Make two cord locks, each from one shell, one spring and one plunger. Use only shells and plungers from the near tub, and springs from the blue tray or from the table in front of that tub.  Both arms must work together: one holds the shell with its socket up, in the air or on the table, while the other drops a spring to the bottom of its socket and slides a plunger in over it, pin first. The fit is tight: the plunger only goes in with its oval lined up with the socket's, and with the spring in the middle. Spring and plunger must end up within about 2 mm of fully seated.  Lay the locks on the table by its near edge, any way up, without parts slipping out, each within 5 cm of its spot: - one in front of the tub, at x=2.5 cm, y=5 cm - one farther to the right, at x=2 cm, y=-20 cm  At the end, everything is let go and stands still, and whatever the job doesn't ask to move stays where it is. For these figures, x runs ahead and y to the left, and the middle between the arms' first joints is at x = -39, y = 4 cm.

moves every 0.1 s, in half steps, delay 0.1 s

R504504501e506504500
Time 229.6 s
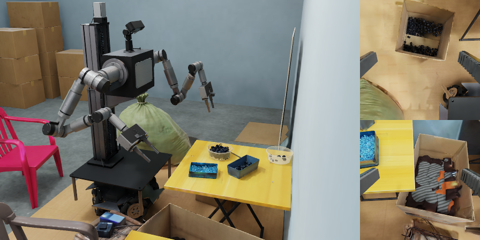C520 R469679613574561470463499407092e349659647 L556680798528596490466500406092e503664826

R520510505500494500500e521514498 L494504500
R540520516501488501500e541528498 L494506500
R560530530503484503500e565540496 L497504500
R580534544502478504500e583546497 L497502500
R597532557502470504500e602548495 L497502500
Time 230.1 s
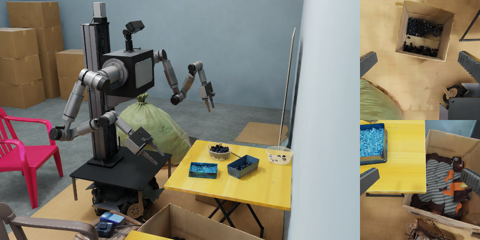C520 R479686619574564479472500404092e359665647 L556680798528596490466500406092e503664826

R612524574500462503500e614542493 L496504502
R621514591497456500500e624536492 L496504502
R625500604493450499500e633524492 L496504499
R624488611487446499500e643514490 L496504499
R617476612484446499500e641500489 L497502500
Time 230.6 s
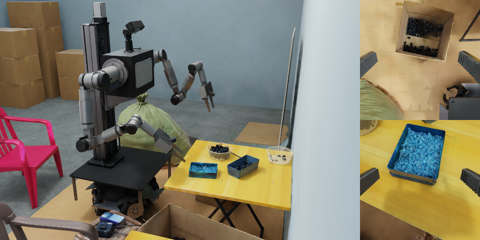C520 R509692645574567508514497401093e391674646 L556680798528596490466500406092e503663826

R604468608482446496500e636488489 L497502500
R588464599477446495500e623478490 L496504502
R573464586476452496500e612470491 L496504502
R558466570476458496500e595468491 L497504500
R544470553479466496500e576470493 L497504500
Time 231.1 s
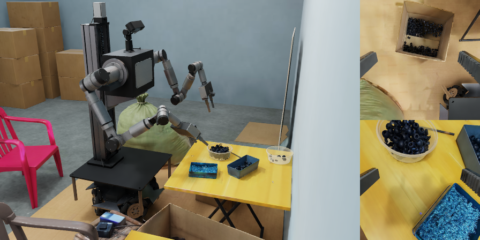C520 R532686673565570530559479422093e423671644 L556680798528596490465500406092e503663826

R530476532484476496500e552476495 L497502500
R519484515491486497500e531484497 L497502500
R510492501e511494497 L497504500
R504496496 L494504500
R504496496 L494504500
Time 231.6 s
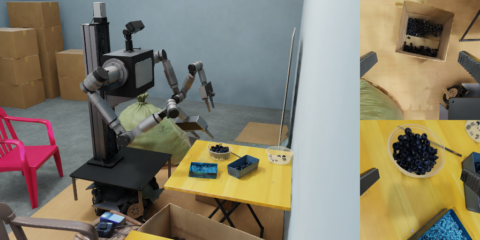C520 R537682680560572534570472435093e434666644 L556680798528596490465500406092e503663826

R504496496 L497504500
R503496494 L497502500
R504496493 L496502502
R504496493 L496504502
R504496493 L497504500
R506498494 L497504500
R504496496 L497504500
R503496494 L497502500
R504496493 L496502502
R504496493 L494504500
R503496494 L496504499
R504496496 L497504500
R506498494 L497504500
R504498493 L496502502
R503496494 L496502502
R503496494 L497504500
R504496493 L497504500
R504496493 L496504499
R504496496 L497504500
R504496496 L496502502
R504496493 L496502502
R504496493 L497504500
R503496494 L497504500
R503498497 L496504499
L496504499
L497502500
R501500499500500500460 L496502502
R501500499500500500460 L496504502
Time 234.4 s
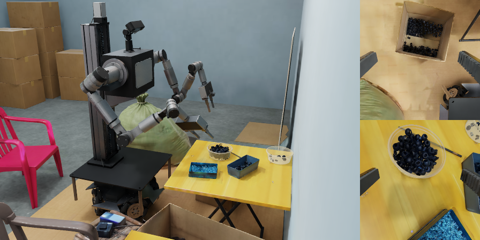C520 R537682680560572534571472435087e434666644 L556680798528595490465500406092e503663826

R501498499500500500460 L497504500
R501498499499500499460 L497504500
R500500500499500499460 L497502500
R499500499500500500470 L496502502
R500498497500500500483 L496504502
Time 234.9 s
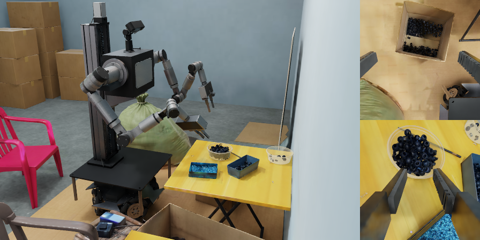C520 R538682680560572534570471435023e434666644 L556680798528595490466500406092e503663826

L497504500
L496504499
L496504499
L497504500
L496502502
L496502502
L497504500
L497504500
L497504500
L497502500
L496502502
L496504502
L496504499
L496504499
L497504500
hold
L496502502
L496502502
L497504500
L497504500
L497504500
L496502499
L494502500
L496504502
L497504500
L497504500
L497504500
L497502500
L497502500
R507512504502506504500e504498510 L496504502
R524540515505522515500e520492531 L496504502
R536566526505536527500e536482552 L497504500
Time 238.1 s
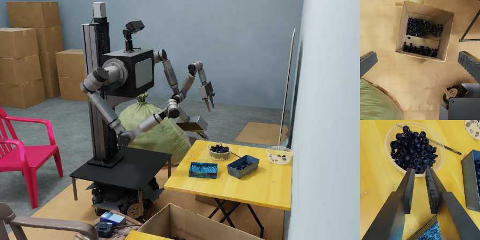C520 R539685680559574531568474431013e435665646 L556680798528595490466500406092e503663826

R535572533501538528500e541476564 L497502500
R526560533496534521500e534476560 L496502499
R515536525495522511500e521484539 L496504499
R506514511499508504500e507494515 L496504502
L496504502
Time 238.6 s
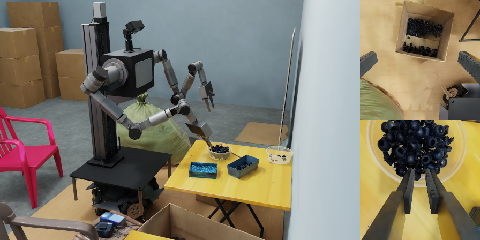C520 R545699688551584515550485415013e443660658 L556680798528595490465500406092e503663826

L497504500
L497502500
L497502500
L497504500
L494504500
L494504500
L497504500
hold
L496502502
L496502502
L497504500
L497504500
L497504500
L496504499
L494502500
L496502502
L497504500
L497504500
L497504500
L497504500
L496504502
L496502502
L496502499
L496504499
R500502500 L497504500
R501502501 L497502500
R501504501 L497502500
R501506501 L496504502
R501506501 L496504502
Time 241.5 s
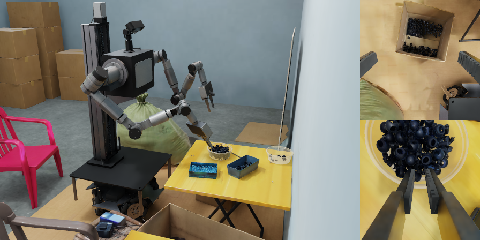C520 R546700688551584515550485415013e444660659 L556680798528595490466500406092e503663826

R501504501 L497504500
R501504501 L497504500
R503506500 L497502500
R503506500 L497502500
R501504501 L496504502
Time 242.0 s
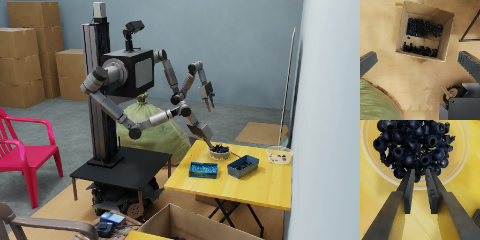C520 R547701687551584515549485414013e443660659 L556680798528595490466500406092e503663826

R501504501500500497500 L494504500
R501506501 L496504499
R500508500 L497504500
L497502500
R501504501 L497502500
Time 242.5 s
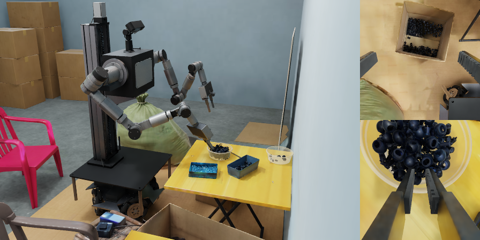C520 R547702688553584515549485414013e443661659 L556680798528595490466500406092e503663826

R504504501 L496504502
R504504501 L496504502
R503504500 L497504500
R503502500 L497502500
R504504501 L497502500
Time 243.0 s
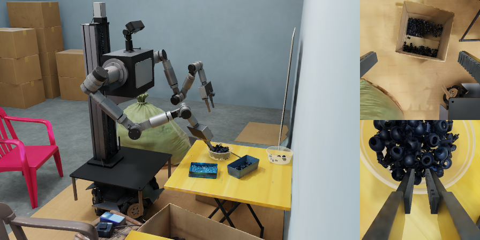C520 R548704688552584515549485414013e443661659 L556680798528595490466500406092e503663826

R504504501 L497504500
R503504500 L494504500
L494504500
L497502500
hold
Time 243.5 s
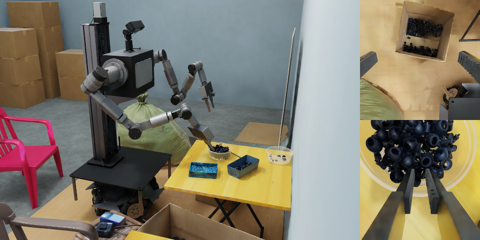C520 R548705688552584515549485414013e443660659 L556680798528595490466500406092e503663826

L497504500
L497504500
L496504502
L496504502
L497502500
L497502500
L497504500
L496504499
L494504500
L496504502
L497502500
L497502500
L497504500
L497504500
L496504502
L496504502
L497502500
L497502500
L496504499
L496504499
L496504502
L496504502
R501500501 L497504500
R503502503 L497502500
R503504503 L497502500
R503504503 L497504500
R503504503 L496504502
R503504503 L496502502
R501504501 L496502499
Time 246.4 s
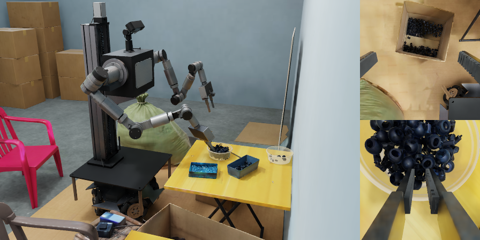C520 R549706689552584515549485414013e444660659 L556680798528595490466500406092e503663826

R501504501 L496504499
R503504503 L496504502
L497504500
L497504500
L496504502
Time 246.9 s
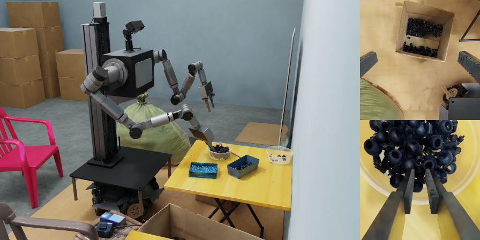C520 R550706689552584515549485414013e444660660 L556680798528595490466500406092e503663826

L497502500
L497502500
L496504502
L497504500
L497504500
L497502500
L494502500
L494504500
L497504500
L497504500
L497504500
L497502500
L496502502
L496504502
L497504500
L497504500
L497504500
L496502499
L494502500
L496504502
L497504500
L497504500
L497502500
R500500500500500500495 L497502500
R500500500500500500495 L497504500
R500500500500500500495 L496504502
R499500499500500500495 L496504502
R500500500500500500495 L496504499
R500500500500500500495 L496502499
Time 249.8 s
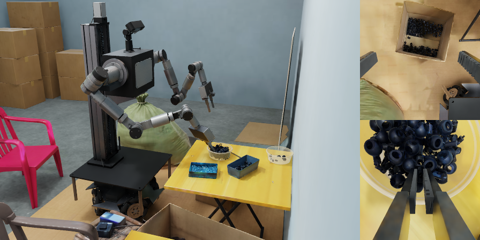C520 R550706689552584515549485414007e444660660 L556680798528595490466500406092e503663826

R500500500500500500508 L496502502
L496504502
L497504500
L497504500
L497504500
L497502500
L497502500
L494504500
L494504500
L497504500
hold
L497502500
L496502502
L496504502
L497504500
L497504500
L497504500
L497502500
L494502500
L494504500
L497504500
L497504500
L496504502
L497504500
L497502500
L496502502
R500496500 L496504499
R500492500 L496504499
R500482500 L497504500
R500470500 L497504500
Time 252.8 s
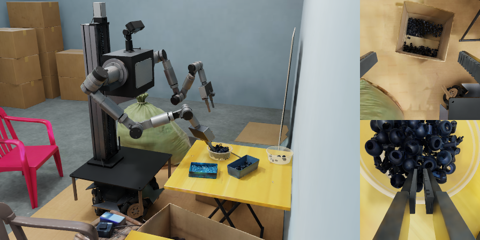C520 R550705689552584515549485414007e444660660 L556680798528595490465500406092e503663826

R496460493501506501500 L496502502
R493456485503514503500 L496502502
R488462475507522504500 L497504500
R482468469509528505500 L497504500
R487476476506522506500 L497502500
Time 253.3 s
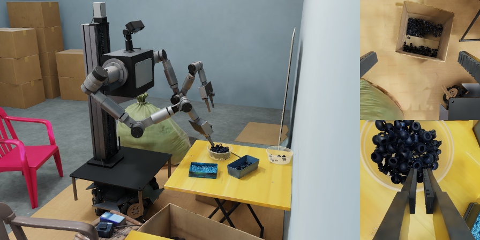C520 R548695685552585511538489408007e446658660 L556680798528595490465500406092e503663826

R493486485503514503500 L496504502
R496494490501508501500 L496504502
L496504499
L496502499
L496502502
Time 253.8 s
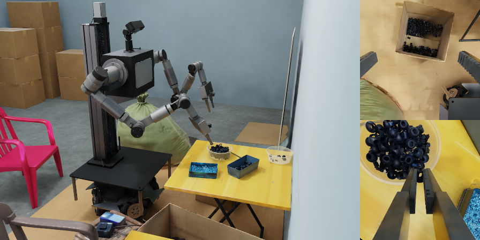C520 R546692682551586508529492405007e446658661 L556680798528595490466500406092e503663826

L497504500
L497504500
L497504500
L497504500
L496502502
L494502500
L497504500
L497504500
L497504500
L497504500
L494502500
L494502500
L497504500
L497504500
L497504500
L496504502
L496504502
L497504500
L497502500
L496502499
L496504499
R498500496501504501500e500500500 L496504502
R495500482504512504500e501498499 L496504502
R492500462507524507500e504498496 L497502500
R488500447513538510500e506496494
R480500434516548512500e507494493 L497504500
R474500426516556515500e508492491 L496504502
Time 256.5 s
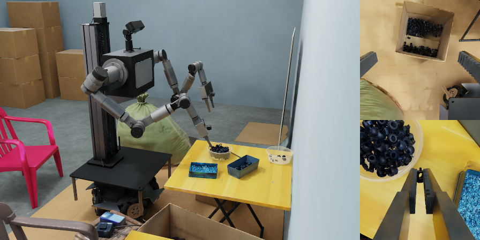C520 R543692673546588504506501400007e447657660 L556680798528595490465500406092e503663826

R470500421519562515500e511490491 L496504502
R463500420520564517500e510492490 L497504500
R457500423520566517500e511490488 L497504500
R455498429519568515500e510492490 L497502500
R452500437517566517500e510492490 L497502500
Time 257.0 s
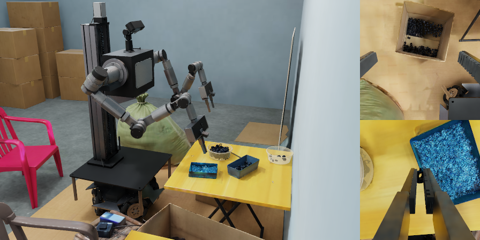C520 R533692652532595496445515418007e450655657 L556680798528595490466500406092e503663826

R454500447516560515500e510492490 L494504500
R458498457514552511500e505494491 L494504500
R464498468510544510500e504494493 L497504500
R473498477509532508500e506494494 L497504500
R486498486504518504500e504496496 L496502502
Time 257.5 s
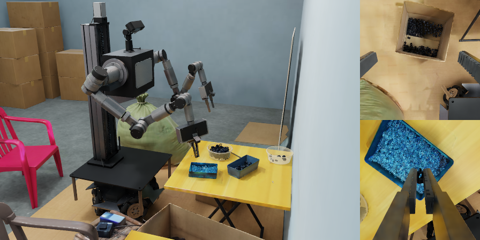C520 R522692640518598496411515457007e452653655 L556680798528595490466500406092e503663826

R496500496501506501500e501498499 L497502500
L497504500
L497504500
L497504500
L494504500
L494502500
L497502500
L497504500
L497504500
L497504500
L496504502
L496502502
L497502500
L496504499
L496504499
L497504500
L496502502
L496502502
L497504500
L497504500
L497504500
L497504500
L496504502
L494502500
L497502500
L497504500
R497510492501508501500e500500497 L496504499
R487534468506530508500e497502486 L497504500
R475560443510552513500e495504473 L496504502
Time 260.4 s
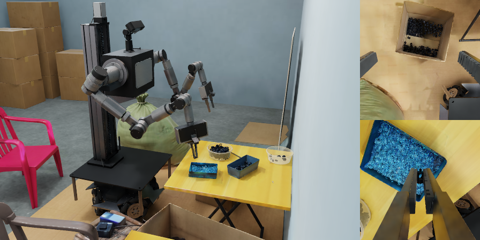C520 R520694637515599497406513469007e452653654 L556680798528595490466500406092e503663826

R463576429512562517500e491508466 L496502502
R458578432512562517500e491506466 L497502500
R461566446509554514500e489506471 L497504500
R472542468504534510500e493504482 L496504499
R490516487502512504500e497502494 L496504499
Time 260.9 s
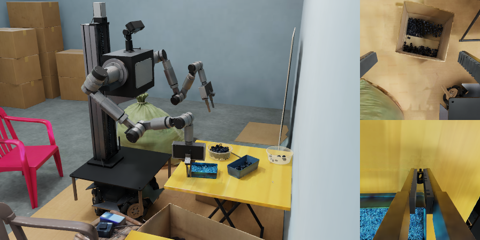C520 R511711621501600502402500521007e450654646 L556680798528595490466500406092e503663826

R500502497 L496502502
L496502502
L497504500
L497504500
L497504500
L497504500
L496502502
L494502500
L497504500
L497504500
L496504502
L496504502
L496502499
L497502500
L497504500
L497504500
L497502500
L494504500
L494504500
L497504500
L497504500
L496502502
L497502500
L497504500
L496504502
R499502499 L497504500
R499506499 L497504500
R500504500 L494502500
R500504500 L496502499
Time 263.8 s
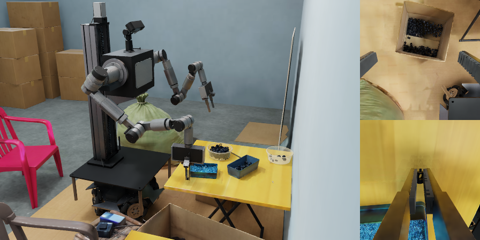C520 R510713620500600502403499524007e450654645 L556680798528595490466500406092e503663826

R500506500 L497504500
R499506501 L496504502
R497504500 L497502500
R499504499500500497500 L497504500
R500504500 L497504500
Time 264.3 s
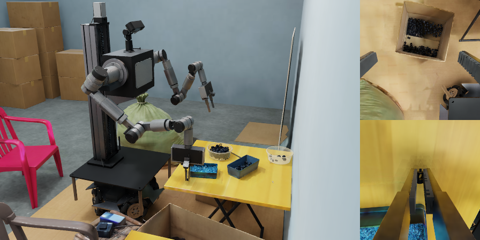C520 R510714620500600502403499525007e450654646 L556680798528595490465500406092e503663826

R500506500 L496504502
R500506500 L496502502
R500504500 L497502500
R500504500 L496504499
R500504500 L496504499
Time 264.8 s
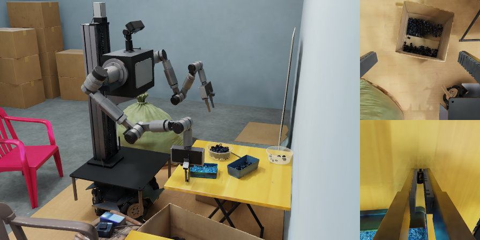C520 R510716620501600502403500525007e449655646 L556680798528595490466500406092e503663826

R500504500 L497504500
R500506500 L497502500
R500506500 L496502502
L496504502
L497504500
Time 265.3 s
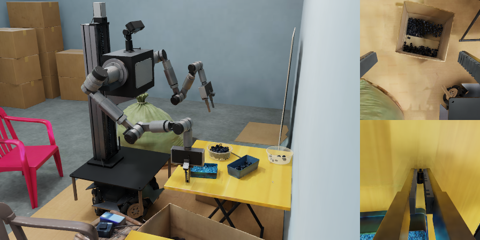C520 R510716620501600502403500525007e449655646 L556680798528595490466500406092e503663826

L497504500
R500498500 L497504500
R499496499 L497502500
L497502500
L494504500
L494504500
R499500501500500500515 L497504500
R499500501500500500515 L497504500
R500500500500500500507 L496502502
L496502502
L497504500
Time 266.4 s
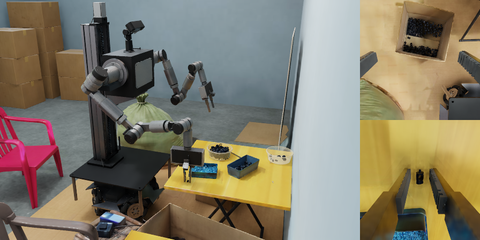C520 R510716620501600502403500525022e449655646 L556680798528595490466500406092e503663826

L497504500
L497504500
L496504499
L494502500
L496502502
L497504500
L497504500
L497504500
L497502500
L497502500
L496504502
L496504502
L497504500
L497502500
L496502499
L496504499
L496504502
L496504502
L497504500
hold
L497502500
L496502502
R501498499 L496504502
R501494499 L497504500
R504482501 L496504499
R506472503 L496504499
R516460521500500500491 L496502502
R525454538500500500491 L496502502
R531452546 L497504500
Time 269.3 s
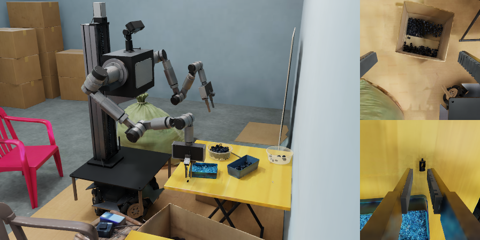C520 R512710623501600503403500525015e451653647 L556680798528595490465500406092e503663826

R532452550 L497504500
R528464540 L497504500
R519474526 L497504500
R509486514 L496502502
R501498501 L496502502
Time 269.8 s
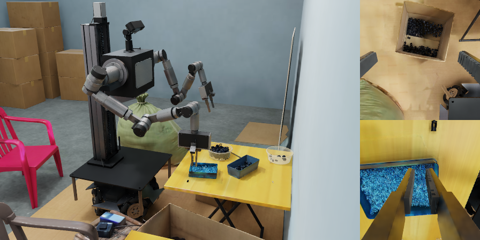C520 R519700632501600503403500525013e457647651 L556680798528595490466500406092e503663826

L497504500
L497504500
L496504499
L494502500
L496502502
L497504500
L497504500
L497504500
L496504502
L496504502
L497502500
L497502500
L496504499
L496504499
L497502500
L496504502
L496504502
L497504500
L497502500
L497502500
L497504500
L496504502
L494504500
R509502505497498497500e499502504 L496504499
R529506522489490492500e493508519 L497504500
R553512548478482482500e487516534 L497502500
R574512579473474474500e480522547 L496502502
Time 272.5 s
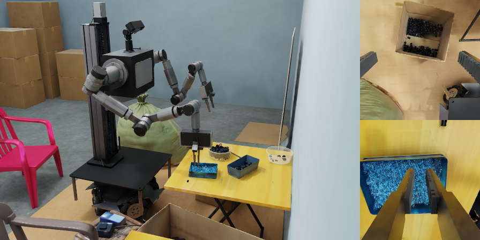C520 R524700636506600496402507520013e456648654 L556680798528595490466500406092e503663826

R583506610474466469500e476520554 L496504502
R585498640477462467500e473520557 L497504500
R573490658482462464500e470518554 L497504500
R556484662491464466500e471516547 L497502500
R535486636494470475500e480510536 L496502502
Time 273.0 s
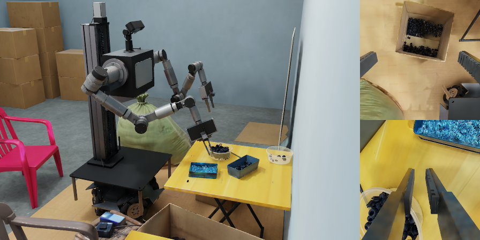C520 R545700670540590483409538484013e450653668 L556680798528595490466500406092e503663826

R519490584497482486500e488506521 L497504500
R505496532500494494500e495502509 L497504500
R500500506 L496504499
L494504500
L496502502
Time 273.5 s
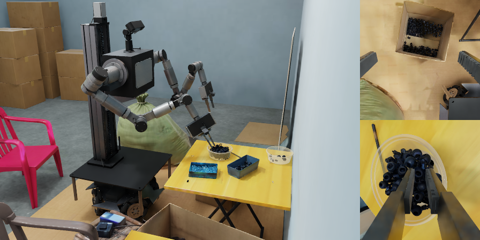C520 R548698686551585487415546473013e447654672 L556680798528595490466500406092e503663826

hold
L497504500
L497504500
L497504500
L497502500
L496502502
L496504502
L496504499
L496504499
L497504500
L497502500
L497502500
L496504502
L496504502
L497504500
L497504500
L496504499
L496502499
L496502502
L496504502
L497504500
L497504500
R500502500 L497502500
R501504499 L496502502
R501504499 L496504502
R501504499 L497504500
R503506497497498500500 L497504500
R503506497 L496504499
R501504499 L496502499
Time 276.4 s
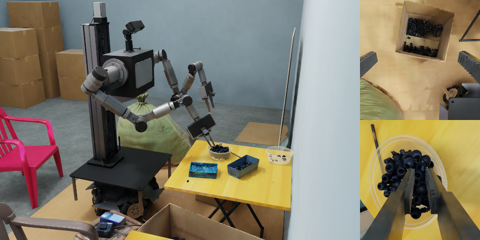C520 R549700686551585487416546473013e447655672 L556680798528595490466500406092e503663826

R501504499 L496502502
R503504497 L496504502
R503504497 L497504500
R501504499 L497504500
R501504499 L497504500
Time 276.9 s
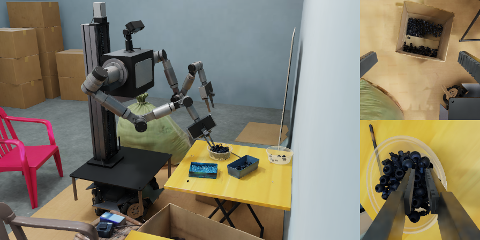C520 R549701685551585486416546472013e447655672 L556680798528595490466500406092e503663826

R503506497 L497502500
R503506497 L496502502
R501504499 L496504502
R501504499499500499500 L497504500
R503506497 L497504500
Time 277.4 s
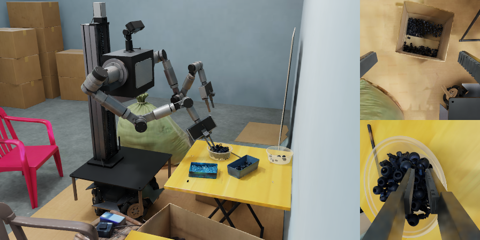C520 R550702685551585486416546472013e447655671 L556680798528595490466500406092e503663826

R503504497 L496502499
R501504499 L496502499
R501504499 L497504500
R501506499 L496504502
R503506497497498500500 L496504502
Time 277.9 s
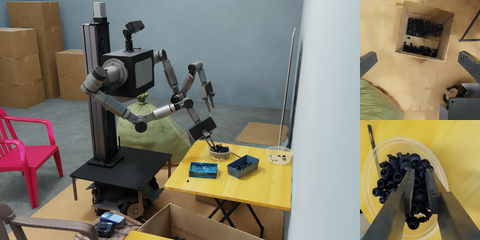C520 R551703684552584486416547472013e447655671 L556680798528595490466500406092e503663826

R503504497 L497504500
R501504499 L497502500
R503504497 L496502502
R503504497 L497504500
R503504497 L497504500
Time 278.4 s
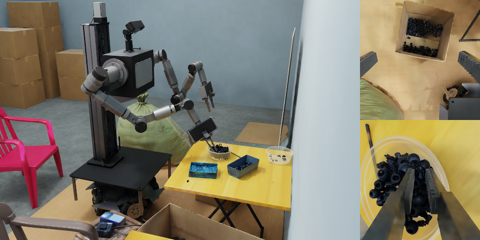C520 R551705684552584485416546471013e447655671 L556680798528595490466500406092e503663826

R504502498 L494504500
R504504496 L496504499
R503502497 L497504500
L496502502
L496502502
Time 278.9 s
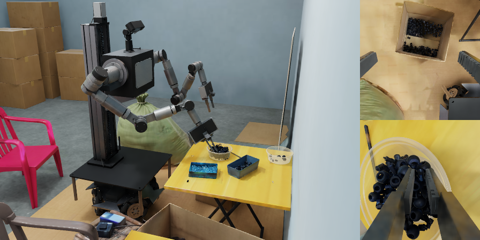C520 R552706683552584485416546471013e447655671 L556680798528596490466500406092e503663826

L497504500
L497504500
L497504500
L497502500
L496502502
L497504500
L496504499
L494504500
L496504502
hold
hold
L497502500
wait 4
R501502501
R501504501
R501504501
R500506500
R500506500
R503504500
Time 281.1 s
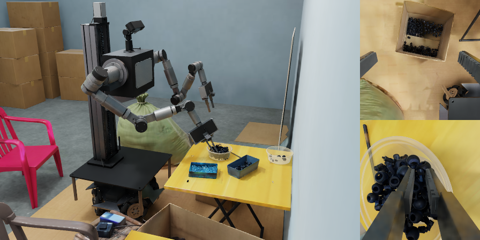C520 R552707683552584485416546470013e448655670 L556680798528596490466500406092e503663826

R503504500
hold
hold
hold
hold
R500500500500500500495
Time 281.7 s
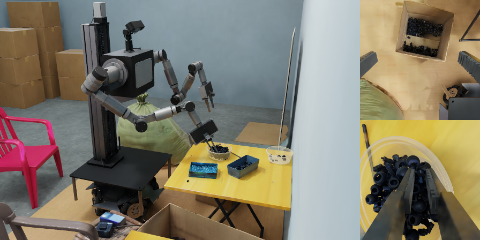C520 R553707683552584485416546470013e448655670 L556680798528596490466500406092e503664826

R500500500500500500495
R500500500500500500495
R500500500500500500495
R500500500500500500495
R500500500500500500495
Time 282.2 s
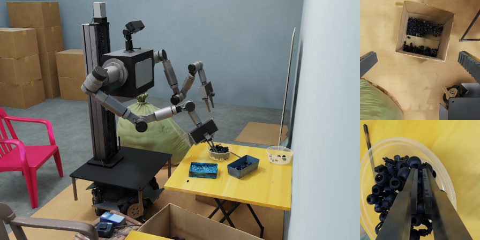C520 R553707683552584485417546470006e448655670 L556680798528596490466500406092e503664826

R500500500500500500495
R500500500500500500508
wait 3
R500494500
R500490500
R500476500
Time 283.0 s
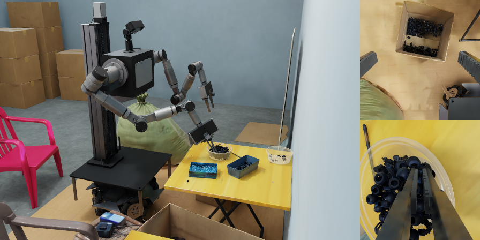C520 R553707683552584485416546470006e448655670 L556680798528596490466500406092e503664826

R500464500
R488454486
R475448474
R477458472
R477474475
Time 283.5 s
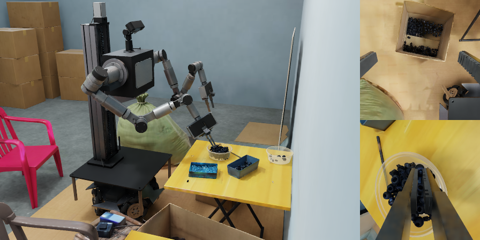C520 R550695679552584485416546471006e448655669 L556680798528596490466500406092e503664826

R487486485
R497498497
hold
hold
R494504489502502504500e501500496
R481514462505506513500e507498481
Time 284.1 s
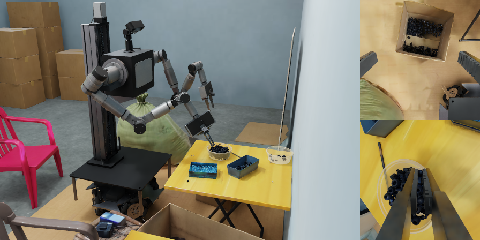C520 R547693677551585485416546471006e447656667 L556680798528596490466500406092e503664826

R462524433509512522500e512498462
R442524411515516531500e517494447
R427516402518516536500e520490436
R419500405523516536500e521484429
R416482414528514535500e520480425
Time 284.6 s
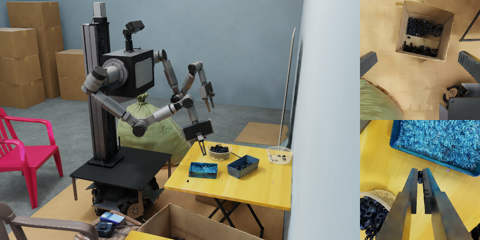C520 R532698656525597493404524487006e451654655 L556680798528596490466500406092e503664826

R419468428530512532500e518478426
R427456444532510525500e513476432
R437450456527506518500e509480442
R453458468521502512500e506482456
R476474482513502507500e502488474
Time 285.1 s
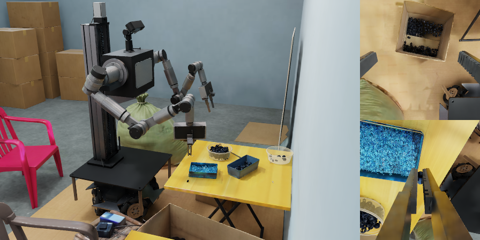C520 R512688641501598518400501499006e454649638 L556680798528596490466500406092e503664826

R490490493e501496490
hold
hold
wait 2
R494532489504498501500e486512486
R471606464517500505500e451536459
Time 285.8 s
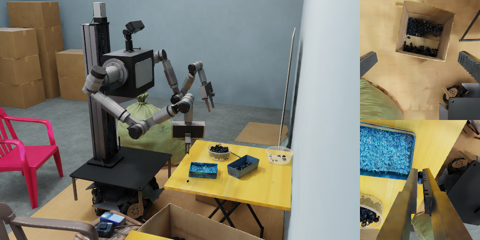C520 R510687639499597523400499499006e454648634 L556680798528596490466500406092e503664826

R445656445526508511500e422548439
R447626452520510508500e434536450
R474550478509506503500e470516479
R494508497
hold
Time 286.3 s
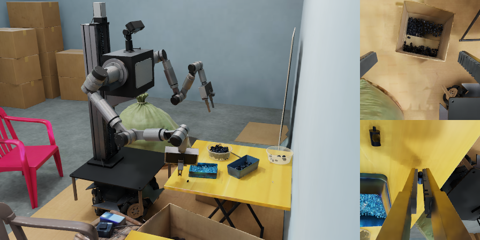C520 R500712630495593536400493503006e442656625 L556680798528596490466500406092e503664826

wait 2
R500504500
R501506499
hold
R499502499
R499504499
R500506500
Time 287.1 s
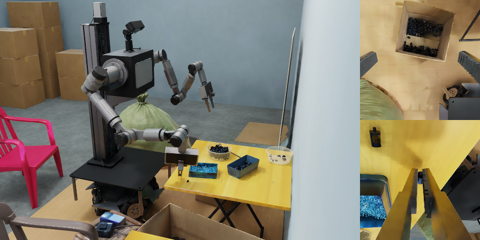C520 R500713629495593536400494503006e442656625 L556680798528596490466500406092e503664826

R500506500
R500506500
R500504500
R500504500
R500506500
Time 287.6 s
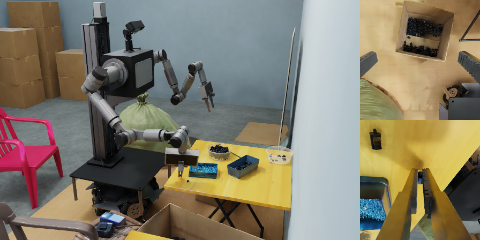C520 R501714629495593536400494503006e441656625 L556680798528596490466500406092e503664826

R499506499
R499506499
hold
R500504500
R500506500
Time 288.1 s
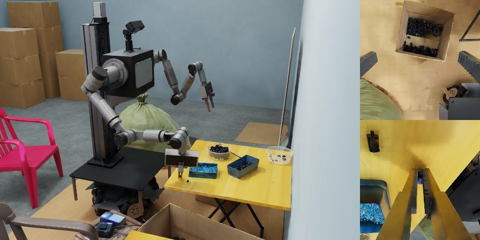C520 R501715629495593536400494503006e441656625 L556680798528596490466500406092e503664826

R500504500
R500504500
R500506500
R500506500
R500500500
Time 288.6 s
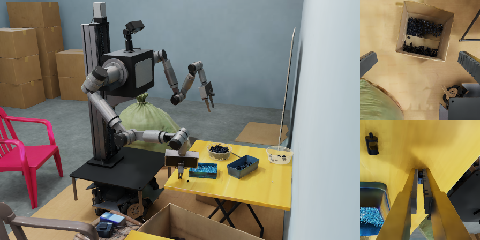C520 R501716629496593537400494503006e441656625 L556680798528596490466500406092e503664826

hold
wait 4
R500500500500500500517
R500500500500500500516
R503500500500500500509
R506500500
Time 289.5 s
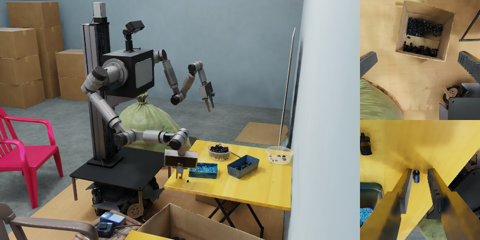C520 R499716629494593537400492503018e441656625 L556680798528596490466500406092e503664826

R500500500500500500500
R500500500500500500500
R506504500
R501498499
hold
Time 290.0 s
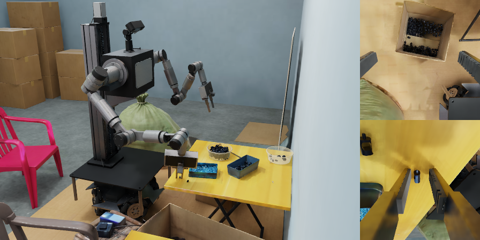C520 R499716629494593537400492503021e441656625 L556680798528596490466500406092e503664826

R500498500
hold
hold
hold
R500496500
R501492501
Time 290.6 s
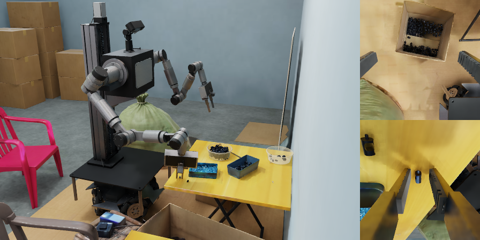C520 R500716629495593536400493503021e441656625 L556680798528596490466500406092e503664826

R503478500
R503466500
R504462507497490497515
R506460511497482494515
R507468518496474493506
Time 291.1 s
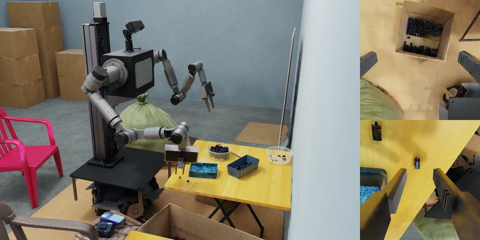C520 R500709630494593535400494499033e443655625 L556680798528596490466500406092e503664826

R509476525494466492500
R509478528493464490500
R509478525493466490500
R510478527493466490500
R510478527493466490500
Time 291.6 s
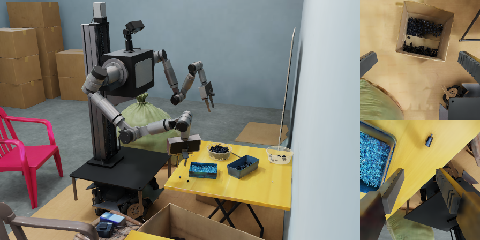C520 R502702637492596527405501467036e446653627 L556680798528596490466500406092e503664826

R510478527493464490500
R509478525493464490500
R508478527493466490500
R510478527493466490500
R510478527494464492500
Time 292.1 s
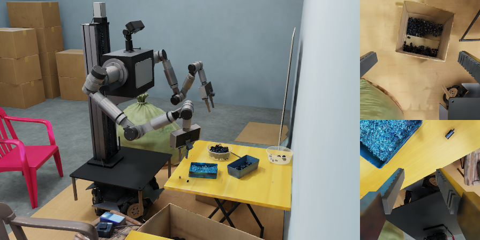C520 R505696644494598518422506438036e449652630 L556680798528596490466500406092e503664826

R509478525494464492500
R509478525493466490500
R509480525493468490500
R507486518496476493500
R505490513497486497500
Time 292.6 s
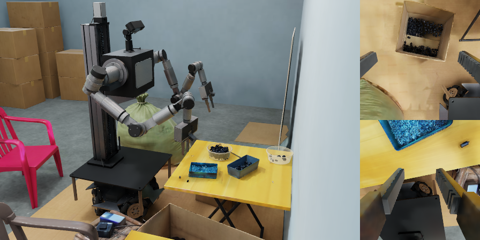C520 R507691650497599510446507416036e453650633 L556680798528596490466500406092e503664826

R503494506499494499500
hold
hold
hold
L500500500500500500460
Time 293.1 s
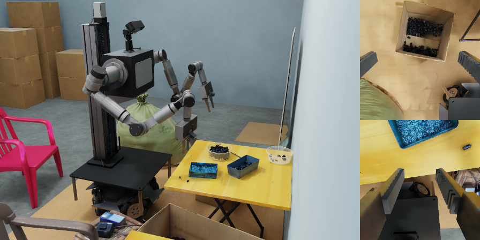C520 R508690652498600509450507414036e453649633 L556680798528596490466500406092e503664826

L500500500500500500460
L500500500500500500460
L500500500500500500460
L500500500500500500469
L500500500500500500482
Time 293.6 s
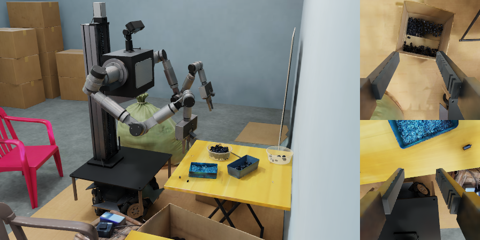C520 R508690652498600509450507413036e453649633 L556680798528596490466500406035e503664826

L500500500500500500495
hold
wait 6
L503502491500502500500e500500497
L511508471496508499500e498500490
L523514444490514499500e498500482
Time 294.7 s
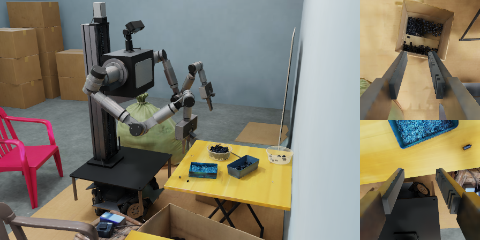C520 R508690652498600509450507413036e453649633 L556681797528596489464500407024e503664825

L532518417487520499500e501498470
L536522393486524497500e499498463
L540524372482528496500e499496458
L537526355477530495500e496496452
L532524342476530493500e495494448
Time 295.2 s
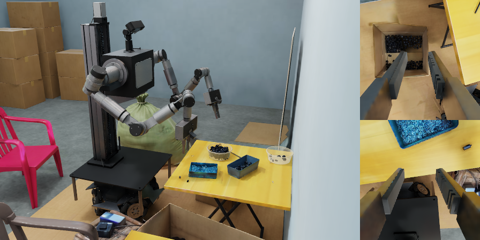C520 R508690652498600509450507413036e453649633 L566687769525592470444489418024e502663816

L528522335474530492500e496490444
L521522331473530491500e493488444
L512516331473528488500e493486444
L504510337474524489500e493484446
L498508349476522488500e495482448
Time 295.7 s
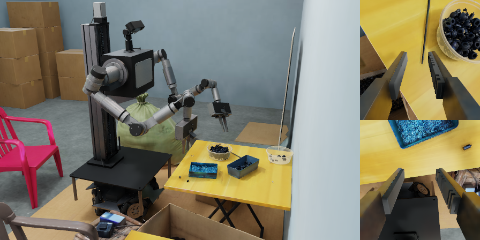C520 R508690652498600509450507413036e453649633 L572693724521579443422478441024e500661801

L493504363477518486500e491484452
L489502379480514489500e493484458
L488500397483512492500e495482462
L488496420486510492500e495486470
L489498442490506493500e495492479
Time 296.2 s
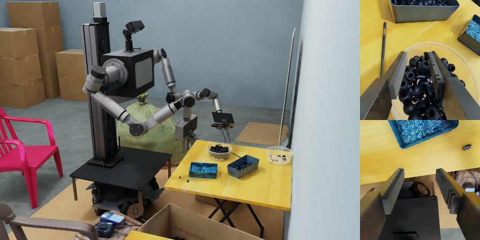C520 R508690652498600509450507413036e453649633 L569694691519565426412478458024e499656790

L494500469496502496500e497494489
L497498489e498498496
hold
hold
hold
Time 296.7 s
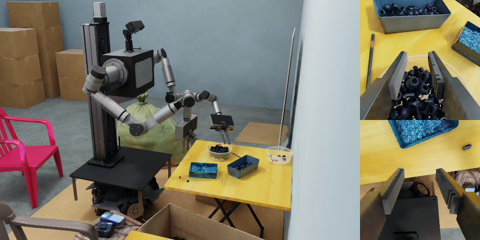C520 R508690652498600509450507413036e453649633 L568694685519562424411478461024e498655788

hold
L500502500
L501504501
L500504503499502501500
L500504503
L500506503
L499506501
L500504503
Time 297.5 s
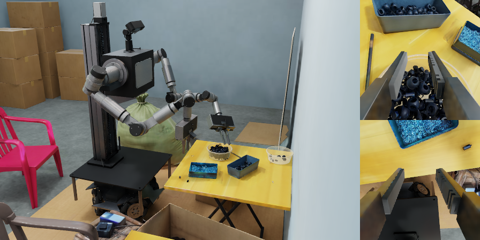C520 R508690652498600509450507413036e453649633 L568694685518561423410478462024e498655788

L500504503
L499504501
L500504503
L501504501499502501500
L501504501
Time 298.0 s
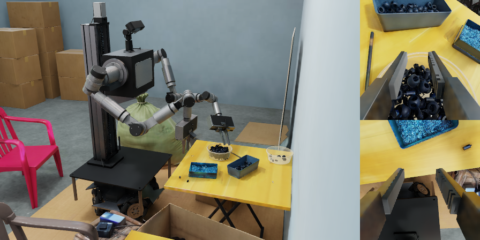C520 R508690652498600509450507413036e453649633 L568696686517561423410478462024e498656788

L500504503
L500504503
L499504501
L500504503
L500506503
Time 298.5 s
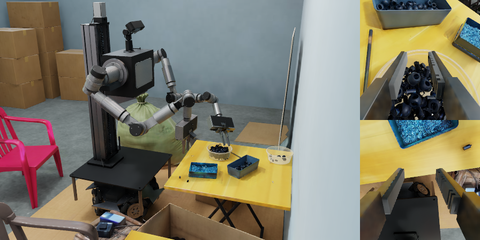C520 R508690652498600509450507413036e453649633 L568697686517561423410477463024e499656789

L500506503497502500500
L499504501
L500504503
L500504503
L500506503
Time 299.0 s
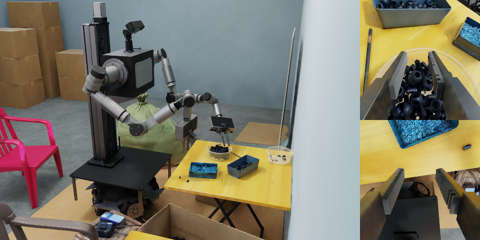C520 R508690652498600509450507413036e453649633 L568697687516560422410477464024e499656790

L500506503
L499504501
L499504501
L500504503499502501500
L501504501
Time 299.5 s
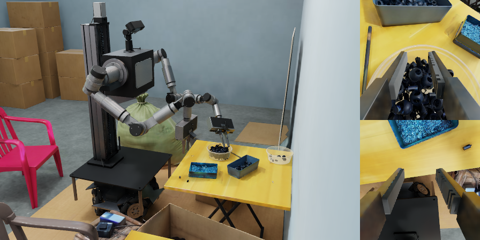C520 R508690652498600509450507413036e453649633 L567699687515560421410476464024e498657790

L501504501
L499504501
L500504503
L500504503
L500506503
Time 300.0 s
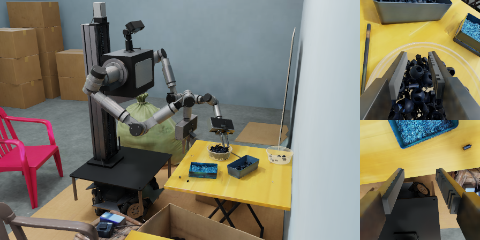C520 R508690652498600509450507413036e453649633 L567700688515560421410476465024e499657791

L499506501
L499504501
L500504503
L500504503499502501500
L501504501
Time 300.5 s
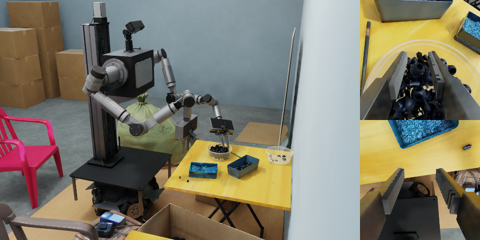C520 R508690652498600509450507413036e453649633 L567701688514560421410475465024e499657791

L501506501
L499504501
L499504501
L500504503
L500504503
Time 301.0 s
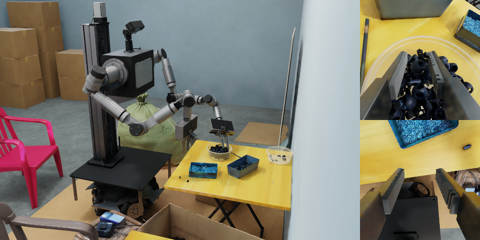C520 R508690652498600509450507413036e453649633 L567702689514559421409475466024e499657792

L499506501
L500506500
L501504501
hold
hold
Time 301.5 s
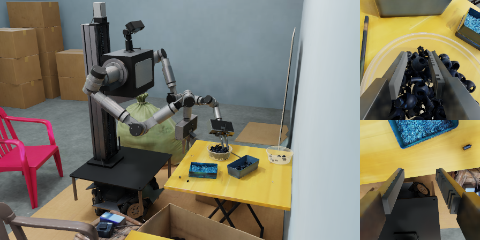C520 R508690652498600509450507413036e453649633 L567703689514559421409475466024e499657792

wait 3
L499502499
L496502499
L494502497
L497502497
L497500497
hold
L499502499
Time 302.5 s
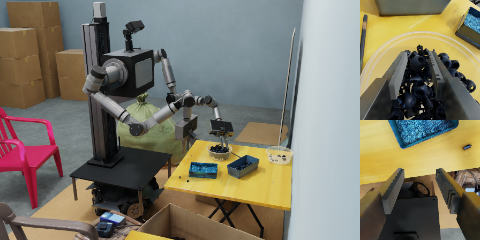C520 R508690652498600509450507413036e453649633 L567704689514559421409475466024e498658792

L499504501
L499504501
L501504501
hold
hold
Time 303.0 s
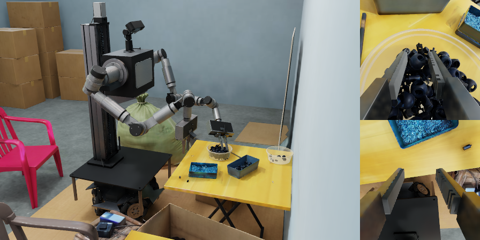C520 R508690652498600509450507413036e453649633 L566705689514559421409475466024e498658792

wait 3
L499500501500500500495
L499500501500500500495
L500500500500500500494
L500500500500500500494
L500500500500500500494
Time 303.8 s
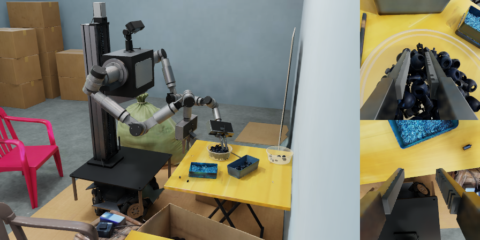C520 R508690652498600509450507413036e453649633 L566705689514559421409475466017e498658792

L500500500500500500495
L500500500500500500495
L500500500500500500507
hold
hold
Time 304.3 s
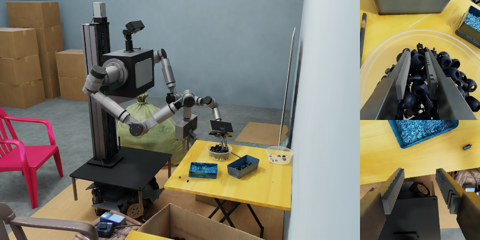C520 R508690652498600509450507413036e453649633 L566705689514559421409475466017e498658792

hold
L500498500
L500494500
L499480501
L497468503
L490458513509500503500
L482454524518500504500
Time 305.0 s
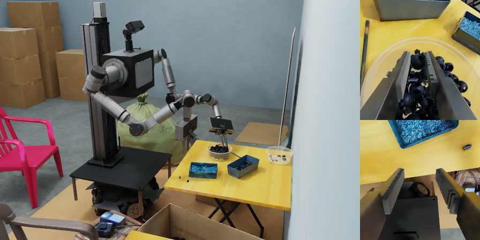C520 R508690652498600509450507413036e453649633 L566700690514560421410475465017e498658792

L474456536526502505500
L468456545531502508500
L467456549534500508500
L467456549533500506500
L470458546533502506500
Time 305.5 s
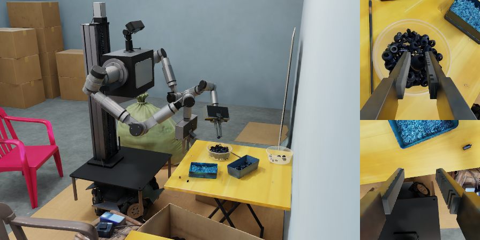C520 R508690652498600509450507413036e453649633 L557688701508580441411479459017e501654788

L471458544530502506500
L481468532520500505500
L488480519514500503500
L493490507506500500500
hold
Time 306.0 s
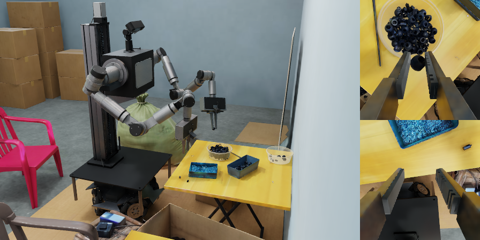C520 R508690652498600509450507413036e453649633 L552680710504591458412484456017e505647783

hold
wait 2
L486568526513498504500e482520507
L451688580538500509500e444560524
L431704595541502509500e434566528
L460600550520500505507e464534518
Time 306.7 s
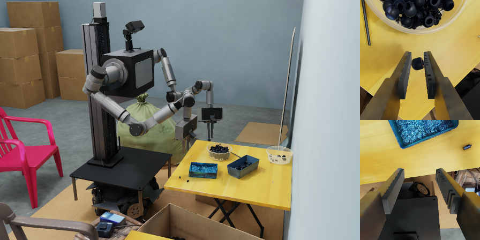C520 R508690652498600509450507413036e453649633 L545704720501597474413488453014e500653785

L490520510
L500500500500500500507
hold
L500498500500500500507
hold
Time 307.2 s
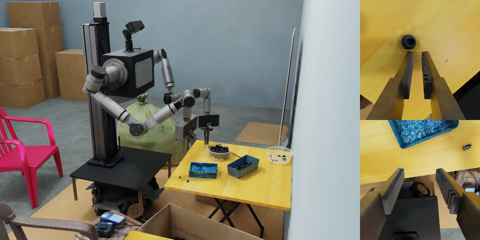C520 R508690652498600509450507413036e453649633 L542712724499598479413489452009e496657787

L500500500500500500507
hold
L500500500500502500507
hold
L500500500500500500507
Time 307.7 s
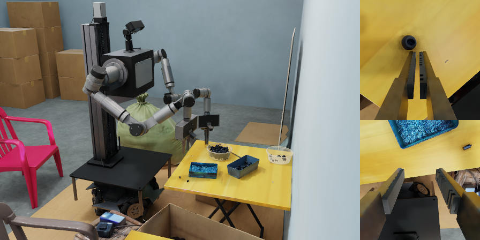C520 R508690652498600509450507413036e453649633 L542711724500598479413489453004e496657787

hold
L500500500500500500507
hold
L500500500500500500507
hold
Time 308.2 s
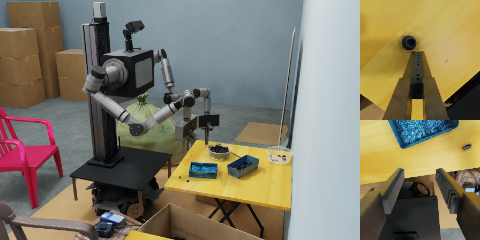C520 R508690652498600509450507413036e453649633 L542711724500598479413489453000e496657787

L500498500499500501490
L501496499497502500500
L503496497494508497530
L504494498490512496530
L506494497484520496522
L504496496480526495509
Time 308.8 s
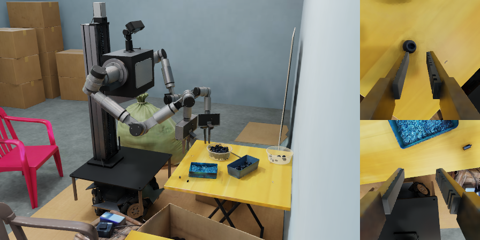C520 R508690652498600509450507413036e453649633 L543710723500596473409489461025e496658790

L506496497479526493500
L504498498479526493500
L501500499486514497500
L501500499489512497500
L503498497483520495500
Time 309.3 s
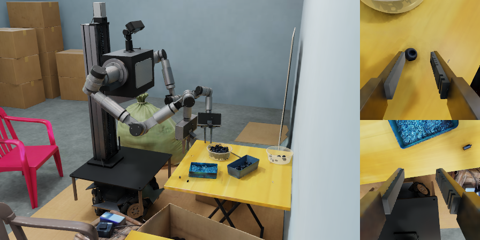C520 R508690652498600509450507413036e453649633 L544709722497590457402488483029e497662798

L504498498484518496500
L504498498487516496500
L504498498486518495500
L504498498484518496500
L501498499484518496500
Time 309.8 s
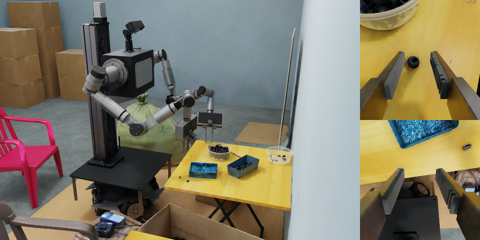C520 R508690652498600509450507413036e453649633 L545708721492583445400492503029e498663804

L503496497484518496500
L504498498484518496500
L504496498484520496500
L503496497483520495500
L503496497487514496500
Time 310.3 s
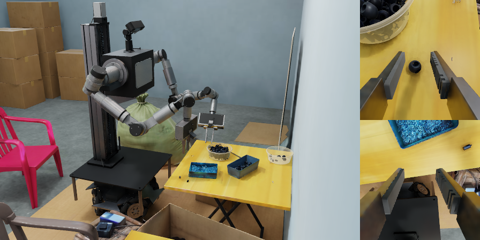C520 R508690652498600509450507413036e453649633 L545707720484575436403498523029e501663809

L501498499493508499500
hold
hold
hold
hold
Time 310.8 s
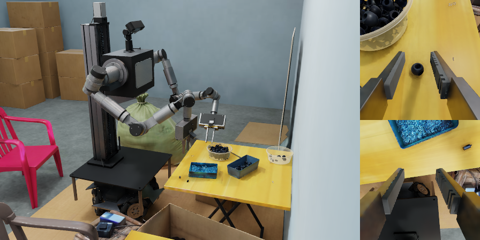C520 R508690652498600509450507413036e453649633 L545707720481572433404501528029e503662810

L500502500
L500504500
L500506500
hold
L500502500
L500504500
L500506500
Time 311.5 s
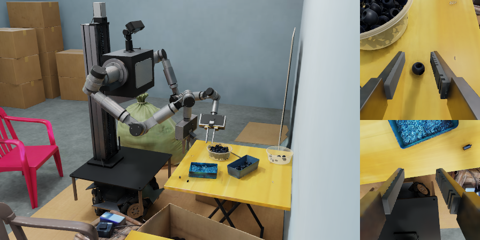C520 R508690652498600509450507413036e453649633 L545708720481572433404501528029e503662810

L500504500
L500504500
L500504500
L500504500
hold
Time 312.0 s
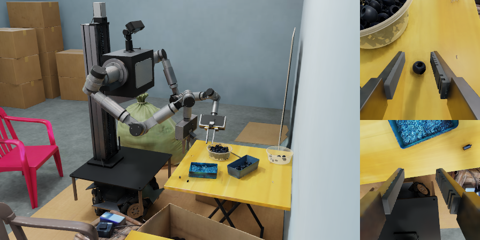C520 R508690652498600509450507413036e453649633 L546709720481572433404501528029e503662810

L500504500
L500506500
L500504500
L500504500
L500506500
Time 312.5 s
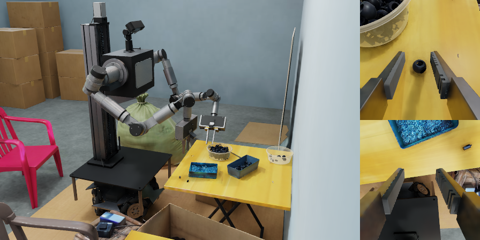C520 R508690652498600509450507413036e453649633 L546710720481572433404501528029e502662810

L500504500
L499504499
L499504499
L500504500
L501506501
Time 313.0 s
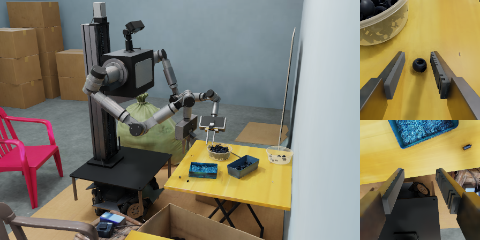C520 R508690652498600509450507413036e453649633 L546711720481572433404501528029e502662810

L500506503
L499504501503498500500
L500504500
L500504500
L500504500
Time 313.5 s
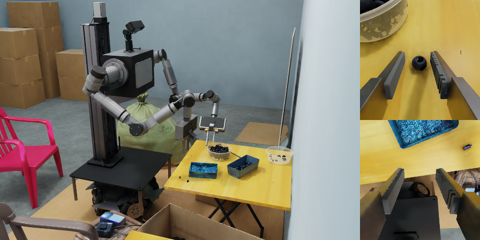C520 R508690652498600509450507413036e453649633 L546712720482572434404501527029e502662811

L500504500
L499504501
L500504503
hold
hold
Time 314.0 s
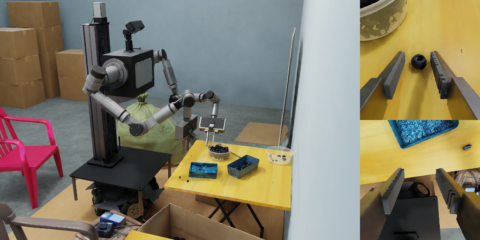C520 R508690652498600509450507413036e453649633 L546713721482573434404501527029e502662811

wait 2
L500502500
L499504501
L499504501
hold
L500504500
L500506500
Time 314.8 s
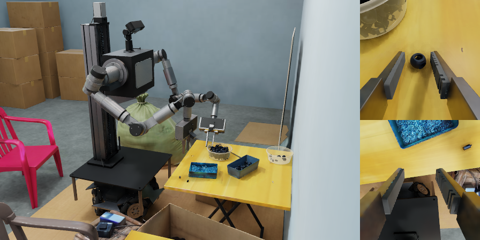C520 R508690652498600509450507413036e453649633 L546714721482573434404501527029e502663811

L499504501
L497504500
hold
L500502500
L500504500
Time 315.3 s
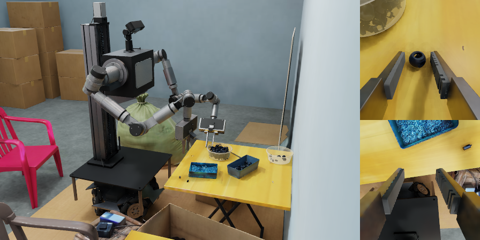C520 R508690652498600509450507413036e453649633 L546715721482573434404501527029e501663811

L500506500
L500500500
L500500500
hold
L499500501
L500498503
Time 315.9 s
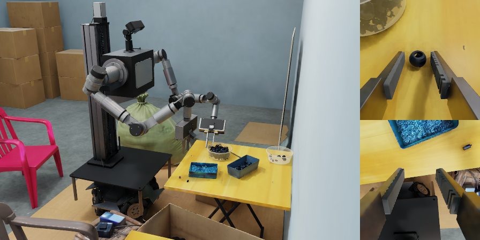C520 R508690652498600509450507413036e453649633 L546715721482572433404501527029e501663811

hold
hold
L500500500500500500495
L500500500500500500495
L500500500500500500494
L500500500500500500494
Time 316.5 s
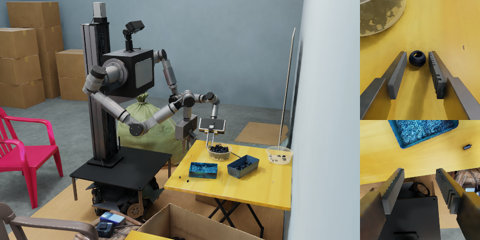C520 R508690652498600509450507413036e453649633 L546715721482572433404501527024e501663811

L499500501500500500494
L500500500500500500494
L500502500500500500494
L500500500500500500494
L500500500500500500495
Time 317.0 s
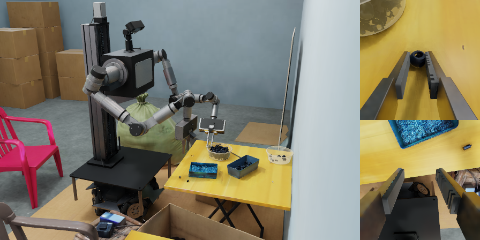C520 R508690652498600509450507413036e453649633 L546715721482572433404501527017e501663811

L500500500500500500507
hold
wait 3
L499498499
L499496499
L500494500506496500500
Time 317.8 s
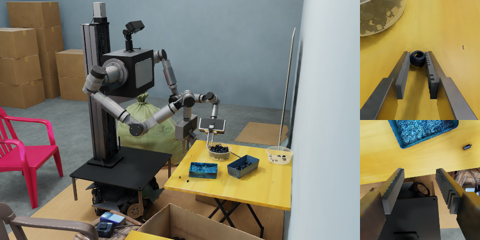C520 R508690652498600509450507413036e453649633 L546715721482572433404501527017e501663811

L499492501508492500500
L497492503513486498500
L497496503520480500500
L497498503524476498500
L496498504525474497500
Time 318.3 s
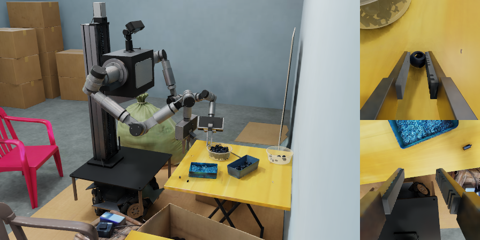C520 R508690652498600509450507413036e453649633 L545714722491581442401498513017e498664808

L494498503525474497500
L496496502524474498500
L497496503524476498500
L499496504527476498500
L496496504527474498500
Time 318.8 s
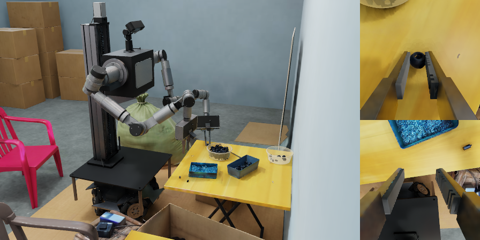C520 R508690652498600509450507413036e453649633 L544713723504593462401500487017e493664799

L496496502525474497500
L496496502521478498500
L497496503518480498500
L499496501513486498500
L499496499507494498500
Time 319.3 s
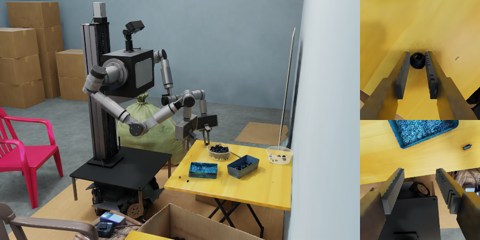C520 R508690652498600509450507413036e453649633 L543713724512598484406506467017e493659788

hold
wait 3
L500502500
L500504500
L501504501
L501504501
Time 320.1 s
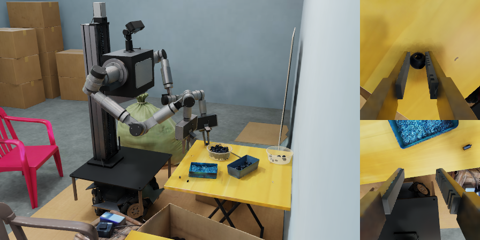C520 R508690652498600509450507413036e453649633 L543713724512598487407507465017e493658786

L500504500
L500504500
L500506500501500501500
L499506501
L500504500
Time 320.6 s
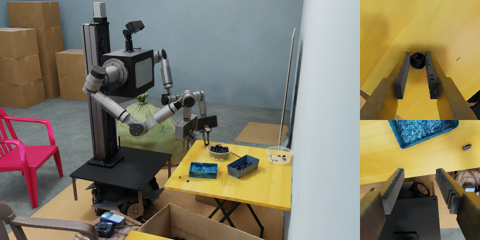C520 R508690652498600509450507413036e453649633 L543714724512599488407507465017e493658786

hold
L500504500
L501504501
L501504501
L500506500
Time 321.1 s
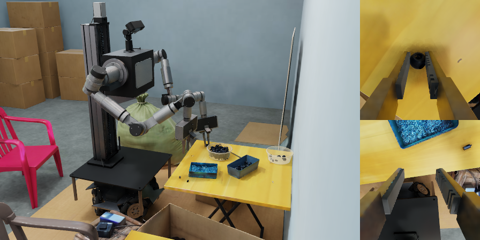C520 R508690652498600509450507413036e453649633 L543715724512598487407507465017e493658787

L499506501
hold
L500504500
L500506500
L500504500
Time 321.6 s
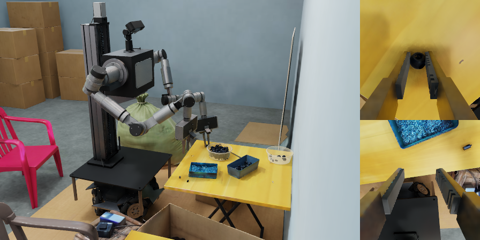C520 R508690652498600509450507413036e453649633 L543716724512598487407507465017e493658787

L500500500
hold
L500500500
hold
L499498501
hold
L500500500500500500514
L500500500500500500513
L500500500500500500506
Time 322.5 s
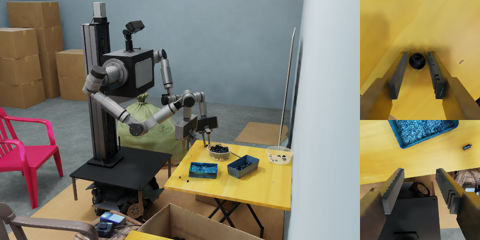C520 R508690652498600509450507413036e453649633 L543716724512598487407507465027e492659787

hold
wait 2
L500498500494502500500
L500496500487506499500
L499498501493504499500
L497500503493502499500
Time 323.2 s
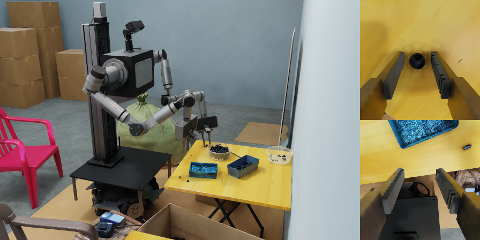C520 R508690652498600509450507413036e453649633 L543715724513598482406506467030e491661790

L500496500487504499500
L499496501487506499500
L499498501486506497500
L499498501487504499500
L499498501487506499500
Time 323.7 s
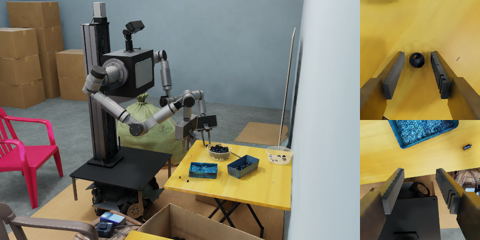C520 R508690652498600509450507413036e453649633 L543714724513595470404504471030e489665796

L500496500487506499500
L499496501487506499500
L499496501486506497500
L499498501487504499500
L499502501489504500500
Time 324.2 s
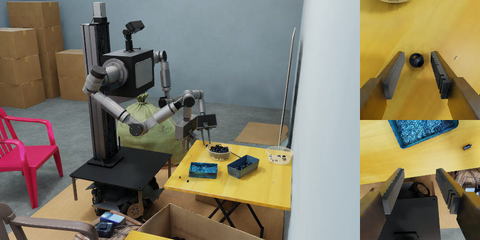C520 R508690652498600509450507413036e453649633 L543713724512590458403502476030e486668802

L499504504490504499500
L499504504492504500500
L500504503
L500504503
L499504501
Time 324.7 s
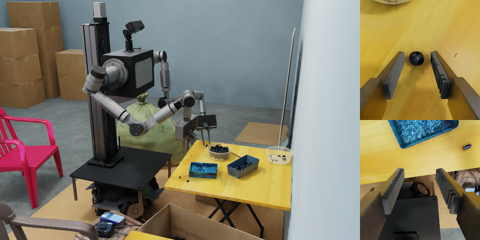C520 R508690652498600509450507413036e453649633 L543713725511587451402500479030e485670806

hold
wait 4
L501502501
L501504501
L501504501
L503502503
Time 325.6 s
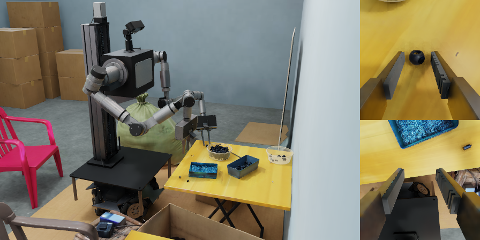C520 R508690652498600509450507413036e453649633 L543714725511587451402501479030e485670807

L503502503
L501504501
L501506501
hold
L500502500
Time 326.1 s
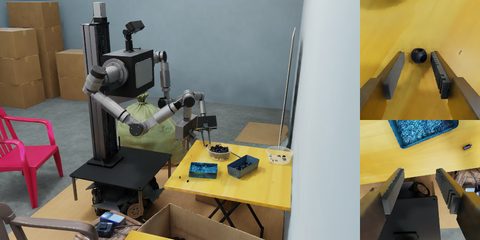C520 R508690652498600509450507413036e453649633 L543715725511587451402501479030e485670807

L500504500
L500504500
hold
L500504500
L500504500
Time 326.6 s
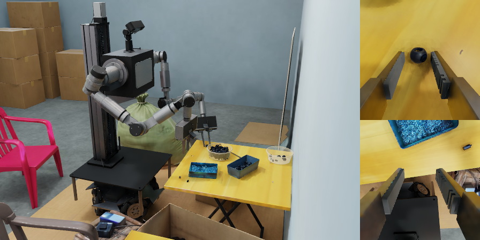C520 R508690652498600509450507413036e453649633 L543716725511587451402501479030e485670807

hold
hold
L499498501
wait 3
L500500500500500500495
L500498500500500500495
L501500501500500500494
L500500500500500500494
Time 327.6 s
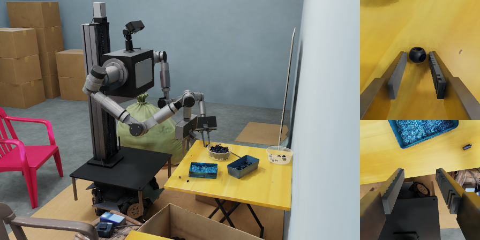C520 R508690652498600509450507413036e453649633 L543716725511586451402500479024e484670807

L500500500500500500494
L500500500500500500494
L500500500500500500494
L500498500500500500494
L500498500500500500495
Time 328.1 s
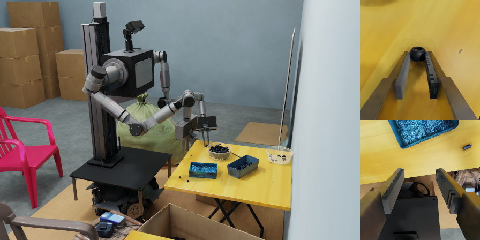C520 R508690652498600509450507413036e453649633 L543716726511587451402500479017e484670808

L500500500500500500495
L500500500500500500507
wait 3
L500498500
L500494500
L499486499496500499500
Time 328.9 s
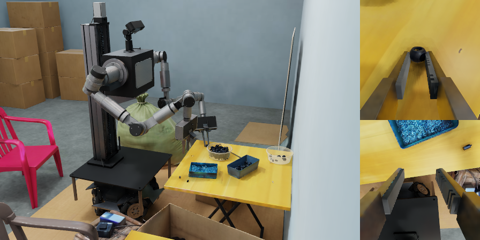C520 R508690652498600509450507413036e453649633 L543716726511587451402500479017e484670808

L500480497493500499500
L499478499486500497500
L497474497479500496500
L496476496473498496500
L496476496467498496500
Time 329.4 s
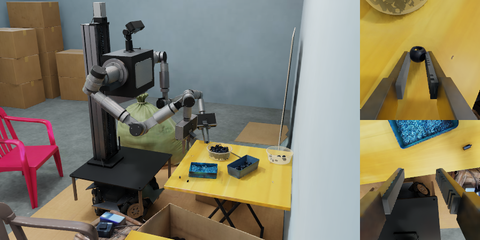C520 R508690652498600509450507413036e453649633 L543709725513579440402500479017e480672812

L494476497466498495500
L494476497466498495500
L493478496465498496500
L494476497465498496500
L493474496466500495500
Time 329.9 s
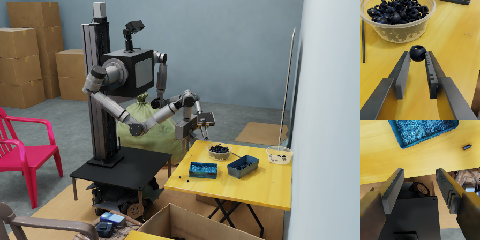C520 R508690652498600509450507413036e453649633 L542702723517554418402498478017e469675823

L494476497466500495500
L496476499465498496500
L496474496465498496500
L496478496470498496500
L499482499474498498500
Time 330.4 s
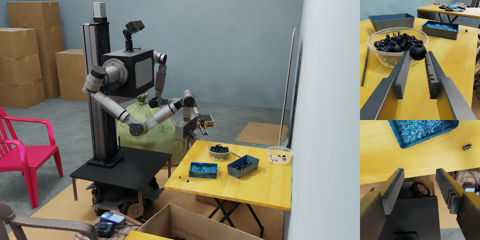C520 R508690652498600509450507413036e453649633 L540694722520523405402497479017e464675831

L497486500483498500500
L499490499489498500500
hold
hold
hold
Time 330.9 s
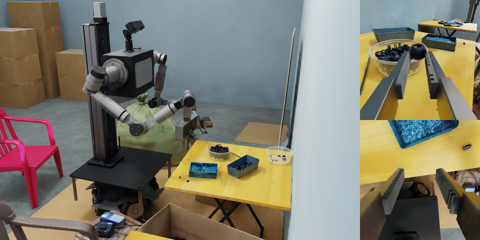C520 R508690652498600509450507413036e453650634 L540693722521512403402496479017e462675832

hold
R509512517499494499500e502504516
R535544562498476493500e505512558
R556576615495456487500e505516605
R555590653490442485500e499514634
R544582665487436485500e490504640
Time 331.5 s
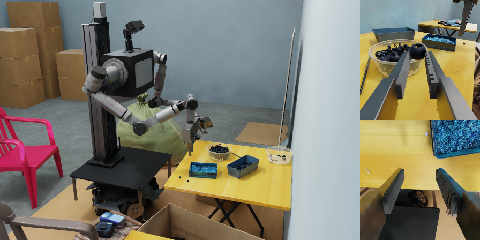C520 R517701668503600506474507404036e454651648 L540692722521512403402496478017e462675832

R527562648488440486500e486496622
R513534599493460490500e486496578
R505510541496486496500e494496530
R500502506
hold
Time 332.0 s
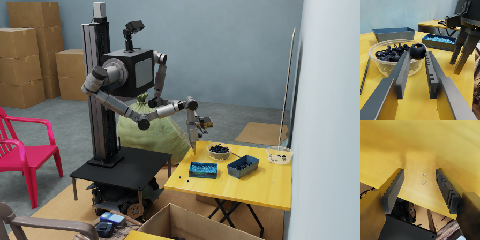C520 R522712695510599501511500401036e451652670 L540692722521512403402496478017e462675832

hold
hold
R500500500501506501481
R500502497503510500481
R500504494501510499490
R498504496500508500500
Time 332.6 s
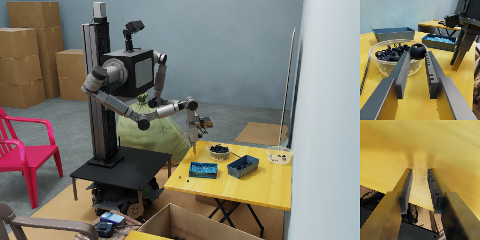C520 R522712694511599501506501400017e451652670 L540692722521512403402496478017e462675832

R499504499
R500504497500504500500
R500504497500508500500
R500504497500506500500
R500504497500506500500
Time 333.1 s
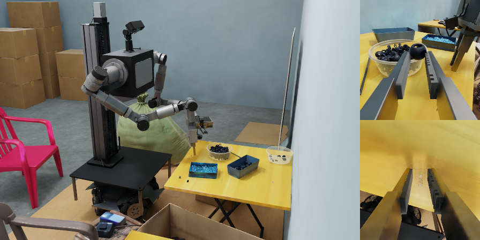C520 R522713693511599501501501400017e451652670 L540692722521512403402496478017e462675832

hold
R501504499
R500504497
R499504499
R499504499
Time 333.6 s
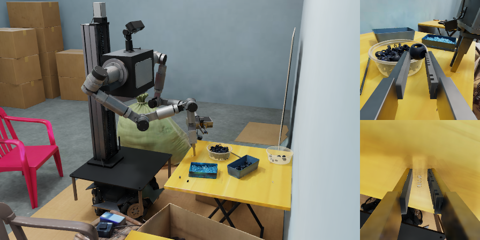C520 R522714693511599500498501400017e450652670 L540692722521512403402496478017e462675832

hold
hold
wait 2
R500502503
R499504504
hold
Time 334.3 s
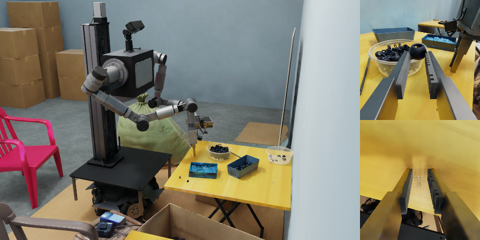C520 R522715693511599500498501400017e450653670 L540692722521512403402496478017e462675832

R500504500
R500504500
R499506501
R499504501
R500504500
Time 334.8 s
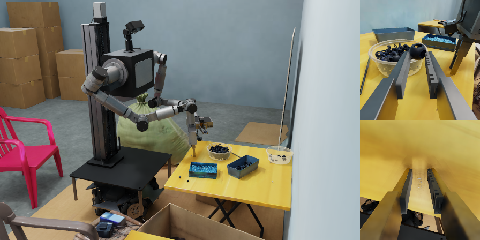C520 R522716693511599501498501400017e450653670 L540692722521512403402496478017e462675832

R500504500
R500504500
R501506499
R500506500
R500500500
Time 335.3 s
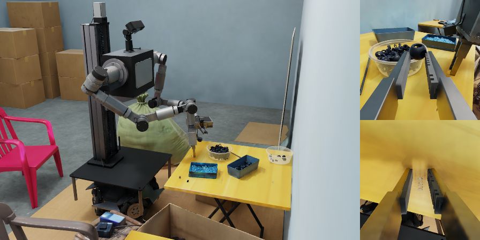C520 R522717693511599500498501400017e450653670 L540692722521512403402496478017e462675832

R500500500
R499500499
R499498499
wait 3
R499498501
R497496500
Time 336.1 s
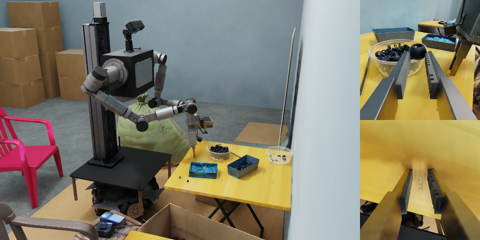C520 R522717693511599501498501400017e449653670 L540692722521512403402496478017e462675832

R497496500
R500498500
R500502500
R500504500
R500506500
R500506500
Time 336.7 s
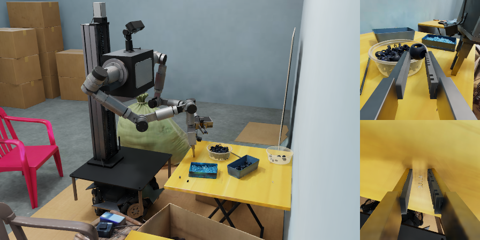C520 R521717693511599501498501400017e449653670 L540692722521512403402496478017e462675832

hold
hold
hold
R500498500
R499496501
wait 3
R500500500500500500495
R500500500500500500495
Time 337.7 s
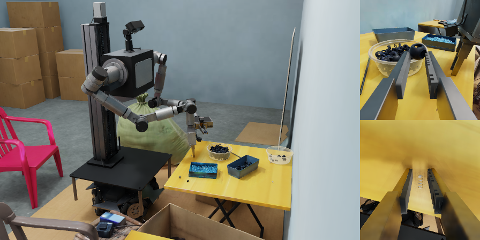C520 R521717693511599500498501400016e449654670 L540692722521512403402496478017e462675832

R500500497500500500495
R500500500500500500495
R499500501500500500495
R500500500500500500495
hold
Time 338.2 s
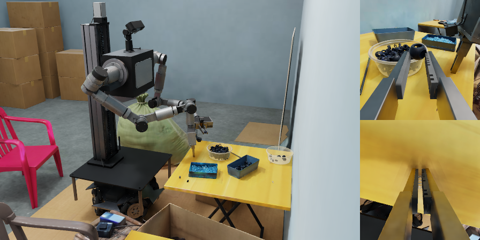C520 R521717692511599500498500400004e449654670 L540692722521512403402496478017e462675832

hold
hold
hold
R500500500500500500509
hold
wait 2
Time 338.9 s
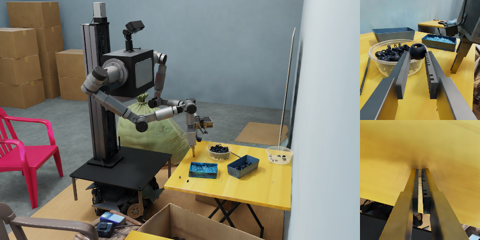C520 R521717692511599500498500400004e449654670 L540692722521512403402496478017e462675832

R501496501
R501494501
R503486503501498499500
R504478504501498496500
R507476510505496486500
R509476514509492479500
R509480517508488474500
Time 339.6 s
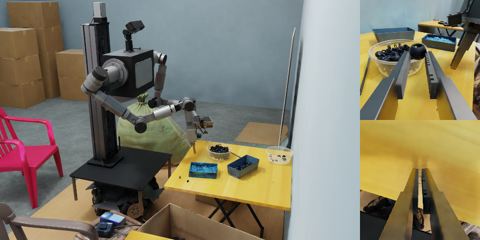C520 R523712695518598504500504400004e446656670 L540692722521512403402496478017e462675832

R512480520509488470500
R512480522512488470500
R512480520512488470500
R512480520512488467500
R510482518511486469500
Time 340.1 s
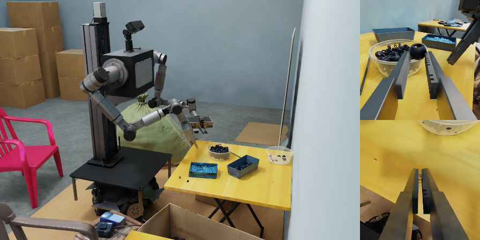C520 R527706700544588517515512402004e432666667 L540692722521512403402496478017e462675832

R509480520512486470500
R510478521512488470500
R512482520511488469500
R512480520511488469500
R509480520512488470500
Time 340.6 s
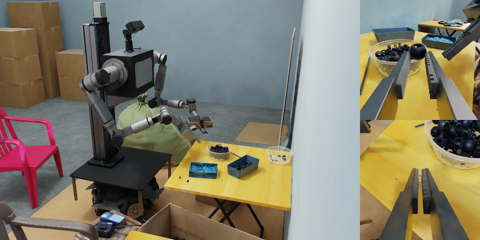C520 R530699706565568533531515406004e418672661 L540692722521512403402496478017e462675832

R512480520512488470500
R510480518511488471500
R510478518511488471500
R507486510508492480500
R503494506504496487500
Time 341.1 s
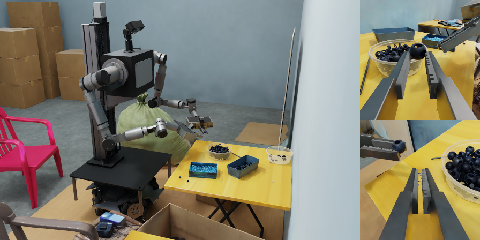C520 R533693712576544547546514412004e409675653 L540692722521512403402496478017e462675832

R502496504501498493500
hold
hold
hold
R503500497e503500497
R511502494501504499500e506500494
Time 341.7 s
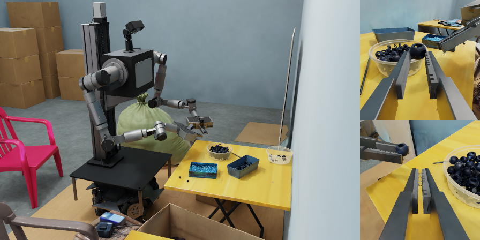C520 R534693712577541549548513413004e408675650 L540692722521512403402496478017e462675832

R520502488498508496500e508498491
R528500482497512494500e511498488
R534496480498514490500e514498486
R538492478500514486500e515496481
R539486479500514483500e519496480
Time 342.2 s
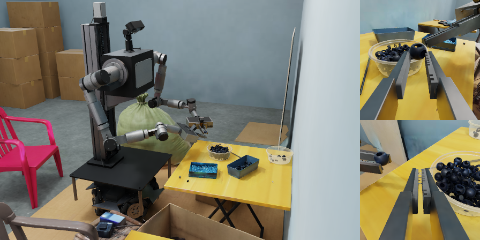C520 R540693708584536541540510409004e411675647 L540692722521512403402496478017e462675832

R536476485500510480500e522494477
R532470492502506477500e524492475
R528466499504502476500e524492475
R520464511504496473500e525490474
R509466522504490473500e525490474
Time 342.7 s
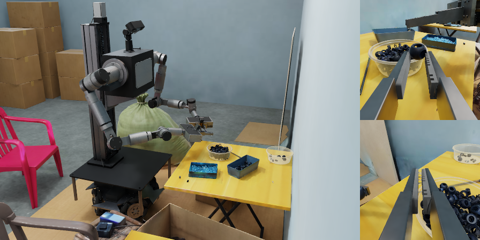C520 R549686706592516536535506407004e417673641 L540692722521512403402496478017e462675832

R499470533504484476500e524490475
R490476540504480479500e524488475
R480486541502476483500e521488476
R474494542503474489500e519488477
R471502539498476490500e515490481
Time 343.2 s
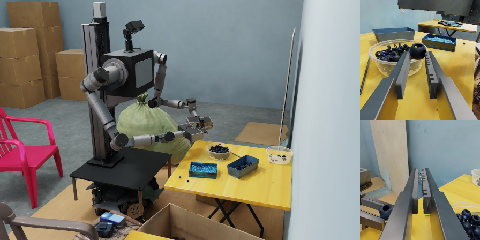C520 R547679716585497552552503415004e423670634 L540692722521512403402496478017e462675832

R471508533498478493500e512492484
R472512526500480497500e511492486
R478510517499484499500e507494490
R487508510499492499500e504496496
R496502504e501498499
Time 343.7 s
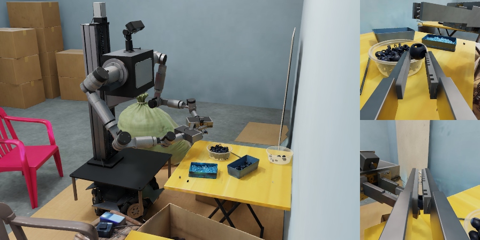C520 R540682723575494566566500425004e426668631 L540692722521512403402496478017e462675832

hold
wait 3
R501502499
R503506500
hold
R500502500
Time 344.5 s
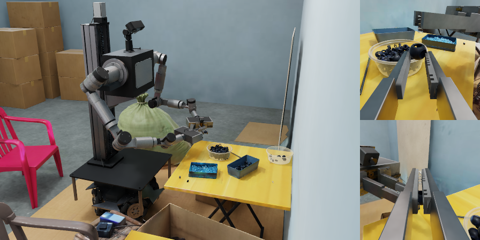C520 R540683723574494567567499425004e426668631 L540692722521512403402496478017e462675832

R501504499
R503506500
R503504500
hold
R500504500e490508513
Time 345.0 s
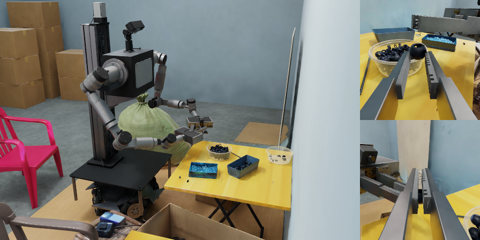C520 R540684723574494567567499425004e426668631 L540692722521512403402496478017e462675832

R500504500e488508516
R500506500
R501504499
R500504500
R500504500
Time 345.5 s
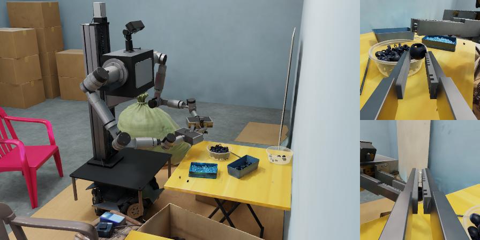C520 R541685723574494567567499425004e425669633 L540692722521512403402496478017e462675832

hold
hold
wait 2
R500500503
R497500506
R497502503
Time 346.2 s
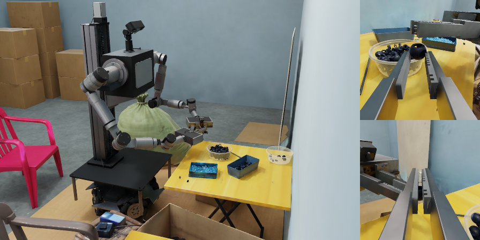C520 R540685723574494567567499426004e425669634 L540692722521512403402496478017e462675832

R500504500
hold
hold
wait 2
R500502500
R499502499
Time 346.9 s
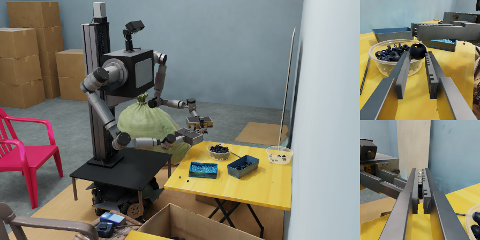C520 R540686723574494567567499425004e425669634 L540692722521512403402496478017e462675832

R497502500
R500504500
R500504500
hold
hold
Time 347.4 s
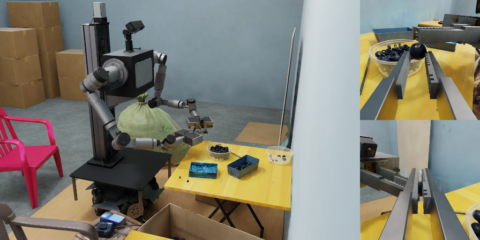C520 R540686723574494567567499425004e424670635 L540692722521512403402496478017e462675832

hold
hold
hold
R501500499
hold
hold
R503500500
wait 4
R500500500501500501514
R499500499500500500508
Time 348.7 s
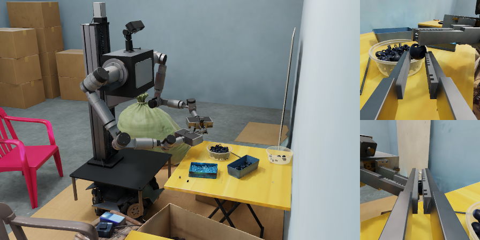C520 R540687723574494567567499425008e425670635 L540692722521512403402496478017e462675832

R500500500
hold
hold
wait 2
R500496500
R497492500
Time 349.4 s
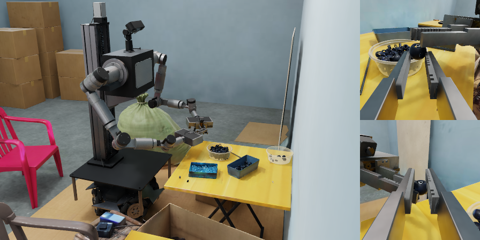C520 R540687723574494567567499425013e425669634 L540692722521512403402496478017e462675832

R497478494
R496466490
R490458473500500500519
R482454455499500501519
R480456445499500501510
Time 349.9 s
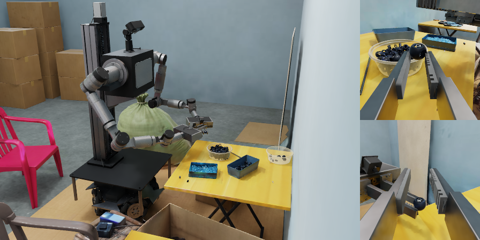C520 R538678720574494567567499426026e424667627 L540692722521512403402496478017e462675832

R479456441e480478434
R483466454e482484452
R488478469
R495490485
R498498496
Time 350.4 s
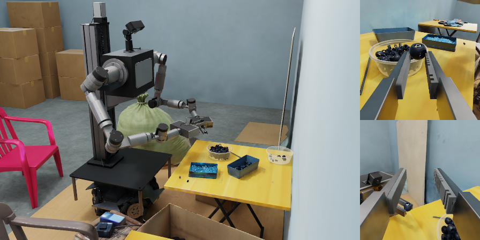C520 R534668709574494567567499426031e421662612 L540692722521512403402496478017e462675832

hold
hold
R504498498e500502503
R513494490499506499500e500502503
R522488480496512496500e503500503
R533482471494516494500e506500503
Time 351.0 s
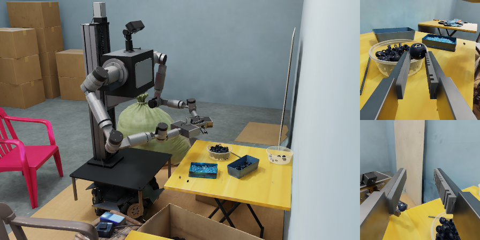C520 R536668706576494564564498424031e421662612 L540692722521512403402496478017e462675832

R543478461493520493500e507500504
R548476449490524493500e509500505
R551474441489528495500e509500505
R552474434487532496500e509500508
R551478427484534499500e511500508
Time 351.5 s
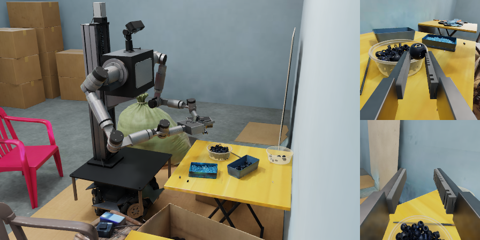C520 R548662693589495546545487412031e423662613 L540692722521512403402496478017e462675832

R546482420482534502500e511500508
R542488416482534507500e513498507
R534496413480534512500e514498508
R524502415478532515500e514498508
R512508418476530519500e514498508
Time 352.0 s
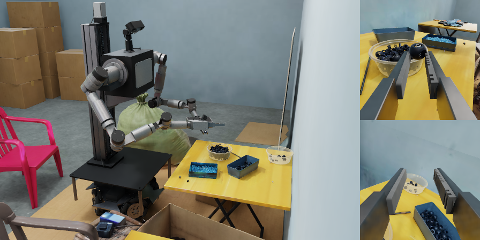C520 R560659670599507515516470406031e426661615 L540692722521512403402496478017e462675832

R503516419476526525500e516498510
R491526428478522529500e514498508
R479532438478518532500e516496510
R469534448477512536500e516496510
R460538458478508540500e517496511
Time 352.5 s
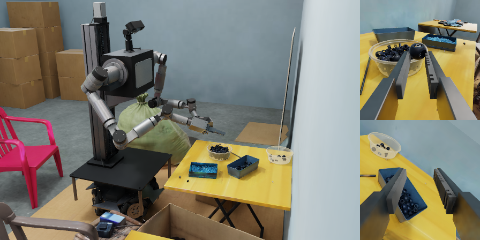C520 R557665650594533489507451413031e430661618 L540692722521512403402496478017e462675832

R450538468481502540500e516496510
R443536479482496541500e513496510
R436536486482492541500e514496511
R429534496484488540500e513496510
R426528502487484540500e513496507
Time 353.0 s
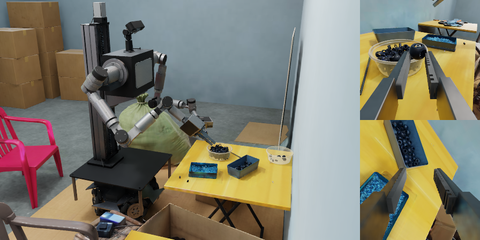C520 R542676643575564482531442425031e434660621 L540692722521512403402496478017e462675832

R428524506488480538500e513494507
R428520509491478536500e511496508
R429514510492478531500e510496507
R432510510492478528500e510496507
R438508510493478527500e510496507
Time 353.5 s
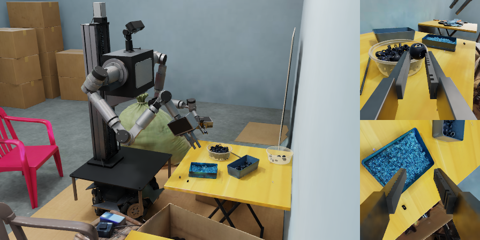C520 R522681645553584487563451440031e437659622 L540692722521512403402496478017e462675832

R445504508498480523500e509496505
R453502508498484517500e506498503
R463502506497486514500e506498503
R473500505497490511500e506498503
R484498502499494504500e503498503
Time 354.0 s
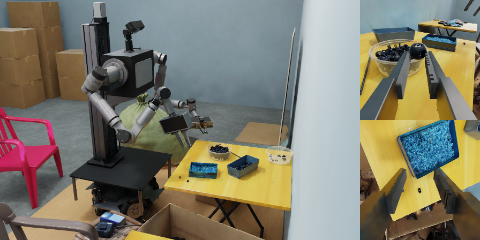C520 R509682647538592491580462453031e439658624 L540692722521512403402496478017e462675832

R496498502e500500500
hold
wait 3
R499510499499496504500e501496496
R498536496496480516500e501490479
R496566490498464526500e498482459
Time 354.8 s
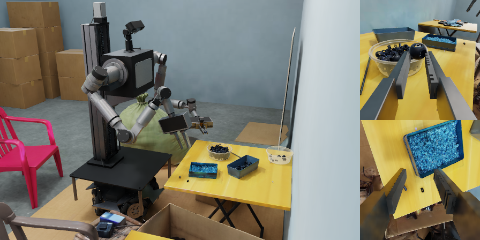C520 R507684647535594493585466459031e439657622 L540692722521512403402496478017e462675832

R488586478501458531500e492478445
R478596462505458535500e490472441
R472590451511466532500e489470439
R475574445513478527500e486470445
R479554450513488518500e489476459
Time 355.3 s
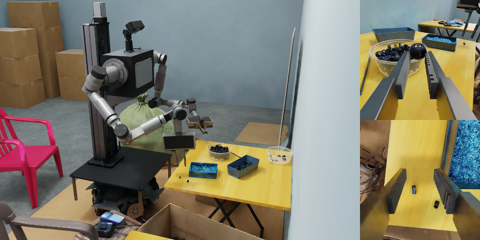C520 R502707639506600506600494493031e437651609 L540692722521512403402496478017e462675832

R489528465509496508500e491486475
R497510486e497494492
hold
hold
hold
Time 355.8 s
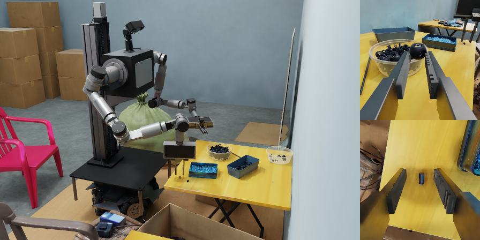C520 R500713632500599511600501496031e435648603 L540692722521512403402496478017e462675832

hold
R500502500500500500488
R499504499500500500488
R500504497500500500495
R500504497
R500504500
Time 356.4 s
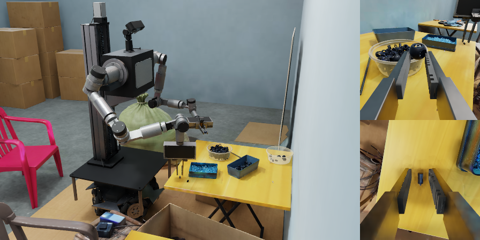C520 R501713632500599511600500496020e435648604 L540692722521512403402496478017e462675832

R500506500e499512516
R500506500e499514516
R499504501
R499504501
R500506503
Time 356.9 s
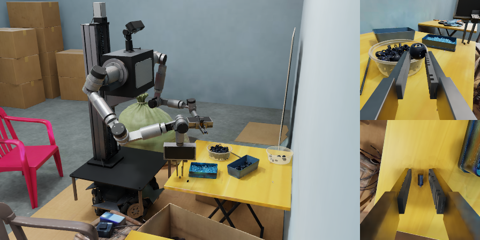C520 R500715632500599511600500496020e435650605 L540692722521512403402496478017e462675832

R501504501
hold
Re500506508
Re500506508
hold
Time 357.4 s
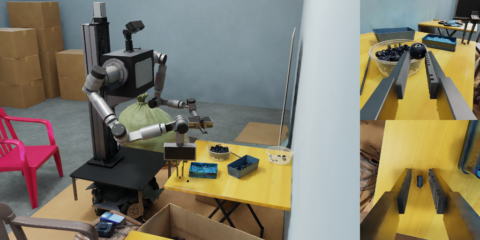C520 R501715633500599511600500496020e435651606 L540692722521512403402496478017e462675832

hold
hold
R500504500
R500506500
hold
R500504500
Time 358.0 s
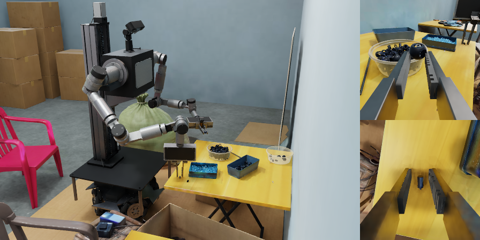C520 R501716633500599511600500496020e435651607 L540692722521512403402496478017e462675832

R500504500
R500506500
R500504500
R500504500e500508511
R501506501e502508513
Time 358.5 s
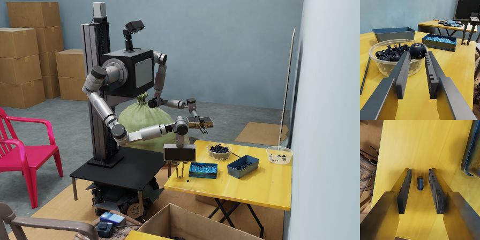C520 R501717633500599511600500496020e434651607 L540692722521512403402496478017e462675832

R500500500
R500500500
hold
R500500500
R500498500
R499496499
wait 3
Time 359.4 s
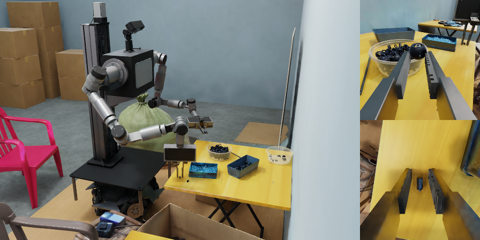C520 R501717633500599511600500496019e434652608 L540692722521512403402496478017e462675832

R500500500500500500495
R500500500500500500495
R500500500500500500495
R500500500500500500495
R500500500500500500495
R500500500500500500495
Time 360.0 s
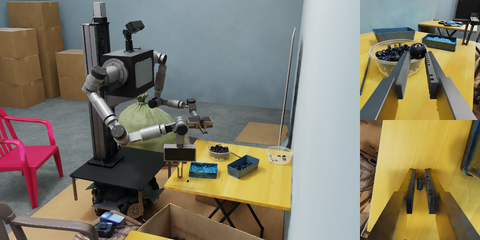C520 R501717633500599511600500496009e434652608 L540692722521512403402496478017e462675832

R500500500500500500495
R500500500500500500495
R500500500500500500495
R500500500500500500495
R500500500500500500508
hold
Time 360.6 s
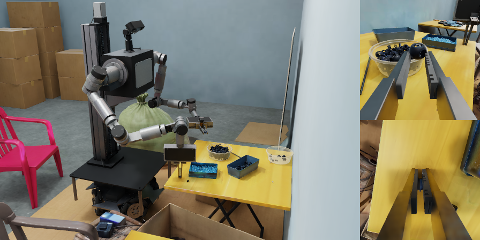C520 R501717633500599511600500496005e434652608 L540692722521512403402496478017e462675832

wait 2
R501498501
R501494501
R502486504
R503482506503500500500
R507476513511504497500
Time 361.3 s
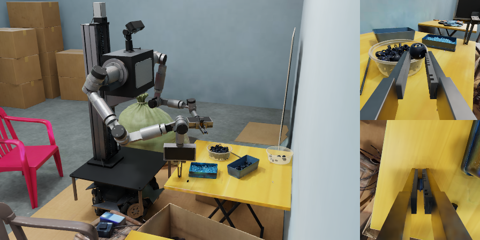C520 R500715633500599511600501497006e435652608 L540692722521512403402496478017e462675832

R510470521517506494500
R512470531523506494500
R513470535530508492500
R515470536531508491500
R515472536530508492500
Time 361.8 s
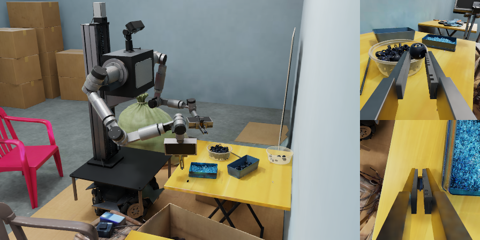C520 R504707641507595531599496490006e433652607 L540692722521512403402496478017e462675832

R515472534528508494500
R513472532527506492500
R509482522520504494500
R506490514513504495500
R503494508506502497500
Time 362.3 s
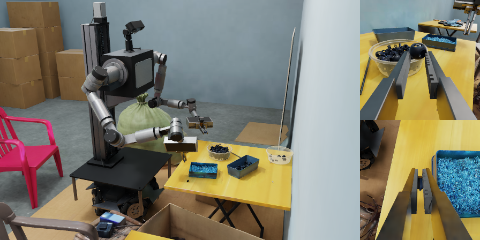C520 R507701649515585551598493483006e430655608 L540692722521512403402496478017e462675832

hold
hold
hold
R509498522507498498500e506504511
R533488584528494491500e515516536
R560472654553492482500e521530570
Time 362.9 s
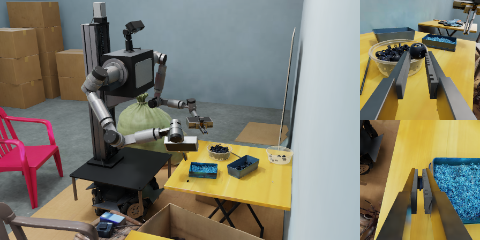C520 R510699654517580557598491483006e430656612 L540692722521512403402496478017e462675832

R576452701573496476500e523538603
R584436713582506476500e521540625
R586430702583518480500e514532638
R577440674576526490500e504522637
R564462639564530500500e498512626
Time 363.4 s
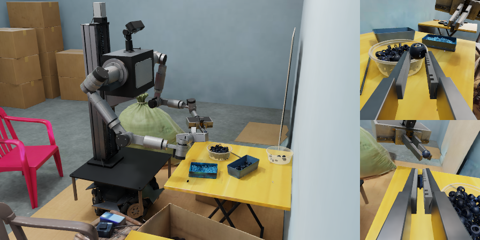C520 R531685705534521592594486468006e435665639 L540692722521512403402496478017e462675832

R545484601547526506500e495504598
R521496559527516507500e497500558
R508500521510506504500e499500521
R502500504
hold
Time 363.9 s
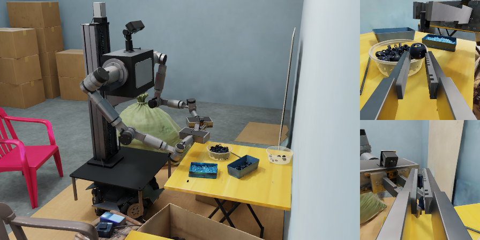C520 R539681724548495587588501452006e434666659 L540692722521512403402496478017e463675832

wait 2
L499498501503508500500
L496498502504516498500
L497498503506522497500
L497496503507524498500
L497494503507520498500
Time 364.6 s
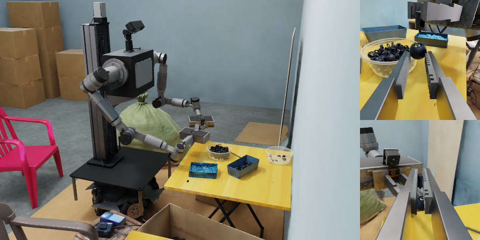C520 R539681724548495587588501452006e434666659 L539692723508515402400496491017e471674834

L499496501506518497500
L500498500501510499500
hold
hold
hold
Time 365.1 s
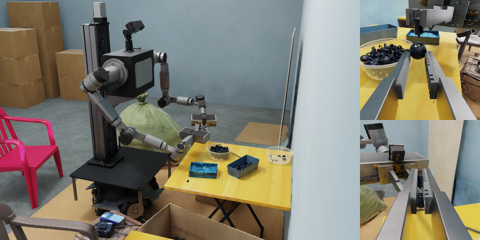C520 R539681724548495587588501452006e433666659 L539691723499518402400498501017e479673835

hold
R500500500504504498500
R501500499506510497500
R500504497510518498500
R500504497514522497500
R500506497511516500500
R499504499508510500500
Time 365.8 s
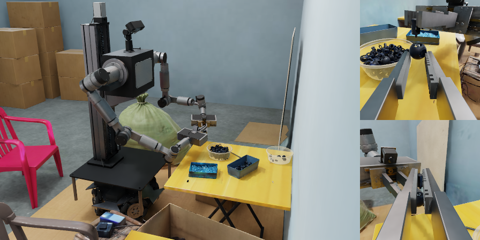C520 R540682723559487579580503441006e428668664 L539691723499518402400498501017e479673835

R500502500504506498500
R499502501
R500502500
hold
hold
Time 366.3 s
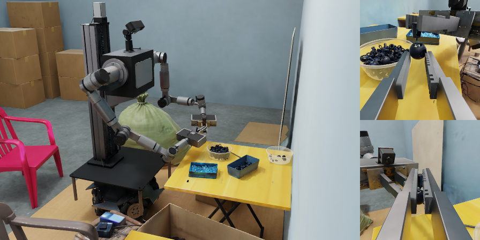C520 R540683723562485577578505438006e426668666 L539691723499518402400498501017e479673835

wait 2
R499502501
R497502506
R497500506
R499500501
R500502500
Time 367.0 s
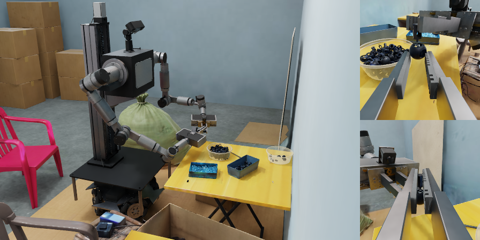C520 R539683723562484577578505438006e426668667 L539691723499518402400498501017e479673835

hold
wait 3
R500502500
hold
R500504500
R500504500
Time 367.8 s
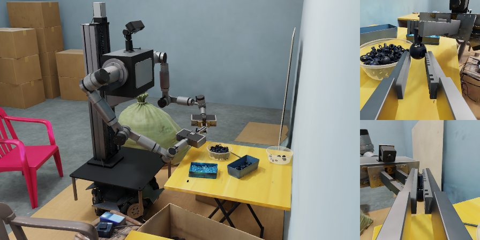C520 R539684723562485577578505437006e426668667 L539691723499518402400498501017e479673835

R501504501
R501506501
hold
hold
R499502501
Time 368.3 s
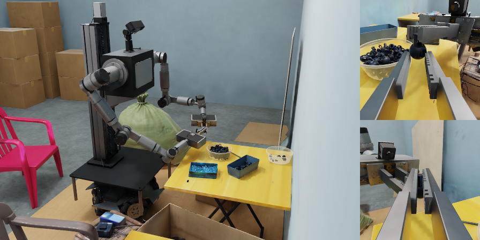C520 R539685724562485577578505437006e427668667 L539691723499518402400498501017e479673835

hold
hold
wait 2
R500502497
hold
R500502497
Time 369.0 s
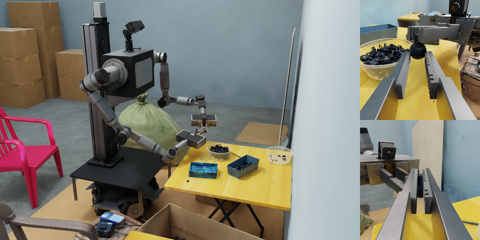C520 R539685724562484577578505437006e427668667 L539691723499518402400498501017e479673835

R499504499
hold
hold
hold
hold
R500500500500500500514
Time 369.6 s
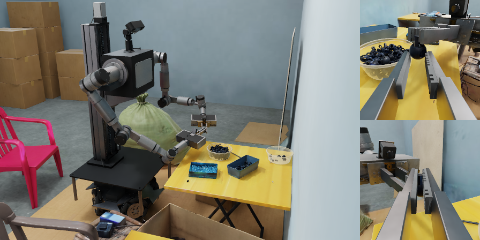C520 R539685724562484576578505437006e427668667 L539691723499518402400498501017e479673835

R500500500500500500507
hold
hold
hold
hold
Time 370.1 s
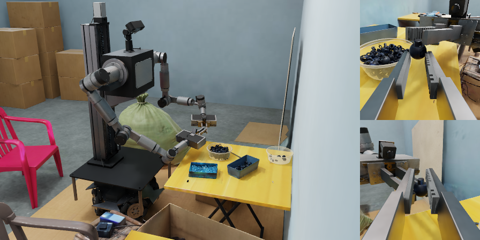C520 R539685724562484577578505438013e426668667 L539691723499518402400498501017e479673835

R501496501
R500494503
R497482503497500503500
R497472500494500506500
R497474492485500510519
R495478482479498516519
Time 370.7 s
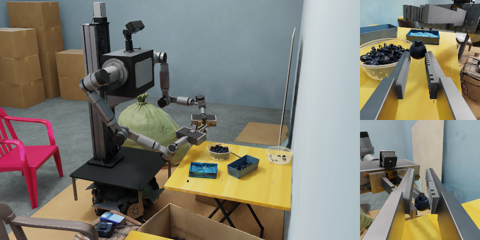C520 R539680724563489577578505437018e423669666 L539691723499518402400498501017e479673835

R494482477474498519510
R495486476471500519500
R495488476469500518500
R495488476469500520500
R497486472469500520500
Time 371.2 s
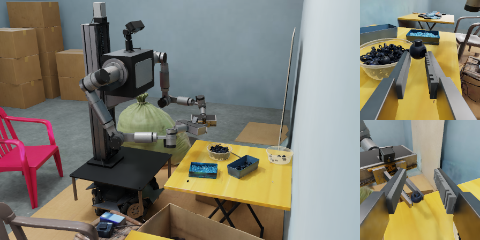C520 R538676718561520577577505437032e421671654 L539691723499518402400498501017e479673835

R497484472469498520500
R498484473469498520500
R497484475469498520500
R495484476472498520500
R498484476474500519500
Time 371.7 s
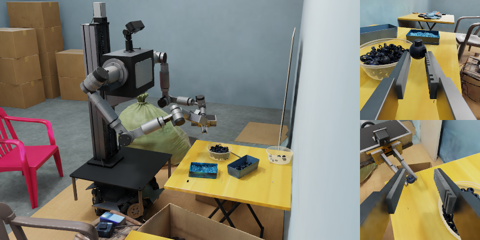C520 R536672711552553567577504437032e436665644 L539691723499518402400498501017e479673835

R500488483480500512500
R498490490487498507500
R498496496494500506500
hold
hold
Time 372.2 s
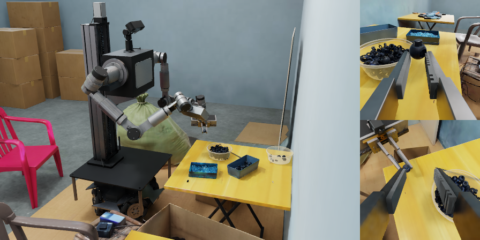C520 R536670707546566559577502437032e446658642 L539691723499518402400498501017e479673835

hold
R504510484496500502500e501500499
R516540443482504505500e504496496
R522576391468506511500e510490493
R514596350457506519500e515484490
R494604328453504529500e520480488
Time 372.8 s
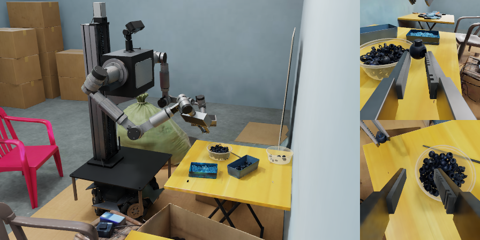C520 R538682691543579545576496435032e448657641 L539691723499518402400498501017e479673835

R467598324454502536500e521478487
R444582336460500539500e517480486
R436562364470498537500e514482488
R440540401481500532500e513486493
R459520444489500520500e507490496
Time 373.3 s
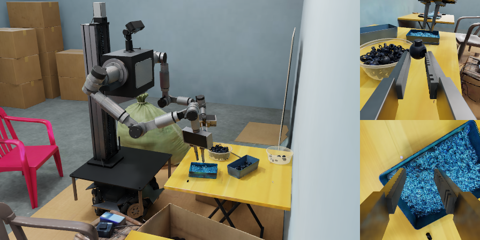C520 R527704649512599512577498437032e452652638 L539691723499518402400498501016e479673835

R485506480496500507500e504496498
hold
hold
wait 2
L493512490503500500500e493502493
L477540464508498500500e480508472
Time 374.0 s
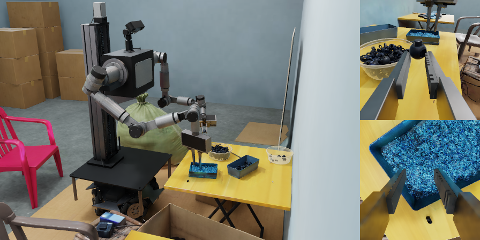C520 R523706643507599508577500436032e453651637 L538692722499518402400498501016e478673834

L459564433513496501500e464512451
L446570415514496500500e453512436
L443556412513496495500e451508433
L452536423508496494500e458504443
L469516451504498496500e474500464
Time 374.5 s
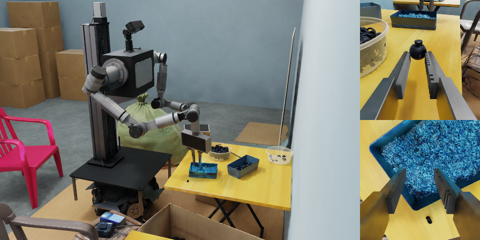C520 R523706643507599508577500437032e453651637 L527707703502529404400500497017e470675822

L488504480e490500485
L498500496
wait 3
L500502500
L500504500
L501504501
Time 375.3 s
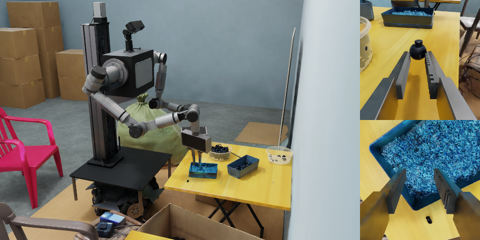C520 R523706643507599508577500437032e453651637 L524709699503531405400501497017e467675817

L500504500
L500506500
L500506500
L500504500
hold
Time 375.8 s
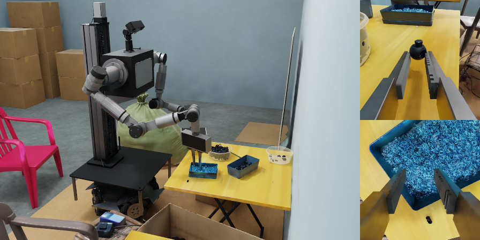C520 R523706643507599508577500437032e453651637 L523710699503531405400501497017e467675817

L503502500
L503504500
L500504500
L500504500
L501504501
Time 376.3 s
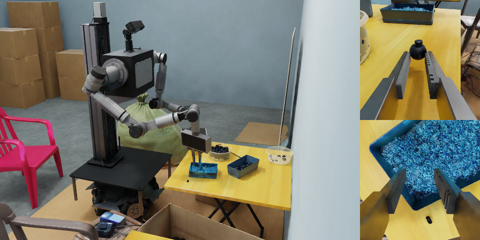C520 R523706643507599508577500437032e453651637 L524711699503531405400501497017e467675817

L501506501
L500506500
hold
L500502500
L503504500
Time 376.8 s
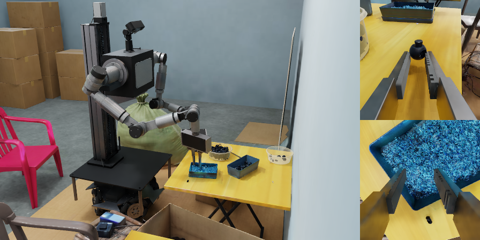C520 R523706643507599508577500437032e453651637 L524712699503531405400501497017e467675817

L501504499
L500504500
L501504501
L501504501
L500504500
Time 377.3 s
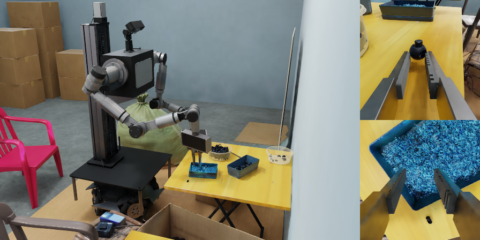C520 R523706643507599508577500437032e453651637 L524713699503531405400501497017e468675817

L500504500
L500504500
L500506500
hold
L501502501
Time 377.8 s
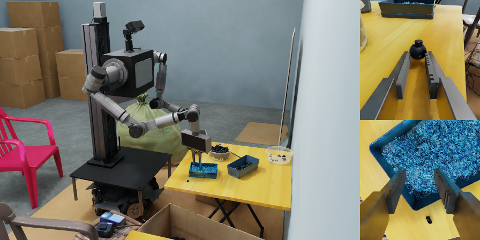C520 R523706643507599508577500437032e453651637 L524715699503531405400501497017e468675817

L501504501
L500504500
hold
L500500500
hold
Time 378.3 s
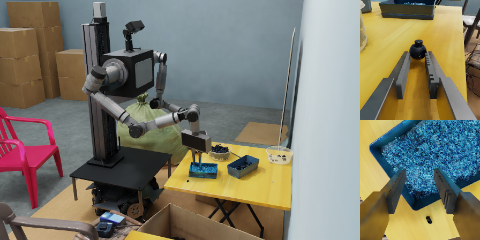C520 R523706643507599508577500437032e453651637 L524715699503530405400500497017e468675817

L499500501
hold
hold
hold
L500500500500500500515
L500500500500500500515
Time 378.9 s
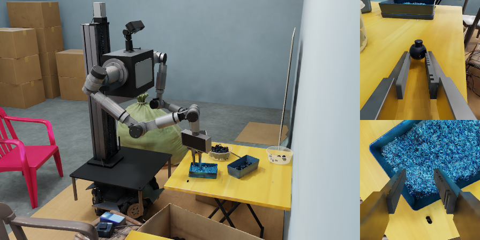C520 R523706643507599508577500437032e453651637 L524715699503530405400501497020e468675817

L500500500500500500508
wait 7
L500498500
L497494500
L496480499
L496468499
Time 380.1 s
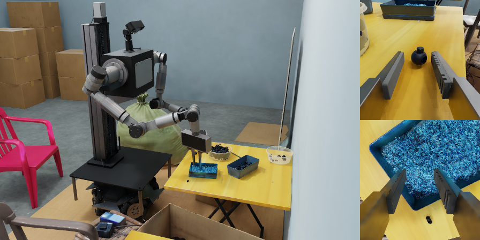C520 R523706643507599508577500437032e453651637 L524713699504530405400501496031e468675817

L508458500507504496492
L520452502513508493492
L535452504521510487500
L543456505529514484500
L547456506531516482500
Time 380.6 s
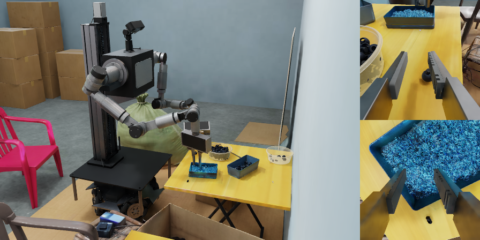C520 R523706643507599508577500437032e453651637 L528702700499542409400506504023e475674815

L550454506529516481500
L548456505528514482500
L547456503527514484500
L534466502520510488500
L524476501513506493500
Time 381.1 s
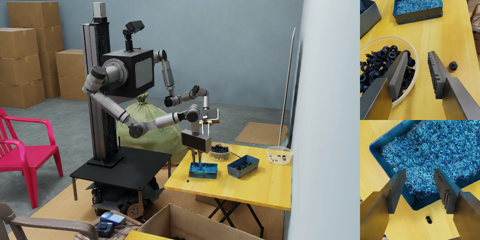C520 R523706643507599508577500437032e453651637 L540691701496565424404518520023e496665808

L511490503507504496500
L504496501
hold
hold
L513506498503500497500e503496491
L540520499510502493500e512484470
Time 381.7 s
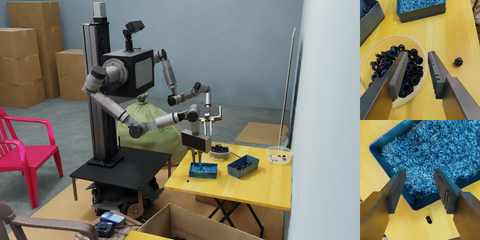C520 R523706643507599508577500437032e453651637 L542689702496569427405520523023e502661805

L559532499518506487500e520468447
L558532497522512488500e523458436
L542526496520514491500e521456440
L521512495513508495500e512470462
L506504497506502497500e505488486
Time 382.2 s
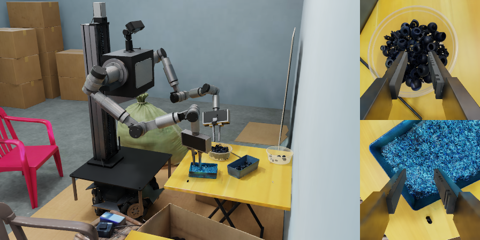C520 R523706643507599508577500437032e453651637 L555697701498580440409524535023e506654794

hold
hold
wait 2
L500500500
L500504503501502501500
L499506501
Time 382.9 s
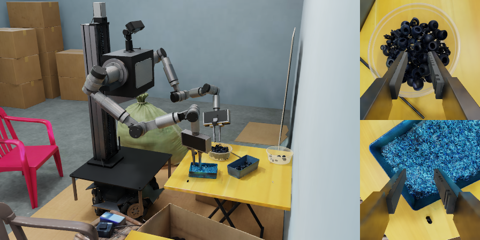C520 R523706643507599508577500437032e453651637 L555698701498581441410524536023e506652792

L500504500
L500504500503502500500
L500504503
L501502501
L499504501503500500500
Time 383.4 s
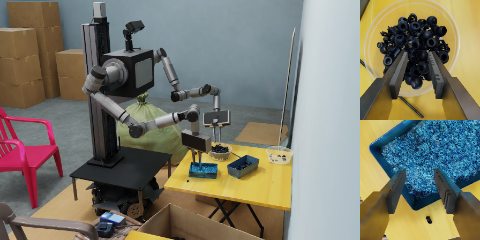C520 R523706643507599508577500437032e453651637 L555699702497582443410523537023e507652792

L499504501
L501506501503502500500
L500504500
L500502500
L500504503501502501500
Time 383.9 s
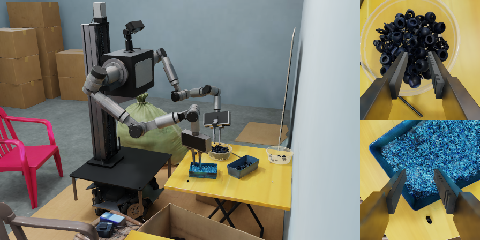C520 R523706643507599508577500437032e453651637 L555700702497583445410522538023e508651792

L499506501
L500504500501500499500
L501504501503502500500
L501504501
hold
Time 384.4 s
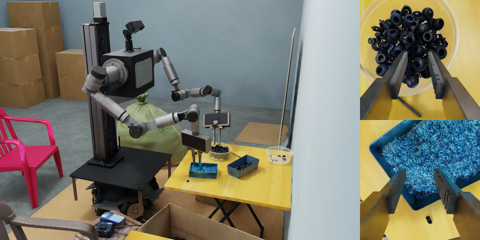C520 R523706643507599508577500437032e453651637 L555702703495584446411521540023e508650791

L500504500
L499504501
L500504503
L501504501
L500504500
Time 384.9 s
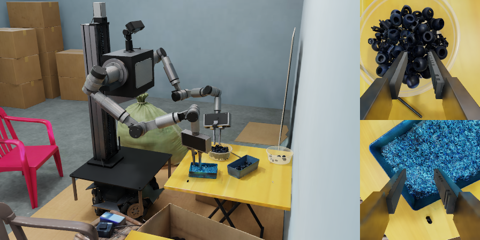C520 R523706643507599508577500437032e453651637 L555702703495584446411521541023e509650791

L500506503
L500506503
L501504501
L501502501
hold
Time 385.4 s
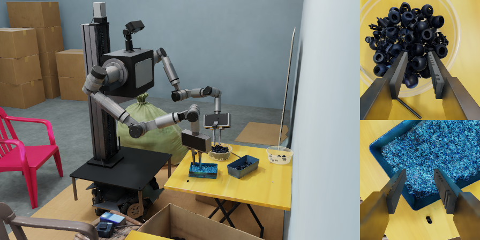C520 R523706643507599508577500437032e453651637 L555703703495584446411521541023e508650792

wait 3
L500502500
L500504500
L500504500
L500504500
L500504503
L500504503
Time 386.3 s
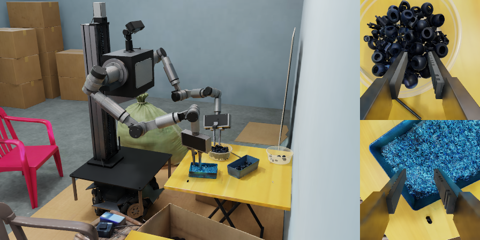C520 R523706643507599508577500437032e453651637 L555704703495584446411521541023e508651792

hold
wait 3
L501500499501500499495
L500500500501500499495
L500498500500500500494
L500500500500500500494
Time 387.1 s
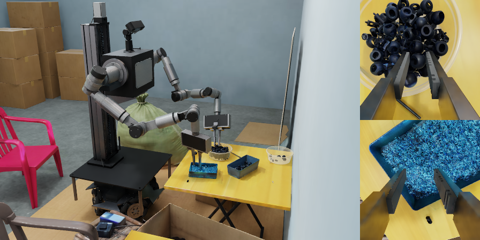C520 R523706643507599508577500437032e453651637 L555705703496584446411521541018e508651792

L500500500500500500494
L500500500500500500494
L500500500500500500495
L499500499500500500495
L500500500500500500495
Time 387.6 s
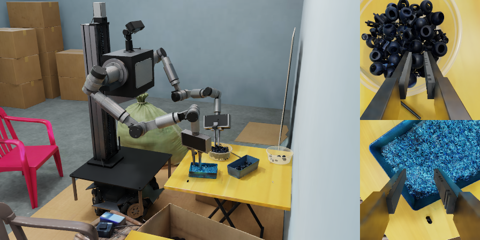C520 R523706643507599508577500437032e453651637 L555705703496584446411521541014e508651792

L500500500500500500507
hold
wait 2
L500496500
L500494500
L500486500
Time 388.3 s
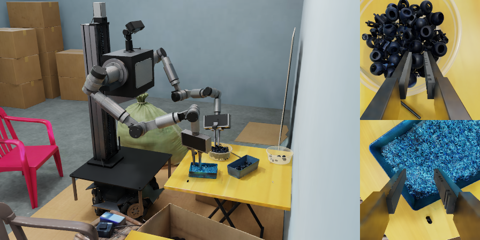C520 R523706643507599508577500437032e453651637 L555705703496584446411521541014e508651792

L501478499
L499464504
L493454510
L482452524
L471452539
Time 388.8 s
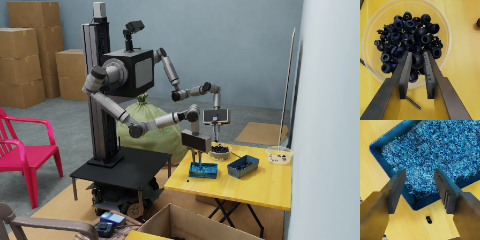C520 R523706643507599508577500437032e453651637 L554695705496584446411522541014e508651792

L467458543
L468460545
L475470534
L483482523
L493492510
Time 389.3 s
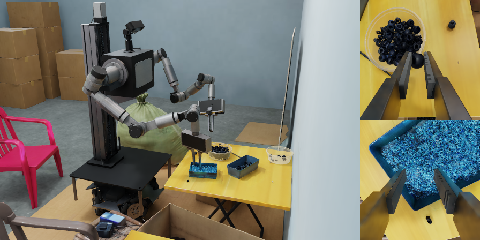C520 R523706643507599508577500437032e453651637 L547685715496584446411522541014e506655796

hold
hold
hold
L499506501501502499500e497502500
L496524504507508493500e491504497
L493544510515516484500e484508493
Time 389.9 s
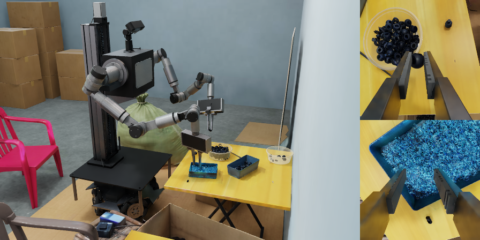C520 R523706643507599508577500437032e453651637 L546685716496585448412522543014e505656796

L490560516522526477500e479512491
L488568519528534471500e473514488
L488570521530540468500e466516487
L488566524533544465500e463516487
L486558523535548464500e460516487
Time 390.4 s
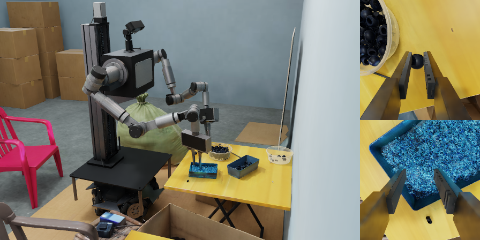C520 R523706643507599508577500437032e453651637 L543702721508595470437528573014e498659793

L489548520533550465500e462514485
L492534517533550468500e462512485
L493520510532548470500e464508485
L493510504529542473500e469508487
L494502503525534477500e474506489
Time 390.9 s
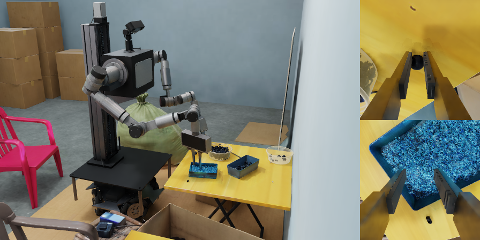C520 R523706643507599508577500437032e453651637 L541712726530595492486512598014e489662790

L496498499518526484500e480504492
L499498499510514490500e487502496
L500498500503506497500e494502500
hold
hold
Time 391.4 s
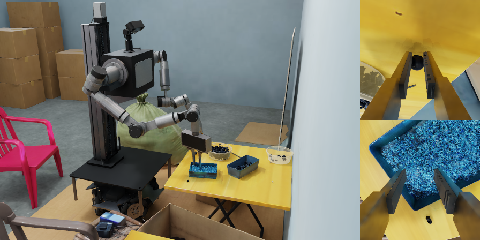C520 R523706643507599508577500437032e453651637 L541712726539592498503501600014e485663788

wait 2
L500502500
L499506499
L500504500
L500504500
L500504500
L500504500
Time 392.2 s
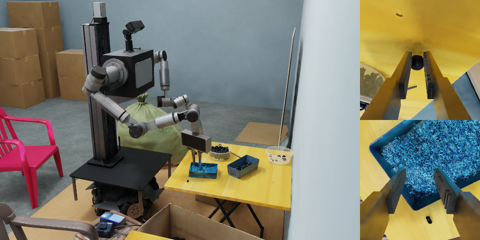C520 R523706643507599508577500437032e453651637 L541713726539592497504501600013e485663788

L500504500499498499500e486502495
L500506500e483502495
L500506500
hold
L500502500
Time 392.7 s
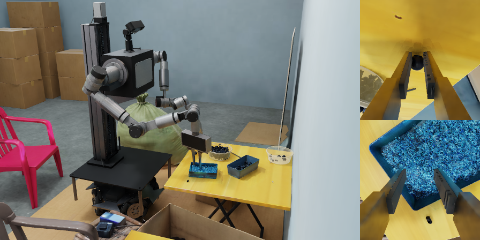C520 R523706643507599508577500437032e453651637 L541714726539592497503502600013e482664788

L500504500
L500506500
L500506500
L500504500
L499504501
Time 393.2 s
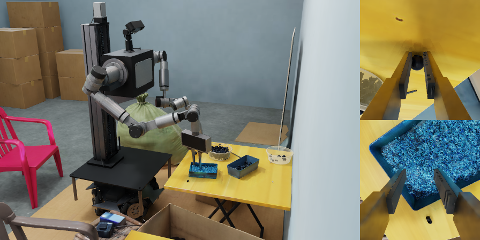C520 R523706643507599508577500437032e453651637 L540715725539592497503502600013e482664788

L500504500
L500504500
L500504500
L500506500
L500500500
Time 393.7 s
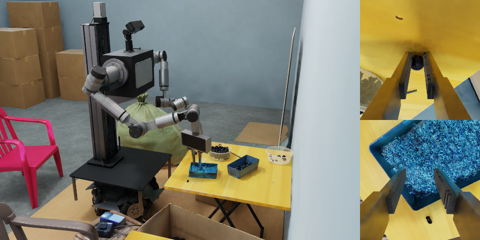C520 R523706643507599508577500437032e453651637 L541715725540592497503502600013e482664788

L500500500
L500502500
L500498500
L499496501
hold
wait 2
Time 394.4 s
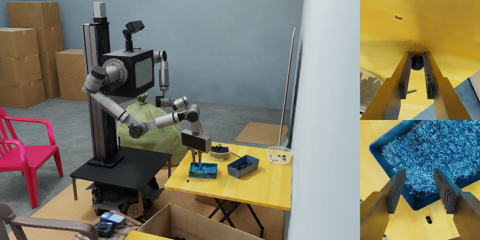C520 R523706643507599508577500437032e453651637 L541715725540592497503502600013e482664788

L499500501500500500516
L500500500500500500516
L500502500500500500509
hold
hold
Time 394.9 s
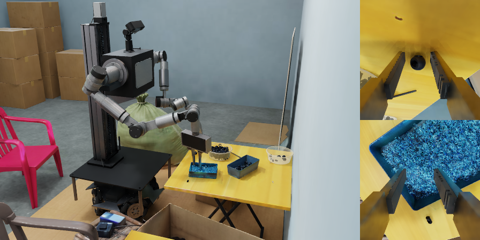C520 R523706643507599508577500437032e453651637 L541715725539592497503502600029e482664788

hold
L500496500
L500494500
L501492499499496504500
L501490499496492507500
L500490497492486514500
L500492500490480519500
L501494499491478521500
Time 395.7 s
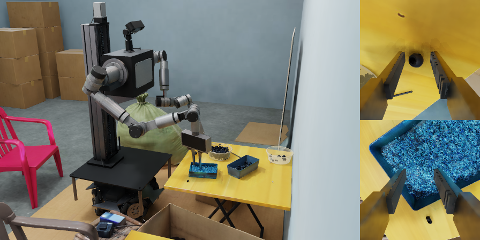C520 R523706643507599508577500437032e453651637 L541714726532595497494506600029e483662786

L500496500489476526500
L501496499488476524500
L501496499489476523500
L501496499489476523500
L501494499488476524500e530486501
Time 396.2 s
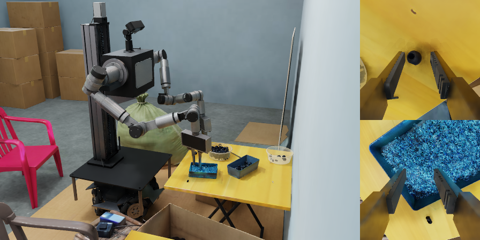C520 R523706643507599508577500437032e453651637 L541713726511599491469512594029e487657781

L501496499488476524500e534486505
L503496500489476523500
L501496499489476523500
L501496499488476524500
L503496500488476524500
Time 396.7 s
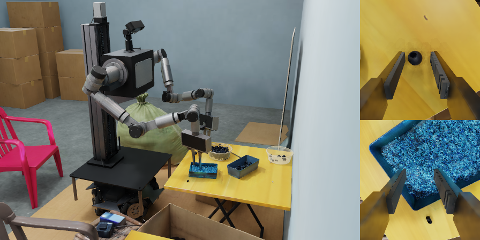C520 R523706643507599508577500437032e453651637 L541712726491598480445512583029e494653781

L503496500491476524500
L503496500491476524500
L501496499488476524500e523496517
L503496500489478520500e520498517
L504496501492482517500
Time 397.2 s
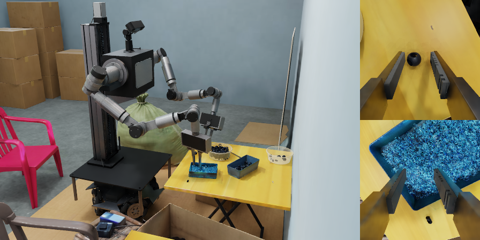C520 R523706643507599508577500437032e453651637 L541711726475591466426505567029e499651782

L501498499495488511500
L501498499496492507500
hold
hold
hold
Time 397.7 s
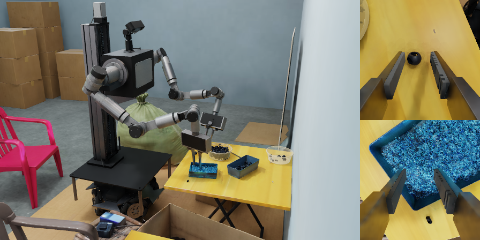C520 R523706643507599508577500437032e453651637 L542711726471587461420501560029e501650784

hold
L500502497
L500504497500502500500
L501504499
L501502499500504500500
L501502499
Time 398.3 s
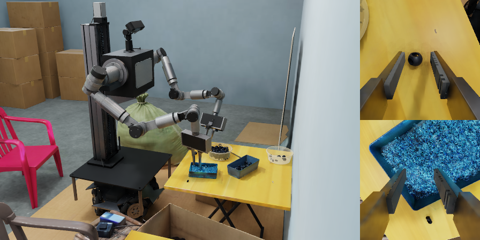C520 R523706643507599508577500437032e453651637 L542712725470587461421501561029e501650784

L501504499
L501504499
L501504499500502500500
L501504499
L501502499
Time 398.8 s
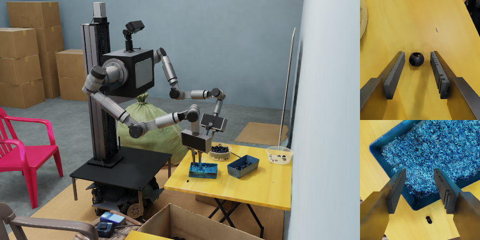C520 R523706643507599508577500437032e453651637 L542713725470587461422501563029e502649784

L500504500
L500504500
L501504501
L501504501
hold
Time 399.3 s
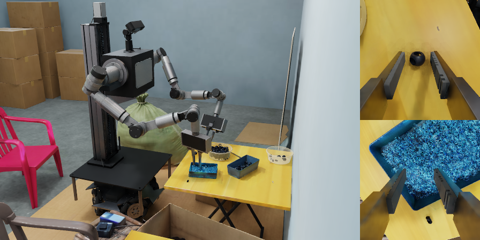C520 R523706643507599508577500437032e453651637 L542714725470587461422501563029e503649784

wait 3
L500502500
L500504500
L501504501
L501504501
L500504500
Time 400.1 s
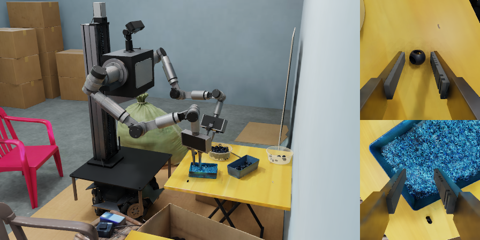C520 R523706643507599508577500437032e453651637 L542715725470587462422501563029e503649784

L499504501
L500504503
hold
L500504500
L500506500
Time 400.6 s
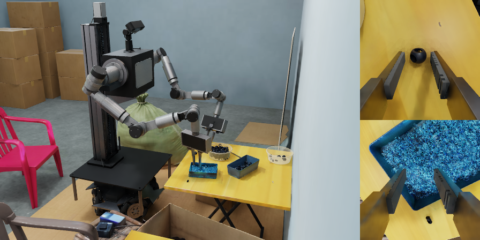C520 R523706643507599508577500437032e453651637 L543715725470587461422501563029e503649784

L500504500
L499504501
L499504501
L499504499
L500500500
L500500500
L499500501
L499498501
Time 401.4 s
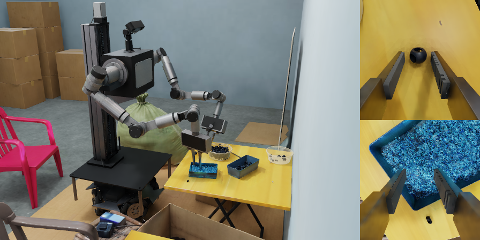C520 R523706643507599508577500437032e453651637 L543716725470587461422501563030e503649785

hold
hold
L500500500500500500495
L500500500500500500495
L500500500500500500494
L500500500500500500494
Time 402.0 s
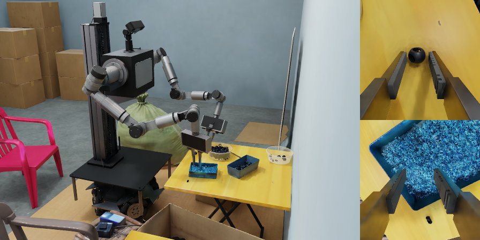C520 R523706643507599508577500437032e453651637 L542716725470587461422501563024e503649785

L500500500500500500494
L500500500500500500494
L500500500500500500494
L500500500500500500494
L500500500500500500495
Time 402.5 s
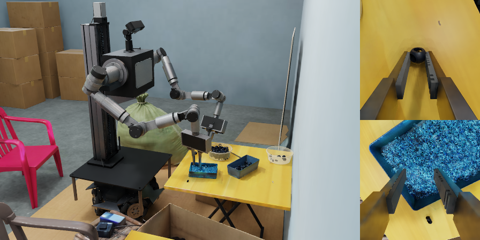C520 R523706643507599508577500437032e453651637 L542716725470587461422501563017e503649785

L500500500500500500507
hold
hold
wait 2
L500496500
L500494500
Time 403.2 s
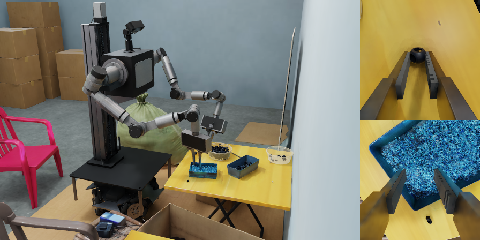C520 R523706643507599508577500437032e453651637 L543716725470587461422501563017e503649785

L499486499497500503500
L499478499494498503500
L497472497487496507500
L496468496480494512500
L494466494475492515500
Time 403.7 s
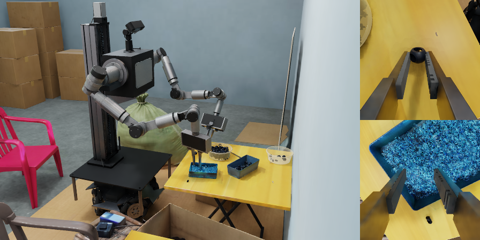C520 R523706643507599508577500437032e453651637 L542711725467583454421502561017e503650785

L491464495472492518500
L491464495472492518500
L493464493471490516500
L493464496469490518500
L493464496471492519500
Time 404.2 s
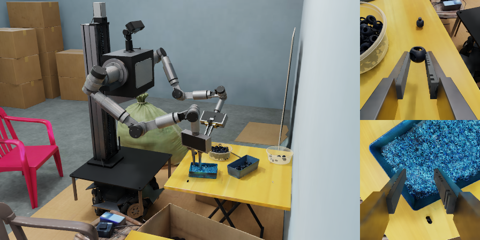C520 R523706643507599508577500437032e453651637 L540701723460561431416505553017e503652789

L493464496472492518500
L491462495471490516500
L493462493469490518500
L493464496469492518500
L494468497473492516500
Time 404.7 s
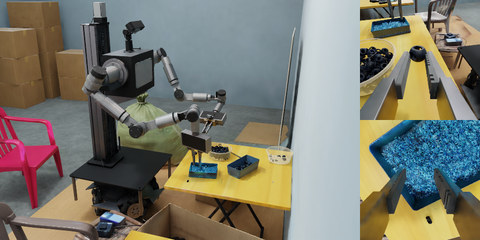C520 R523706643507599508577500437032e453651637 L537690721459532415411504545017e502654792

L496474496479494513500
L497482497486496509500
L497488500492498506500
L499494499
hold
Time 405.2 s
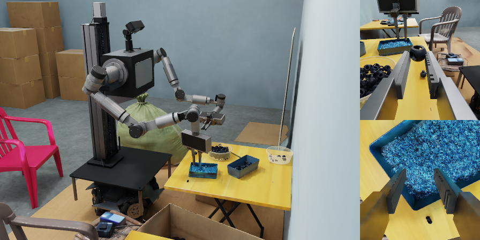C520 R523706643507599508577500437032e453651637 L536685721460515410409502541017e501655793

hold
hold
R500502503500498500485
R502504504500498500485
R500504503500500500494
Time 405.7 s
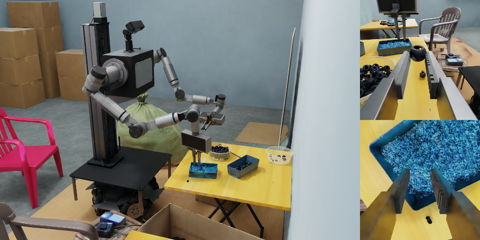C520 R523706643506599508578500437020e453651637 L536685721460515410409502541017e501655793

R500504503
R502504504
R502502504
R502504504
R502504504
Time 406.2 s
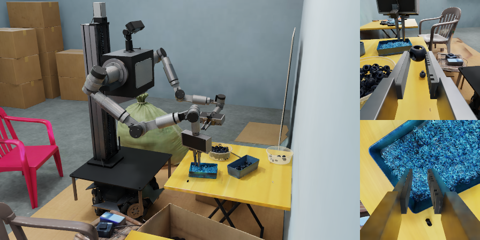C520 R524707644507599508578500437017e453651638 L536685721460515410409502541017e501655793

R500504503501498501500
R500504503
R502504504
R502504504
R500504503
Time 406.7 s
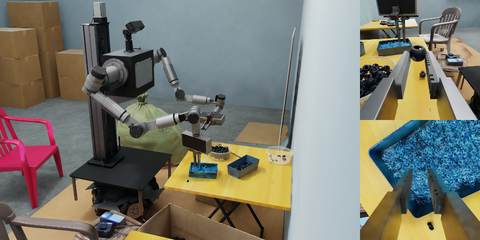C520 R524708645506599509578501437017e453651638 L536685721460515410409502541017e501655793

R500504503
R502504504
hold
R500504500
R500506500e500502511
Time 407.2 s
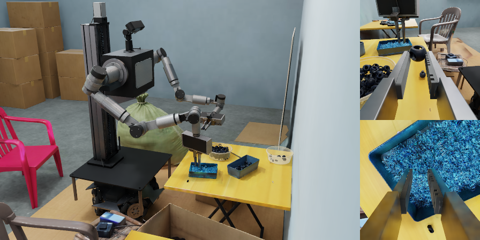C520 R524709646506599509578501438017e453651639 L536685721460515410409502541017e501655793

R500506500500498500500e499502513
R500506503
R500504503
R500504500
R500506497
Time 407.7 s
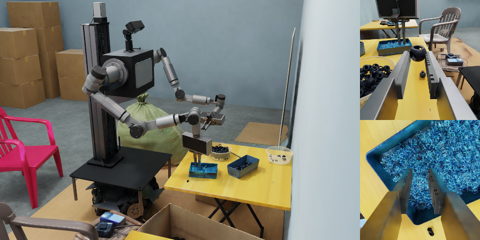C520 R524710646506599509579501438017e453652641 L536685721460515410409502541017e501655793

R500504497
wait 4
R499502499
R497502497
R497502497
R500504497
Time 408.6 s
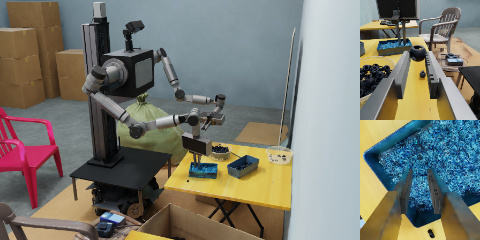C520 R524711646506599509579501438017e452652641 L536685721460515410409502541017e501655793

R500506497
R499506499
hold
R499502499
R499504499
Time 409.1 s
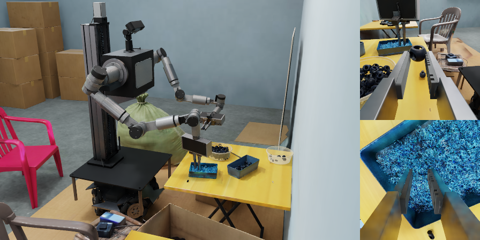C520 R524712645506599509579501438017e452652640 L536685721460515410409502541017e501655793

R500506500
R500506500
R500500500
R500500500
R500500500
R500496500
hold
R499500499500500500495
R499500499500500500495
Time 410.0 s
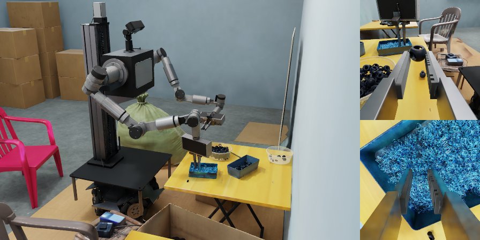C520 R524713645506599509579501438016e452652640 L536685721460515410409502541017e501655793

R500500500500500500495
R500500500500500500495
R500500500500500500495
R500500500500500500495
hold
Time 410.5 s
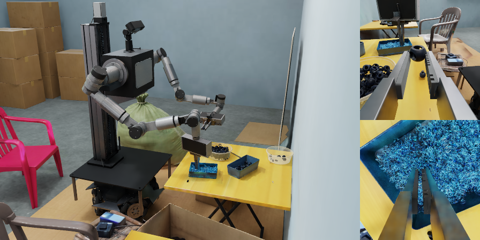C520 R524713645506599509579501438004e452652640 L536685721460515410409502541017e501655793

hold
hold
hold
R500500500500500500509
hold
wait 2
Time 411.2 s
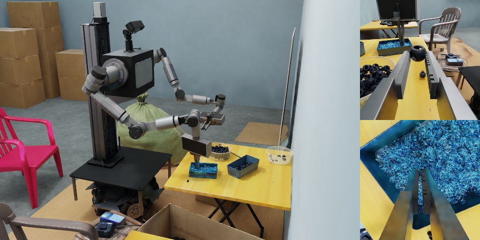C520 R524712645506599509579501438004e452652640 L536685721460515410409502541017e501655793

R500498500
R500494500
R501480501
R503468503
R503464508505504491500
R505464515511506486500
R503472523517508480500
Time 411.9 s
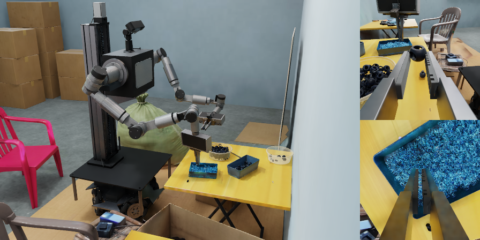C520 R524705647511599512578499438004e451653640 L536685721460515410409502541017e501655793

R505476527521510473500
R503480528522510471500
R503480528521510473500
R502480530521510473500
R505480530522510471500
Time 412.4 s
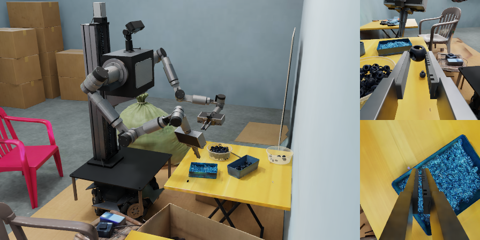C520 R526698654536589528571493430004e438663644 L536685721460515410409502541017e501655793

R505480530522512471500
R505480530521512473500
R503480531521510473500
R502478530522510471500
R502478530522510471500
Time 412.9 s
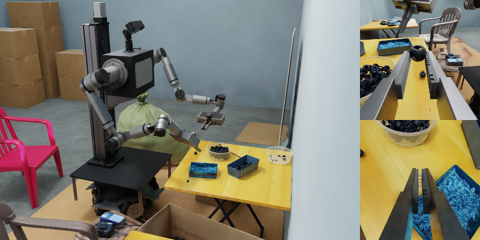C520 R528692662562568539561489421004e421671653 L536685721460515410409502541017e501655793

R503478528523510473500
R503480528522510474500
R503480528519510474500
R502486521515508481500
R502490513511506488500
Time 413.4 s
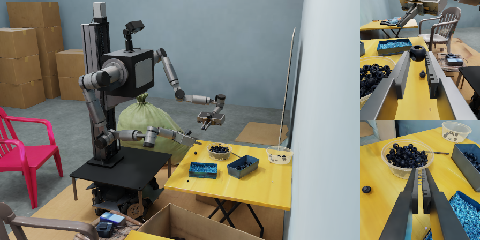C520 R529686669580542543551491414004e407673665 L536685721460515410409502541017e501655793

R500496506506502494500
hold
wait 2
R503500503e500500500
R511500505500504500500e500500500
R521502509501506501500e500502497
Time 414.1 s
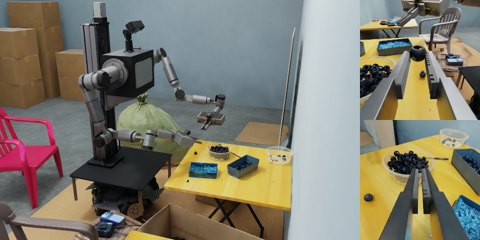C520 R530685671583537543549492413004e404673668 L536685721460515410409502541017e501655793

R529504516501508501500e501502493
R534502522501512499500e498502493
R537502528503512497500e498502493
R540502533503514497500e501504490
R540498539503514494500e501504487
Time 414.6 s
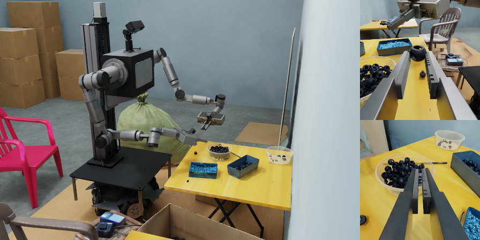C520 R539686677587535535540494408004e404674666 L536685721460515410409502541017e501655793

R536494546503512491500e501504484
R531490549504512490500e501504484
R524486556504510484500e498504484
R515484562507508481500e497504483
R504482565508506480500e500504483
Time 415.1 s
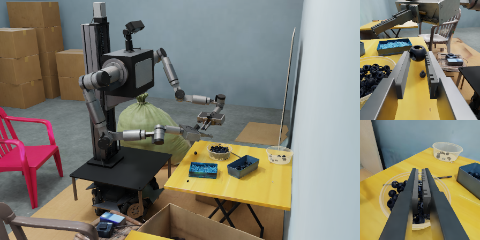C520 R547683691593524526528495404004e404675662 L536685721460515410409502541017e501655793

R496480568508502480500e501504482
R486478572508498480500e501504482
R477478570509496479500e500502483
R470480566509492479500e500502483
R467482557510492481500e500502483
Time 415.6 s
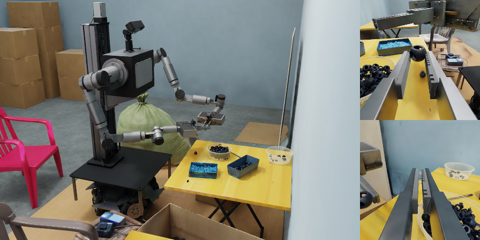C520 R544677710596503528528499404004e404675658 L536685721460515410409502541017e501655793

R467484552507492484500e500502489
R471490542508492489500e501502490
R478492529507494490500e500500492
R486496517503496494500e500500494
R494498506e500500497
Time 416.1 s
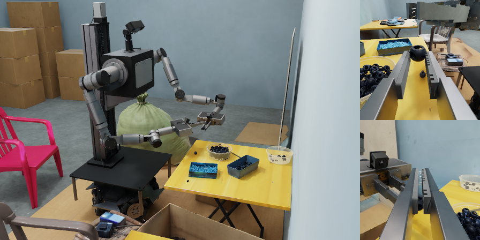C520 R536674721594489534534502406004e404676655 L536685721460515410409502541017e501655793

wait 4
R500502500
R501504501
R501506501
R501506501
R501506501
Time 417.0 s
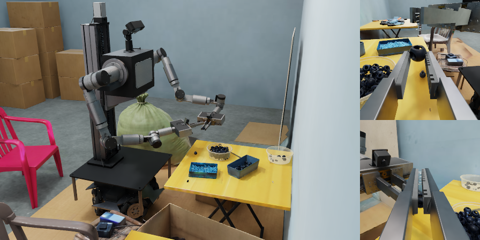C520 R536675721593489534534502406004e405676655 L536685721460515410409502541017e501655793

R501504501
R500502500
R500504500
R503506500
R501506501
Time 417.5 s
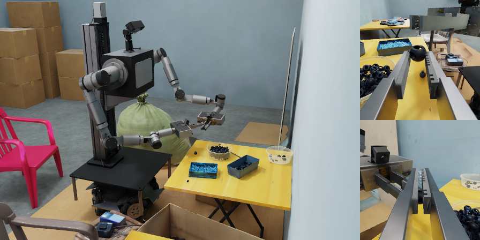C520 R536677721593489534534502406004e405676654 L536685721460515410409502541017e501655793

R501504501
hold
R500502500
R500504500
R500506500
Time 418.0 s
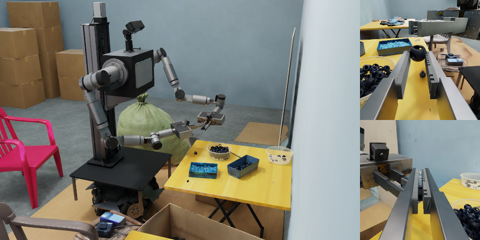C520 R537678721593489534534502406004e406676654 L536685721460515410409502541017e501655793

hold
R500502500
R501502499
hold
hold
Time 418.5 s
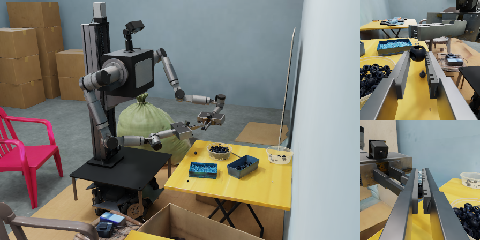C520 R537679721593489534534502406004e406676654 L536685721460515410409502541017e501655793

hold
hold
R499502501
R499502504
R500502503
R500502503
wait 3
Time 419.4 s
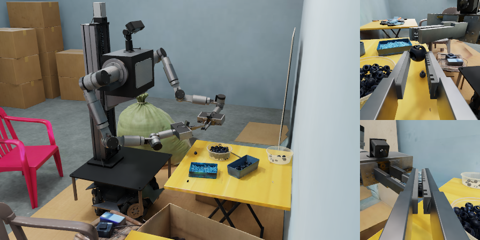C520 R537679722593489534534502406004e406676655 L536685721460515410409502541017e501655793

hold
R500502500
hold
R500502500
R500504500
R500502500
hold
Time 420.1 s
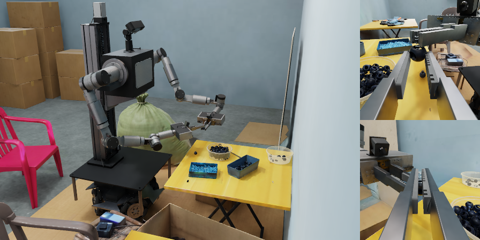C520 R537680722593489534534502406004e406676655 L536685721460515410409502541017e501655793

hold
hold
R500500500500500500514
R500500500500500500508
hold
hold
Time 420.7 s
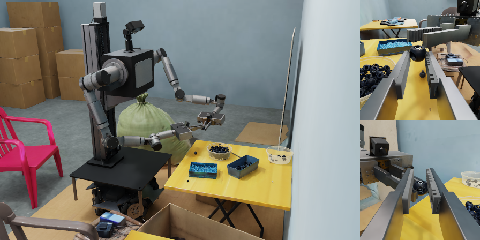C520 R537680722593489534534502406014e406676655 L536685721460515410409502541017e501655793

hold
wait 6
R500496500
R499494499
R498482496499498501500
R498470493496498504500
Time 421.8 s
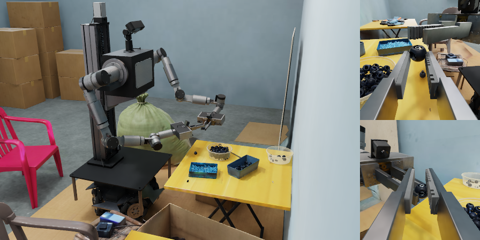C520 R537678722593489535535502406013e406676654 L536685721460515410409502541017e501655793

R495468482487494510519
R492470473482490516519
R492472468479486519510
R491474466478484520500
R491474463475486520500
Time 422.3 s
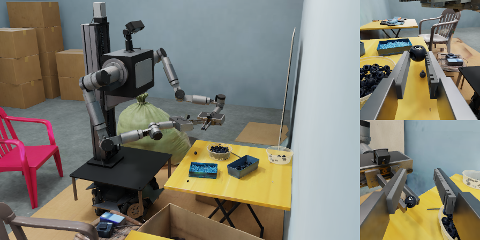C520 R535670716590507544544494410031e405675646 L536685721460515410409502541017e501655793

R491476463475486520500
R492474465475484520500
R494472463475484520500
R494472463476486519500
R491472463478486520500
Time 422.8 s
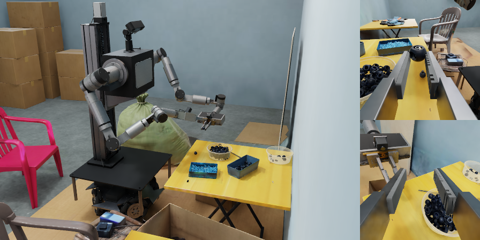C520 R532664707578536551559484421031e420670633 L536685721460515410409502541017e501655793

R491472463476484522500
R492470465475484520500
R492470465475484520500
R492472465475484520500
R494470466476486519500
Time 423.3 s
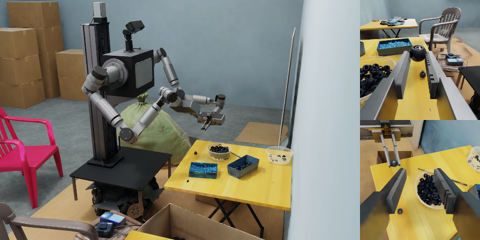C520 R530657696561563549573481434031e443655624 L536685721460515410409502541017e501655793

R492472468478486517500
R495480476485490513500e543460513
R497486486490494507500e526482525
R497494494496496504500
hold
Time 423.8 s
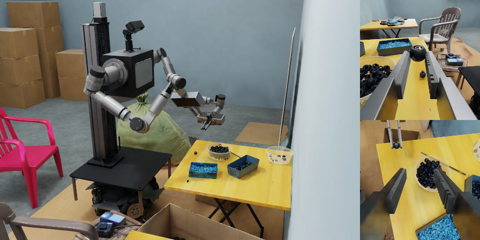C520 R528652690547576544581482444031e455644624 L536685721460515410409502541017e501655793

hold
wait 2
R503504494497500500500e500500500
R509518476494500500500e497504497
R517534450489500503500e491508495
R523552427483500506500e490508493
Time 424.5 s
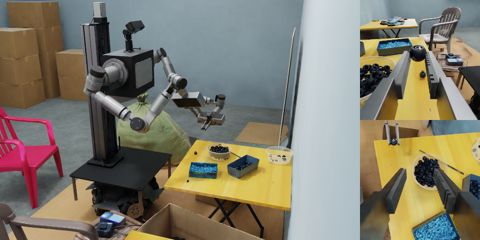C520 R529654686546578542582480446031e455644624 L536685721460515410409502541017e501655793

R519568410480498506500e484512490
R512582395476496510500e480516489
R500594384476496516500e480514489
R488600380476492519500e479516488
R472604379476490522500e477516486
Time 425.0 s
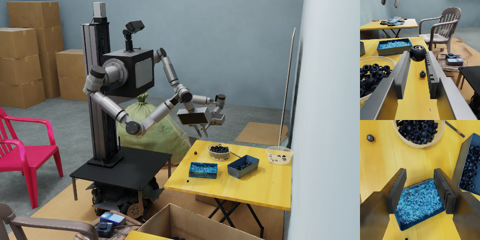C520 R532675659537589526586478455031e451647622 L536685721460515410409502541017e501655793

R457604383479488524500e476516488
R444598394482486524500e477514489
R437588407485486524500e477512489
R438576421491486524500e481510490
R444562438493488521500e486508492
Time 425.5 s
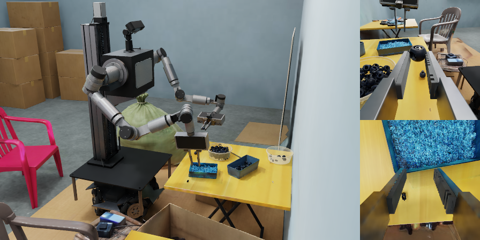C520 R519701630513598513595492470031e445651619 L536685721460515410409502541017e501655793

R454544456496492516500e489506495
R473524477497494509500e491504497
R490508490e499502499
hold
hold
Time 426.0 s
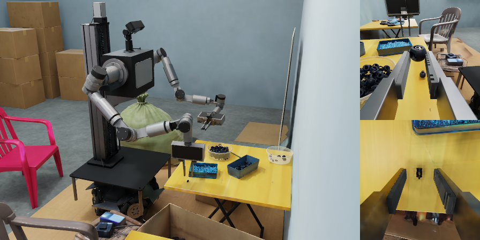C520 R511709622502599510597500476031e443652618 L536685721460515410409502541017e501655793

hold
hold
R500504500500500500488
R501506501500502500488
R500506503500502500495
hold
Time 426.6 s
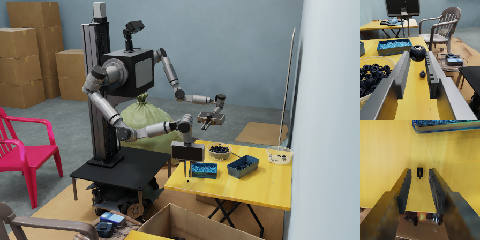C520 R511710622502599510597500476020e443652618 L536685721460515410409502541017e501655793

R500502500
R500504500
R500506503
R500506503
R501506501
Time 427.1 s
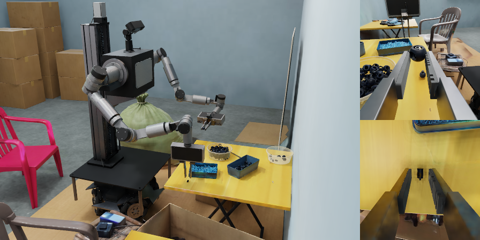C520 R511711622502599510597500476020e442652618 L536685721460515410409502541017e501655793

R500506500
hold
R501504501
R500506503
R500506503
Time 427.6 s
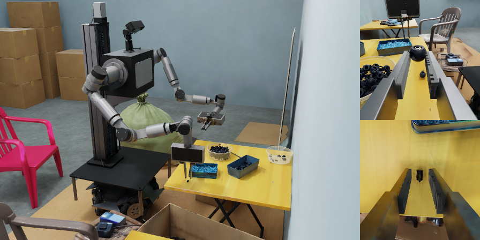C520 R511713622502599510597500476020e442653618 L536685721460515410409502541017e501655793

R500506500
R500504500
R500504503
R501504501
R500504500
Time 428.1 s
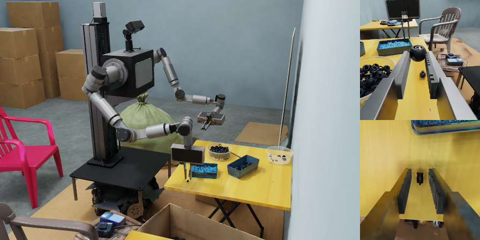C520 R511714623502599510597500476020e442653619 L536685721460515410409502541017e501655793

R499506501
R500506503
R501504501
hold
hold
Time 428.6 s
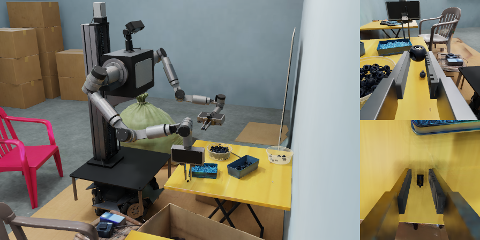C520 R511715623502599510597500476020e442653619 L536685721460515410409502541017e501655793

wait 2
R499502501
R500504503
R500504503
R501504501
R500506500
R500506500
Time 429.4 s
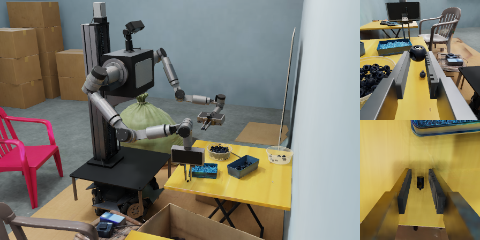C520 R511716623502599510597500476020e442654619 L536685721460515410409502541017e501655793

hold
R500504500
R500504500
R500504500
hold
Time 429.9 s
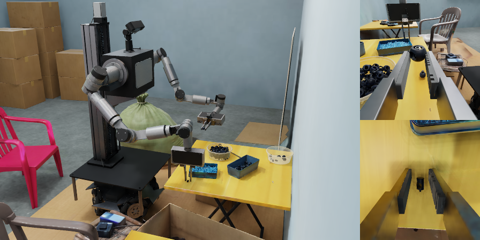C520 R511717623502599510597500475019e441654619 L536685721460515410409502541017e501655793

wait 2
R500498500
R500496500
hold
R500500500500500500495
R500500500500500500495
R499500499500500500495
R499500499500500500495
R500500500500500500495
R499500501500500500495
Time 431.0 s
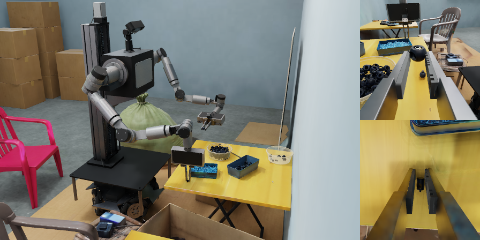C520 R511717623502599510597500475010e441654619 L536685721460515410409502541017e501655793

R499500501500500500495
R500500500500500500495
R500500500500500500495
R500500500500500500495
R500500500500500500508
hold
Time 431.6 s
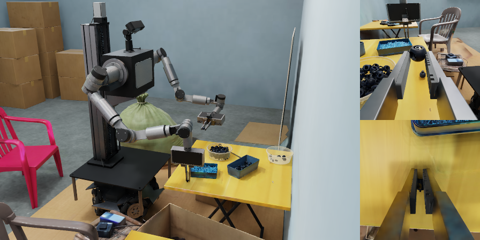C520 R511717623502599510597500476007e441654620 L536685721460515410409502541017e501655793

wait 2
R501496499
R501494499
R503486503503500500500
R503478506504500498500
R505472515513504493500
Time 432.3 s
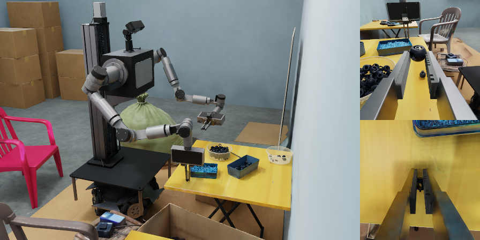C520 R511715624502599511597501476007e441654619 L536685721460515410409502541017e501655793

R508470527521506490500
R509472531528506488500
R509472537532506487500
R508472538534506485500
R509472537532506487500
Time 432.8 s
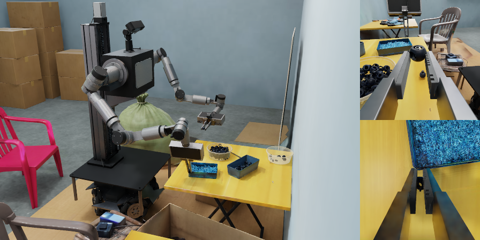C520 R513707632514593534595497470007e438656618 L536685721460515410409502541017e501655793

R508472535532508487500
R509470537532508484500
R509472537531506485500
R509472537532506487500
R509472537532508487500
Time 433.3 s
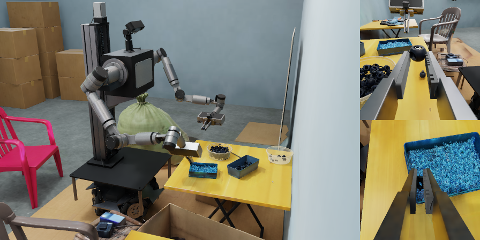C520 R516699642529576559592494462007e432660620 L536685721460515410409502541017e501655793

R509472539532508487500
R509470539534506485500
R509470537534506485500
R509472534531506485500
R509472534529506487500
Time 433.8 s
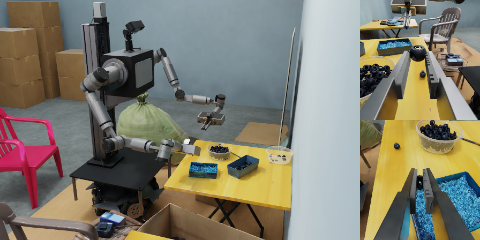C520 R519691652542549576589494454007e427665626 L536685721460515410409502541017e501655793

R506480525522506491500
R503488517514504494500
R502494507506500497500
hold
hold
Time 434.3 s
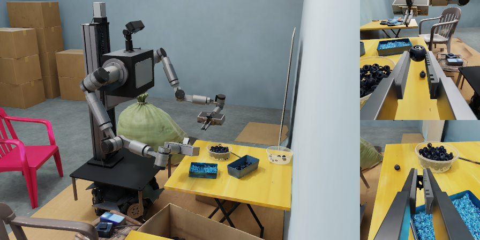C520 R520687657547535581587496451007e425667632 L536685721460515410409502541017e501655793

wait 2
R508500521503500497500e497504511
R524496573513500490500e498510537
R541488634522500483500e499516571
R549478674531502480500e496516593
R549466694538506481500e494512608
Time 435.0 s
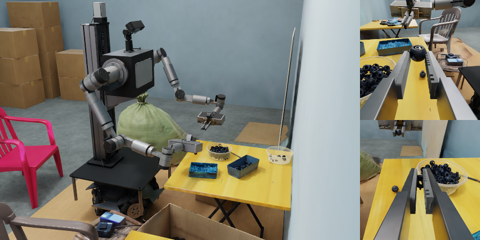C520 R527685677550520584586493450007e424669641 L536685721460515410409502541017e501655793

R541458692538510486500e488506611
R529458669532510492500e485500602
R520466630525510497500e487494579
R510478579517506500500e491496550
R503490528507502501500e496498518
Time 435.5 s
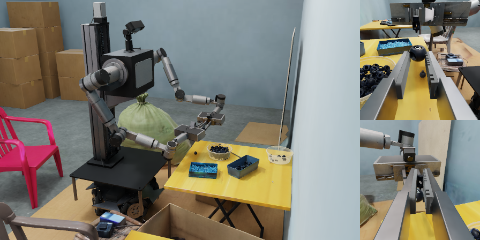C520 R535675720558491581581500442007e422670666 L536685721460515410409502541017e501655793

R502498504
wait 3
R500502500
R503504500
hold
R503502497
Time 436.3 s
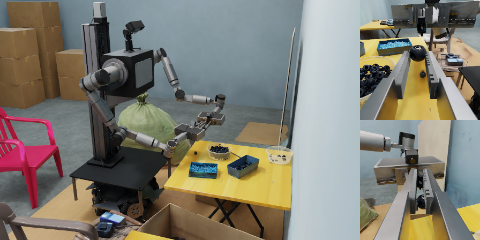C520 R536675722558490581581502442007e422670668 L536685721460515410409502541017e501655793

R503502497
R503502500
R503504500
R504504498
R504504498
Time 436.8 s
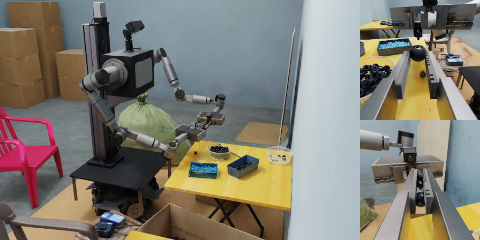C520 R537676722559490580581502441007e423669667 L536685721460515410409502541017e501655793

R503504500
R500504500
R500504500
hold
hold
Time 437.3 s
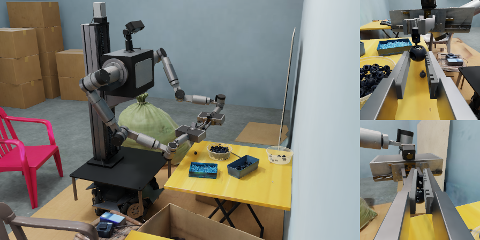C520 R537677722559490580581502441007e424669667 L536685721460515410409502541017e501655793

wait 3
R499500501
R499502501
R499504501
R499504501
R497504500
hold
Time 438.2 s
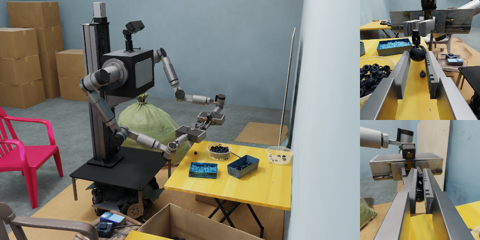C520 R537678722559490580581501441007e424669667 L536685721460515410409502541017e501655793

R500502500
hold
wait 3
R501500501
hold
R501502501
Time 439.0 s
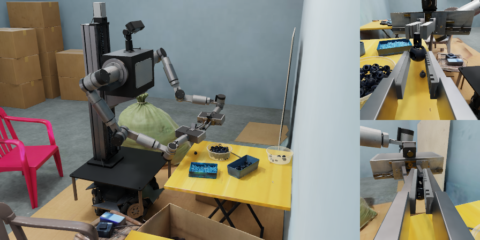C520 R537678722559490580581501441007e423669667 L536685721460515410409502541017e501655793

R500504500
R500504500
R500504500
R500504500
hold
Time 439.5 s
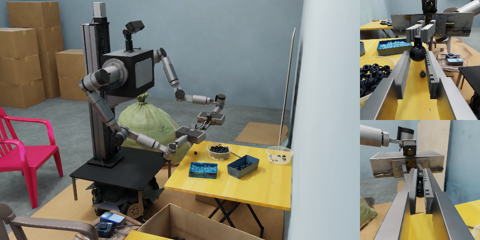C520 R537679722558490581581502441007e424669667 L536685721460515410409502541017e501655793

R500502500
hold
hold
hold
hold
R500500500500500500514
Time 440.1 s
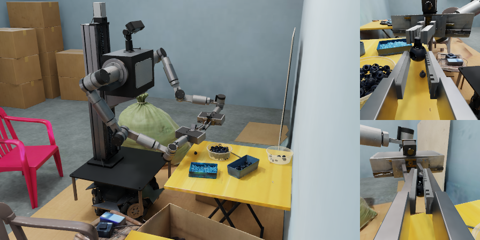C520 R537679722558490580581502441007e424669667 L536685721460515410409502541017e501655793

R500500500500500500506
hold
hold
hold
hold
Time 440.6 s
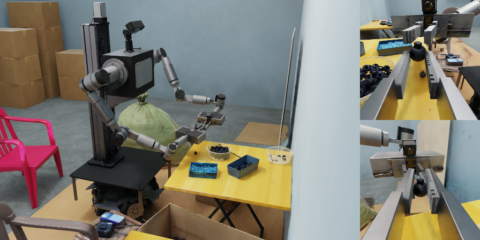C520 R537679722558490580581502441013e423669667 L536685721460515410409502541017e501655793

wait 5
R499498501
R499494501
R499480499497502503519
R497472497494502506519
R493476493488504513510
R491478486482506519500
R488484483476506522500
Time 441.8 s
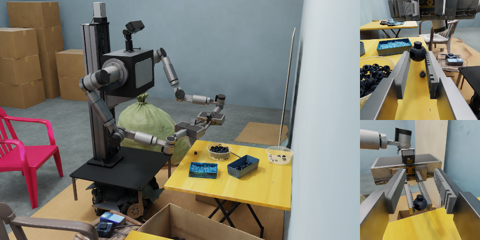C520 R536673721561499579579504439032e419671667 L536685721460515410409502541017e501655793

R488486483475508523500
R488486480475508523500
R488486480475508523500
R490486479475508523500
R490486479476506525500
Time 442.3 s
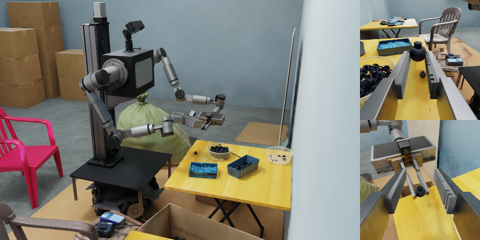C520 R533669716563531571573508432032e420671661 L536685721460515410409502541017e501655793

R490482482476508525500
R490482482474508525500
R490482482475506523500
R491482480479506522500
R494486486485504516500
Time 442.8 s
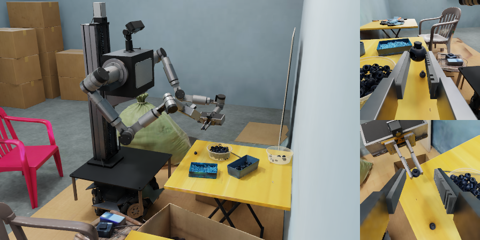C520 R530666710556561556566509425032e434666658 L536685721460515410409502541017e501655793

R496490493489504509500
R497496497496502504500
hold
hold
hold
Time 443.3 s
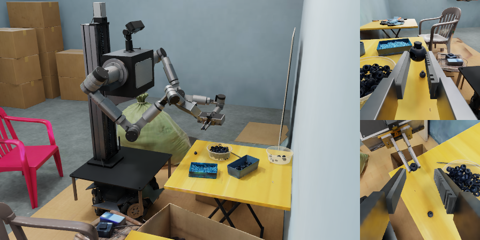C520 R529665709553568551563508423032e441662659 L536685721460515410409502541017e501655793

hold
R503514500497502503500e503498503
R511550497492506514500e509494511
R513592493484510529500e515486522
R505624489475512537500e518482531
R491636483468510539500e518482534
R477632478464508538500e516480535
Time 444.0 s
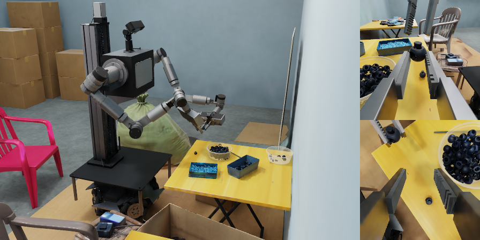C520 R530687706538585535555510417032e444659663 L536685721460515410409502541017e501655793

R468612475465508533500e513482532
R468586475471504525500e510486524
R478548482480502515500e506492514
R491516495493500504500e502496507
hold
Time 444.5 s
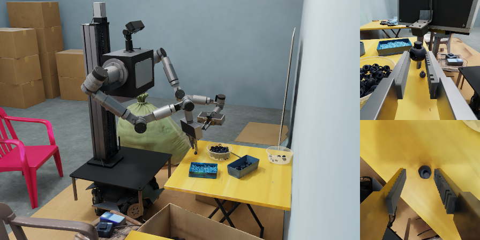C520 R523710700518598511550500413032e447655670 L536685721460515410409502541017e501655793

hold
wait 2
R501502499
R501504499500498500500
R501504499
R501502499500498500500
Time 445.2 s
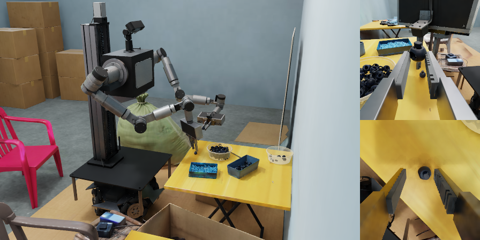C520 R524710700518598510551500414032e447655670 L536685721460515410409502541017e501655793

R501504499500496500500
R503504500
R503504500501498501500
R501506499501496501500
R501506499
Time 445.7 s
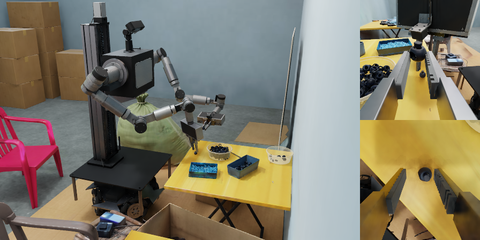C520 R524712700517598512553501415032e447655670 L536685721460515410409502541017e501655793

R503504500500496500500
hold
R501504499
R501506499
R500506500500498500500
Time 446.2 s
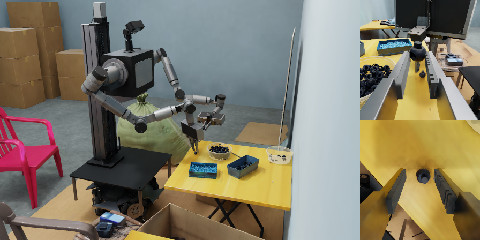C520 R524713700517598512555501417032e448655669 L536685721460515410409502541017e501655793

R500504500
R500504500500498500500
R500506500
R500504500
R499502499
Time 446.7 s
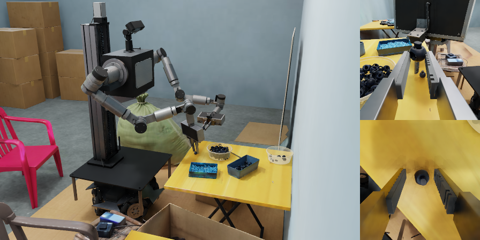C520 R525714700517598512556501417032e448655669 L536685721460515410409502541017e501655793

R499504499
R499506499
R500504500
hold
hold
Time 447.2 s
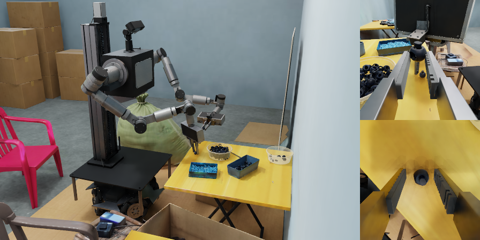C520 R525715700517598512556500417032e447655669 L536685721460515410409502541017e501655793

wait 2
R499502499
R497504497
hold
R499502499
R499504499
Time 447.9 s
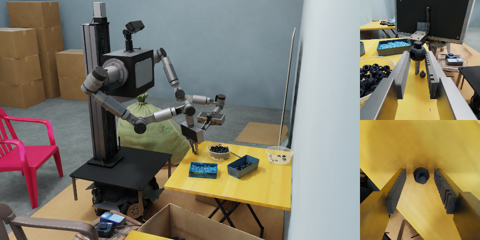C520 R524716699517598512556501417032e447656668 L536685721460515410409502541017e501655793

R499506499
R499504499
R500504500
R500506500
R500504500
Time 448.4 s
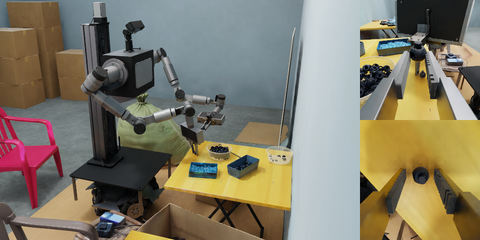C520 R524717699517598512556500417032e447656668 L536685721460515410409502541017e501655793

R499504501
R500500500
R500500500
R497500500
R499498499
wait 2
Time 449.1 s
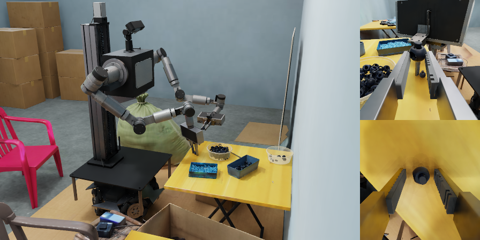C520 R524717699517598512556500417032e446656668 L536685721460515410409502541017e501655793

R500500500500500500495
R500500500500500500495
R500500500500500500494
R500500500500500500494
R499500501500500500494
R500500500500500500494
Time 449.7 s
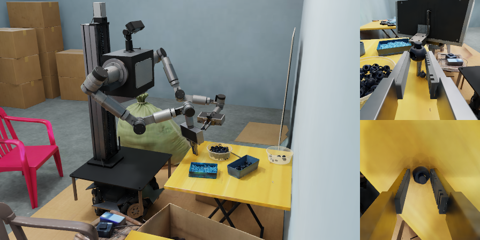C520 R524717699517598512556500417022e446656668 L536685721460515410409502541017e501655793

R500500500500500500494
R500498500500500500494
R500500500500500500494
R500500500500500500495
R500500500500500500495
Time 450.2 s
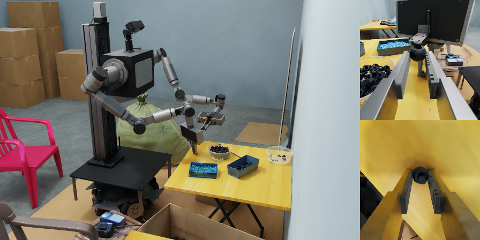C520 R524717699517598512556500417017e446656668 L536685721460515410409502541017e501655793

R500500500500500500507
hold
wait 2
R501494501
R501488501
R501482501
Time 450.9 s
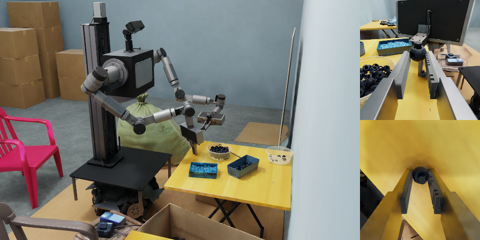C520 R523717699517598512556501417017e446656668 L536685721460515410409502541017e501655793

R501478501
R501488501
hold
hold
hold
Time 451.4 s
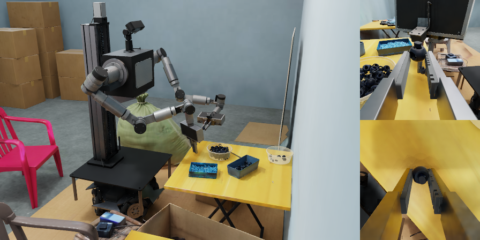C520 R524714699517598512557500418017e447656667 L536685721460515410409502541017e501655793

R497494486501504501500e497504492
R488480447504514501500e491514469
R474466406504522501500e480524445
R462460386501524501500e477526434
R458462396501520501500e476522438
R467476430500512500500e481516459
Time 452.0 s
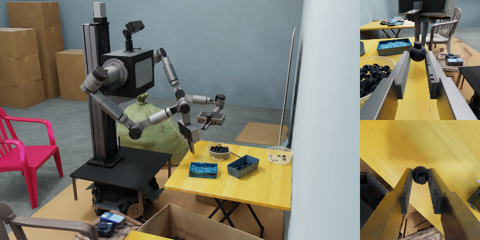C520 R518705680518598512544503410017e444660658 L536685721460515410409502541017e501655793

R487492473e490506485
R497500497
hold
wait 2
R486498451500510500500e488508469
R453488361497524500500e461518416
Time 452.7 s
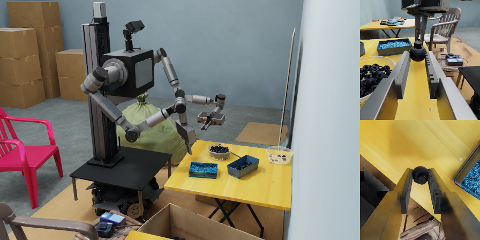C520 R514703672519598511539503408017e441662652 L536685721460515410409502541017e501655793

R442484347494526500500e454518409
R469492426497512500500e476508455
R494500486
hold
hold
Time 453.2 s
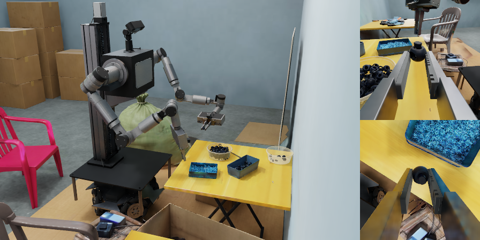C520 R506701650520598507526501403017e435665639 L536685721460515410409502541017e501655793

hold
R500526494e486508500
R495574485497502500500e459520497
R490582485e453522497
R491540492e476510499
R497508497
hold
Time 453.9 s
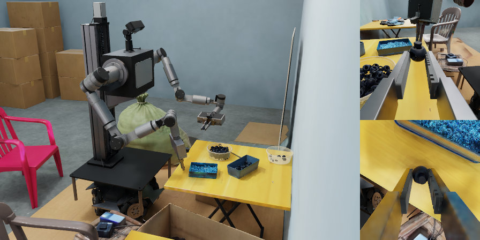C520 R505714649519598506526501403017e428668639 L536685721460515410409502541017e501655793

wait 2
R500502500500502500500
R500504500
hold
R500504500
R500506500
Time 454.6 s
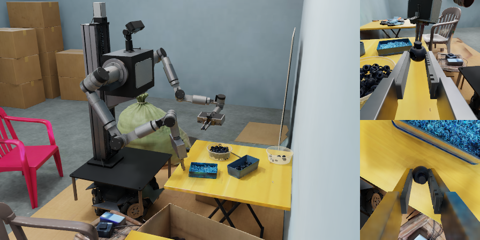C520 R505714648520598506525500403017e428668639 L536685721460515410409502541017e501655793

R500506500
R500504500
R499504499
R499506499
R500506500
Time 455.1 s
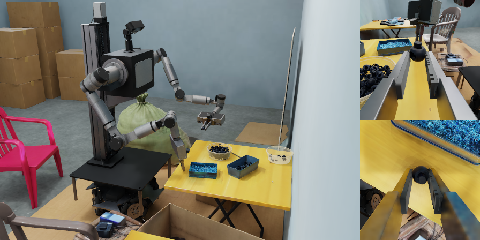C520 R505715648520598506525501403017e427668639 L536685721460515410409502541017e501655793

R500506500
hold
R500504500
R500504500
R500504500
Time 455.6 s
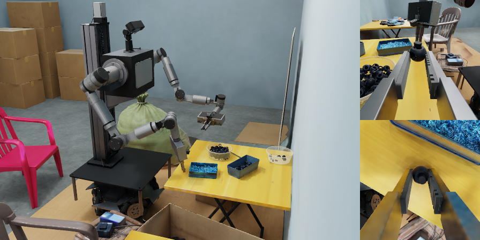C520 R506716648520598506525501403017e427669639 L536685721460515410409502541017e501655793

R500506500
R500506500
R500500500
hold
hold
R499498499
R497496500
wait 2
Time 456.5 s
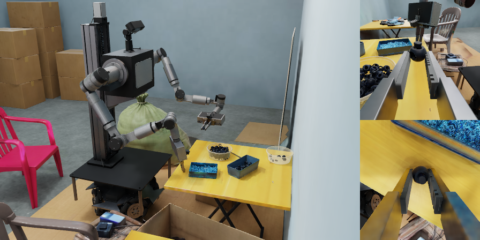C520 R505717648520598506525501403017e427669639 L536685721460515410409502541017e501655793

hold
R500500500500500500515
R500500500500500500515
R500500500500500500508
hold
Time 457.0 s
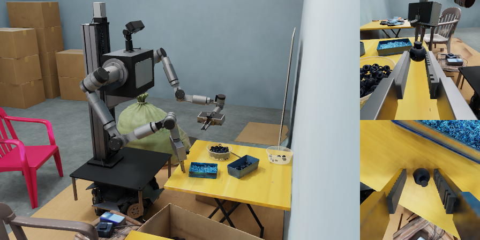C520 R505717648520598506525501403031e427669639 L536685721460515410409502541017e501655793

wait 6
R500498500
R501494501
R503480500
R503468500
R493454496
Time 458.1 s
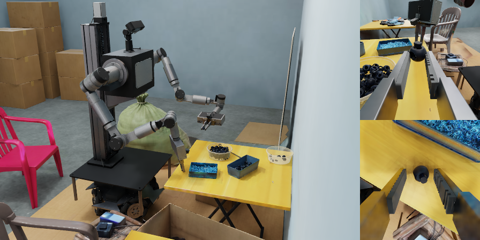C520 R505714648519598506525501403031e428668639 L536685721460515410409502541017e501655793

R483444489
R471440478
R461440471
R468456478
R480470483
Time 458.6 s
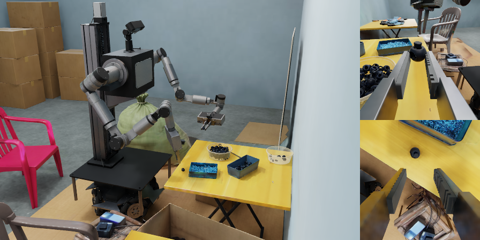C520 R498699644520598506525501403031e430666635 L536685721460515410409502541017e501655793

R491486492
hold
hold
hold
L497522492504496498500e486512503
L488566469517488497500e456534511
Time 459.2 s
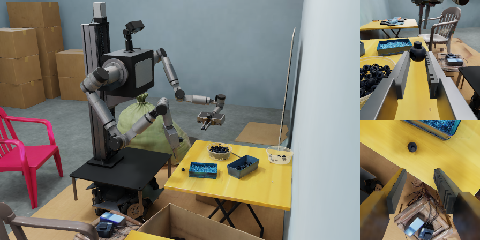C520 R496697642520598506524501403031e430666633 L536686721460515409409502540017e500656793

L476588452521486495500e437546517
L471566458514490497500e448534514
L484526482506496500500e476514505
L497504497
hold
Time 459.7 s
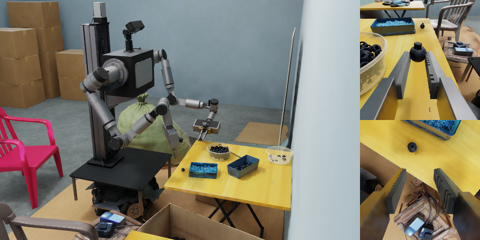C520 R496697642520598506524501403031e430666633 L532700713468527409406500533017e490663796

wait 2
L498514490500498500500e494506506
L489548471504492498500e483516517
L479570458508490497500e472522523
L475558468508494497500e478518520
L488524489e489508509
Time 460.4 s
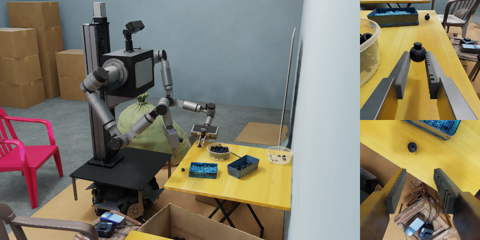C520 R496697642520598506524501403031e430666633 L530709706473531409404501528017e488665799

L497506500
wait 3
L500502500
L501504499
hold
L501502501
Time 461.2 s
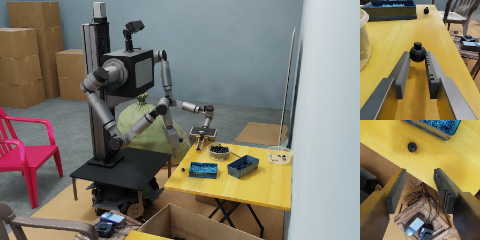C520 R496697642520598506524501403031e430666633 L528712705474532409404501528017e487666800

L501504501
L503504500
L501504499499498501500
L500504500
L500504500
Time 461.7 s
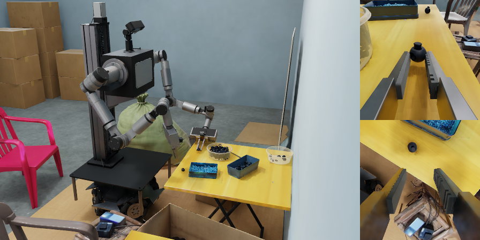C520 R496697642520598506524501403031e430666633 L529713705474531409404501527017e487666800

L500504500
L501504501
L503504500
L501504499
hold
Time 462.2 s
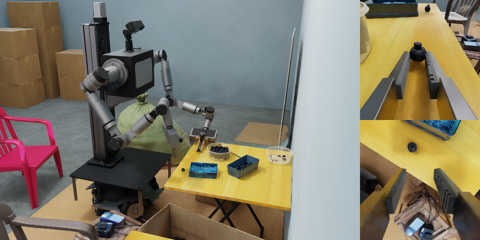C520 R496697642520598506524501403031e430666633 L529714705474531409404500527017e488666800

L500504500
L500506500
L500504500
L500500500
hold
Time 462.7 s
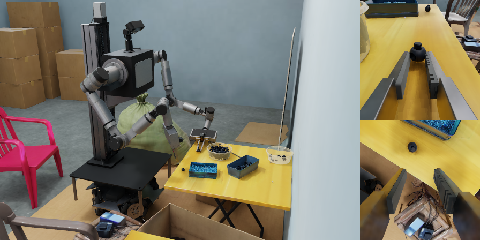C520 R496697642520598506524501403031e430666633 L529715705474530408404500527017e488666800

hold
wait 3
L500500500500500500515
L500500500500500500515
L499500501500500500508
hold
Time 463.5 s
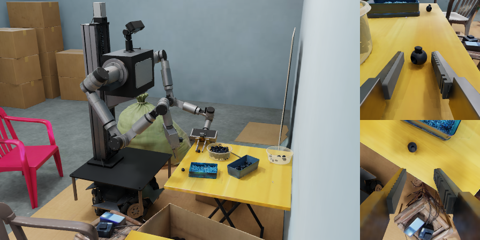C520 R496697642520598506524501403031e430666633 L529715705475531408404501527031e488666800

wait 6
L499496499
L497492497
L497480500
L497468500
L493456510
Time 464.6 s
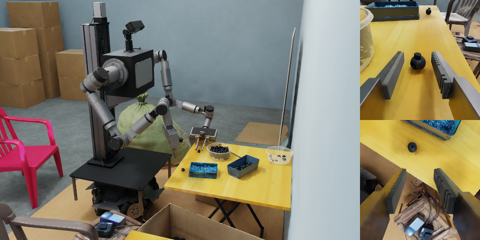C520 R496697642520598506524501403031e430666633 L529711705475531408404501527031e486666800

L492448523
L488446536
L485446544
L488460536
L492474523
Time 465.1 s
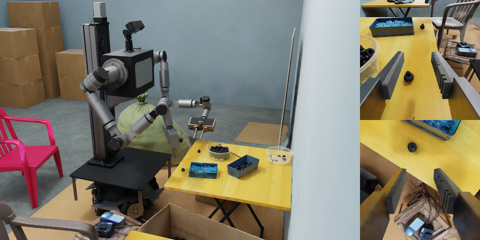C520 R496697642520598506524501403031e430666633 L526697713475530408404501527031e479669802

L496488513
L500498503
hold
hold
hold
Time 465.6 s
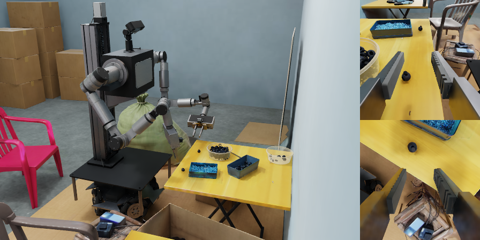C520 R496697642520598506524501403031e430666633 L525695715475531408404501527031e478670802

hold
hold
hold
hold
hold
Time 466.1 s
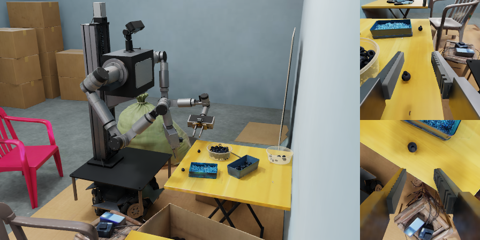C520 R496697642520598506524501403031e430666633 L525695715475531408404501527031e478670802

hold
hold
hold
hold
hold
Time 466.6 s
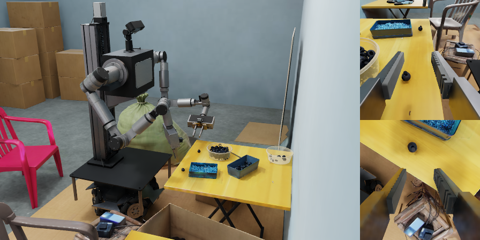C520 R496697642520598506524501403031e430666633 L525695715475531408404501527031e478670802

done
